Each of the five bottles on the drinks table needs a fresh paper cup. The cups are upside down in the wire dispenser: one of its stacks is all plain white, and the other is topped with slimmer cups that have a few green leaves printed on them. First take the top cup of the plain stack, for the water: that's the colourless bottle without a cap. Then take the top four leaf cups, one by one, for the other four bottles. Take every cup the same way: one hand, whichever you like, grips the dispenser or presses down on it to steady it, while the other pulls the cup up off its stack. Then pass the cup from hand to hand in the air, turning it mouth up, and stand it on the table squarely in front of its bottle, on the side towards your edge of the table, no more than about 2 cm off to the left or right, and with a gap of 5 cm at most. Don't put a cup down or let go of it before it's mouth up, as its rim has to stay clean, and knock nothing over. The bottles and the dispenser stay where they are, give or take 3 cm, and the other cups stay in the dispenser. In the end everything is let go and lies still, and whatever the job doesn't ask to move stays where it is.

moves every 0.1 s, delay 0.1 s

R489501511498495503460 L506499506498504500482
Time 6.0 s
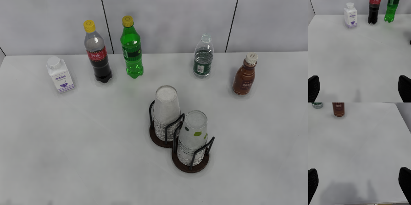C557 R579656283508549587600492496100 L422652284506548587600498495100

R478501521497489505460 L511498511495507499482
R473501527496487507460 L514497514494509499491
R470501531498487507466 L518493517495511498500
R469502532499487508479 L522491520495512498500
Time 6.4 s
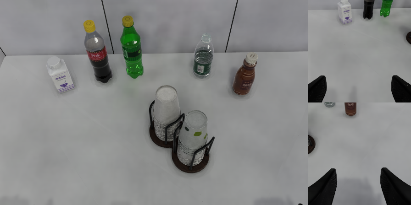C557 R572657289494553584600499508039 L425652288512555583599497487082

R468502534499487508493 L524490523494513498500
R476501526500491506500 L519491518496510498500
R474501525501491507500 L522491519497510498500
R471503526501490508500 L525491522496510498500
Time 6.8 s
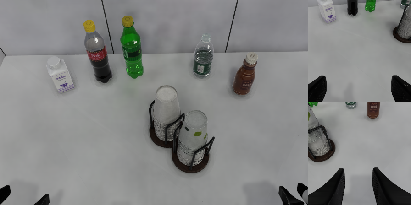C557 R562657298478553582598508520033 L431651294523560577597495475082

R467504529501489509500 L529490526496512498500
R474502522501492507500 L523490521497509498500
R473503520501494508500 L525490522498509499500
R468505520499495510500 L529491525498509500500
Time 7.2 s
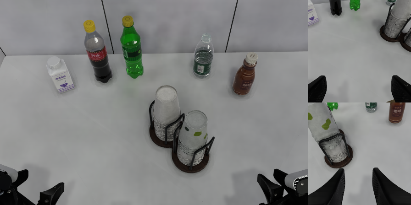C557 R553658304465551579594516531033 L439649300532564570593492465082

R464508522499494512500 L532490531498510500500
R475505517500496508500 L522492523500506500500
R477506514500497507500 L524492523501507500500
R473508512499497507500 L529492524501508500500
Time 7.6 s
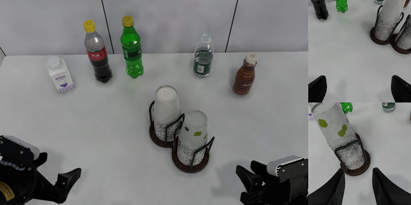C557 R543660310454548575589529536033 L448648308538566564589491455082

R468511512498497508500 L534491529501509500500
R477508510499499506500 L527492523501507500500
R480509508499501505500 L528492523502507500500
R479512507499502504500 L531493524502507500500
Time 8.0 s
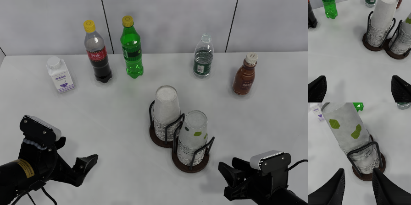C557 R534663313448546572585536539033 L457646316543567561585493448082

R476515506499502503500 L536493528503508500500
R483511505500503501500 L528493522503506499500
R488512504501505498500 L528494523503506499500
R489515503501506496500 L532494525504506499500
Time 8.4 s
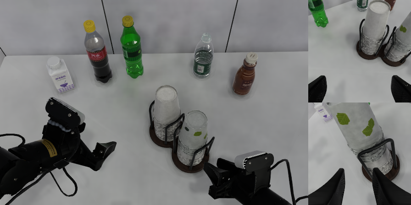C557 R526667314446545572583541537032 L466646324546567558581494442082

R487518503502506494500 L537494528504506499500
R492514503502504495500 L529495521504505499500
R495513501503505493500 L528495522505504499500
R494515499504506490500 L530496525505505499500
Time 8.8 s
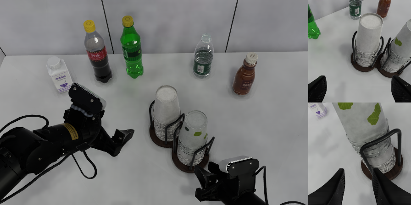C557 R522672314451547574587536534032 L475646330549566557578495438082

R494517498505507489500 L533496528506505499500
R497515499506509487500 L532497526506504499500
R498511499507508487500 L529498522505503499500
R499508498507508488500 L524498519504503499500
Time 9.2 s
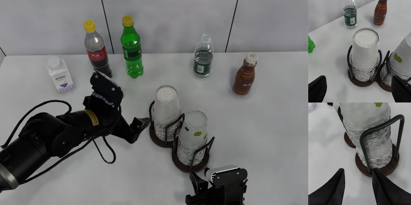C557 R520678312464549579593523528032 L485646339552563558575498434082

R500506499506506490500 L518497515504502499500
R501507499507506489500 L514499512503501499500
R500507499508506487500 L512500510
R500507499508505487500 L510501509
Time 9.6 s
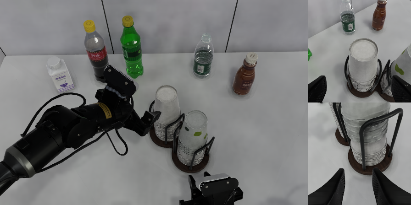C557 R520682311475548584597510523032 L489648343553562558574500433082

R501503501506504491500 L508499507
R500501504504502496500 L506497504
R498500507503501498500 L504496503
R496500509 L504495502
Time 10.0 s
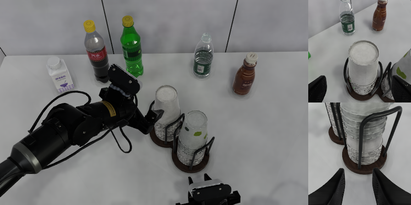C557 R520683311481547586598502521032 L490648344553562558574500433082

R494499510 L504496502
R495499507 L504496502
R496500504 L503496502
R497500502 L503496502
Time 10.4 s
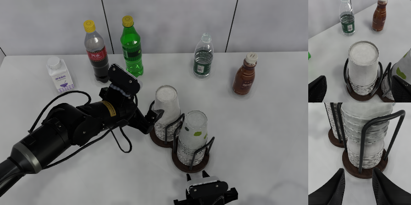C557 R519683313481546587598501520032 L490648344553562558574500433082

R498500502 L503496502
R498500502 L503496502
R498500502 L503496502
R498500502 L503497502
R498500502 L503498501
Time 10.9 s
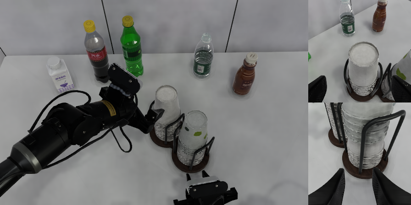C557 R519683313482545587598501520032 L491648345553561558574500433082

R498500502 L503498501
R498500501 L503498501
L503498501
L502498501
L502498501
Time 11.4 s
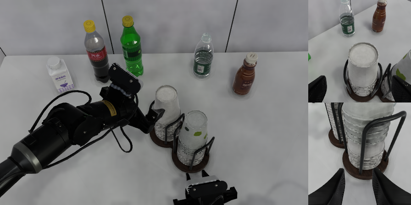C557 R519683313481545587598501520032 L491648345553561559574500433082

L501499501
hold
hold
hold
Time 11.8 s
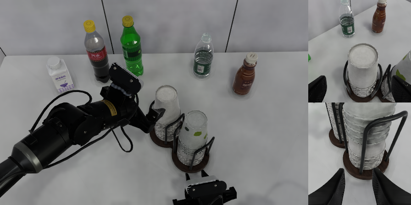C557 R518683313481545587598501521032 L491648345553561559574500433082

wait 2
R501503508501500501500 L509508507
R502507514 L517515513
R501506512 L516514511
R501508510 L514514511
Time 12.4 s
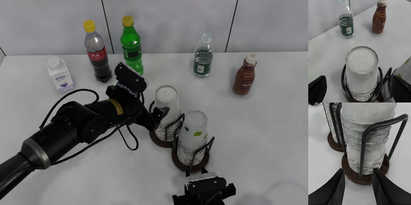C557 R518684317481543588598502520032 L495652348553561558574500433082

R501509509 L513512511
R501509509 L513511511
R500508507 L511510509
R499506506 L509508507
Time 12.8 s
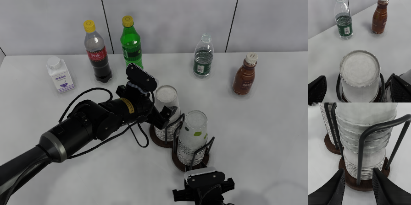C557 R518686320481543588598501520032 L499656351553561559574500433082

R499505505 L507506506
R499504504 L506505506
R499504503 L505504505
R499504502 L504503504
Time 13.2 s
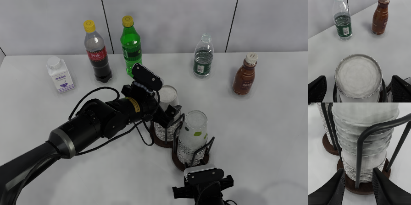C557 R518687322481544588598501520032 L501658353553561559574500433082

R499504503499500500495 L504503504500500499495
R498504504499500500495 L505504504500500499495
R499503502499500500492 L503502503500500500492
R499502500499500500492 L502501501500500500492
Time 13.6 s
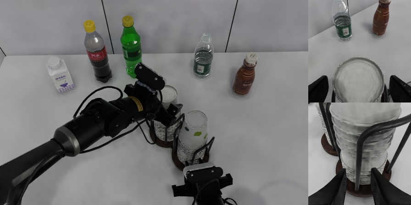C557 R518688323481544588598501520026 L503660355553561559574500433074

R500502499499500500492 L501499500500500500492
R500502499499500500492 L500500499500500500492
R500502499499500500492 L500500500500500500492
R500501499499500500493 L500500500500500500492
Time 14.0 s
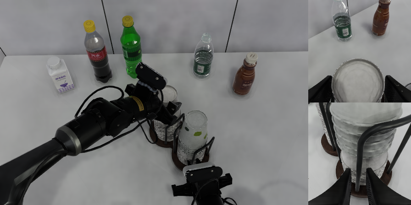C557 R518688323481544588598501520014 L503659355553561559574500433062

R500501499499500500494 L500500499500500500492
R500501500500500500495 L500500499500500500492
R500501500500500500495 L500500499500500500495
R500501500500500500495 L500500499500500500495
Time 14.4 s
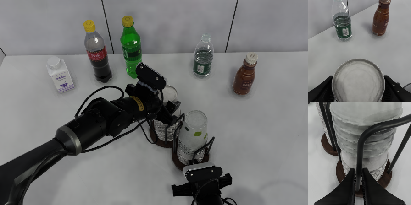C557 R518688323481544588598503520006 L503659355553561559574500433058

R500501500500499499495 L500500499500500500506
R500501500500499498495
R500501500500499498506
hold
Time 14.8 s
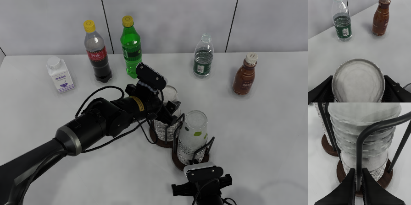C557 R518688323481544588598503519006 L503659355553561559574500433058

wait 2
L499495500
L499489500
L499477499
L499465499
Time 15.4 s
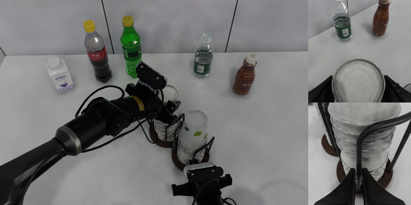C557 R518688323481544588598503519006 L503658355553561559574500433058

L498456498
L498452498
L497460497
L497461497
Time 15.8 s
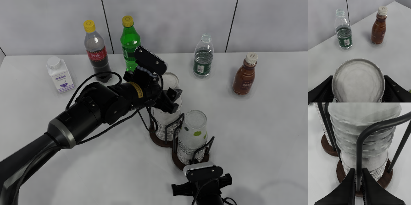C557 R518688324481544588598502520006 L503643355554560559574500433058

L497459497
L497461497
L497463496497498498500
L497467495495496495500
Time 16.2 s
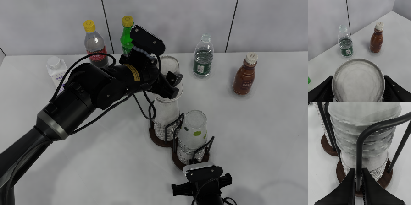C557 R518688324481544588598502520006 L503629355555558560574499433058

L498473494492494491500
L498477493490492488500
L499483491488491486500
L500486490486490484500
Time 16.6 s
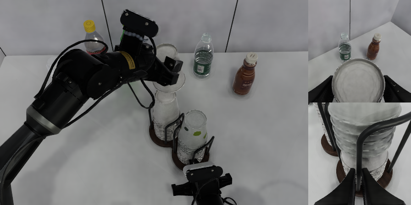C557 R518688324481544588598502520006 L503621354556557560578488439058

R500501499500500500526 L501488489485489483500
R500501499500500500526 L501489488485489482500
R502495494500501502515 L501492488485489482500
R504490489500502504500 L501495488485489482500
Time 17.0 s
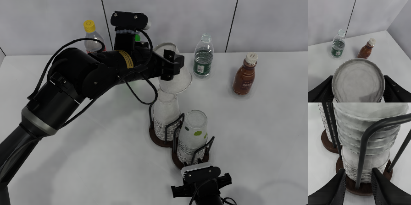C557 R518689323481545587597497523030 L503618352558556559581465453058

R507483488501503509500 L503500489485488482500
R510476491501505515500 L503502489485488482500
R512469496503506521529 L504503489484489482500
R512465499504506525529 L503503490485489482500
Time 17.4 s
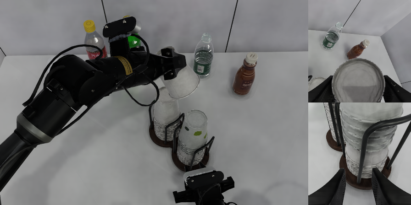C557 R519684319477543587597502524044 L504618348561554558576441475058

R513460503505506528540 L503503490485489482500
R512456505507505530540 L504503490485489482500
R512453508508505531528 L504502490485489482500
R513452510509505532509 L504502491485489482500
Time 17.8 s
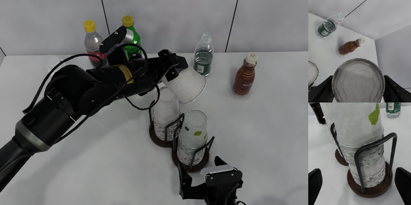C557 R521674319469533589594525524098 L505620345563551558565424495058

R512451511508505532500 L504502491485489481500
R511450511508504532500 L504501492485490481500
R510450510508503532500 L504500492485490481500
R510451509508502532500 L505500493485490482500
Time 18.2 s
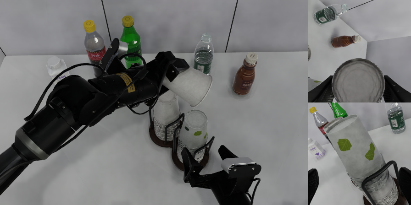C557 R523661323464516592584548525098 L507621343566548558548414516058

R509451507507500532500 L505499493486490482500
R509450506506499532500 L504499494486491482500
R508451504506498532500 L504498496487491482500
R507452503505497531500 L504497497487491482500
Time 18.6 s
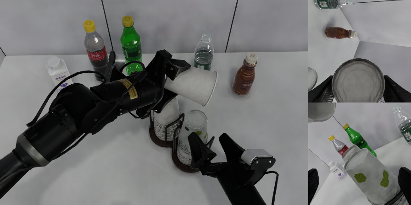C557 R524648325460500592568567529098 L509621342568543559527410535058

R506452503504496531500 L505496498487492482500
R505452503504495531500 L505495499487492483500
R504455503502495530500 L506495502488493483500
R504457504501494529500 L507495503489493484500
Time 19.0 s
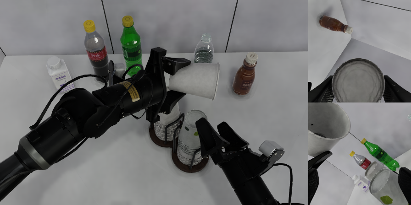C557 R525637326458486590548580535098 L511619341571538560505413549058

R504460505500495527500 L509496507490494486500
R504464505500495524500 L509499509491495488500
R504471503501496519500 L507499508494496492500
R504475504501497516500 L504498505497498495500
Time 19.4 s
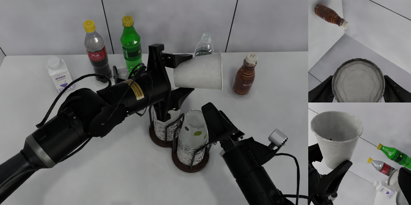C557 R524629329457479588532587536098 L513618343572534561491418556058

R503476504501497514500 L502497502499499497500
R502478505500498513500 L501497501
R502483504500498511500 L500498501
R501486504499498510500
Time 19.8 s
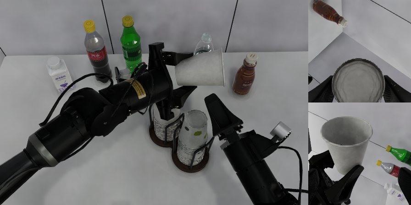C557 R524624330457475587524589538098 L514618344572533561487419558058

R500488505499499508500
R499489507499499508500
R499489507500499507500
R501490505500499507500
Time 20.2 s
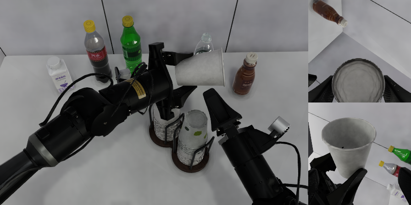C557 R523623332457475587523590538098 L514618344572533561487419558058

R502490502500499507500
R502491501499500508500
R503491501499500508500
R503492501499500508500
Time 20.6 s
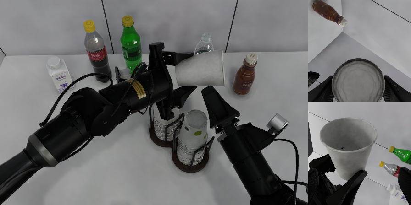C557 R523622333457474587523590538098 L514618344572533561488419558058

R504492500500500507500
R504492500500500507500
R504491500500500507500
R504491500500500507500
R504491500500499507500
R503491500500499507500
R503491499500499508500
R503491499499500508500
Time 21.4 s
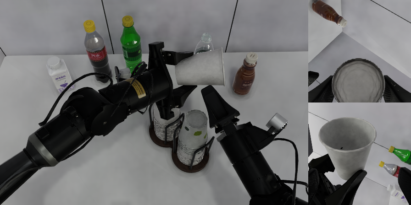C557 R522623333456474586523589538098 L514618344572532561487419557058

R504491499499500508500
R504491500500500508500
R504491500500500507500
R504491500500500507500
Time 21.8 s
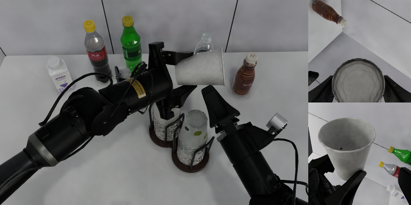C557 R523623333457475587523590538098 L514618344572532561487419557058

R504491500500500508500
R504491499500499508500
R504491499500499507500
R504491499500499508500
R504491499500500508500
R504491499500500508500
R504491500500500507500
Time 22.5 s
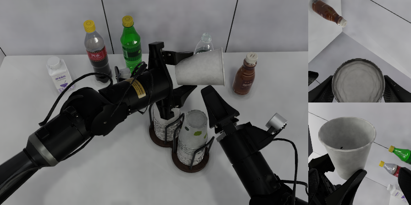C557 R522623333457475586523590538098 L514618344572532561487419557058

R505491500500500507500
R505491500500500507500
R499484507500500507500
R494478515499500507500
R493477518499500506500
R495481517499500506500
R497485514499500505500
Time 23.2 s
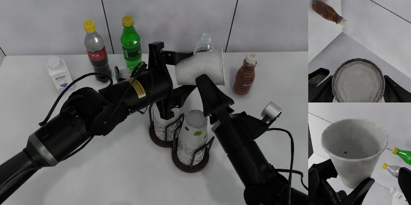C557 R519618338457475587523590537098 L514618344572532561487419557058

R498486511499500505500
R498487509499499506495
R499488508499499506495
R500488507500500506495
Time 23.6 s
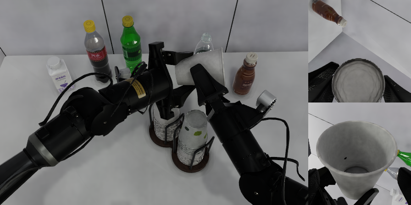C557 R518617341456476587524590537096 L514618344572532561487419557058

R500488506500500507500
R501488506500500507492
R501488506500500507492
R502490504499500507492
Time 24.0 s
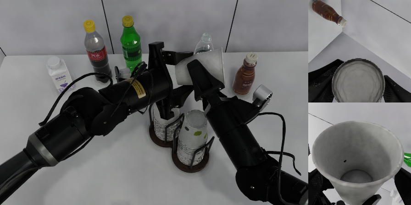C557 R516616343456476587524590537088 L514618344572532561487419557058

R503490502499499507492
R504491500500499506492
R504491500500500507492
R504490499500500507492
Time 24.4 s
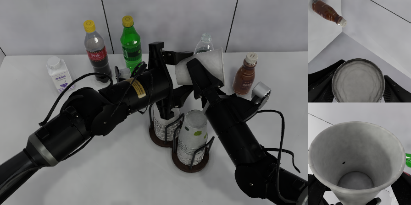C557 R516616344456477587525590536075 L514618344572532561487419557058

R504490499500500507492
R504490500500500508492
R505490500500500508492
R505490500500500508492
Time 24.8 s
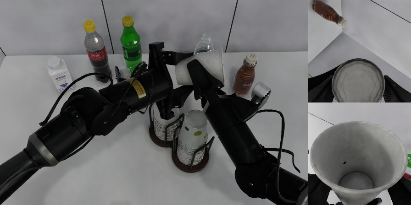C557 R516616344456477587525590537065 L514618344572533561488419558058

R504490499500500508492
R504490499500500508495
R504490499500500508495
R505490500500500508506
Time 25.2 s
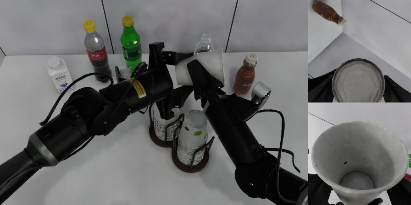C557 R516616344456477587525590537063 L514618344572533561488419558058

R505490500500500508500
R505490500500500508500
R504490499500500508500
R504490499500500508500
R504490499500500508500
R505490500500500508500
R505490500500500508500
R505491500500500507500
R504491499500500507500
R504491499500500507500
R504491499500500507500
R504491500500500508500
R504491500500500507500
R505491500500500507500
R504490500500500507500
R504491499500500508500
R504491499500500507500
R504491500500500507500
R505491500500500507500
R504491500500500507500
R504491499500500507500
R504491499500500507500
R504491500500500507500
R504491500500500507500
R504491500500500507500 L500500500500500500532
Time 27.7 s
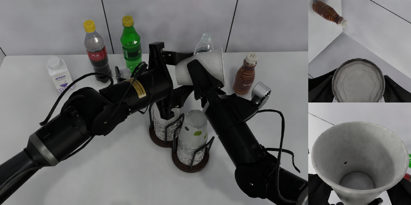C557 R516616344456477587525590537063 L514618344572533561488419558058

R504491499500500507500 L500500500500500500532
R504491499500500507500 L501501501500500500519
R504491499500500506500 L501502501
R504492499501500505500 L501502501
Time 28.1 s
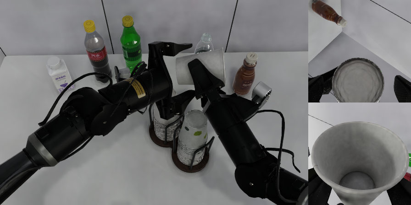C557 R516616344457477587523591536063 L514618344572532561487419557089

R503492499501500504500 L501502501
R503492499501500504500
R503492499501500504500 L501502501
R503492499501500504500 L501502501
R503492499501500504500 L496500497
R503492499501500503500 L492498493
R503492499501500503500 L484495486
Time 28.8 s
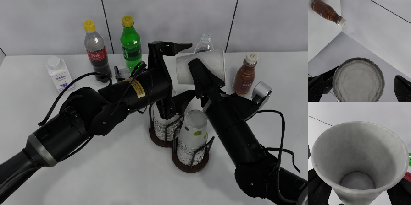C557 R516615344457476587521591535063 L513616343572531562487419557089

R503493499501500503500 L477495481
R503498505502502497500 L478497481503502506500
R503501512503504492500 L482499483507504510500
R503508520504506484500 L487503487511505514500
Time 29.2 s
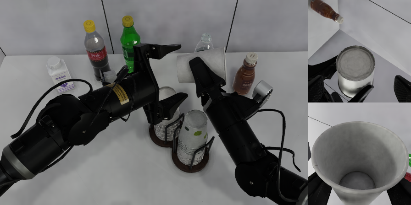C557 R517615345458476587523591536063 L508612338573529562487417554089

R501515526504507479500 L490505489514506517500
R502522531502507476500 L492508490516507519500
R503525534501507475500 L494510489516508520500
R504527534500506476500 L494513489516509520495
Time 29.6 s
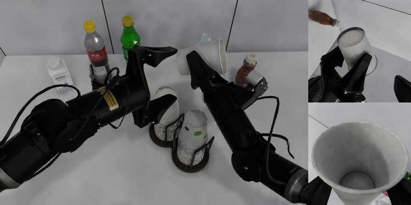C557 R518621356460483590548580536063 L504610334572530562506408538089

R506528533500505476500 L494515489515509520495
R505521524499504483500 L495514492510506516494
R506522522499503483500 L495517491509506515500
R507525524498503482500 L494519490509507517500
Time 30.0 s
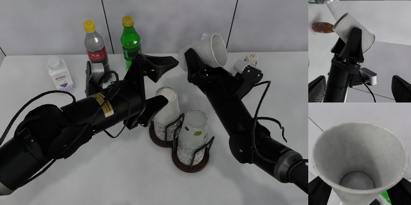C557 R520629365462493592566567532063 L502612332572532561523405523082

R507523521498503485500 L495519491508506515500
R508527521497502484500 L495520492508506516500
R509529522497502483500 L495523492509507517500
R508526519497501484500 L495522493508506516500
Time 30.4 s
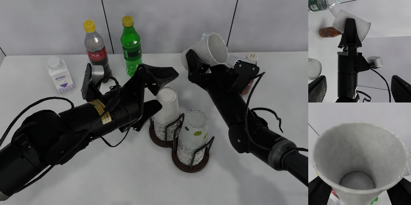C557 R523639373465502593579555528063 L501616330571536560538408511082

R508529518497501484500 L496525494508507517500
R509532519497501483500 L498527496507507518500
R509529517497501485500 L499526496506507517500
R509531516496500484500 L500528498506507517500
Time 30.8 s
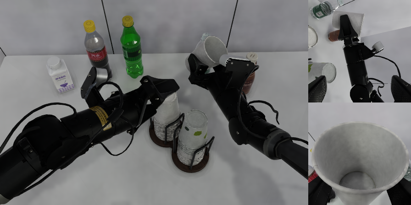C557 R525649379467512594588540526063 L500620329569541559551414500082

R509534516496499483500 L501532501506507518500
R508530514496499484500 L502532502504506516500
R508533513496498484500 L503534502504507517500
R508535513495498483500 L503535503505508518500
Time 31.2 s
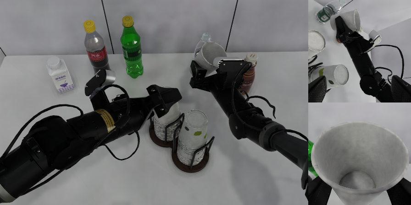C557 R528659383469521593593527525063 L500625329568546558561421491082

R507530511496498485500 L503531502504507516500
R507533510495497483500 L503531502505508516500
R507536510495495482500 L503531502506509517500
R505529507496496485500 L503528501506508515500
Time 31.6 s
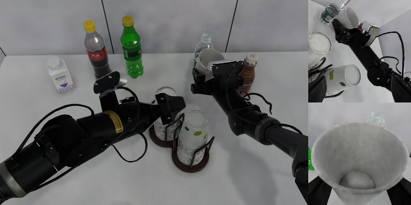C557 R530672387471533590596508528063 L502632330565551556571433479082

R503532505496495486500 L504527500507509516500
R502535505496494485500 L505527500509511517500
R502537504497496490500 L507526499511513518500
R501536502498498494500 L508524498511514518500
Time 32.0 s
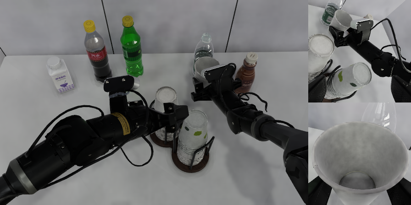C557 R531684388471542586594495534063 L503638331563556554577448464082

R501522501 L506519498508510513500
R501513501 L506515497508511513500
R501511501 L507514496510512513500
R501508500 L508514494513515515500
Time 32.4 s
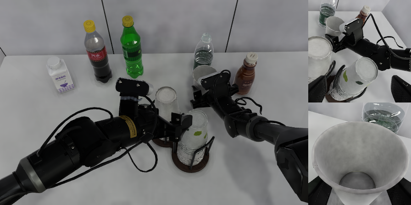C557 R531691389472544585593493535063 L505641330562558553578460452082

R502505499 L508512493514516516500
R502501499 L507511493515516516500
R502499500 L506512494515516516500
R502499499 L506512496513515515500
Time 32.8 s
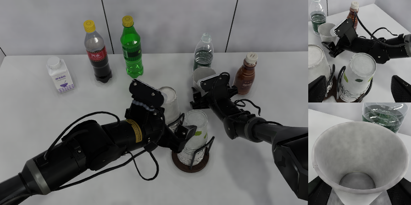C557 R531693389472544585593493535063 L508642328562559552571484432082

R502499499 L506513497512514513500
R502499499 L507513500507509509500
R502499499 L507512502504504505500
R502499499 L507512503501501503500
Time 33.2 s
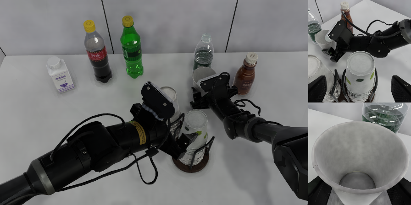C557 R531693389472544585593493535063 L509644328562560551564498423082

R502499499 L507510504
L505507503
R501498500 L504505502
R500498500 L503503501
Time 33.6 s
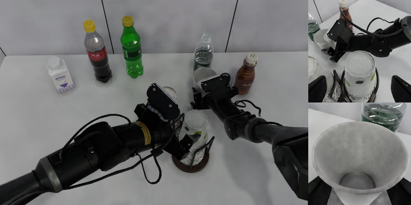C557 R531693389472543586593493535063 L511646329562560551564500423082

L502503500
L502503500
L502504500
L502503500
L501503500
L501504500
L502504500
L502504500
L501504500
L501504500
L501504500
L501504500
L501504500
L501504500
L501503499
L501502499
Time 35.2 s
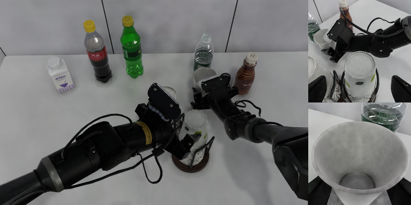C557 R531693389472543586593493535063 L511647329561560551564500423082

hold
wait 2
R500502500
R500504500
R500504500500500500537
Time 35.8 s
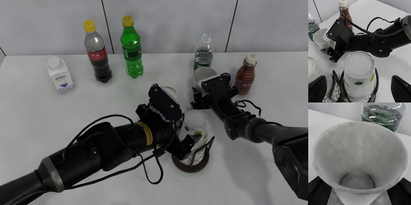C557 R531693389472543586593492535063 L511647329561560551564500423082

R501505500500500500537
R501505500500500500524
R500506500499500500505
R500506500
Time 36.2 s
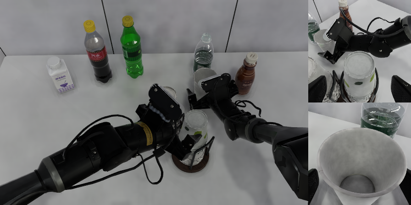C557 R531692389471541586594492535099 L512647329561561551564500423082

R500507499
R500507499
R500507499
R501507500
R501504497
R502500495
R504494490
R504485487
R506476482
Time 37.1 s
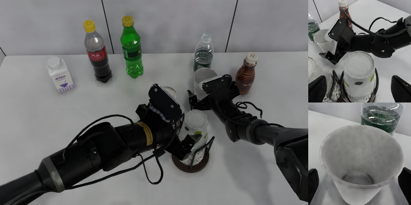C557 R532690386471542586594493534099 L512647329561561551564500423082

R507473478
R517468476499506504500
R525464476500511509500
R532465472501515512500
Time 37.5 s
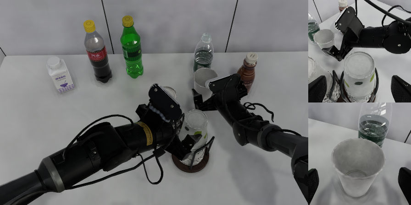C557 R536679379474539588595497530099 L512647329561561551564500423082

R535468468503517512500
R532475466503517511495
R528480466504516510495
R520485470504512509492
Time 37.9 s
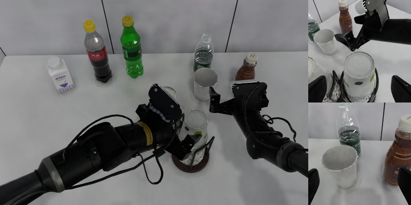C557 R547669368487534593599510510095 L512647329561561551564500423082

R515488468504510508492
R512489464503510509492
R509491466503509508492
R505494464502507507492
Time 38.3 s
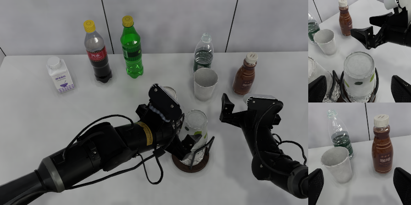C557 R551665356495529596598520499083 L512647329561561551564500423082

R500496462502504507492
R498497462502503506492
R493500462501500505492
R490502461501497504492
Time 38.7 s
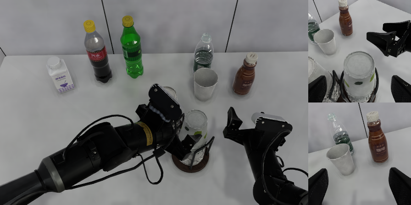C557 R551664343496526596596528496072 L512647329561561551564500423082

R487503461500495503492
R483506462499492502492
R480509464498490500492
R478511465498489499492
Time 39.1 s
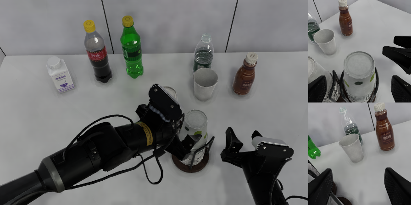C557 R545665330487526596595532504060 L512647329561561551564500423082

R485508476498492498492
R482511480497493495492
R477516480496492492492
R471521477495490489492
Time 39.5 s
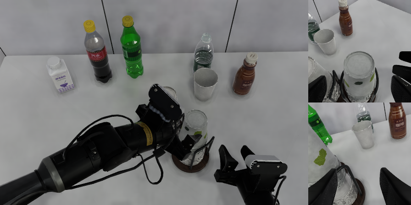C557 R539667323479529593594531512050 L512647329561561551564500423082

R479519484495493490492
R478521487495497488492
R474523489495499486492
R471523489495500485492
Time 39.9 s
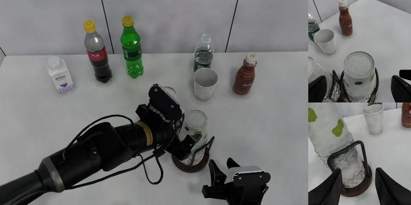C557 R530675317477537590597520517037 L512647329561561551564500423082

R479518492496500488495
R483514496497502490500
R484514498498504491500
R484514499499504491500
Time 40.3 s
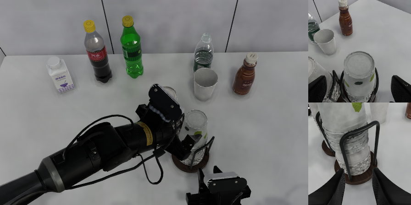C557 R524680315483543589599509514032 L512647329561561551564500423082

R486512499499504492500
R488510499499503493500
R491508499499502495500
R493506502500500497500
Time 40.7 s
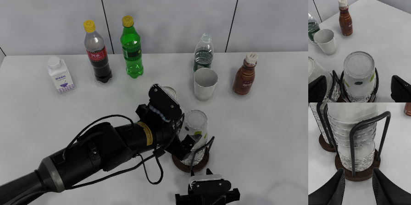C557 R521682315490545589599503510032 L512647329561561551564500423082

R494505505
R493504507
R491504508
R492504506
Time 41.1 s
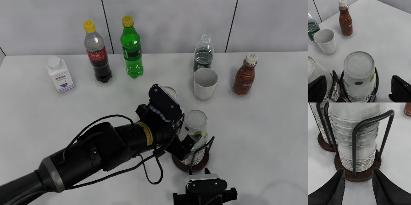C557 R520683316491545589600501509032 L512647329561561551564500423082

R493504503
R494504501
R494504500
R494505500
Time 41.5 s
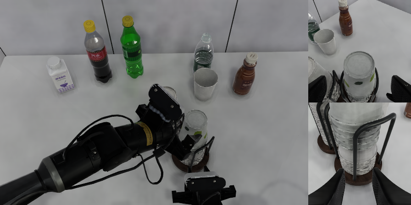C557 R520683317491544589600501509032 L512647329561561551564500423082

R494505500
R494505500
R494504500
R494504500
R495504500
R496503500
R496503500
R496503500
R496503499
R496503499
R496503499
R496503499
R496503499
R496502500
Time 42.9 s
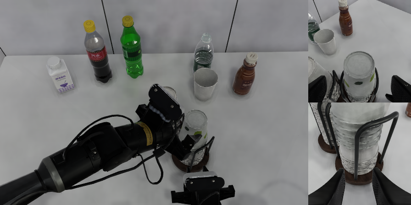C557 R519684317491545589600501510032 L512647329561561551564500423082

R497501500
hold
hold
hold
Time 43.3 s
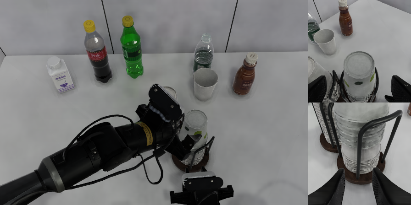C557 R519684317490545589599501510032 L512647329561561551564500423082

R499503505 L505507504
R499506509 L510514508
R499505508 L509513508
R499504508 L509511509
R499504508 L508508509
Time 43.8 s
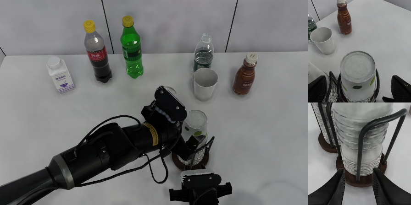C557 R518686319490545589599500511032 L514652331561561550563500423082

R500504508501500501500 L508507509
R500503507 L507504509
R500502505 L506500509
R500503504 L506498509
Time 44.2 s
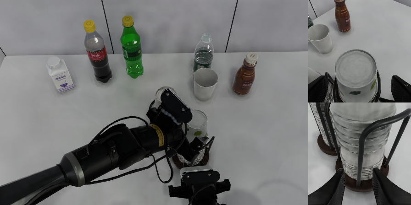C557 R518687322490544589599501511032 L517656332561562549563500422082

R500503504 L506497509
R500502504 L505497509
R500502504500500501495 L504497509501499498495
R500502504500500501495 L504496508501499498495
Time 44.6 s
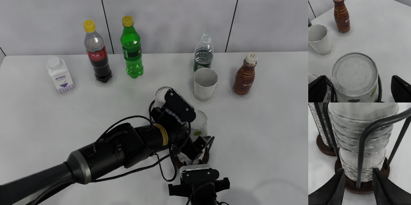C557 R518688323490544589599501511031 L518658333561562549563500422080

R501501503500501500492 L503495507501499498492
R501500501500501500492 L501494506501500498492
R501500501500501500492 L501493505501499498492
R502500500500501500492 L500493505501499498492
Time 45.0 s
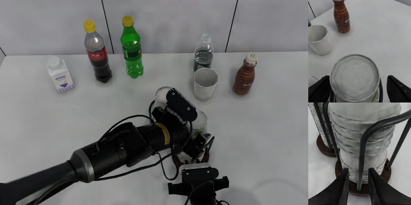C557 R517688323489544589599501511020 L519658334561562549563500422068

R502500500500501500492 L500493504501499498492
R502500500500501500493 L501493504501500498492
R502500500500501500494 L500493504501499499492
R502500500500501500495 L500494504501499499492
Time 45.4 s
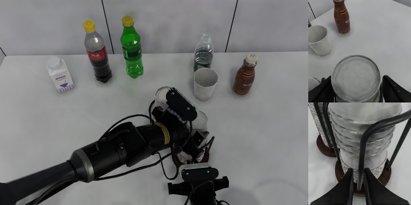C557 R518688323490544589599501511008 L519658334561562549563500422056

R501500500500500500495 L500494504501499499492
R501500500500500500495 L500494504501500499492
R501500500500500500495 L500494503501500499492
R501500500500500499495 L500494503501500499495
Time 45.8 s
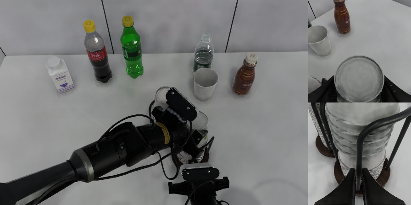C557 R518688323490544589599503510006 L519658334561562550563500422052

R501500500500499499506 L500494504501499499506
L500494504
L500494504
L500494503
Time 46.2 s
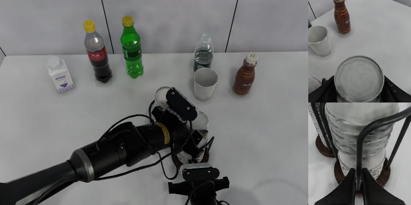C557 R518688323490544589599503510006 L519658334561562550563500422052

L500494503
L500495503
L500495503
L500495503
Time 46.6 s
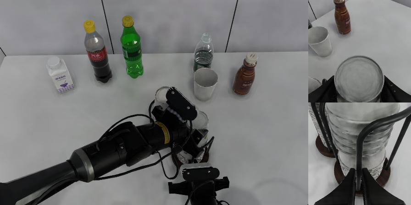C557 R518688324490544589599503510006 L519658335561561550563500423052

L500496502
L500496502
L500496502
L500496502
L500496502
L500496502
L500496502
L500496502
L500496502
L500496502
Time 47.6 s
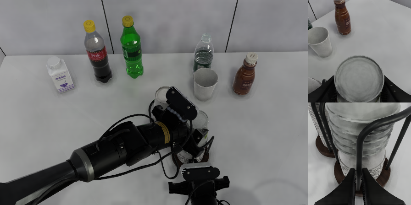C557 R518688324489544589599502511006 L519657335561561550563500423052

L500497502
L499498502
L499498501
L499498501
L499498502
L499498501
L499498501
L499498501
L499492501
R500501500 L499487501
L499476501
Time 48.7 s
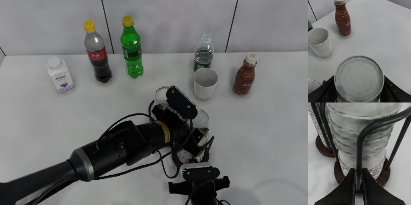C557 R518688324489544589599502511006 L519656335561561551564500423052

L498466500
L498457499
L497453497
L498459496
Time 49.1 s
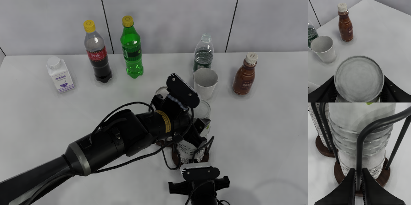C557 R518688324489544589599502511006 L519645337561561551564501423052

L498459495
L498458494
L498461494
L498464494496499496500
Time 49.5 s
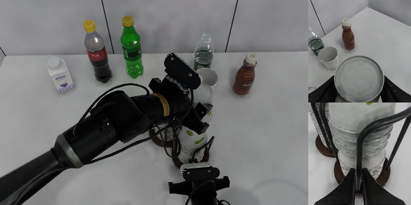C557 R518688324489544589599502511006 L519630336561559552565501424052

L499466494492496492500
L499471495489493488500
L497475496486490485500
L496482497485489483500
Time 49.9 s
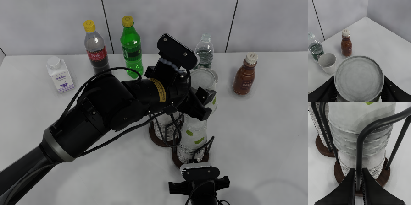C557 R518688324489544589599502511006 L519619335564557551569487428052

L495485498484488482500
R500500501500501500526 L494487498485488482500
R500500501500501500526 L494489499485488482500
R500495495500501502515 L494493500485487482500
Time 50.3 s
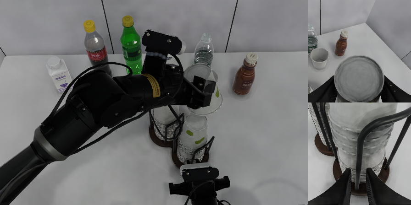C557 R518689324490545589599498512030 L517616335567553552573463443052

R500491489500502504500 L494496500484487482500
R501483488502502510500 L494499500484487483500
R502474492503502515500 L494500501485488483500
R503465498506502522529 L494501501485488483500
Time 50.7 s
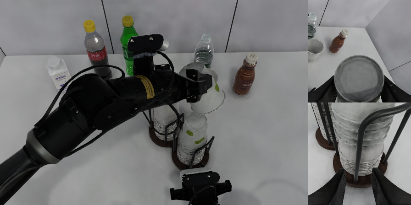C557 R519687320488545589599500513031 L516616335569550553572441462052

R503460501507502527529 L495502501485488483500
R503455506509501530540 L495502502484488484500
R504452509510501530540 L494502502484488484500
R507451512510502530528 L494502502484488484500
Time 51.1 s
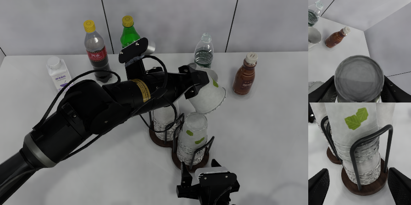C557 R521678320480537591597519514081 L515617336569548554565427481052

R508450514511502531509 L494502502485488483500
R505448513511501531500 L494502502485488483500
R502446512511499531500 L494501502485489483500
R502449512509499531500 L494500503485489483500
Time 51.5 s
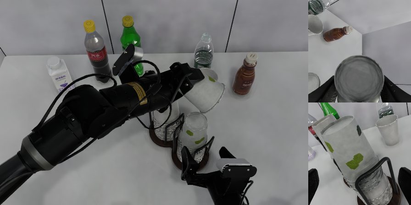C557 R523663324471518594587546518098 L513619337570545556551414506052

R505453512507499531500 L495499503485489483500
R506457510506499529500 L496498503485489483500
R506459509506498527500 L496498503485489483500
R504461506506496524500 L496497503485490482500
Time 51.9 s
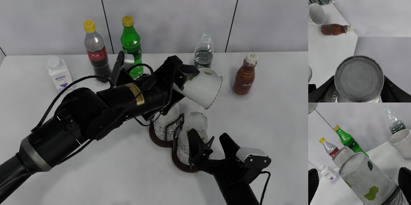C557 R525652328468504595572566522098 L512619338570542558533409526052

R503460503507495523500 L497496504485490482500
R501459500508493522500 L498495505486491482500
R500458498508492521500 L499495506487491483500
R499456498507491524500 L501495507488491484500
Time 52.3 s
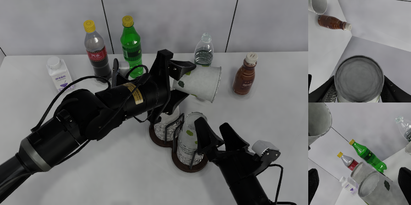C557 R526642329463490593558576531098 L512618340572538559512411543052

R498454498505490527500 L502495508488492484500
R499453500504490527500 L505496509490493485500
R499454501503491525500 L506496510492494488500
R500462501502493520500 L506496509494496490500
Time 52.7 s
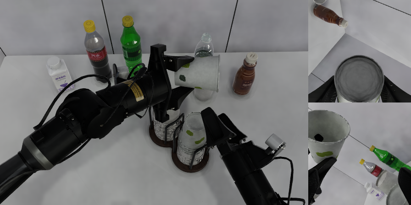C557 R526632329459478589537585538098 L514617342572534561493416554052

R500466501502494517500 L503495506497498494500
R500470502503495514500 L501495504500499497500
R500471502503495513500 L500496502
R500473501503496511500 L500497502
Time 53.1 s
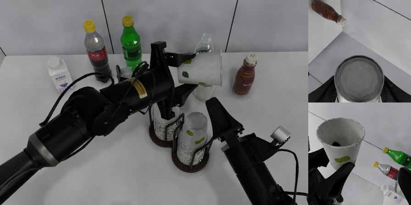C557 R525626330458473587526588540098 L515617343572532561489418556052

R499477503502497509500 L500497502
R498480504501498507500 L500498502
R497482506501498506500 L500498501
R496484507501498506500 L499497501
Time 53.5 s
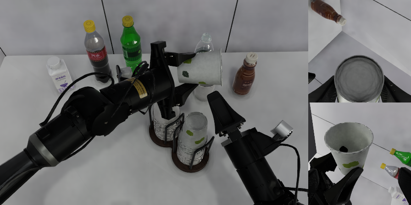C557 R525623331458470586522588541098 L515617343572532561488418557052

R497486505501499505500 L499497501
R498488503500499505500 L499498501
R499488501500499505500 L499498502
R499489501500499505500 L499498502
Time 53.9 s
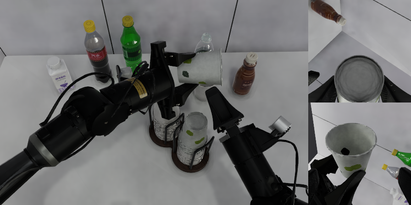C557 R524622332458470585522588542098 L515617343572532561488418557052

R500489501500499505500 L499498501
R501489501501499505500 L499497501
R500489501501499505500 L499498501
R500489501501499505500 L499498501
R500489500501499505500 L499498501
R500488500501499505500 L500498501
R500488500501499505500 L500498501
R500488500501499505500 L499498501
R500488500501499505500 L499498501
R500488501501499505500
R500491500500499505500 L499498501
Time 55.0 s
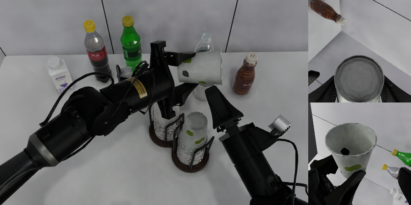C557 R524621333458470585521588542099 L515617344572532561488418556052

R500494500500499504500
R500496500
R501496500
R501495500
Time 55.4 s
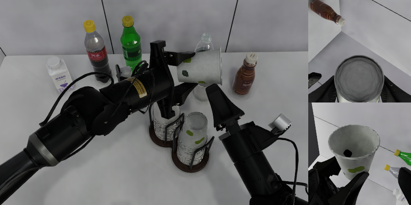C557 R524620333458469585519589542099 L514617344572532561488418556052

R501495500
R501496500
R500496500
R500496500
R500495500
R500496499
R500496500
R495491508
R491488515
R492489514
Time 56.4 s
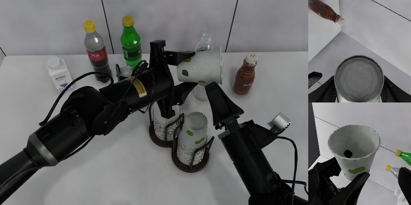C557 R522619335458468585518589542099 L514616344572531561488418556052

R492491514500500501500
R492492514
R492492514
R494493512
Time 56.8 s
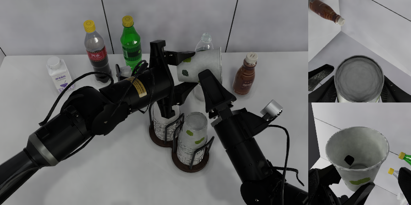C557 R520616339459468585518589542099 L514616344572531561488418556052

R495494510501500500495
R495494508501500501495
R496494508500500501495
R496494507
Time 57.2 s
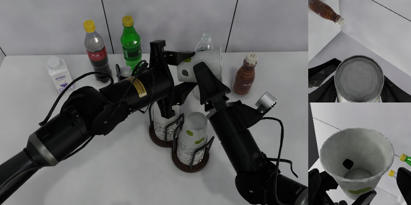C557 R518615342459468585519589542094 L514616344572531561488418556052

R497495507500500501492
R498496507500500501495
R499497505500500500492
R500497503500500501492
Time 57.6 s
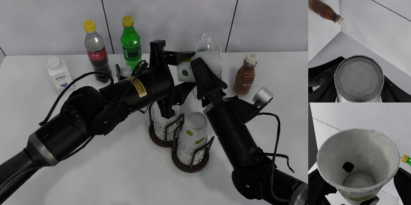C557 R517615344459468586519589542085 L514616344572531561488418556052

R500497501501500501492
R500497501501500501492
R500496501501500501492
R500495500501500501492
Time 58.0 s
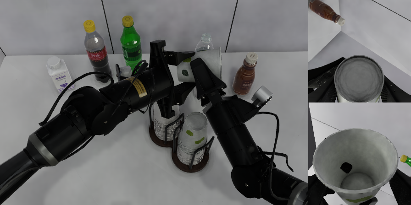C557 R517615344459468586519589542074 L514616344572531561488418556052

R501495500501500501492
R501495500501500501492
R501496500501500501492
R501496500501500501492
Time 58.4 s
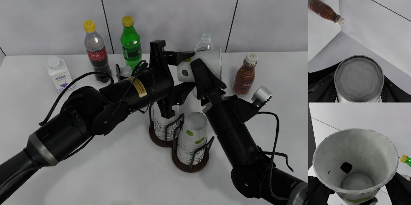C557 R517615344459468586519589542061 L514616344572531562488418556052

R501496500500500501492
R501497500500500501492
R501497500500500501495
R501497500500500501495
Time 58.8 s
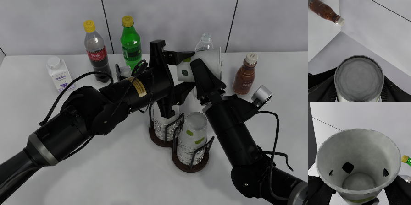C557 R517615344459468585519588543059 L514616344572531562488418556052

R501497500500500501506
R501497500
R501498500
R501498500
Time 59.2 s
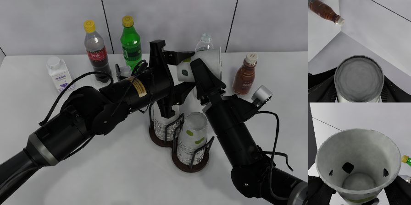C557 R517615344459468585519588542059 L514616344572531562488418556052

R501498500
R501498500
R501498500
R501498500
R501498500
R501498500
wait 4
L501501500500500500538
L501501500500500500538
L501501500500500500524
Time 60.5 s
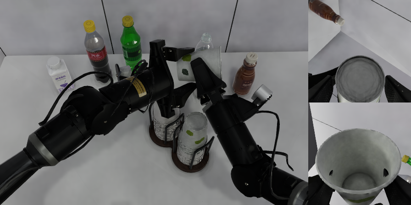C557 R517614345459468586518589542059 L514616344572531562488418556085

L500501500500500500505
hold
hold
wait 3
L496500496
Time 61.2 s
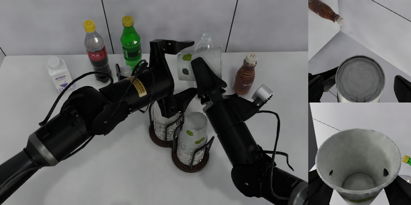C557 R517614345459468586518589542059 L515616344572531562487418555089

L491499493
L483495486
L478494481
R503511508500503493500 L477497485501500503500
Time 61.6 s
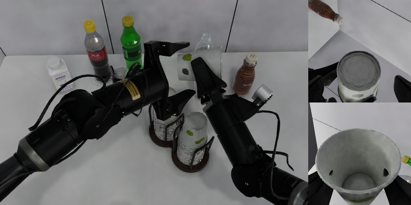C557 R517614345459468586519589542059 L510613340573529562486417554089

R506521517500506485500 L478502492503500505500
R509531523499508480500 L480509502507500508500
R508541527496508477500 L482513508509500509500
R504534520496506482500 L488511508507500507500
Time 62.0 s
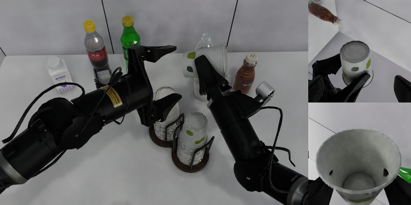C557 R521619350462473589536584541059 L504613338572529563492413549089

R506536519495505482500 L489511512509499507500
R509538520495506480500 L488512517511499508500
R507533517495505484500 L490510514509499507500
R509536517495505483500 L490512518510499508495
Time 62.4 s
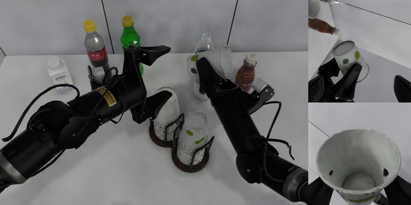C557 R525628356465483592554576535059 L501615342569527567498408538089

R512539518494505481500 L491516522511498510495
R510533514495504485500 L493516519509499509492
R511536514494503484500 L493520522510498510492
R513539515494504482500 L493522525512497511492
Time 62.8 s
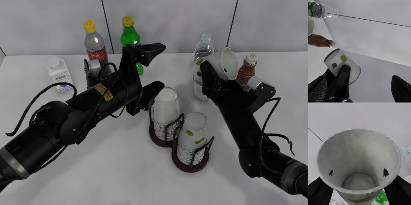C557 R528635361468490594566569530059 L499617347567524570506404528080

R511534513494503485500 L494519521509497509492
R513536512494503484500 L494521521510496510492
R516539513493503482500 L493522523512494512492
R513534511494502485500 L494520520511495510492
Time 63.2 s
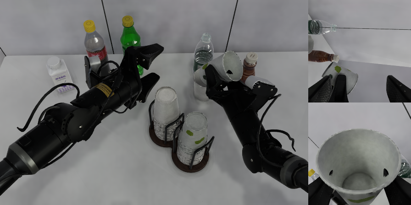C557 R534645365472500596580556523059 L497622354562520576515402514067

R515536510493502484500 L494522517509496513492
R518539510492503483500 L494523516508496515492
R515534508493502486500 L495521513505497513492
R517537507492502485500 L495523510505496514492
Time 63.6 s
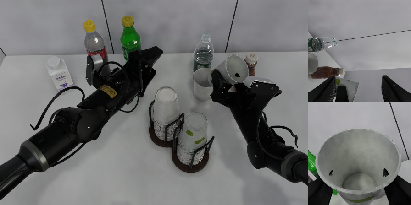C557 R540653368475509597588544518059 L496626358558519579526404504056

R520539507492502484500 L495524508506496516492
R517534506493501486500 L496522506505497514492
R519536505492501486500 L499523500504497514492
R522538504491501485500 L501523495504498516492
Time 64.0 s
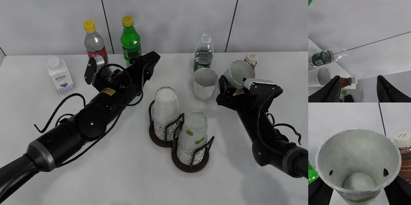C557 R547662371481519596595530513059 L494631360551520584541409497042

R519534503491501487500 L501521495503498514492
R521537501491501487500 L502521490503498515493
R523539501490501486500 L503522485503499517500
R521535500491501488500 L504520485502500515500
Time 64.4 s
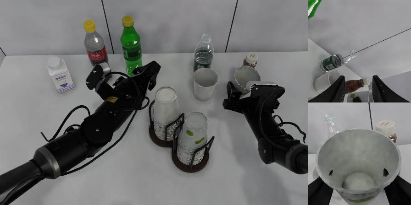C557 R555671372486528595598516510059 L494636357545524586555417494032

R521537498490500486500 L506518478502501516500
R523539497489499485500 L509515470502502517500
R517533497491499488500 L508512475502501513500
R509533497493499494500 L509513473501502513500
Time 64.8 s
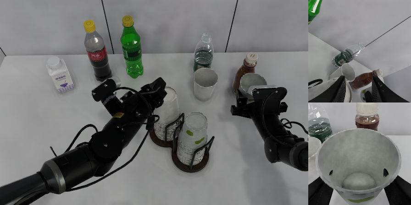C557 R561679372491536593600503509059 L496640350542528586567426491032

R502533498496499498500 L512514469501503513500
R500531499 L513514468500504514500
R500524499 L513518467500504514500
R500518499 L513521466499505514500
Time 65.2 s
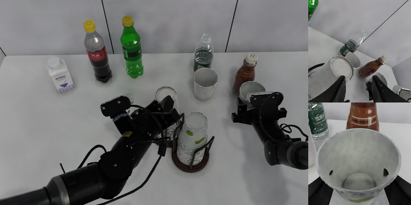C557 R562689372491541591600499510059 L501644339540533585577438488032

R500516499 L514523465499505515500
R500513499 L515528467499504515500
R500509499 L514533469499504516500
R500507499 L514538470499503517500
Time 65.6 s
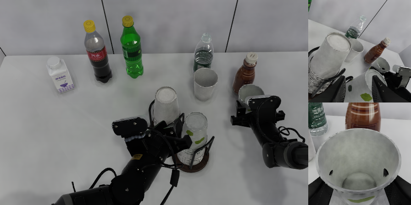C557 R563691372491541591600499510059 L506650328538539584585450484032

R500506499 L510531478499503513500
R499506499 L509534482500502513500
R499506499 L510538483501501514500
R500505499 L512544481501501516500
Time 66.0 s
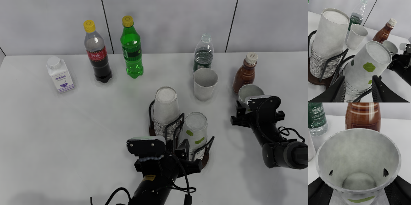C557 R563691372491541591600499510059 L509658322534544583591461483032

R500505499 L509534485501501513500
R499505499 L508534488502501513500
R500505499 L509536490504501513500
R500505499 L511537490504501513500
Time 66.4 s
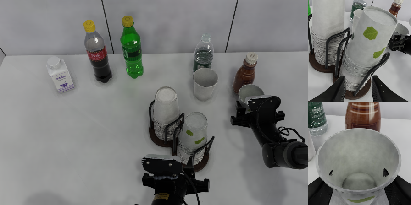C557 R563692372491541591600499510059 L511672316526548584596479482032

R499505499 L510527493504502509500
R499505499 L510521497504502507500
R500505499 L510518499505502506500
R500505499 L511519498505502506500
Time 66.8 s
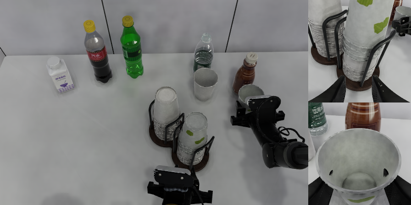C557 R563692372491541591600499510059 L513680316521547586598491481032

R499505499 L511517496504503505500
R499505499 L510515495503503504500
R500505499 L510511494502503503500
R499505499 L510509497502503502500
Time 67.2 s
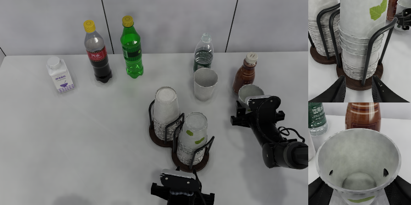C557 R563692372491541591600499510059 L513684316519545587598497481032

R499505499 L510507499501503501500
R499505499 L510507501
R500505499 L509506503
R499505499 L507505503
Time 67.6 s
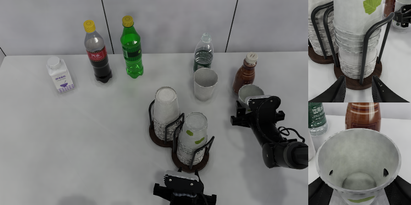C557 R563692372491541591600499510059 L515686317519544588598499479032

R499505499 L506504503
R499504499 L505504502
R499504499 L505504501
R500504499 L504504501
R500504499 L504505501
R499504499 L504505501
R500504499 L504504501
R500504499 L504505501
R500504499 L504505501
R499504499 L504505501
R500504499 L504505501
R500503499 L504505501
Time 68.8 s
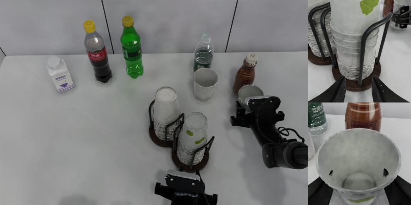C557 R563692372491541591600499510059 L516686317519544588598499479032

R500503499 L504503501
R500503499 L503501500
R500502499 L501500500
R500502499
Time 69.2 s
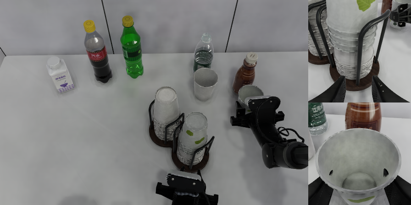C557 R562692372491541591599499510059 L516687317520544587597499478032

R500503499
R500503499
R500502499
R500502499
R500503499
R500502499
R500502499
R500503499
R500506499
R500509499
R500508499500500500540
R500506499500500500540
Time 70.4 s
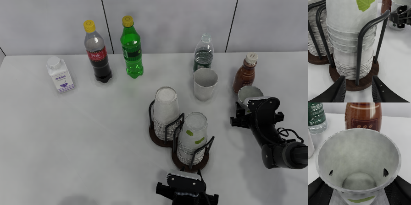C557 R562694372491541591600499510072 L516687317520544587598499478032

R500503499500500500528
R500503499499500501508
R500503499
R500503499
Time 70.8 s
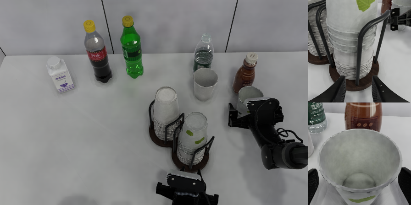C557 R562694372491540591599499510099 L516687317520544587598499478032

R500503499
R500503499
R500503499
R500500496
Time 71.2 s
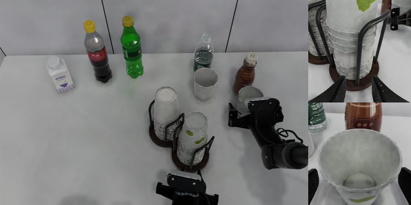C557 R562694372491540591600500510099 L516687317520544587598499478032

R501496494
R501489489
R501481486
R502472481
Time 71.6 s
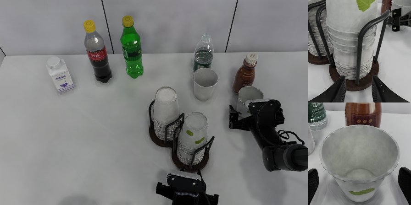C557 R563692369491542590600500510099 L516687317520544587598499478032

R502468477
R492462467499497500500
R482458459497494500500
R474457453495492501500
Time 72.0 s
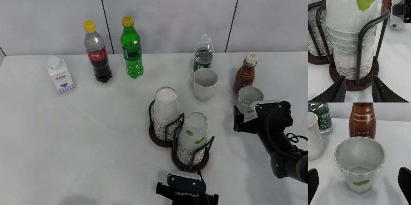C557 R561680359489542590599500512099 L516687317520544587598499478032

R470459450493490502500
R469462448492490503495
R468464446491490504495
R470471452491490504492
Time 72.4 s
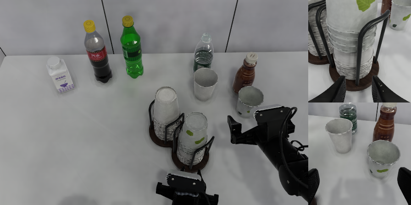C557 R551666343477548585597504523095 L516687317520544587598499478032

R472475460492489502492
R473475466493490501492
R480480476496493501493
R478481481496491499500
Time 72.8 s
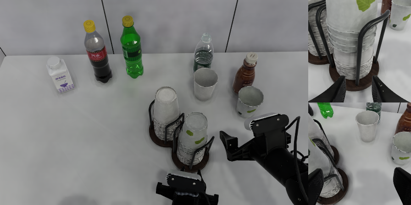C557 R543660332468554578594509533085 L516687317520544587598499478032

R472480483497488497500
R468478482497486496500
R476482487498490498500
R480486492499491496500
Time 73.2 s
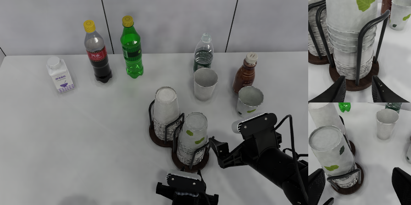C557 R535655327460559571590508544082 L516687317520544587598499478032

R480489496500491495500
R479491498500491494500
R482494498500491494500
R485495498501493495500
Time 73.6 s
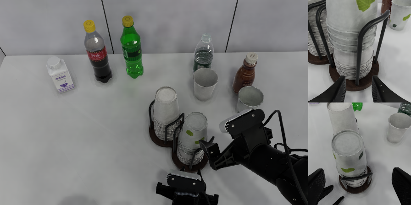C557 R528652325457561566585504552082 L516687317520544587598499478032

R488495499501494496500
R490496502501496498500
R492497505
R492497506
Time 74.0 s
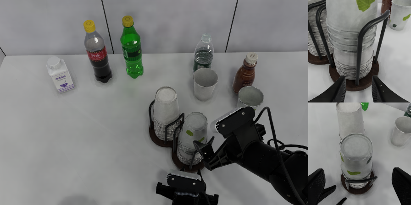C557 R526652326456562565583501555082 L516687317520544587598499478032

R492496507502499501500
R493495506
R494494504
R495494503
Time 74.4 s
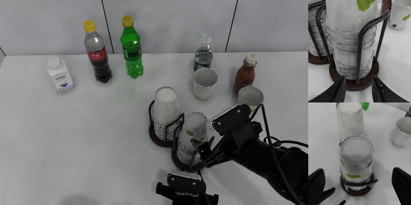C557 R525652327456563564583500556082 L516687317520544587598499478032

R495494502
R495494502
R496494502
R496494502
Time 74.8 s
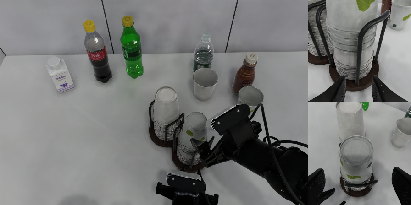C557 R525652327456563564583500556082 L516687317520544587598499478032

R496494501
R496494501
R496494502
R496494502
R496494502
R495494501
R495494501
R496494502
R496494502
R496494502
R496494501
R496494501
R496494502
R496494502
R496494501
R496494501
R496494502
R496494502
R496494502
R491499508 L501504504
R486504514 L501507508
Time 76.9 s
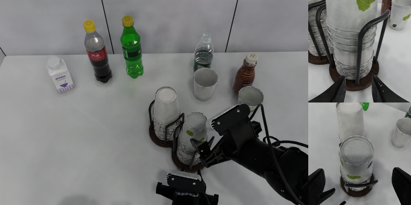C557 R524653328456563564583500556082 L517687317521544587597499478032

R487503513 L502507507
R488502513 L502507507
R488502512 L503506507
R488501512 L503505507
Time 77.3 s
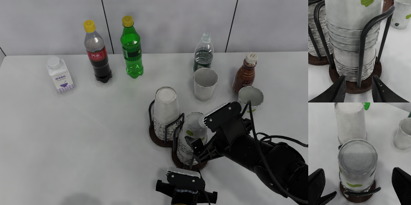C557 R521657331456563564583500556082 L516690320520545587598499478032

R490500511 L503503506
R491498509 L504502505
R491498509 L505501505
R491498508 L505501505
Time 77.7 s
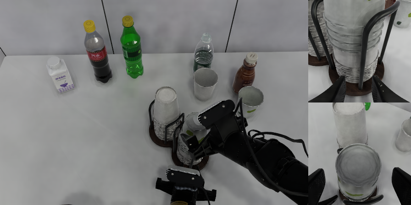C557 R519659334456563564583500556082 L516691321520545587597500478032

R492498508 L505500504
R493497507502499501495 L505500504501500498495
R493496507502499501495 L505500504501500498495
R494495505502499501492 L504499504501500498492
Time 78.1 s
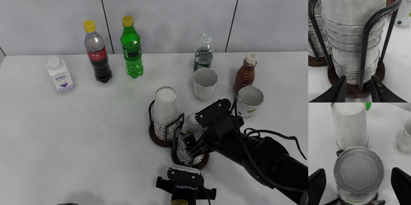C557 R518660335456563564583500556079 L516692322520545587597500478029

R495494503502499502492 L504498503500500498492
R495494503502499502492 L504498502500500499492
R495494502502499502492 L504498501500500499492
R496494502502500502492 L504498501500500499492
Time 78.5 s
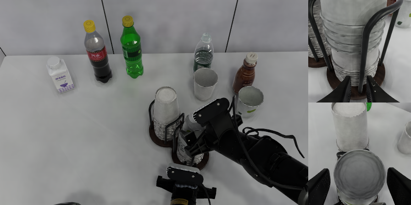C557 R518660336456563564582500557066 L517692323521544587597499477015

R496495502502500501492 L504498501500499499494
R496495502501500501492 L503498501501499499495
R497495502501499501492 L502498501501499499495
R496495501501499501492 L501498501501499499495
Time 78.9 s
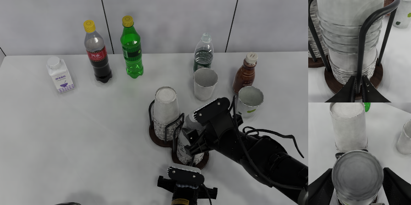C557 R518660336457563565583500556055 L517692323521545587597499477007

R496495501501499501492 L501498501501499499495
R496495501501499501492 L501498501501499499495
R497495501501499501492 L501498501501499499506
R496495501501499501495 L501498501
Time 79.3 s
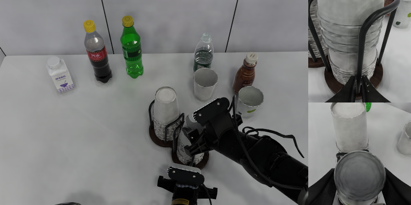C557 R518660336456563564583500556051 L517692323521544587597499477007

R496495501501499501506 L501498501
R497495501 L501498501
R497495501 L501498501
R497495502 L501498501
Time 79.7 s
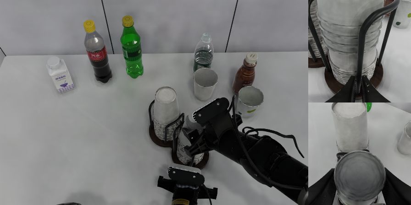C557 R518660336456563564582500557051 L517692323521544587597499477007

R497495502
R497495502
R497495502
R497495502
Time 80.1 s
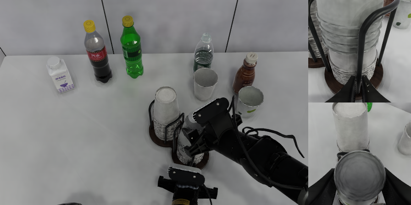C557 R518660336456563564582500557051 L517692323521544588597499478007

R497495502
R497495502
R497495502
R498496501
R498497501
R498497501
R498497501
R498497501
R498497501
R498497501
R498497501
R498498501
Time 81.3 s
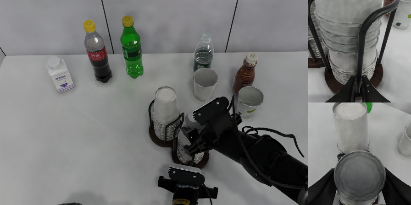C557 R517659336455562564582500557051 L517692323521544588597499478007

R498498500
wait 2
R500493500 L500500500
R500488500 L500501500
R500477499
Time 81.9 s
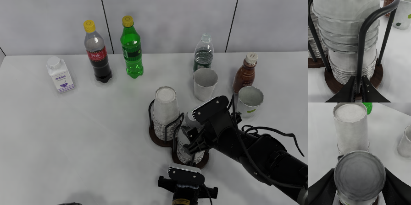C557 R517658337455562565582500557051 L517692323521544588597498478007

R501467498
R501457498
R502453497
R503461496
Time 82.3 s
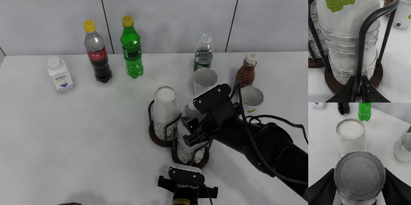C557 R517646338455561565583500556051 L518692323521544588598498478007

R503462494
R503460494
R502461494
R499465495499503507500
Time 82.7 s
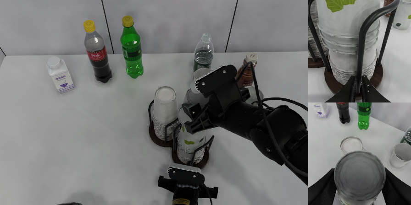C557 R517633338455561565583500556051 L518692323521544588598498478007

R496470496497506513500
R492478498494509518500
R489482499492510521500
R486490500490510521500
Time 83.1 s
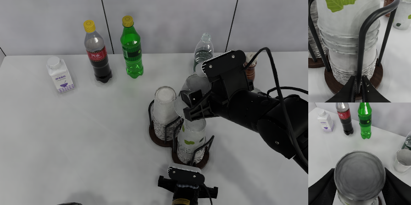C557 R515625338452556567586516549051 L518692323521544588598498478007

R484495502489510521500
R483500504488510520500 L500501500500500501525
R482503504488510520500 L500501500500500501525
R482503504487510519500 L498497494500501502514
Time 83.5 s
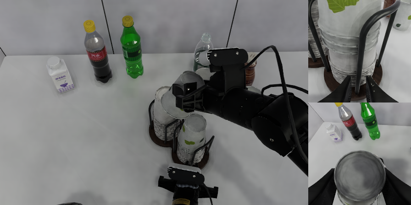C557 R511624339448554566585537537051 L518692323521543588598497478024

R482503503487509519500 L496495488
R483503503487509518500 L493488485498500496500
R484502503487509519500 L488485484497498490500
R484501503487509519500 L484481487497498485529
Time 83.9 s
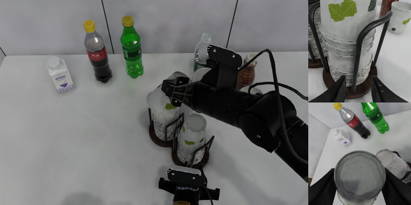C557 R505626340444553564578560518051 L518687320524542587597489479031

R484500503487509519500 L482478490498499483529
R484498502487509519500 L481473494501502483540
R484497502488509519500 L480471496503504483540
R485496502488509518500 L477470501504504484527
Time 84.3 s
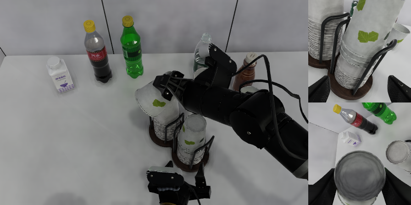C557 R500627341441551563565576499051 L512677318533535588592466480091

R485496502488509518500 L474469505505503484508
R490496501491506513500 L480480505504501490500
R490496501492506513500 L478480507504500491500
R489496501491506514500 L474478508505500490500
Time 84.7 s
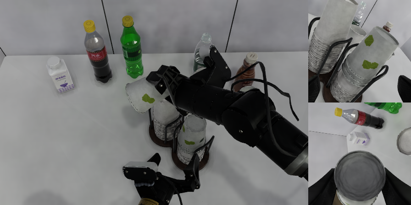C557 R497627342439549562553584486051 L507668320540526588584451477099

R490496501492505512500 L476482507504500492500
R490496501492505512500 L474480509504500490500
R489496500491506514500 L472478509505500489500
R490496500492505512500 L475481507504500490500
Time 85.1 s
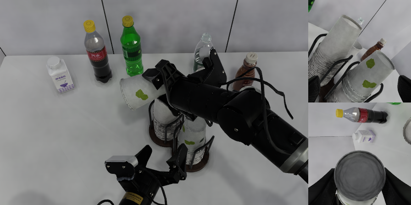C557 R494626342437547562540588474051 L500660322543516589575439475099

R490496500491505513500 L472480507504499489500
R489495500490506514500 L470478507505499488500
R490496500491505513500 L473482506504499490500
R490495501490505513500 L472480506504499488500
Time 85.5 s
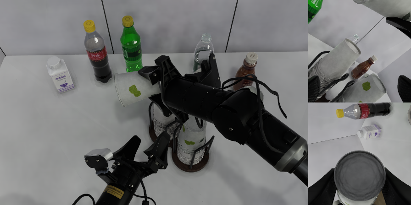C557 R490625343434544561523589461051 L490650326544503590561426472099

R490495502490506514500 L470478506505500487500
R492495501491505512500 L475483504504500489500
R491495502491506514500 L475481504504500487500
R490495504490507515500 L473477504504501485500
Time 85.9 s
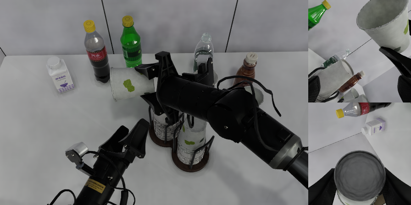C557 R488624343433542561509587451051 L482642327543491590547417469099

R492495503492505512500 L479484503503500490500
R492494505493504511500 L483483503503501490500
R492493507494505511500 L484481503504502489500
R494494506496504509500 L487487503503501493500
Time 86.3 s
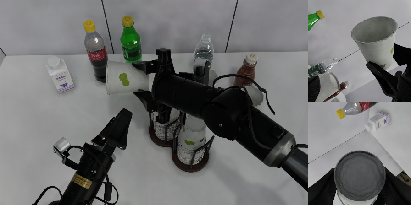C557 R485623345431539562494582443051 L476634329542480588530411465099

R497496504498502505500 L490487503502502493500
R498498501 L492487504502502494500
R499498500 L493489504502502494500
L497490506501502496500
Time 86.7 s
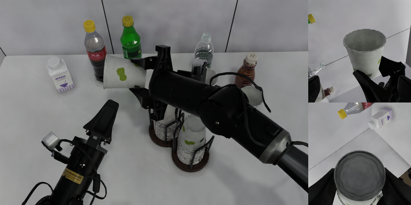C557 R484623346431537562490580441051 L473628330542473586518409462099

R500498500 L499490506501501497500
R500498500 L499490507501501498500
R500498500 L500494505
R500498500 L501497506
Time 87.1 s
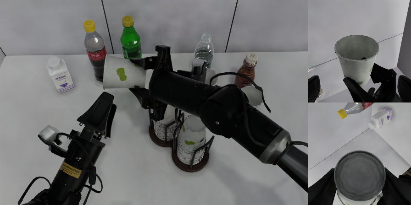C557 R484623346431537562490580441051 L473625332543469585511408461099

L503499507
L503500508
L504502509500499503500
L504504508500499504500
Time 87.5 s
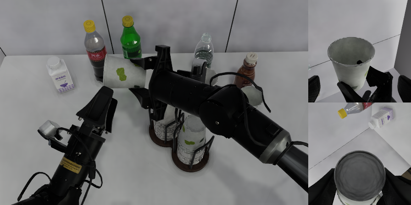C557 R484623346431537562490580441051 L474622333543468584509409460099

L503506505499499504500
L501506504499498504500
L501507503499498504500
L500506503499498504500
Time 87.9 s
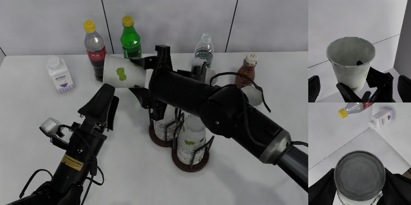C557 R484623346431537562490580441051 L475622334543468584509409460099

L500507504499498504500
L500507504499498504500
L500507504499498504500
L500506503499498504500
L500506503499498504500
L500506503500498504500
L500505503500498503500
L500504502500498503500
L499503502500498503500
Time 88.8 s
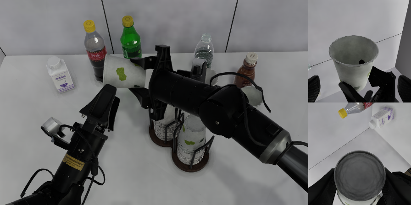C557 R484623346431537562490580441051 L475623334544469584510408461099

L498503502500498503500
L498503502500498503500
L499503502500498503500
L499503502500498503500
L499503502500498503500
L499503502500498503500
L499503502500498503500
L499503502
L499502502
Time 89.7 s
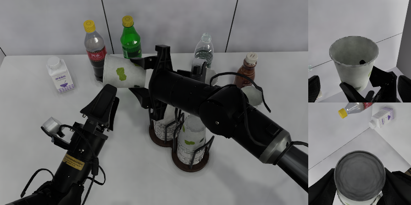C557 R484623346431537562490580441051 L475623335543469585512409460099

hold
hold
hold
L505499508499501500500
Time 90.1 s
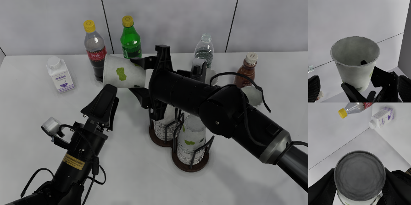C557 R484623346431537562490580441051 L475623335543469585513409461099

L509497515498502500500
L508497513498503500500
L509496512498504501500
L509496511499503501500
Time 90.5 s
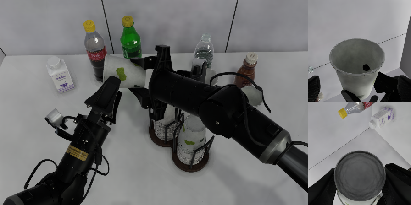C557 R484623346431537562490580441051 L476622340544471585513408463099

L510497511499503501500
L508498509
L507498507499503500495
L506497506499503500495
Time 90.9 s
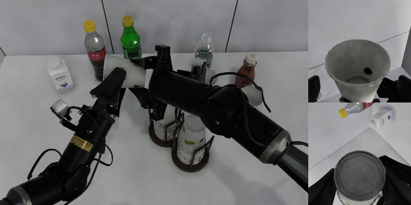C557 R484623346431537562490580441051 L479621343546473585513408464097

L506497506499502500495
L506498505
L505498504499502500492
L504498504500502500492
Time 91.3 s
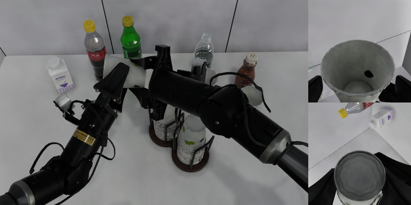C557 R484623346431537562490580441051 L480621345547474584513407465089

L503498502500502500492
L502499500500501500492
L502499499500501500492
L501499499500501500492
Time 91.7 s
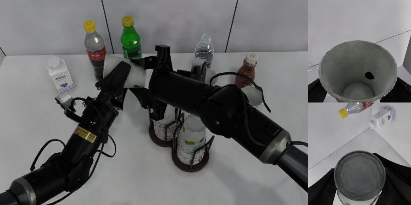C557 R484623346431537562490580441051 L481621346548475584513407465076

L500499499500501500492
L501499499500501500492
L501498499501501500492
L501498499501501499492
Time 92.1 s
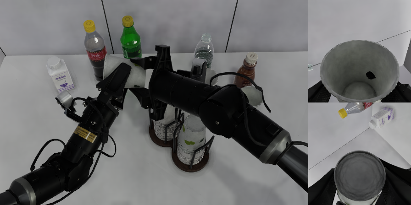C557 R484623346431537562490580441051 L481621346548475584513407465064

L501498499501501499492
L500498499501501499492
L500499499500501499492
L501499499500500499495
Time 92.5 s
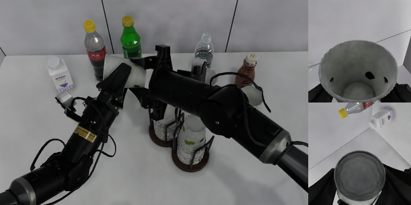C557 R484622346431537562490580441051 L481621346548475584513407465060

L501499499500500499495
L500499499501500500506
hold
hold
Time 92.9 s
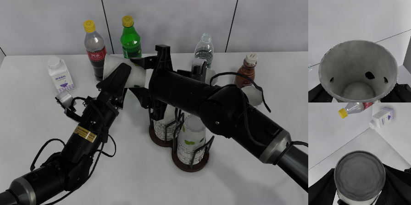C557 R484622346431537562490580441051 L481621346548475584513407465060

hold
R500500500500500500539
R499500500500500500539
R500500500500500500525
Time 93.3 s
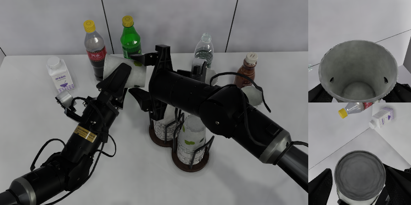C557 R484622346431537562490580441074 L481621346548475584513407465060

R500500500500500500506
hold
hold
hold
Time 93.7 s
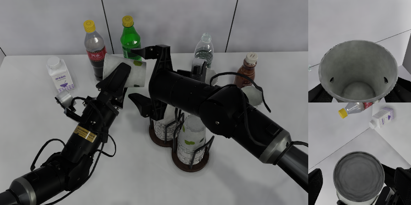C557 R484622346431537562490580441089 L481620346548474584513408464060

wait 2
R504498496
R508496492
R516493485
R522493480
R522498480503498494500 L502505506500499505500
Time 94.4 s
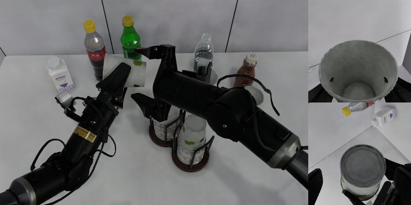C557 R488618342430534563488581443089 L481620346548474584513408464060

R520503483507496489500 L503509511501497511500
R518510489510495484500 L506516519502496518500
R517514493513494481500 L507519525502495522500
R516517495514494479500 L507524529502495524500
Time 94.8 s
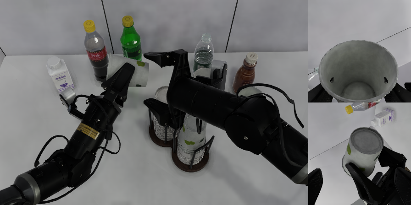C557 R493617338431535563500588452089 L482625351548480585528411464060

R516518496514493478500 L506527531501495525500
R516518496513494478495 L505529532500496525500
R516519497512494479495 L503530532500496524500
R513516498508496484495 L502521523500497517500
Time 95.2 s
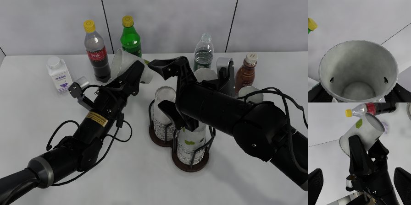C557 R498620337434538564522592468085 L484635361547493588553423465060

R512517498508495484500 L500522522500498517500
R513518497508495483500 L499524524500498518500
R512516497506496486500 L499519519500498515500
R512517497507495485500 L497523521499498516500
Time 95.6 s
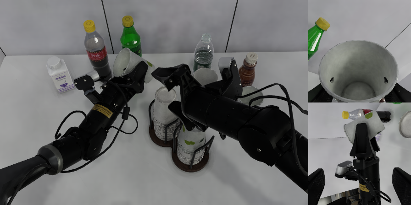C557 R501623336436541565535591477083 L483643367546501589566433467060

R513519497508494483500 L495526524499498517500
R510517498506495485500 L496520519499499514500
R510518497506495484500 L493523520499499515500
R512520497508494482500 L491525522499499517500
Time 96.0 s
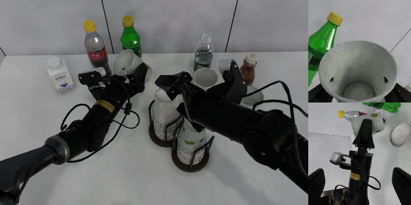C557 R503626335438544565550586489083 L481652375542511590578446469060

R511518497506495485500 L494519517499499514500
R511519497506494484500 L493522518499500516500
R512520496507493482500 L490525520498500518500
R511518496505494485500 L492519516499500513500
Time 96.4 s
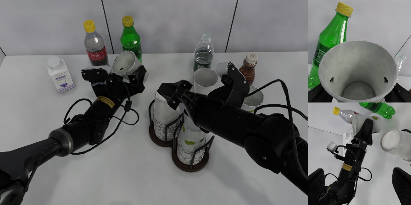C557 R506630335441548565563578501083 L479661380540520590587461470060

R512519495506494484500 L491522516498501515500
R513520495507493483500 L491525518498501517500
R516522493508491480500 L492531519497503521500
R517523493509490478500 L493535518497504523500
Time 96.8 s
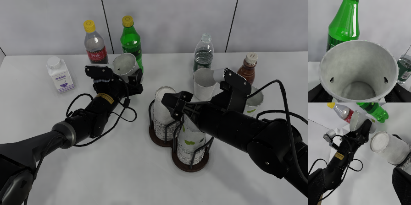C557 R509634333443551565574566513083 L476670386536529589593478470060

R518523492509489477500 L498536514497506521500
R519524491509489477500 L503537512498507520500
R519524490508489478500 L504535508499505513500
R520524490508489478500 L503533505500503507500
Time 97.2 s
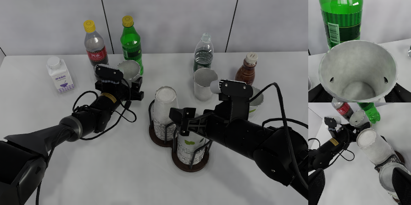C557 R514639331446555564583549527083 L475682389534539585593496464060

R520524489507489478500 L501525503
R520524489507489477500 L501517503
R519523490507488477500 L500507502
R517522491507488479500 L500502502
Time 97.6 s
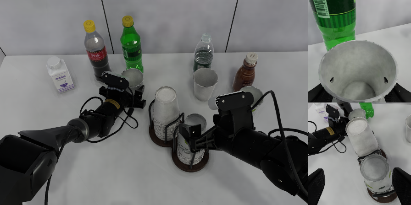C557 R519645327451561563587524544083 L476692390534541585593501462060

R513518493505491484500
R511517495504492486500 L499499501
R510516497504493487500 L499498501
R508515497503494488500 L499498501
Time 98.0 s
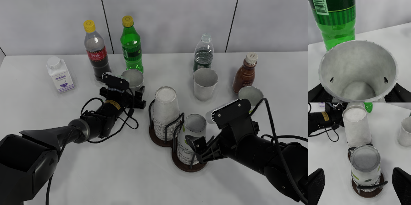C557 R522649326454563562584507554083 L476693390534541585593501462060

R505513500502496492500 L499498501
R502511503500498495500 L499498501
R499511504499499497500 L499498501
R498511506 L499498501
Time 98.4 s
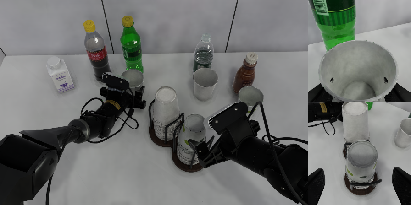C557 R523650326455564562582501558083 L476693390534541585593501462060

R498510505 L499498501
R499508504 L499498501
R500507502
R500506502
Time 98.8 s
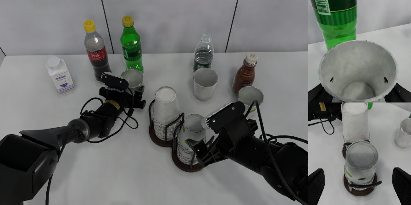C557 R523652327456565562581500558083 L476692390534540585593500463060

R500506502
R500506502
R500506502
R500506502
R500506502
R500505501
R500503500
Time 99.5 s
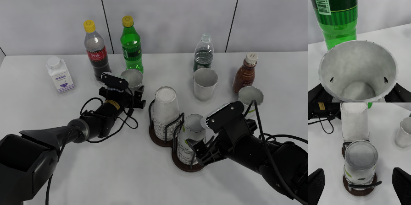C557 R523653327456565562582500558083 L476692390534540585593500463060

R500502500
R500502500
R500502500
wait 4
L500501500
L501503500
L500503500500500500540
L500503500500500500540
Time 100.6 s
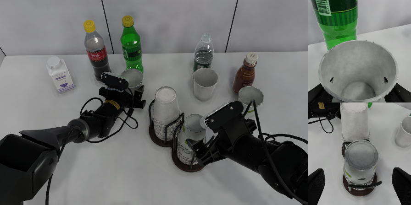C557 R522653327456566561582500558083 L476692390534540585593500463074

L500504499500500500526
L500504499499500500506
L500505499
L500506499
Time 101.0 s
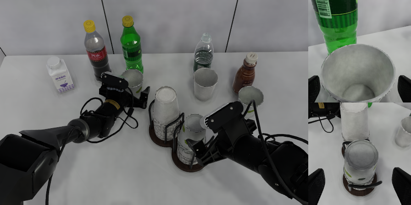C557 R522653327456566561582500558083 L476692390535539585593499463099

L500506499
L500505499
L500505499
L499503497
L498499494
L496493489
L494488485
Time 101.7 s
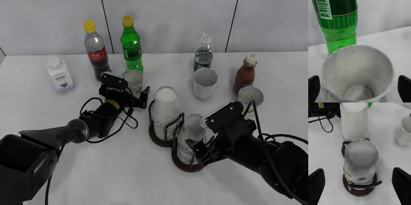C557 R522653327456566561582500558083 L476691390535539585593499463099

L492482480
L491478476
L487475469498497498500
L485473463498494495500
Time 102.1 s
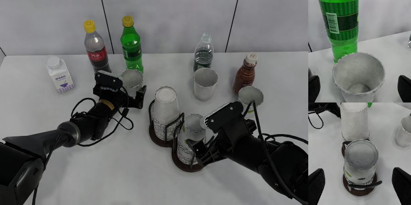C557 R522653327456566561582500558083 L472680383535537586593499463099

L488474456497491489500
L494474452497489484500
L501478452498489483495
L504483455499490484495
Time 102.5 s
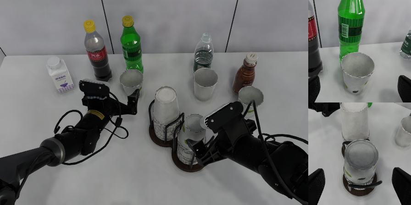C557 R522653327456566561582500558083 L470670368530534589595483474097

L505489460499492487492
L508494461499494490492
L512497460498496492492
L514499459498497493492
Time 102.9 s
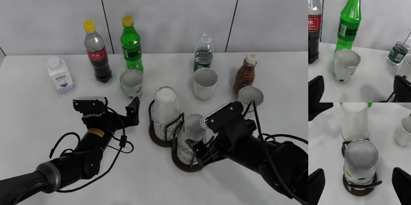C557 R522653327456566561582500558083 L472665357529530591593470480087

L516502459498498496492
L518505459498499499492
L519508460497501501492
L513508471498501501492
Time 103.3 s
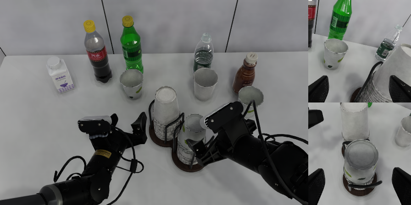C557 R522653327456566561582500558083 L480664342529529591592464482073

L514510472497501503492
L518512469497502504492
L522514464497503506492
L516514472497502505492
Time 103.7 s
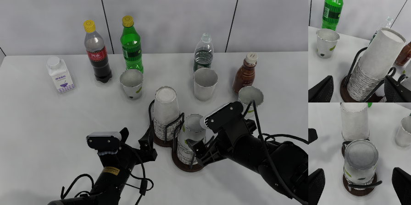C557 R522653327456566561582500558083 L486665332531531590591464480061

L518517474497502507492
L522520473497502509492
L528521470498503510492
L520515478498502508492
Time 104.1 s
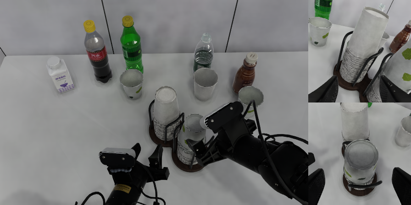C557 R522653327456566561582500558083 L492669325531534589593469479050

L521517481499501510492
L526521482499501512492
L529524481500501513492
L531526483500501514492
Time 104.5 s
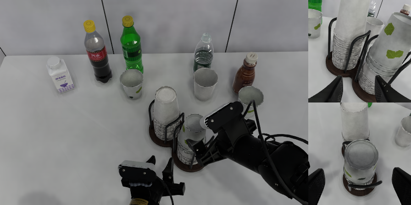C557 R522653327456566561582500558083 L501675318528538588595480478036

L529525486500501514500
L526524489500501513500
L500500500500500500500
L500500500500500500500
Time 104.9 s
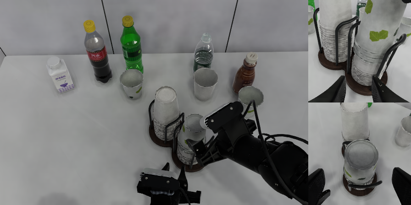C557 R522653327456566561582500558083 L507679317524540589597489479032

L498500499
L500505498
L500505498
L506517497497505507500
L511526496495509511500
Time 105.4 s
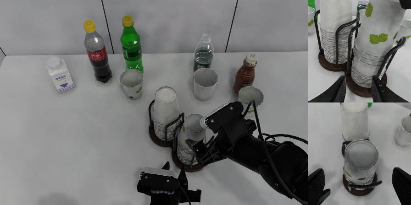C557 R522653327456566561582500558083 L507678317524539589597487479032

L512529496494510512500
L515527495494509510500
L516522495495506507500
L515519496495505506500
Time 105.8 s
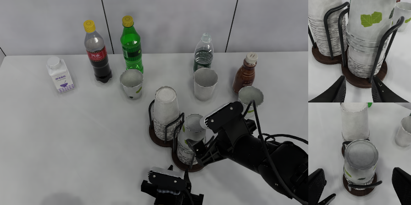C557 R522653327456566561582500558083 L510685316527546585596495472032

L512517496495503505500
L510516497495502504500
L509516497496502504500
L506513497496502503500
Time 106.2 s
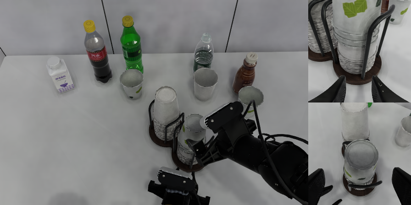C557 R522653327456566561582500558083 L513687316527549583596497471032

L505513498497502503500
L505513500498502502500
L506513501498501502500
L506511500498502502500
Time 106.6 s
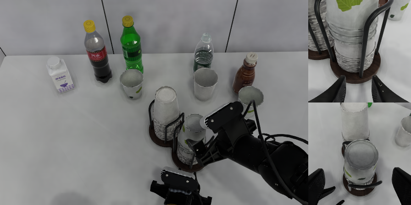C557 R522653327456566561582500558083 L514690317526550582596499470032

L505508499498502501500
L504507498
L503507497
L504507497499502502500
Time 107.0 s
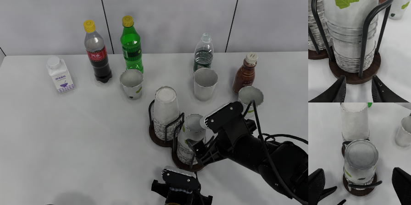C557 R522653327456566561582500558083 L515690317526551582596499471032

L504507497499502502500
L503506497499502501500
L503506497
L503506497
L503506497
L502506497498502502500
L502506497498502502500
L503506497
L503506497
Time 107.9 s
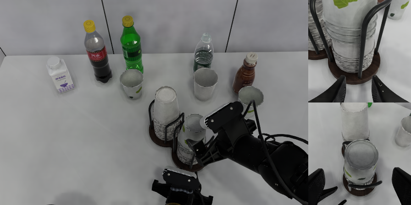C557 R522653327456566561582500558083 L515690317526551582595499470032

L502506497
L502506497
L502507497
L502506497
L502506497
L502506497
L502506497
L502506497
L502506498
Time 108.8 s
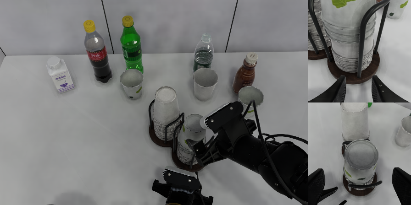C557 R522653327456566561582500558083 L515691317527551582595499470032

L501504499
L500503499
L500502500
L500502500
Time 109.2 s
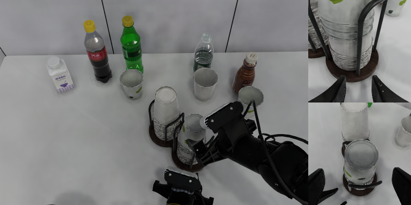C557 R522653327456566561582500558083 L516691317527552581595499469032

R497506507 L502504504
R494512513 L503507508
R494511512 L503506507
R494510511 L503505507
R494509510 L504504506
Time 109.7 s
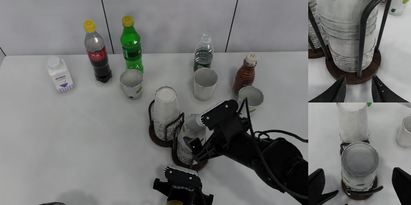C557 R521657331457566561582501557083 L516693319526553581595499470032

R494509511 L505504507
R495507509 L504504506
R496506508 L504503504
R496504507 L504502503
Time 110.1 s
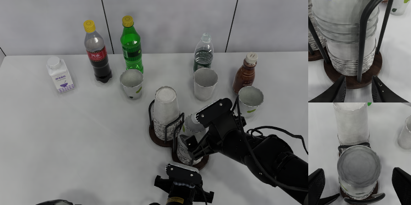C557 R519660334457566561582501557083 L516694321526553581595500469032

R496504507 L504502503
R496503506 L503502504
R496501505502500500495 L503502504501500499495
R496501505502500500495 L503502503501500499495
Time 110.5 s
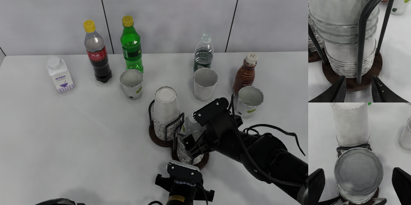C557 R518662335457567561582501557082 L517695322526553581595500469031

R497499504501500500492 L502502502501500499492
R498499502501500500492 L502501501501500500492
R499498501501499500492 L501500501501500500492
R498497501501499500492 L501500501501500500492
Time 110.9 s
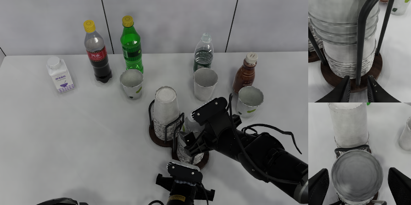C557 R518663336457566561582501557070 L517696322526553581595499470018

R498497501501499500492 L501500501501500500492
R498497500501499501492 L501500501501500500494
R498497501501500501492 L501499501501500500495
R498497501501500500492 L500499501501500500495
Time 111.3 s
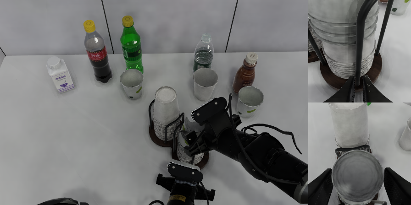C557 R518663336457566561582501557058 L517696322526553581595500470006

R499497500501500500492 L501499500501501500495
R499498500501499500492 L501499500501501500495
R499498500501499500492 L501500500501500500495
R499498500501499500492 L501499500501500500506
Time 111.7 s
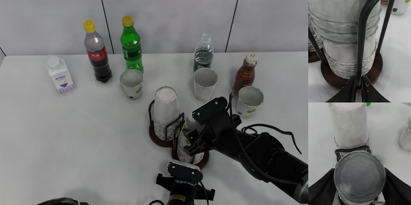C557 R518663336457566562582500557052 L517696322526553581595500470006

R498498500501499500495
R498498500501499500495
R498498500501499500506
R499498500
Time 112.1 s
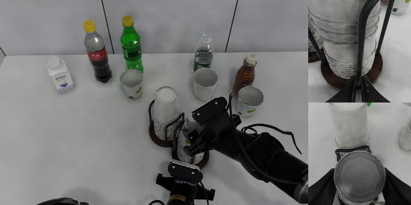C557 R518663336457566562582500557051 L517696322526553581595500470006

R499498500
R499498500
R499498500
R499498500
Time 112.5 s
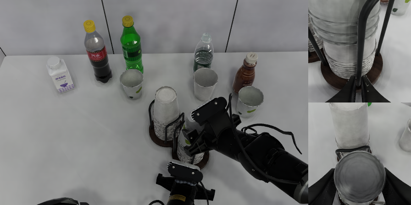C557 R518663336457566561582500557051 L517696322526552581595500470006

R499498500
R499498500
R499498500
R499498500
R499498500
R499498500
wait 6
R500493500 L500503499
R500488500 L501506498
R500476500 L501506498
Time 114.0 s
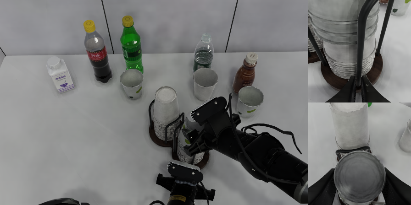C557 R518662337457566562582500558051 L517696323526552582595500470006

R501467498 L500505498
R502459497 L500505497
R502453497 L500505497
R502460496 L500505497
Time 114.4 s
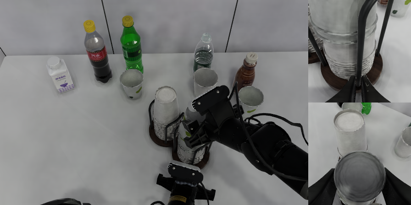C557 R517649338456565563582500557052 L518696323526551582595500470006

R502463495 L500505497
R502462495 L500505497
R502463495 L500505497
R500466495496503504500 L500505497
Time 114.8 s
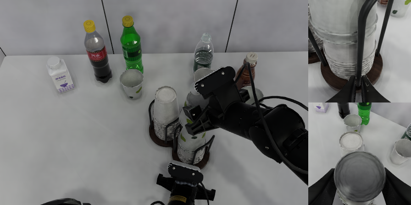C557 R518635338456564563582500557052 L518696323526551582595500470006

R498470494493506508500 L500505498
R496478495490509513500 L500505498
R493485496488511516500 L500505497
R490494498487511517500 L500505497
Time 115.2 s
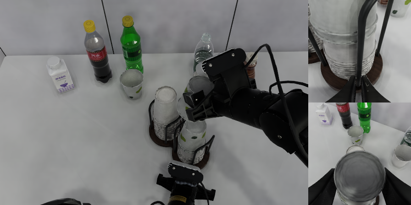C557 R516625337453561564586513550052 L518696323526551582595500470006

R489499499486512518500 L500505498
R487503500485512518500 L500505498498501500526
R485505500486512519500 L500505497498501500526
R483505501487512519500 L497500492498501501515
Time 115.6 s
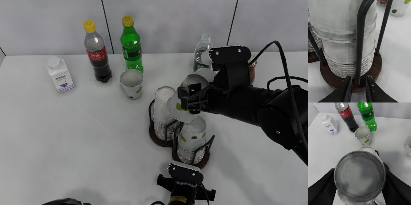C557 R513625337450561561586537534052 L518696322527551582595499470030

R483506502487512519500 L494495488
R483510503486512518500 L490483490500499493500
R482511503486511518500 L486472494500497485500
R482510502486510517500 L483462500502496480528
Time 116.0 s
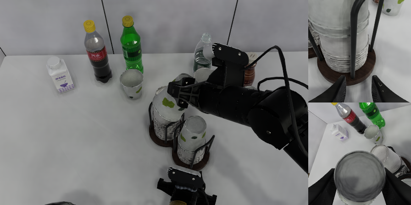C557 R508626338445557561580558517052 L517693318531550581595492469032

R483509502487510517500 L483456503504497479528
R487508501490508513500 L486464504505498484514
R488507501490507512500 L481466506505498485540
R488506501490507511500 L476465509505498485540
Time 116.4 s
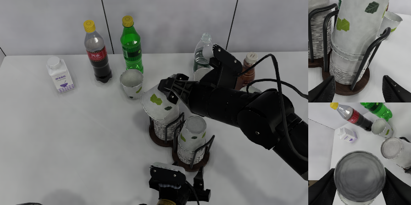C557 R503627338442555561570572502052 L515680318540540583591473469074

R488506501490507511500 L473465510505498485525
R487505501490507512500 L470466515505496485506
R487503502490507513500 L467468519505494485500
R488503502491507512500 L466470520505494485500
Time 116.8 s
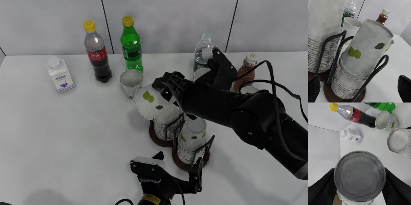C557 R499627339440553560559580489052 L508669321544528585586458469099

R487502502490507513500 L467472525505493485500
R487501502489507514500 L468473529504492484500
R488501502490506513500 L472477527503492486500
R487499502489507514500 L473479526502493484500
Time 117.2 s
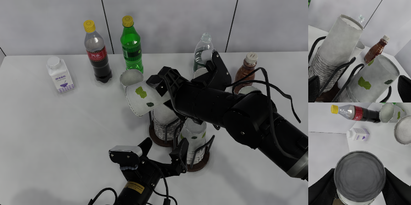C557 R496628340437550560545586476052 L499661330542517589578444474099

R485497503488508516500 L474481525501495481500
R484496504487509518500 L472481516501498480500
R484495505486510519500 L470481506502500480500
R485494506486509519500 L466479495502502479500
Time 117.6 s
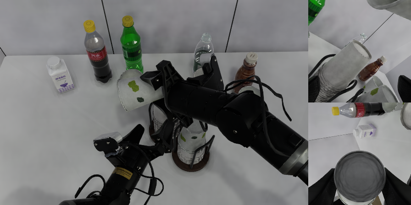C557 R491626341434546560526588461052 L493655335543508590565428476099

R486494507487509519500 L462477489502503477500
R487494507488508517500 L462471490503502477500
R488495508489507516500 L463467493505501478500
R490496506492505512500 L471471496505500484500
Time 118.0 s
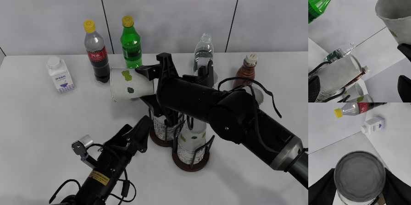C557 R488625343432542561507586449052 L484648332547497588546415472099

R491496507493505511500 L476468500506501485500
R492496508494505509500 L479467502506501485500
R493496508495504508500 L481468503506501486500
R495498505497503505500 L484471502505501487500
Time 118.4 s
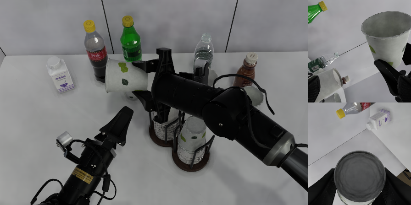C557 R485623345431538562493581442052 L478638332548483586528410467099

R497499502 L486474501504501488500
R498500501 L488476501504501489500
L489478501504501490500
L490480501504500492500
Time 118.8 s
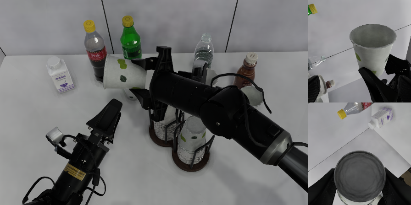C557 R485623346431537562489580441052 L475631332548475584514408464099

L491484501503499494500
L493487503503498496500
L495489506503498498500
L497490508503498499500
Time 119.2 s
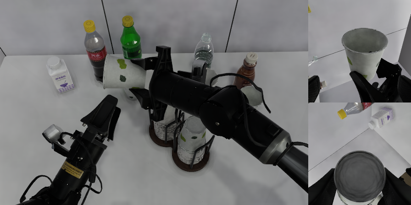C557 R484623346431537562489580441052 L475628332548472583509407463099

L499492509
L498496507
L496498505
L495499504
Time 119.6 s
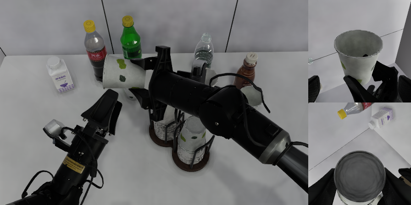C557 R484623346431537562489580441052 L476626334548470582508408461099

L495500504
L496500503
L496500503
L496499503
L495499504
L495500504
L495500503
L495500503
L495500503
L495500503
L495500503
L495500503
L495500503
L495500503
L495500503
L495500503
L495500503
L496500503
L497500502
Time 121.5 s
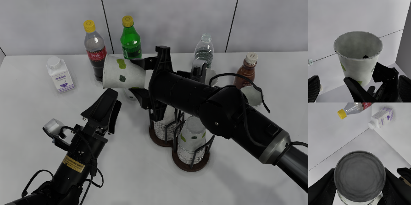C557 R484623346431537562489580441052 L475626334547469583509408461099

L498500501
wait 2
L498500501
L502497509499500500500
L507494517498501500500
L507495515
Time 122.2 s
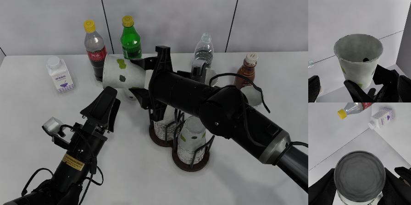C557 R484623346431537562489580441052 L475625336546469583509408461099

L509496513498503501500
L510497512498503501500
L510497512498503501500
L509498510
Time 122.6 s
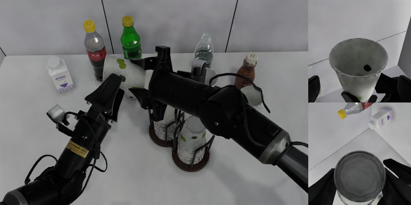C557 R484623346431537562489580441052 L478623341548471583509408463099

L507498508499502501495
L506498507499502501495
L506498507499502501495
L506499506
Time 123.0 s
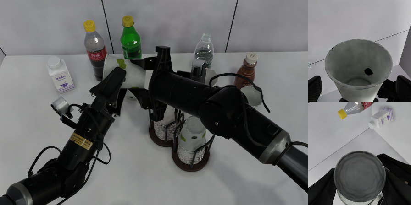C557 R484623346431537562489580441052 L479622344549472583509407464094

L506499505499501501492
L505500505499501501492
L503500503499501500492
L502500502499501500492
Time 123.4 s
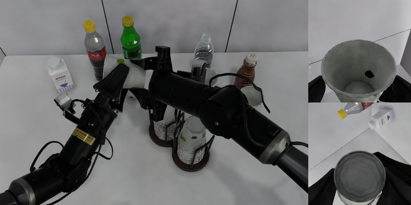C557 R484623346431537562489580441052 L480622346549474583510407465083

L502500500500501500492
L502500500500501500492
L502500500500501500492
L502500500500501500492
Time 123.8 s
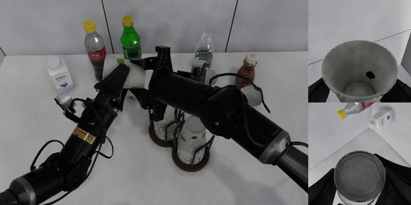C557 R484623346431537562489580441052 L480622346549474583510407465070

L502500499500501500492
L501500499500501500492
L501500499500501500492
L501500500500501500492
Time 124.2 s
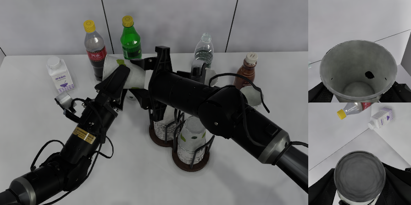C557 R484623346431537562489580441052 L481622346549474583510407465061

L502500499500501500492
L502500499500501500495
L501500499500501500506
hold
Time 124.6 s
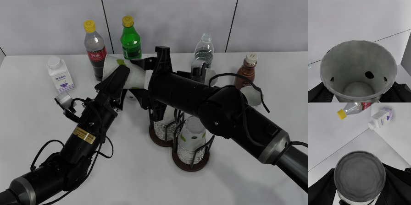C557 R484623346431537562489580441052 L481622346550474583510407465060

hold
hold
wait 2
R500499499500500500538
R500499499500500500538
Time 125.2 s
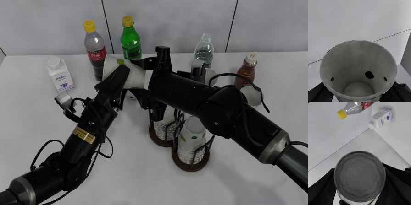C557 R484623346431537562489580441064 L481622346550474583509407465060

R500499500500500500525
R500499500500500500506
hold
hold
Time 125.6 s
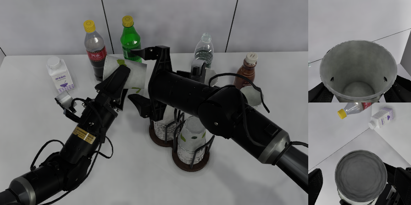C557 R484623346431537562489580441089 L481622346550474582509407465060

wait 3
R505499496
R509497492
R517493485
R523492479
R524495480503498495500 L501505506502499507500
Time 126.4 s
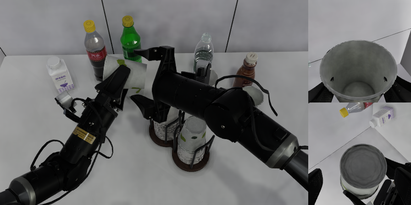C557 R488620342431536563489580442089 L481622346550474582509407465060

R522500484508496490500 L502509512504498514500
R520506490512495485500 L502516519506497520500
R519510493514494482500 L503520523506498523500
R519513495514494481500 L501525526506498525500
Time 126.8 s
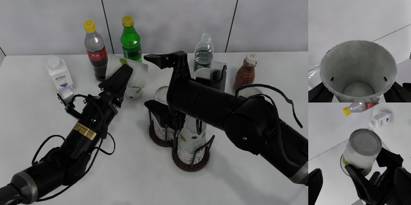C557 R494619338432537563502587451089 L481627351552480583527412461060

R519515496514494480500 L499527528505498525500
R519518497514494479495 L496530528505498525500
R519519497513494479495 L493531528504497525500
R518521498512493479495 L490531527504497525500
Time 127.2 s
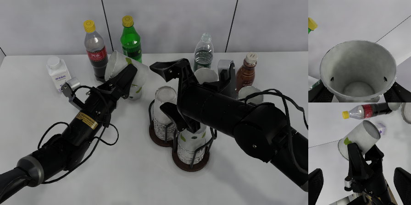C557 R499623337435540564524591467085 L479637360554491584551424459060

R517521498512493479500 L487531527503498524500
R512516498508495485500 L491520519502499516500
R511516497507495486500 L489519518502499515500
R512518497508494484500 L485521520503498517500
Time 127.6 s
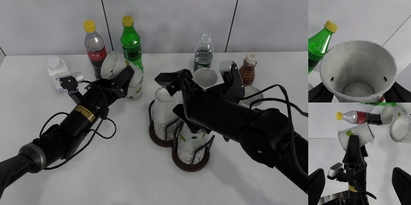C557 R503627336438544565541589479083 L475646367553502585567438459060

R511516498506495486500 L488517516503499514500
R511517498507494485500 L484520517502499515500
R511518497508494484500 L480521518502499517500
R510516497506495487500 L484517515502499515500
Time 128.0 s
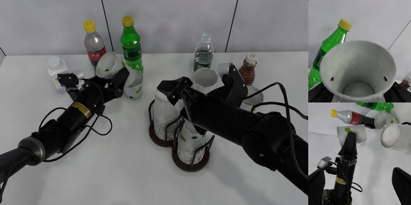C557 R505631335440548564556583490083 L469653373551509586578452459060

R510516497506494486500 L480520515501499515500
R511516496507493485500 L477522516501499516500
R510515496506494487500 L480519514501499514500
R511515496507493486500 L479523513500500516500
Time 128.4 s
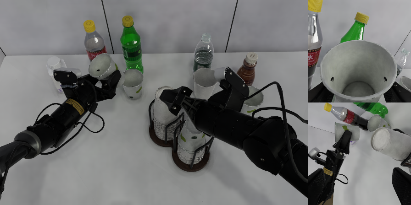C557 R507635334443551564567574501083 L461661378547518587586467461060

R512516495507493485500 L477526513499500517500
R511514496507494487500 L481523511499501515500
R513514495507493486500 L482527510499502516500
R514515495507492485500 L484531510498503517500
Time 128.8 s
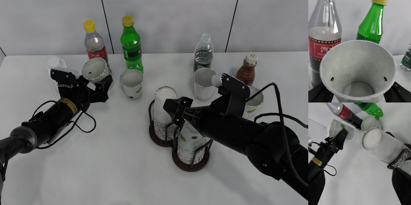C557 R510638333444553564575565510083 L455668380544526586590480461060

R512513495506493486500 L487528509498503515500
R513515493506493485500 L489532507498505516500
R515517492507492483500 L490536507498506516500
R513515493506493486500 L493528506499505513500
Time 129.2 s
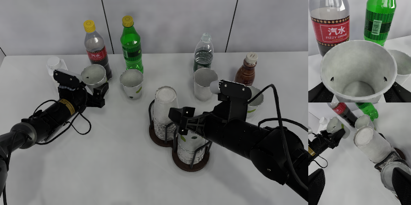C557 R514642331448557564583550524083 L450680383542538582590497456060

R514517492505492485500 L496527504499503507500
R516520490505491484500 L499527503
R518524489506489481500 L501525503
R519525488507488479500 L501519503
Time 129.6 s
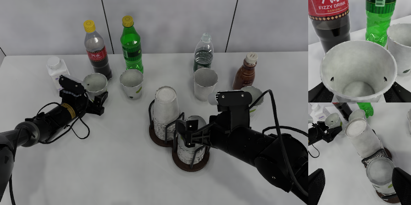C557 R517646329450560563587537534083 L449690383541543580588503453060

R514518492505491485500 L500509502
R513516493505491485500 L500503501
R513516493505491486500 L500502500
R512515493504492487500 L500502500
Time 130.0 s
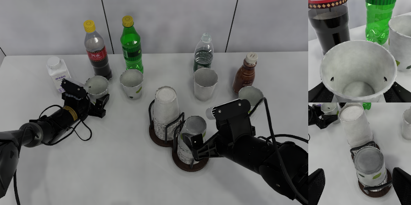C557 R521651326454564562586517548083 L449693384542542581588503453060

R510515495505492487500
R509513497505491487500
R507511498504493490500
R503507501503496494500
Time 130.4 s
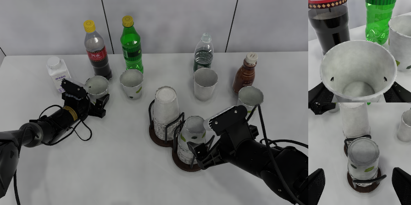C557 R523654325456566561582502557083 L449693384542541581588503453060

R500505504
R498504506
R496504508501500501500
R496503508
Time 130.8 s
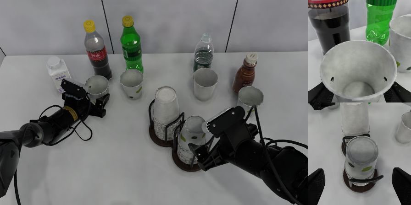C557 R523655326457566561582500558083 L449693384542541581588502453060

R497502506
R499503504
R499503503
R499503502
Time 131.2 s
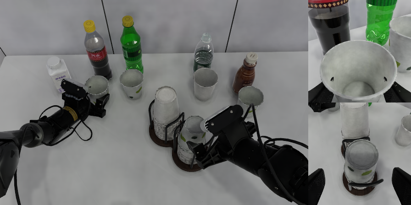C557 R523655327456565562582500558083 L449693384542541581588502453060

R499503502
R499503502
R499503502
R499503502
R499503502
R499503502
R499503502
R500502502
R500502501
R500502501
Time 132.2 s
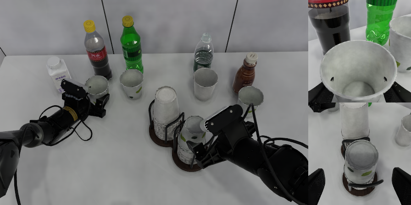C557 R523655327456565562582500558083 L449693384542541581588502453060

R500502501
R500502501
R500502501
R500502501
R500502501
R500502501
R500502501
hold
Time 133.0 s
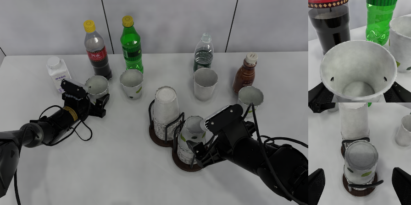C557 R523655328456565562582500558083 L449693384542541581588502453060

hold
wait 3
L500501500
L500501500500500500540
L500501500500500500540
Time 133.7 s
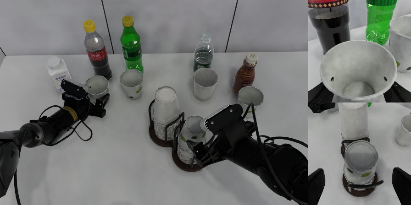C557 R523655328456565562582500558083 L449693384542541581588502453067

L501499501501500500526
L501494503503500500506
L501492504503500500500
L501491505503500499500
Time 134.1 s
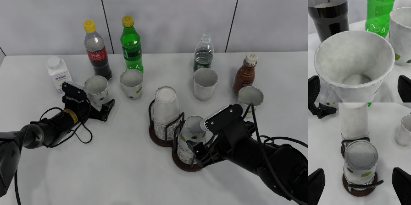C557 R523656328456565562582500558083 L449696383541543580589502453099

L501491505503500499500
L501491505503500499500
L501491505503500499500
L500488503503500499500
L499485500503500499500
L497479495
L495472491
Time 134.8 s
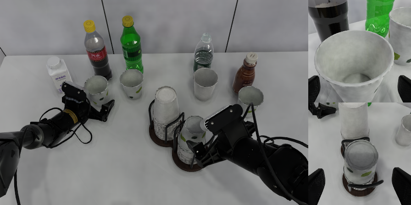C557 R523656328456565562582500558083 L448694382541543580589502454099

L493466487
L491462483
L497461476504498496500
L503463471505496494500
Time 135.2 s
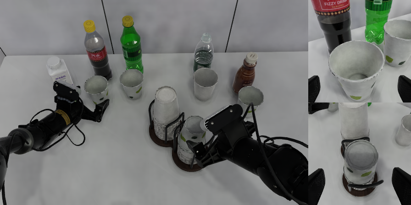C557 R523656328456565562582500558083 L445685376541542581589502454099

L511467468506494490500
L519468468508493487500
L517473477508495488500
L520476478508495489495
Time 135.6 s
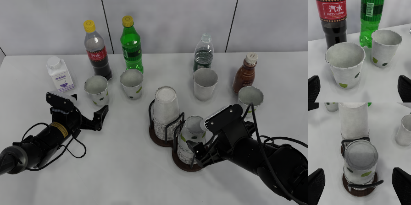C557 R523656328456565562582500558083 L449679364538536585592493461099

L523478476507495489495
L523480477507495491492
L524483476506496493492
L526485475505497494492
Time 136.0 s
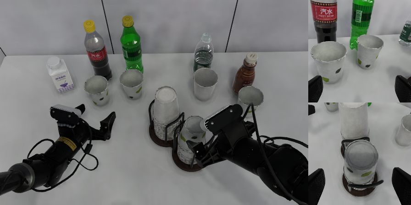C557 R523656328456565562582500558083 L455677356537531588593486465090

L527487474505498495492
L528490474504499498492
L529492473503500500492
L530493473503501501492
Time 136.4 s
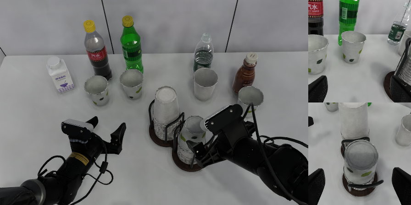C557 R523656328456565562582500558083 L465677347537529588593484466078

L521492482503500500492
L521494483502501502492
L525496480501502503492
L531499475501503504492
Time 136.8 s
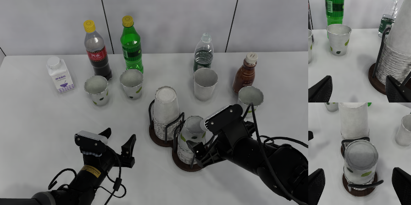C557 R523656328456565562582500558083 L474678337538532587592487464064

L524497482501502503492
L525499484500502503492
L530500483500502503492
L537502479499502504492
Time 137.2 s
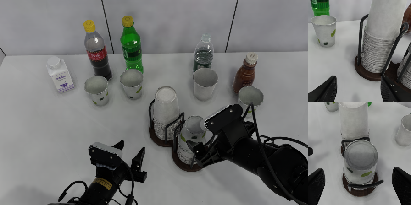C557 R523656328456565562582500558083 L481681330539536585592491462053

L529500485499501503492
L529501487499500503492
L533503486498500503492
L539506482497500504492
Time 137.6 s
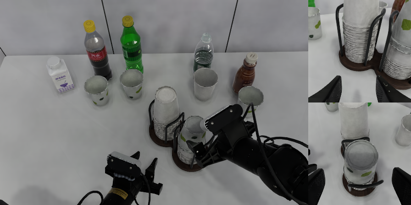C557 R523656328456565562582500558083 L491684323538542582592496460039

L530502487498499502492
L531504488497497502495
L533504489497496501500
L535504489497496502500
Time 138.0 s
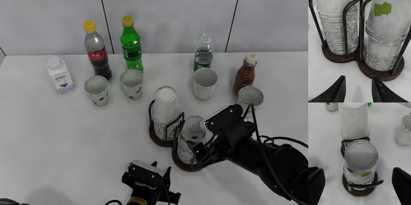C557 R523656328456565562582500558083 L500687319534547581592498462032

L526501492499497501500
L522499496500497500500
L520497498500496499500
L521496499500496499500
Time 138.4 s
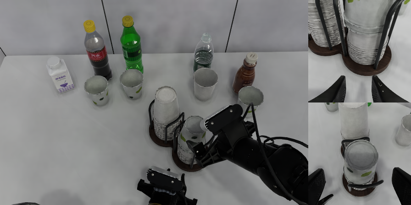C557 R523656328456565562582500558083 L508691316530552580594499466032

L518496499501497499500
L516495500501497499500
L514495500
L511494500
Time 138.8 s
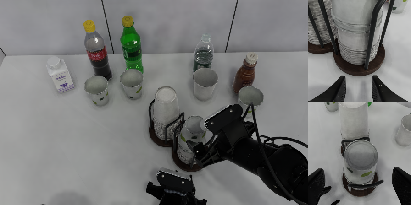C557 R523656328456565562582500558083 L512692316527553580595499469032

L510495502
L510496504
L510496505502500499500
L508495504
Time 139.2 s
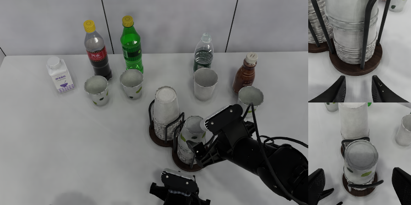C557 R523656328456565562582500558083 L514694316526554580595500469032

L507493504
L506492503
L505492503
L505492503
L505492503
L505492503
L505492503
L505492503
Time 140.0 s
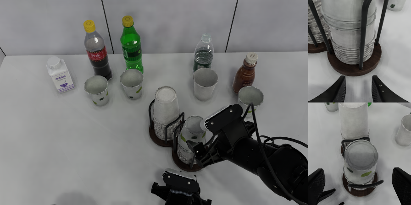C557 R523656328456565562582500558083 L515694316526554580595500469032

L504493503
L502495502
L501497502
L501497501
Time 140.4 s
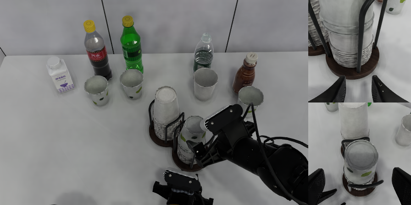C557 R523656328456565562582500558083 L516692317527552581595499469032

L501497501
L501497501
L501498501
L501498501
L500498501
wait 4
R497506506 L502500505
R494512512 L504501509
R494511511 L505501508
R494510511 L505503507500500500500
R494509510 L505505506
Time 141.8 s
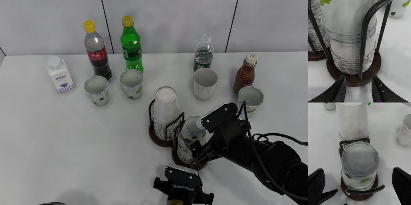C557 R521659331456566562582500558083 L516692319526551582596499470032

R494508510 L505505505
R495506509 L505505504
R496505508 L505505503
R496504507 L505505502
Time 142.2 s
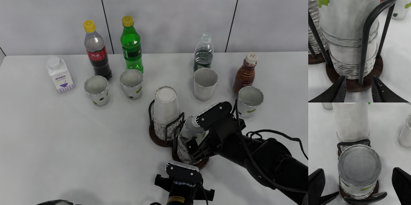C557 R519663334457566561582500558083 L517693322525551582596499471032

R495503507 L505505502
R496501506 L504504501
R496500506501500500495 L504504501498501500495
R496499505501500501495 L504504501498501500495
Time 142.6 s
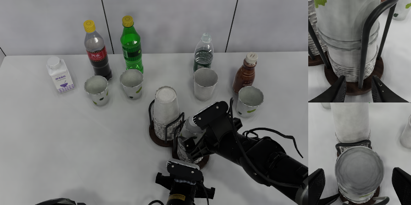C557 R518665335457567561582500558080 L517693323525551582596499471029

R497497505501500501492 L504504500499501500492
R498496504501500501492 L503505499498501500492
R498495503501501501492 L503504498498501500492
R498495503501501501492 L503503498499501500492
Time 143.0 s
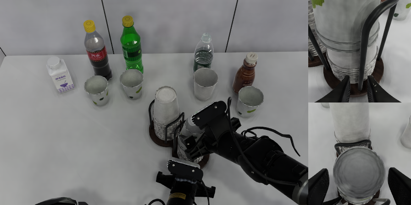C557 R518666336457567561582500558070 L517694324525551582596500471018

R498494502501500501492 L503503498499501500492
R498494502502500501492 L502503498499501500494
R497495502502500501492 L502503498499501500495
R497495502501500501492 L502503498499500500495
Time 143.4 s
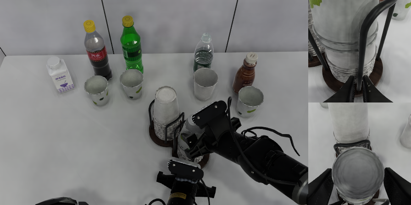C557 R518666336457567561582500557060 L518694324525551582596499471008

R498495501501500501492 L501503498499500500495
R498496501501500500492 L501503498499500500495
R498496501501500501492 L501503498499500500495
R498496501501500501495 L501503498499500500506
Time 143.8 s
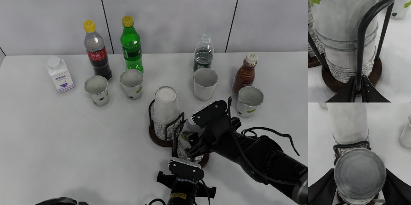C557 R518666336457566562582500557052 L518694324526551582595500470007

R498496501501499500495 L501503498
R498496501501499500506 L501503498
R498496501 L501503498
R498496501 L501503498
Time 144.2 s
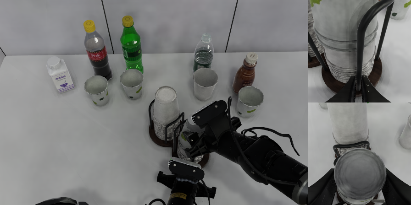C557 R518666336457566562582500557052 L518694324526551582595500470007

R497496500 L501503499
R497496500 L501503499
R498496501 L501502498
R498496501 L501502498
R498496501 L501502499
R498496501 L501502498
R498496501 L501502498
R498496501 L501502498
R498496501 L501502498
R498496500 L501502498
R497496500 L501502498
R497496501 L500502499
R498496501 L500502499
R498496501 L500502499
R498496501 L501502499
R498496501 L500502499
R498496501 L500502499
R498496501 L500502499
R498496500 L500502499
R497496500 L500502499
R497496501 L500502499
R498496501 L500502499
R498490501 L500504498
R498485500 L501506498
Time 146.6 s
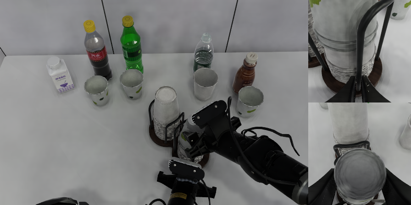C557 R518665336457566562582500557052 L518694324525551582595501470007

R498473500 L500506498
R499464499 L500505498
R500454498 L500505498
R500450497 L500505498
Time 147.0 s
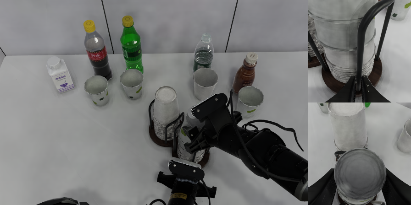C557 R518658337458567561582500557052 L518694324525551582596500471007

R500453497 L500505498
R500454496 L500505498
R501454494 L500505498
R501456494 L500505498
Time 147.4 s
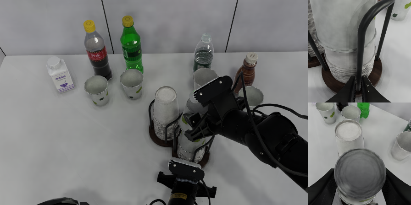C557 R518644338458566562582499557052 L518694324525551582596500471007

R499458494498502506500 L500505498
R497461494495505510500 L500505498
R494467494492509515500 L500505498
R493474495490511518500 L500505498
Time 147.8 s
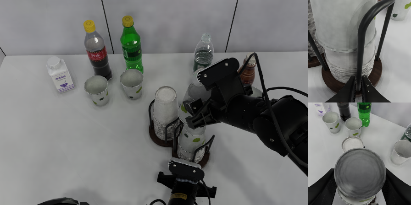C557 R517632337455564562584506554052 L518694324525551583596500471007

R491484497489512519500 L500505498
R488490498488512519500 L500505498
R486495499487512519500 L500505498499500500525
R484497500488512520500 L500505498499500500525
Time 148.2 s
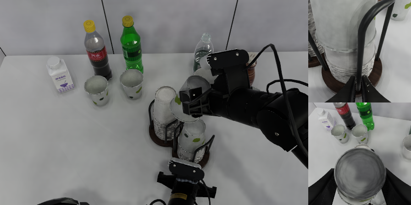C557 R515628337451562561587528540052 L518694323525551582596499471012

R482497501489512520500 L497498494500501501514
R481497501489512520500 L494488491
R481500501488511519500 L491476491503501496500
R481501501488511519500 L489465494504501490500
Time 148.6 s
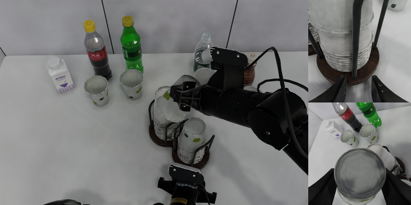C557 R509628338447559561582553520052 L518696319527554580595496470031

R481501501488511520500 L487455499506501484529
R481500501488511520500 L489449502508502481529
R481499501488510519500 L489446505510502479540
R481499501488510519500 L487445509510502478540
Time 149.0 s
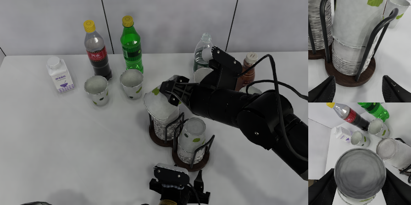C557 R504629339443556560572569504052 L515686318536547580593480470066

R486498500491507514500 L488457510509501485527
R487496500491507514500 L485458515509499484508
R486496500490507515500 L480456519509497483500
R488496500492506513500 L482462516508497485500
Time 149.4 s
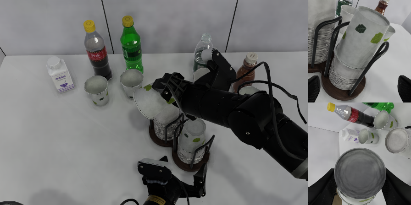C557 R499629339440553560558580487052 L511675320547534582586460468099

R487493500492506514500 L478461518508496484500
R485492501491507515500 L473460519508495483500
R487492500493506513500 L477465516507496486500
R487491501492506514500 L473465515507496484500
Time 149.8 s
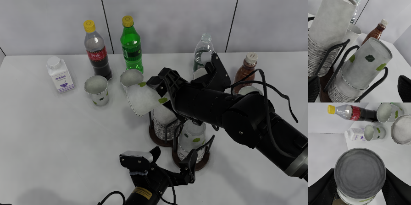C557 R496629340438551559545585474052 L505667325548524584578445471099

R487489501491507515500 L468465515507495483500
R489490501493505513500 L471468513507496485500
R488489501492506514500 L468466511508496484500
R487489502492506515500 L465465509508496483500
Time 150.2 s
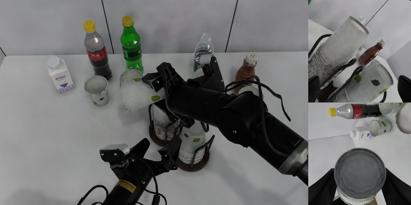C557 R493628341436548559531588463052 L496661328548516586569432474099

R488489502493505514500 L469467507508497485500
R489489503493505514500 L467465506509497484500
R488488503492506514500 L464462504510498483500
R490489502493505513500 L469464502509498485500
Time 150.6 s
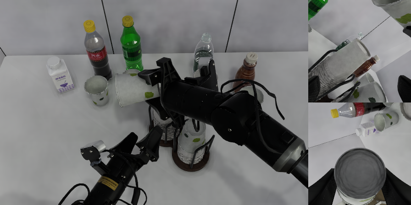C557 R490627342433544560515587453052 L487654330547505588555421475099

R490488503493505513500 L471459502510499484500
R489488505493506513500 L472455502511500482500
R490489504494505511500 L476459501511500485500
R491489505495504511500 L480457500511501485500
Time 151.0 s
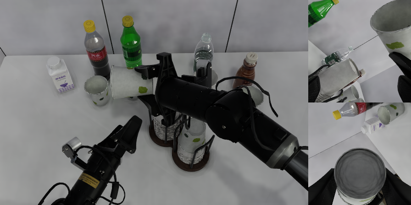C557 R487626344432541561501583444052 L478645331546492588539412472099

R492489506496504510500 L483457500511502485500
R493489507497504509500 L484459500511502486500
R495490504498503507500 L487462500510502486500
R497491501500501504500 L490465500508502487500
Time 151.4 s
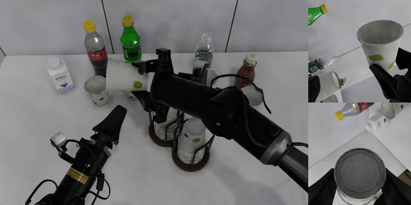C557 R485625346432539562491580440052 L475637332547482586523408468099

R497492500 L492466500508502488500
R498493499 L493467500508502490500
R498493499 L494470499508501492500
R498493499 L496473501508500495500
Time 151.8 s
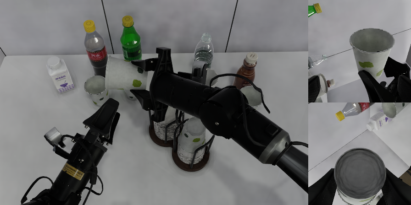C557 R485625346432538562490580440052 L474632333548477585511406468099

R498493499 L498476503508499498500
R498493499 L499477504508498499500
R498493499 L501480505507498500500
R498493499 L500484504507498501500
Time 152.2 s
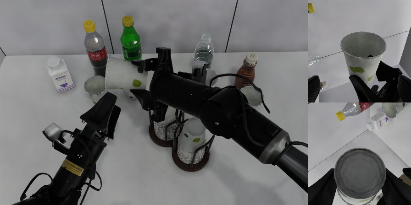C557 R485625347432538562490580440052 L475629334547473584507406466099

R498493499 L498487502506498501500
R498495499 L497488500506498501500
R499497498 L497487499506498501500
R499498499 L497487499506498501500
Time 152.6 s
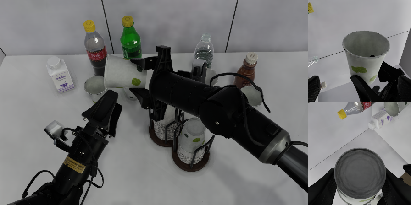C557 R484623346431537562490580441052 L475629335547473584508406466099

L497487500506498501500
L496487500507498501500
L496487500507498501500
L497487499506498501500
L497486499507498501500
L496486499507498501500
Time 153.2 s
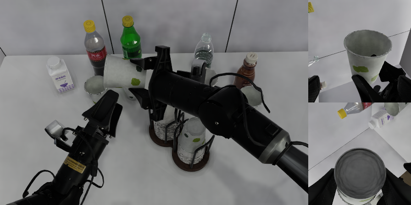C557 R484623346431537562490580441052 L475629335547474584508406466099

L496486500507498501500
L496486499507498501500
L496486499507498501500
L497486499507498501500
L497486499507498501500
L497486499507498501500
L496486499507498501500
L496486499507498501500
L497487499506498501500
L497488499506498501500
L497488499506498501500
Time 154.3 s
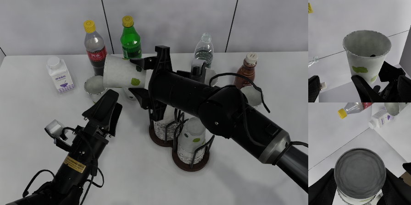C557 R484623346431537562490580441052 L475629335547473584508407465099

L496488499505498500500
L496488499505498500500
L496489499505498500500
L496489499505498500500
L500483507504499501500
L504477516503500501500
L507477519502501502500
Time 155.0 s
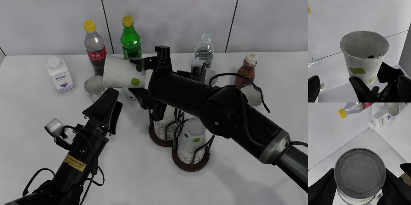C557 R484623346431537562490580441052 L476626337547472584508407465099

L508483517501502502500
L507487514501502502500
L505489510
L504489508502501502495
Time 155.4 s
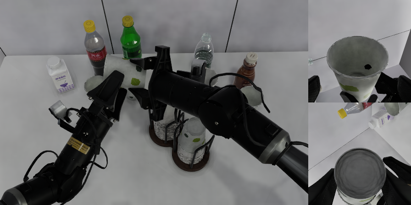C557 R484623346431537562490580441052 L479623342550475583508406467099

L503490507503500502495
L503490507503500502495
L503490506503500501500
L502490506503500501492
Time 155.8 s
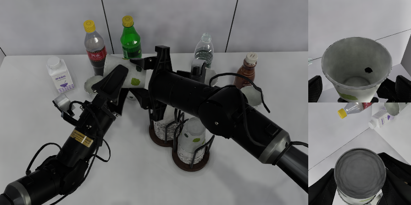C557 R484623346431537562490580441052 L481622345551476583508406467092

L501490505503500501492
L500491503503500501492
L499492501503499501492
L498492500503499501492
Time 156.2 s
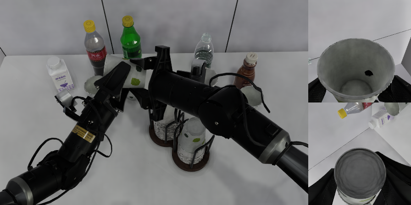C557 R484623346431537562490580441052 L481621346552477582508406468079

L498492500504499501492
L497492500504499501492
L498492500504499501492
L498491499504499501492
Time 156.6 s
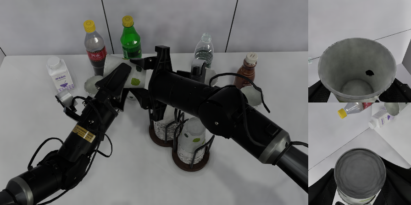C557 R484623346431537562490580441052 L481622346552477582508405468067

L498491499504499501492
L498491500504499501492
L497491500504499501492
L497491500504499501492
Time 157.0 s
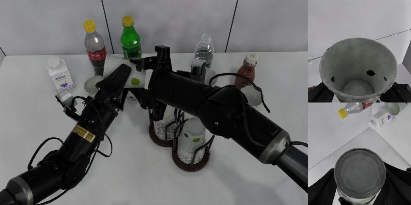C557 R484623346431537562490580441052 L481622346552477583508405469059

L498491499504499501495
L498491499504499501495
L498491499504499501506
L497491500504499501500
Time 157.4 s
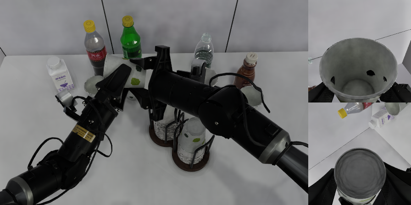C557 R484623346431537562490580441052 L481622346552477583508405469059

L497491500504499501500
L498491499504499501500
L498490499504499501500
L498490499504499501500
L497491500504499501500
L497491499504499501500
L498491499504499501500
L498491499504499501500
L498491499504499501500
L497491499504499501500
L497491500504499501500
L497491500504499501500
L498491499504499501500
L498491499504499501500
L498491499504499501500
L497491499504499501500
L497491499504499501500
L498491499504499501500
L498491499504499501500
L498491499504499501500
L498491499504499501500
L498491499504499501500
L498492499504499501500
L498493499503499500500
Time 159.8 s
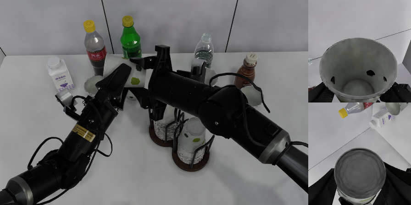C557 R484622346431536563489581442052 L481621346552477583509406468059

L499493499503499500500
L499494499503499500500
R501502499499500500538 L498494499
R501502499499500500538 L498494499
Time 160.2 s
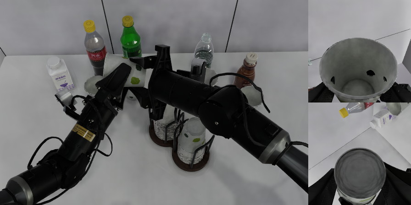C557 R484622346431536563489581442065 L481621346551477582510406467059

R501501499499500500524 L498495499
R500502499499500500505 L498496499
L498496499
L498496499
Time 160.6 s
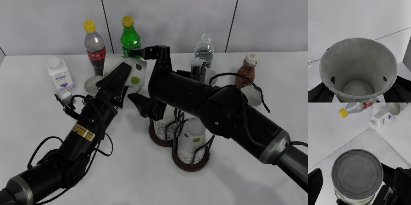C557 R484623346431536563490581442088 L481620346551476582511407466059

L498497499
L498497499
L498498499
R505499496 L498498499
R509496492 L498498500
R516491485 L499498500
R522486480 L499498500
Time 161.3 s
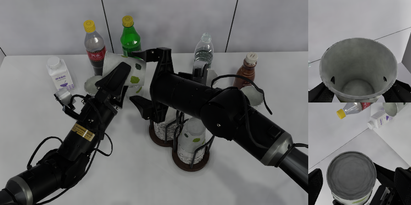C557 R486623344431537562490580441088 L481620346551475582511407465059

R526487482505499496500 L494505506501497506500
R529490487510498491500 L490513512503494514500
R531496494515497486500 L484522520503491519500
R532501498518497483500 L482529525501490522500
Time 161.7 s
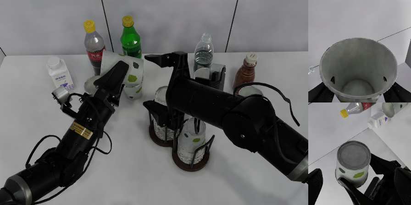C557 R493619339432537563495583445088 L479621348549477584519409463059

R522501500513498487500 L488525519499493516500
R521502502512499488500 L487526519498493515500
R524502504513499487500 L484528521498492516500
R523502504512499488500 L485526519498493514500
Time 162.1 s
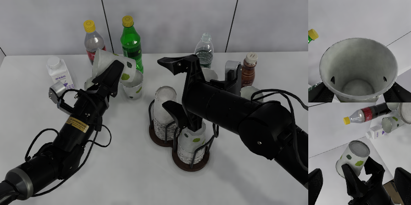C557 R502622339436539567511590458088 L472629356544486589542416465059

R524503505512499487511 L482528520497493515500
R525504505512500486511 L479530521496492516500
R523504505511500487506 L481528519496493515500
R524505505511500486500 L478530519496493515500
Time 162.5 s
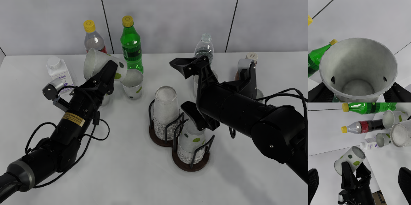C557 R510624340441541570525591468099 L466637362537494593559425471059

R526506505512499485500 L474531519496492515500
R524505504511499486500 L475530518496493514500
R524505503511499486500 L474530516495493515500
R525505503510499486500 L471531516494493515500
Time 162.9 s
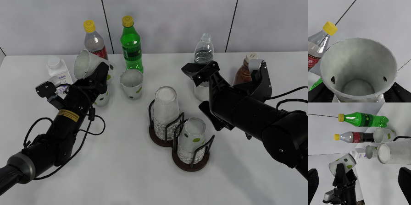C557 R518628341447543573540589476099 L457645368530502595573434479059

R524505503510499486500 L472530514494494515500
R524506502510499485500 L470531513494494515500
R525507501510499484500 L469531512494494515500
R524507501509499485500 L471530511494494515500
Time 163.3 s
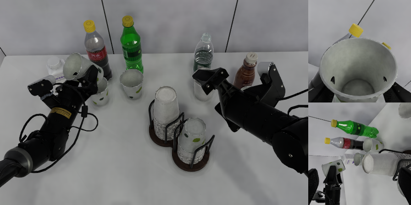C557 R525632341453546575554582483099 L447653373521512597584447488059

R524507501509499485500 L469531510493495515500
R524507500509498484500 L467531508492495515500
R524506499509498485500 L468530507492495514500
R524507498508498484500 L468531505492495515500
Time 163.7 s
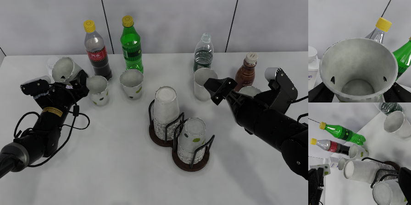C557 R532636340459548577566574489099 L437661375513520597592460496059

R525507497508498483500 L467532504491496516500
R522507497507498485500 L469530503491496514500
R524508495507497483500 L469532502490497514500
R526510494507497482500 L469533501490498516500
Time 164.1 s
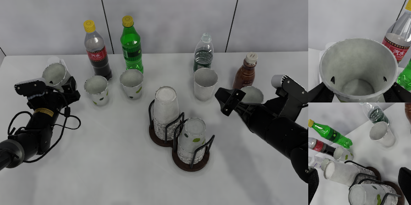C557 R541641338466551579579561495099 L426670377504530595598480503059

R522507495506497484500 L475529500491499513500
R523508494506497483500 L478531499491500513500
R526510492507496480500 L479534498491501513500
R520507493506497485500 L486527498493501509500
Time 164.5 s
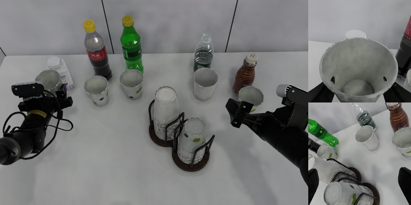C557 R549645336473553580589545500099 L418679377497538592600496504059

R519506493506496484500 L492528498495500504500
R519505493506496484500 L498528499
R518504494506496484500 L500526499
R516503495506496485500 L500521498
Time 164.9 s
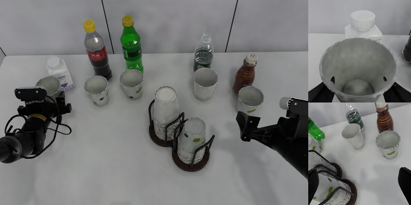C557 R555649332478555581595529506099 L415687378496542591600501504059

R514501496506496486500 L500517497
R513500496506497487500 L500516496
R511499497505497489500 L500515495
R508498499505498492500 L500512495
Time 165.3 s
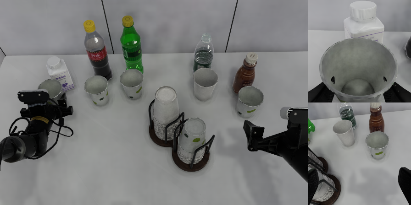C557 R558651330482555582598517510099 L415689378496541591600501504059

R507498499505498492500 L500510495
R507498499505498492500 L500508495
R508498498505497491500 L501508495
R507498499505497491500 L501508495
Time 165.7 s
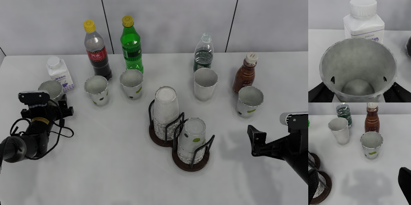C557 R561652329485554583599507513099 L415690378496541591600501504059

R505497500504498494500 L500508495
R502495501503499498500 L500508495
R501494502503499499500 L500508495
R501495502 L501508495
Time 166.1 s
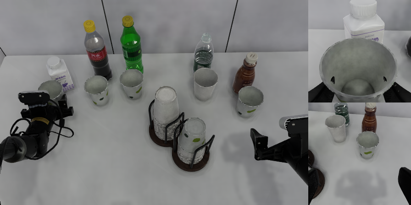C557 R562652329486554583599501515099 L415690378496541591600501504059

R500494502 L501508495
R500494502 L501506496
R500495502 L500505497
R500494502 L500505497
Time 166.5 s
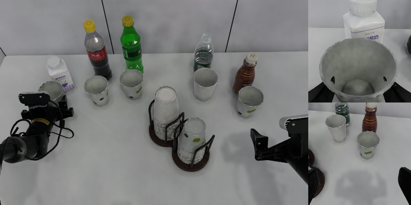C557 R562652329486554583599502516099 L415691378496541591600501504059

R500494502 L500505497
R500495502 L501505497
R500494502 L501505497
R500494502 L500505497
R500495502 L500504497
R500494502 L500504497
R500494502 L500504497
R500495502 L500504497
R500494502 L501504497
R500494502 L501504497
R500495502 L500503498
R500495502 L500502499
R500494502
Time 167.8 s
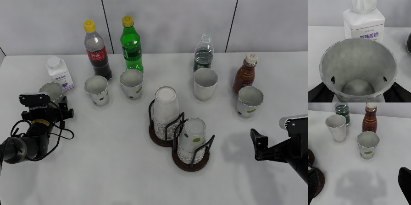C557 R562652329486554583599502516099 L415692377496542591600501504059

R500494502 L500502499
R500495502 L500502499
R500494502
R500494502
R500494502
R500495502
R500495502
R500495502
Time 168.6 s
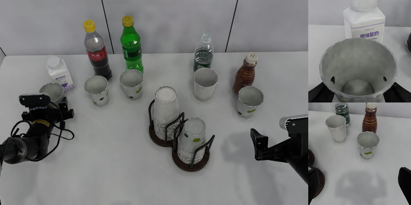C557 R562652329486554583599502516099 L415692377496542591600500505059

R500496501
R500496501
R500496501 L500503500
R500496501 L500506500
R500496502 L500505500500500500540
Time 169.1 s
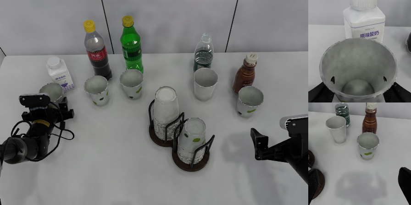C557 R562652329486553583599502516099 L415693377496542591600500505059

R500497502 L500503500500500500540
R500497501 L500501500500500500527
R500498501 L500500500500501500507
R500498501
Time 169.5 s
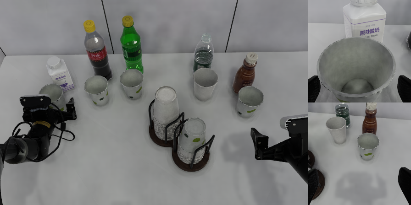C557 R562652329486553584599502516099 L415694377496542591600500504099

R500498501
R500498501
R500498501
R500498501
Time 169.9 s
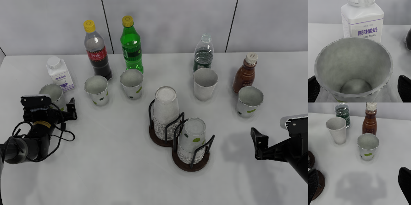C557 R562651329486553584599502516099 L416694377497542591600500503099

L500497498
L500494495
L500487490
L500480487
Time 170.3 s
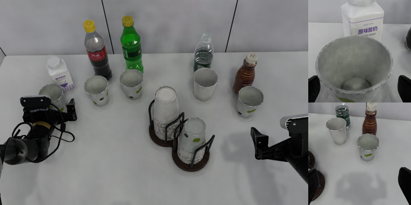C557 R562651329486553584599502516099 L416693376497542591600500503099

L501474482
L501470478
L506466469497501500500
L511464462494502500500
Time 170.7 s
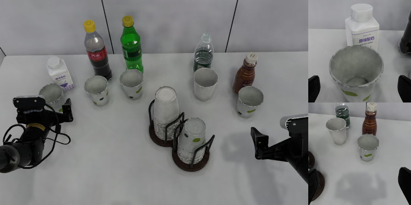C557 R562651329486552584599501516099 L416683369497542591600500503099

L516462454492504500500
L521462450490505500500
L523464446490507500500
L525466443490508500500
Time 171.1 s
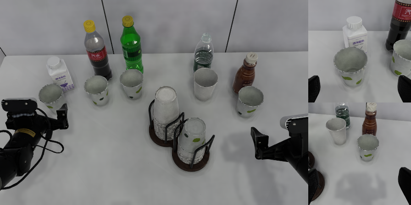C557 R562651329486552584599501516099 L421668353501548588600501499099

L524468443492509499500
L524469443495508500500
L520474450497508500500
L515478457498506500500
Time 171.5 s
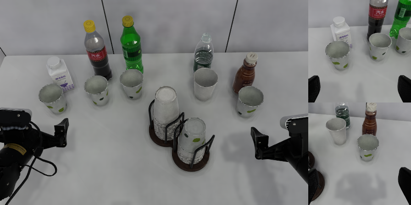C557 R562651329486552584599501516099 L429656336509552585599500489099

L509488473498505500500
L506495486498503500500
L503498495
L503498497
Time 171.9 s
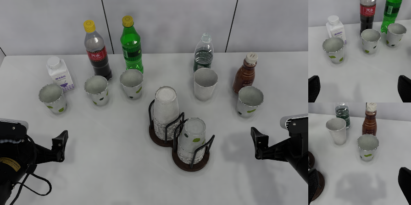C557 R562651329486552584599501516099 L430654329512554584599500486099

L503497498
L503497498
L503497498
L503497498
L502497498
L502497499
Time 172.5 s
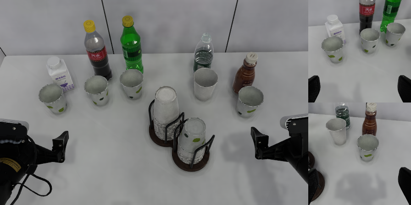C557 R562651329486552584599501516099 L431654329512554583599499486099

L502497499
L502497499
L502497499
L502497499
L502497499
L502497499
L502497499
L502497499
L501497499
L501497499
L501497499
L501497499
L501497499
L501497499
L501497499
L501497499
L501497499
L501497499
L501498500
L501497500
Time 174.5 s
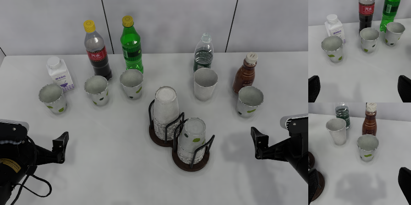C557 R562651329486552584599501516099 L431654329513554583599500485099

L501497500
L501497500
L501497500
L501497500
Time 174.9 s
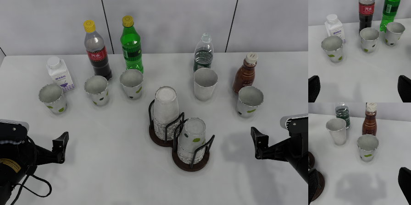C557 R562651329486552584599501516099 L431654329513554583599500485099

L501497500
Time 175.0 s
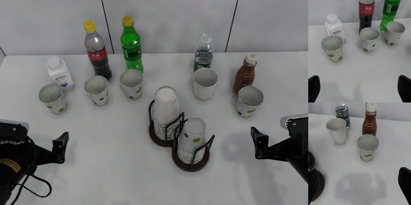C557 R562651329486552584599501516099 L431654329513554583599500485099

done
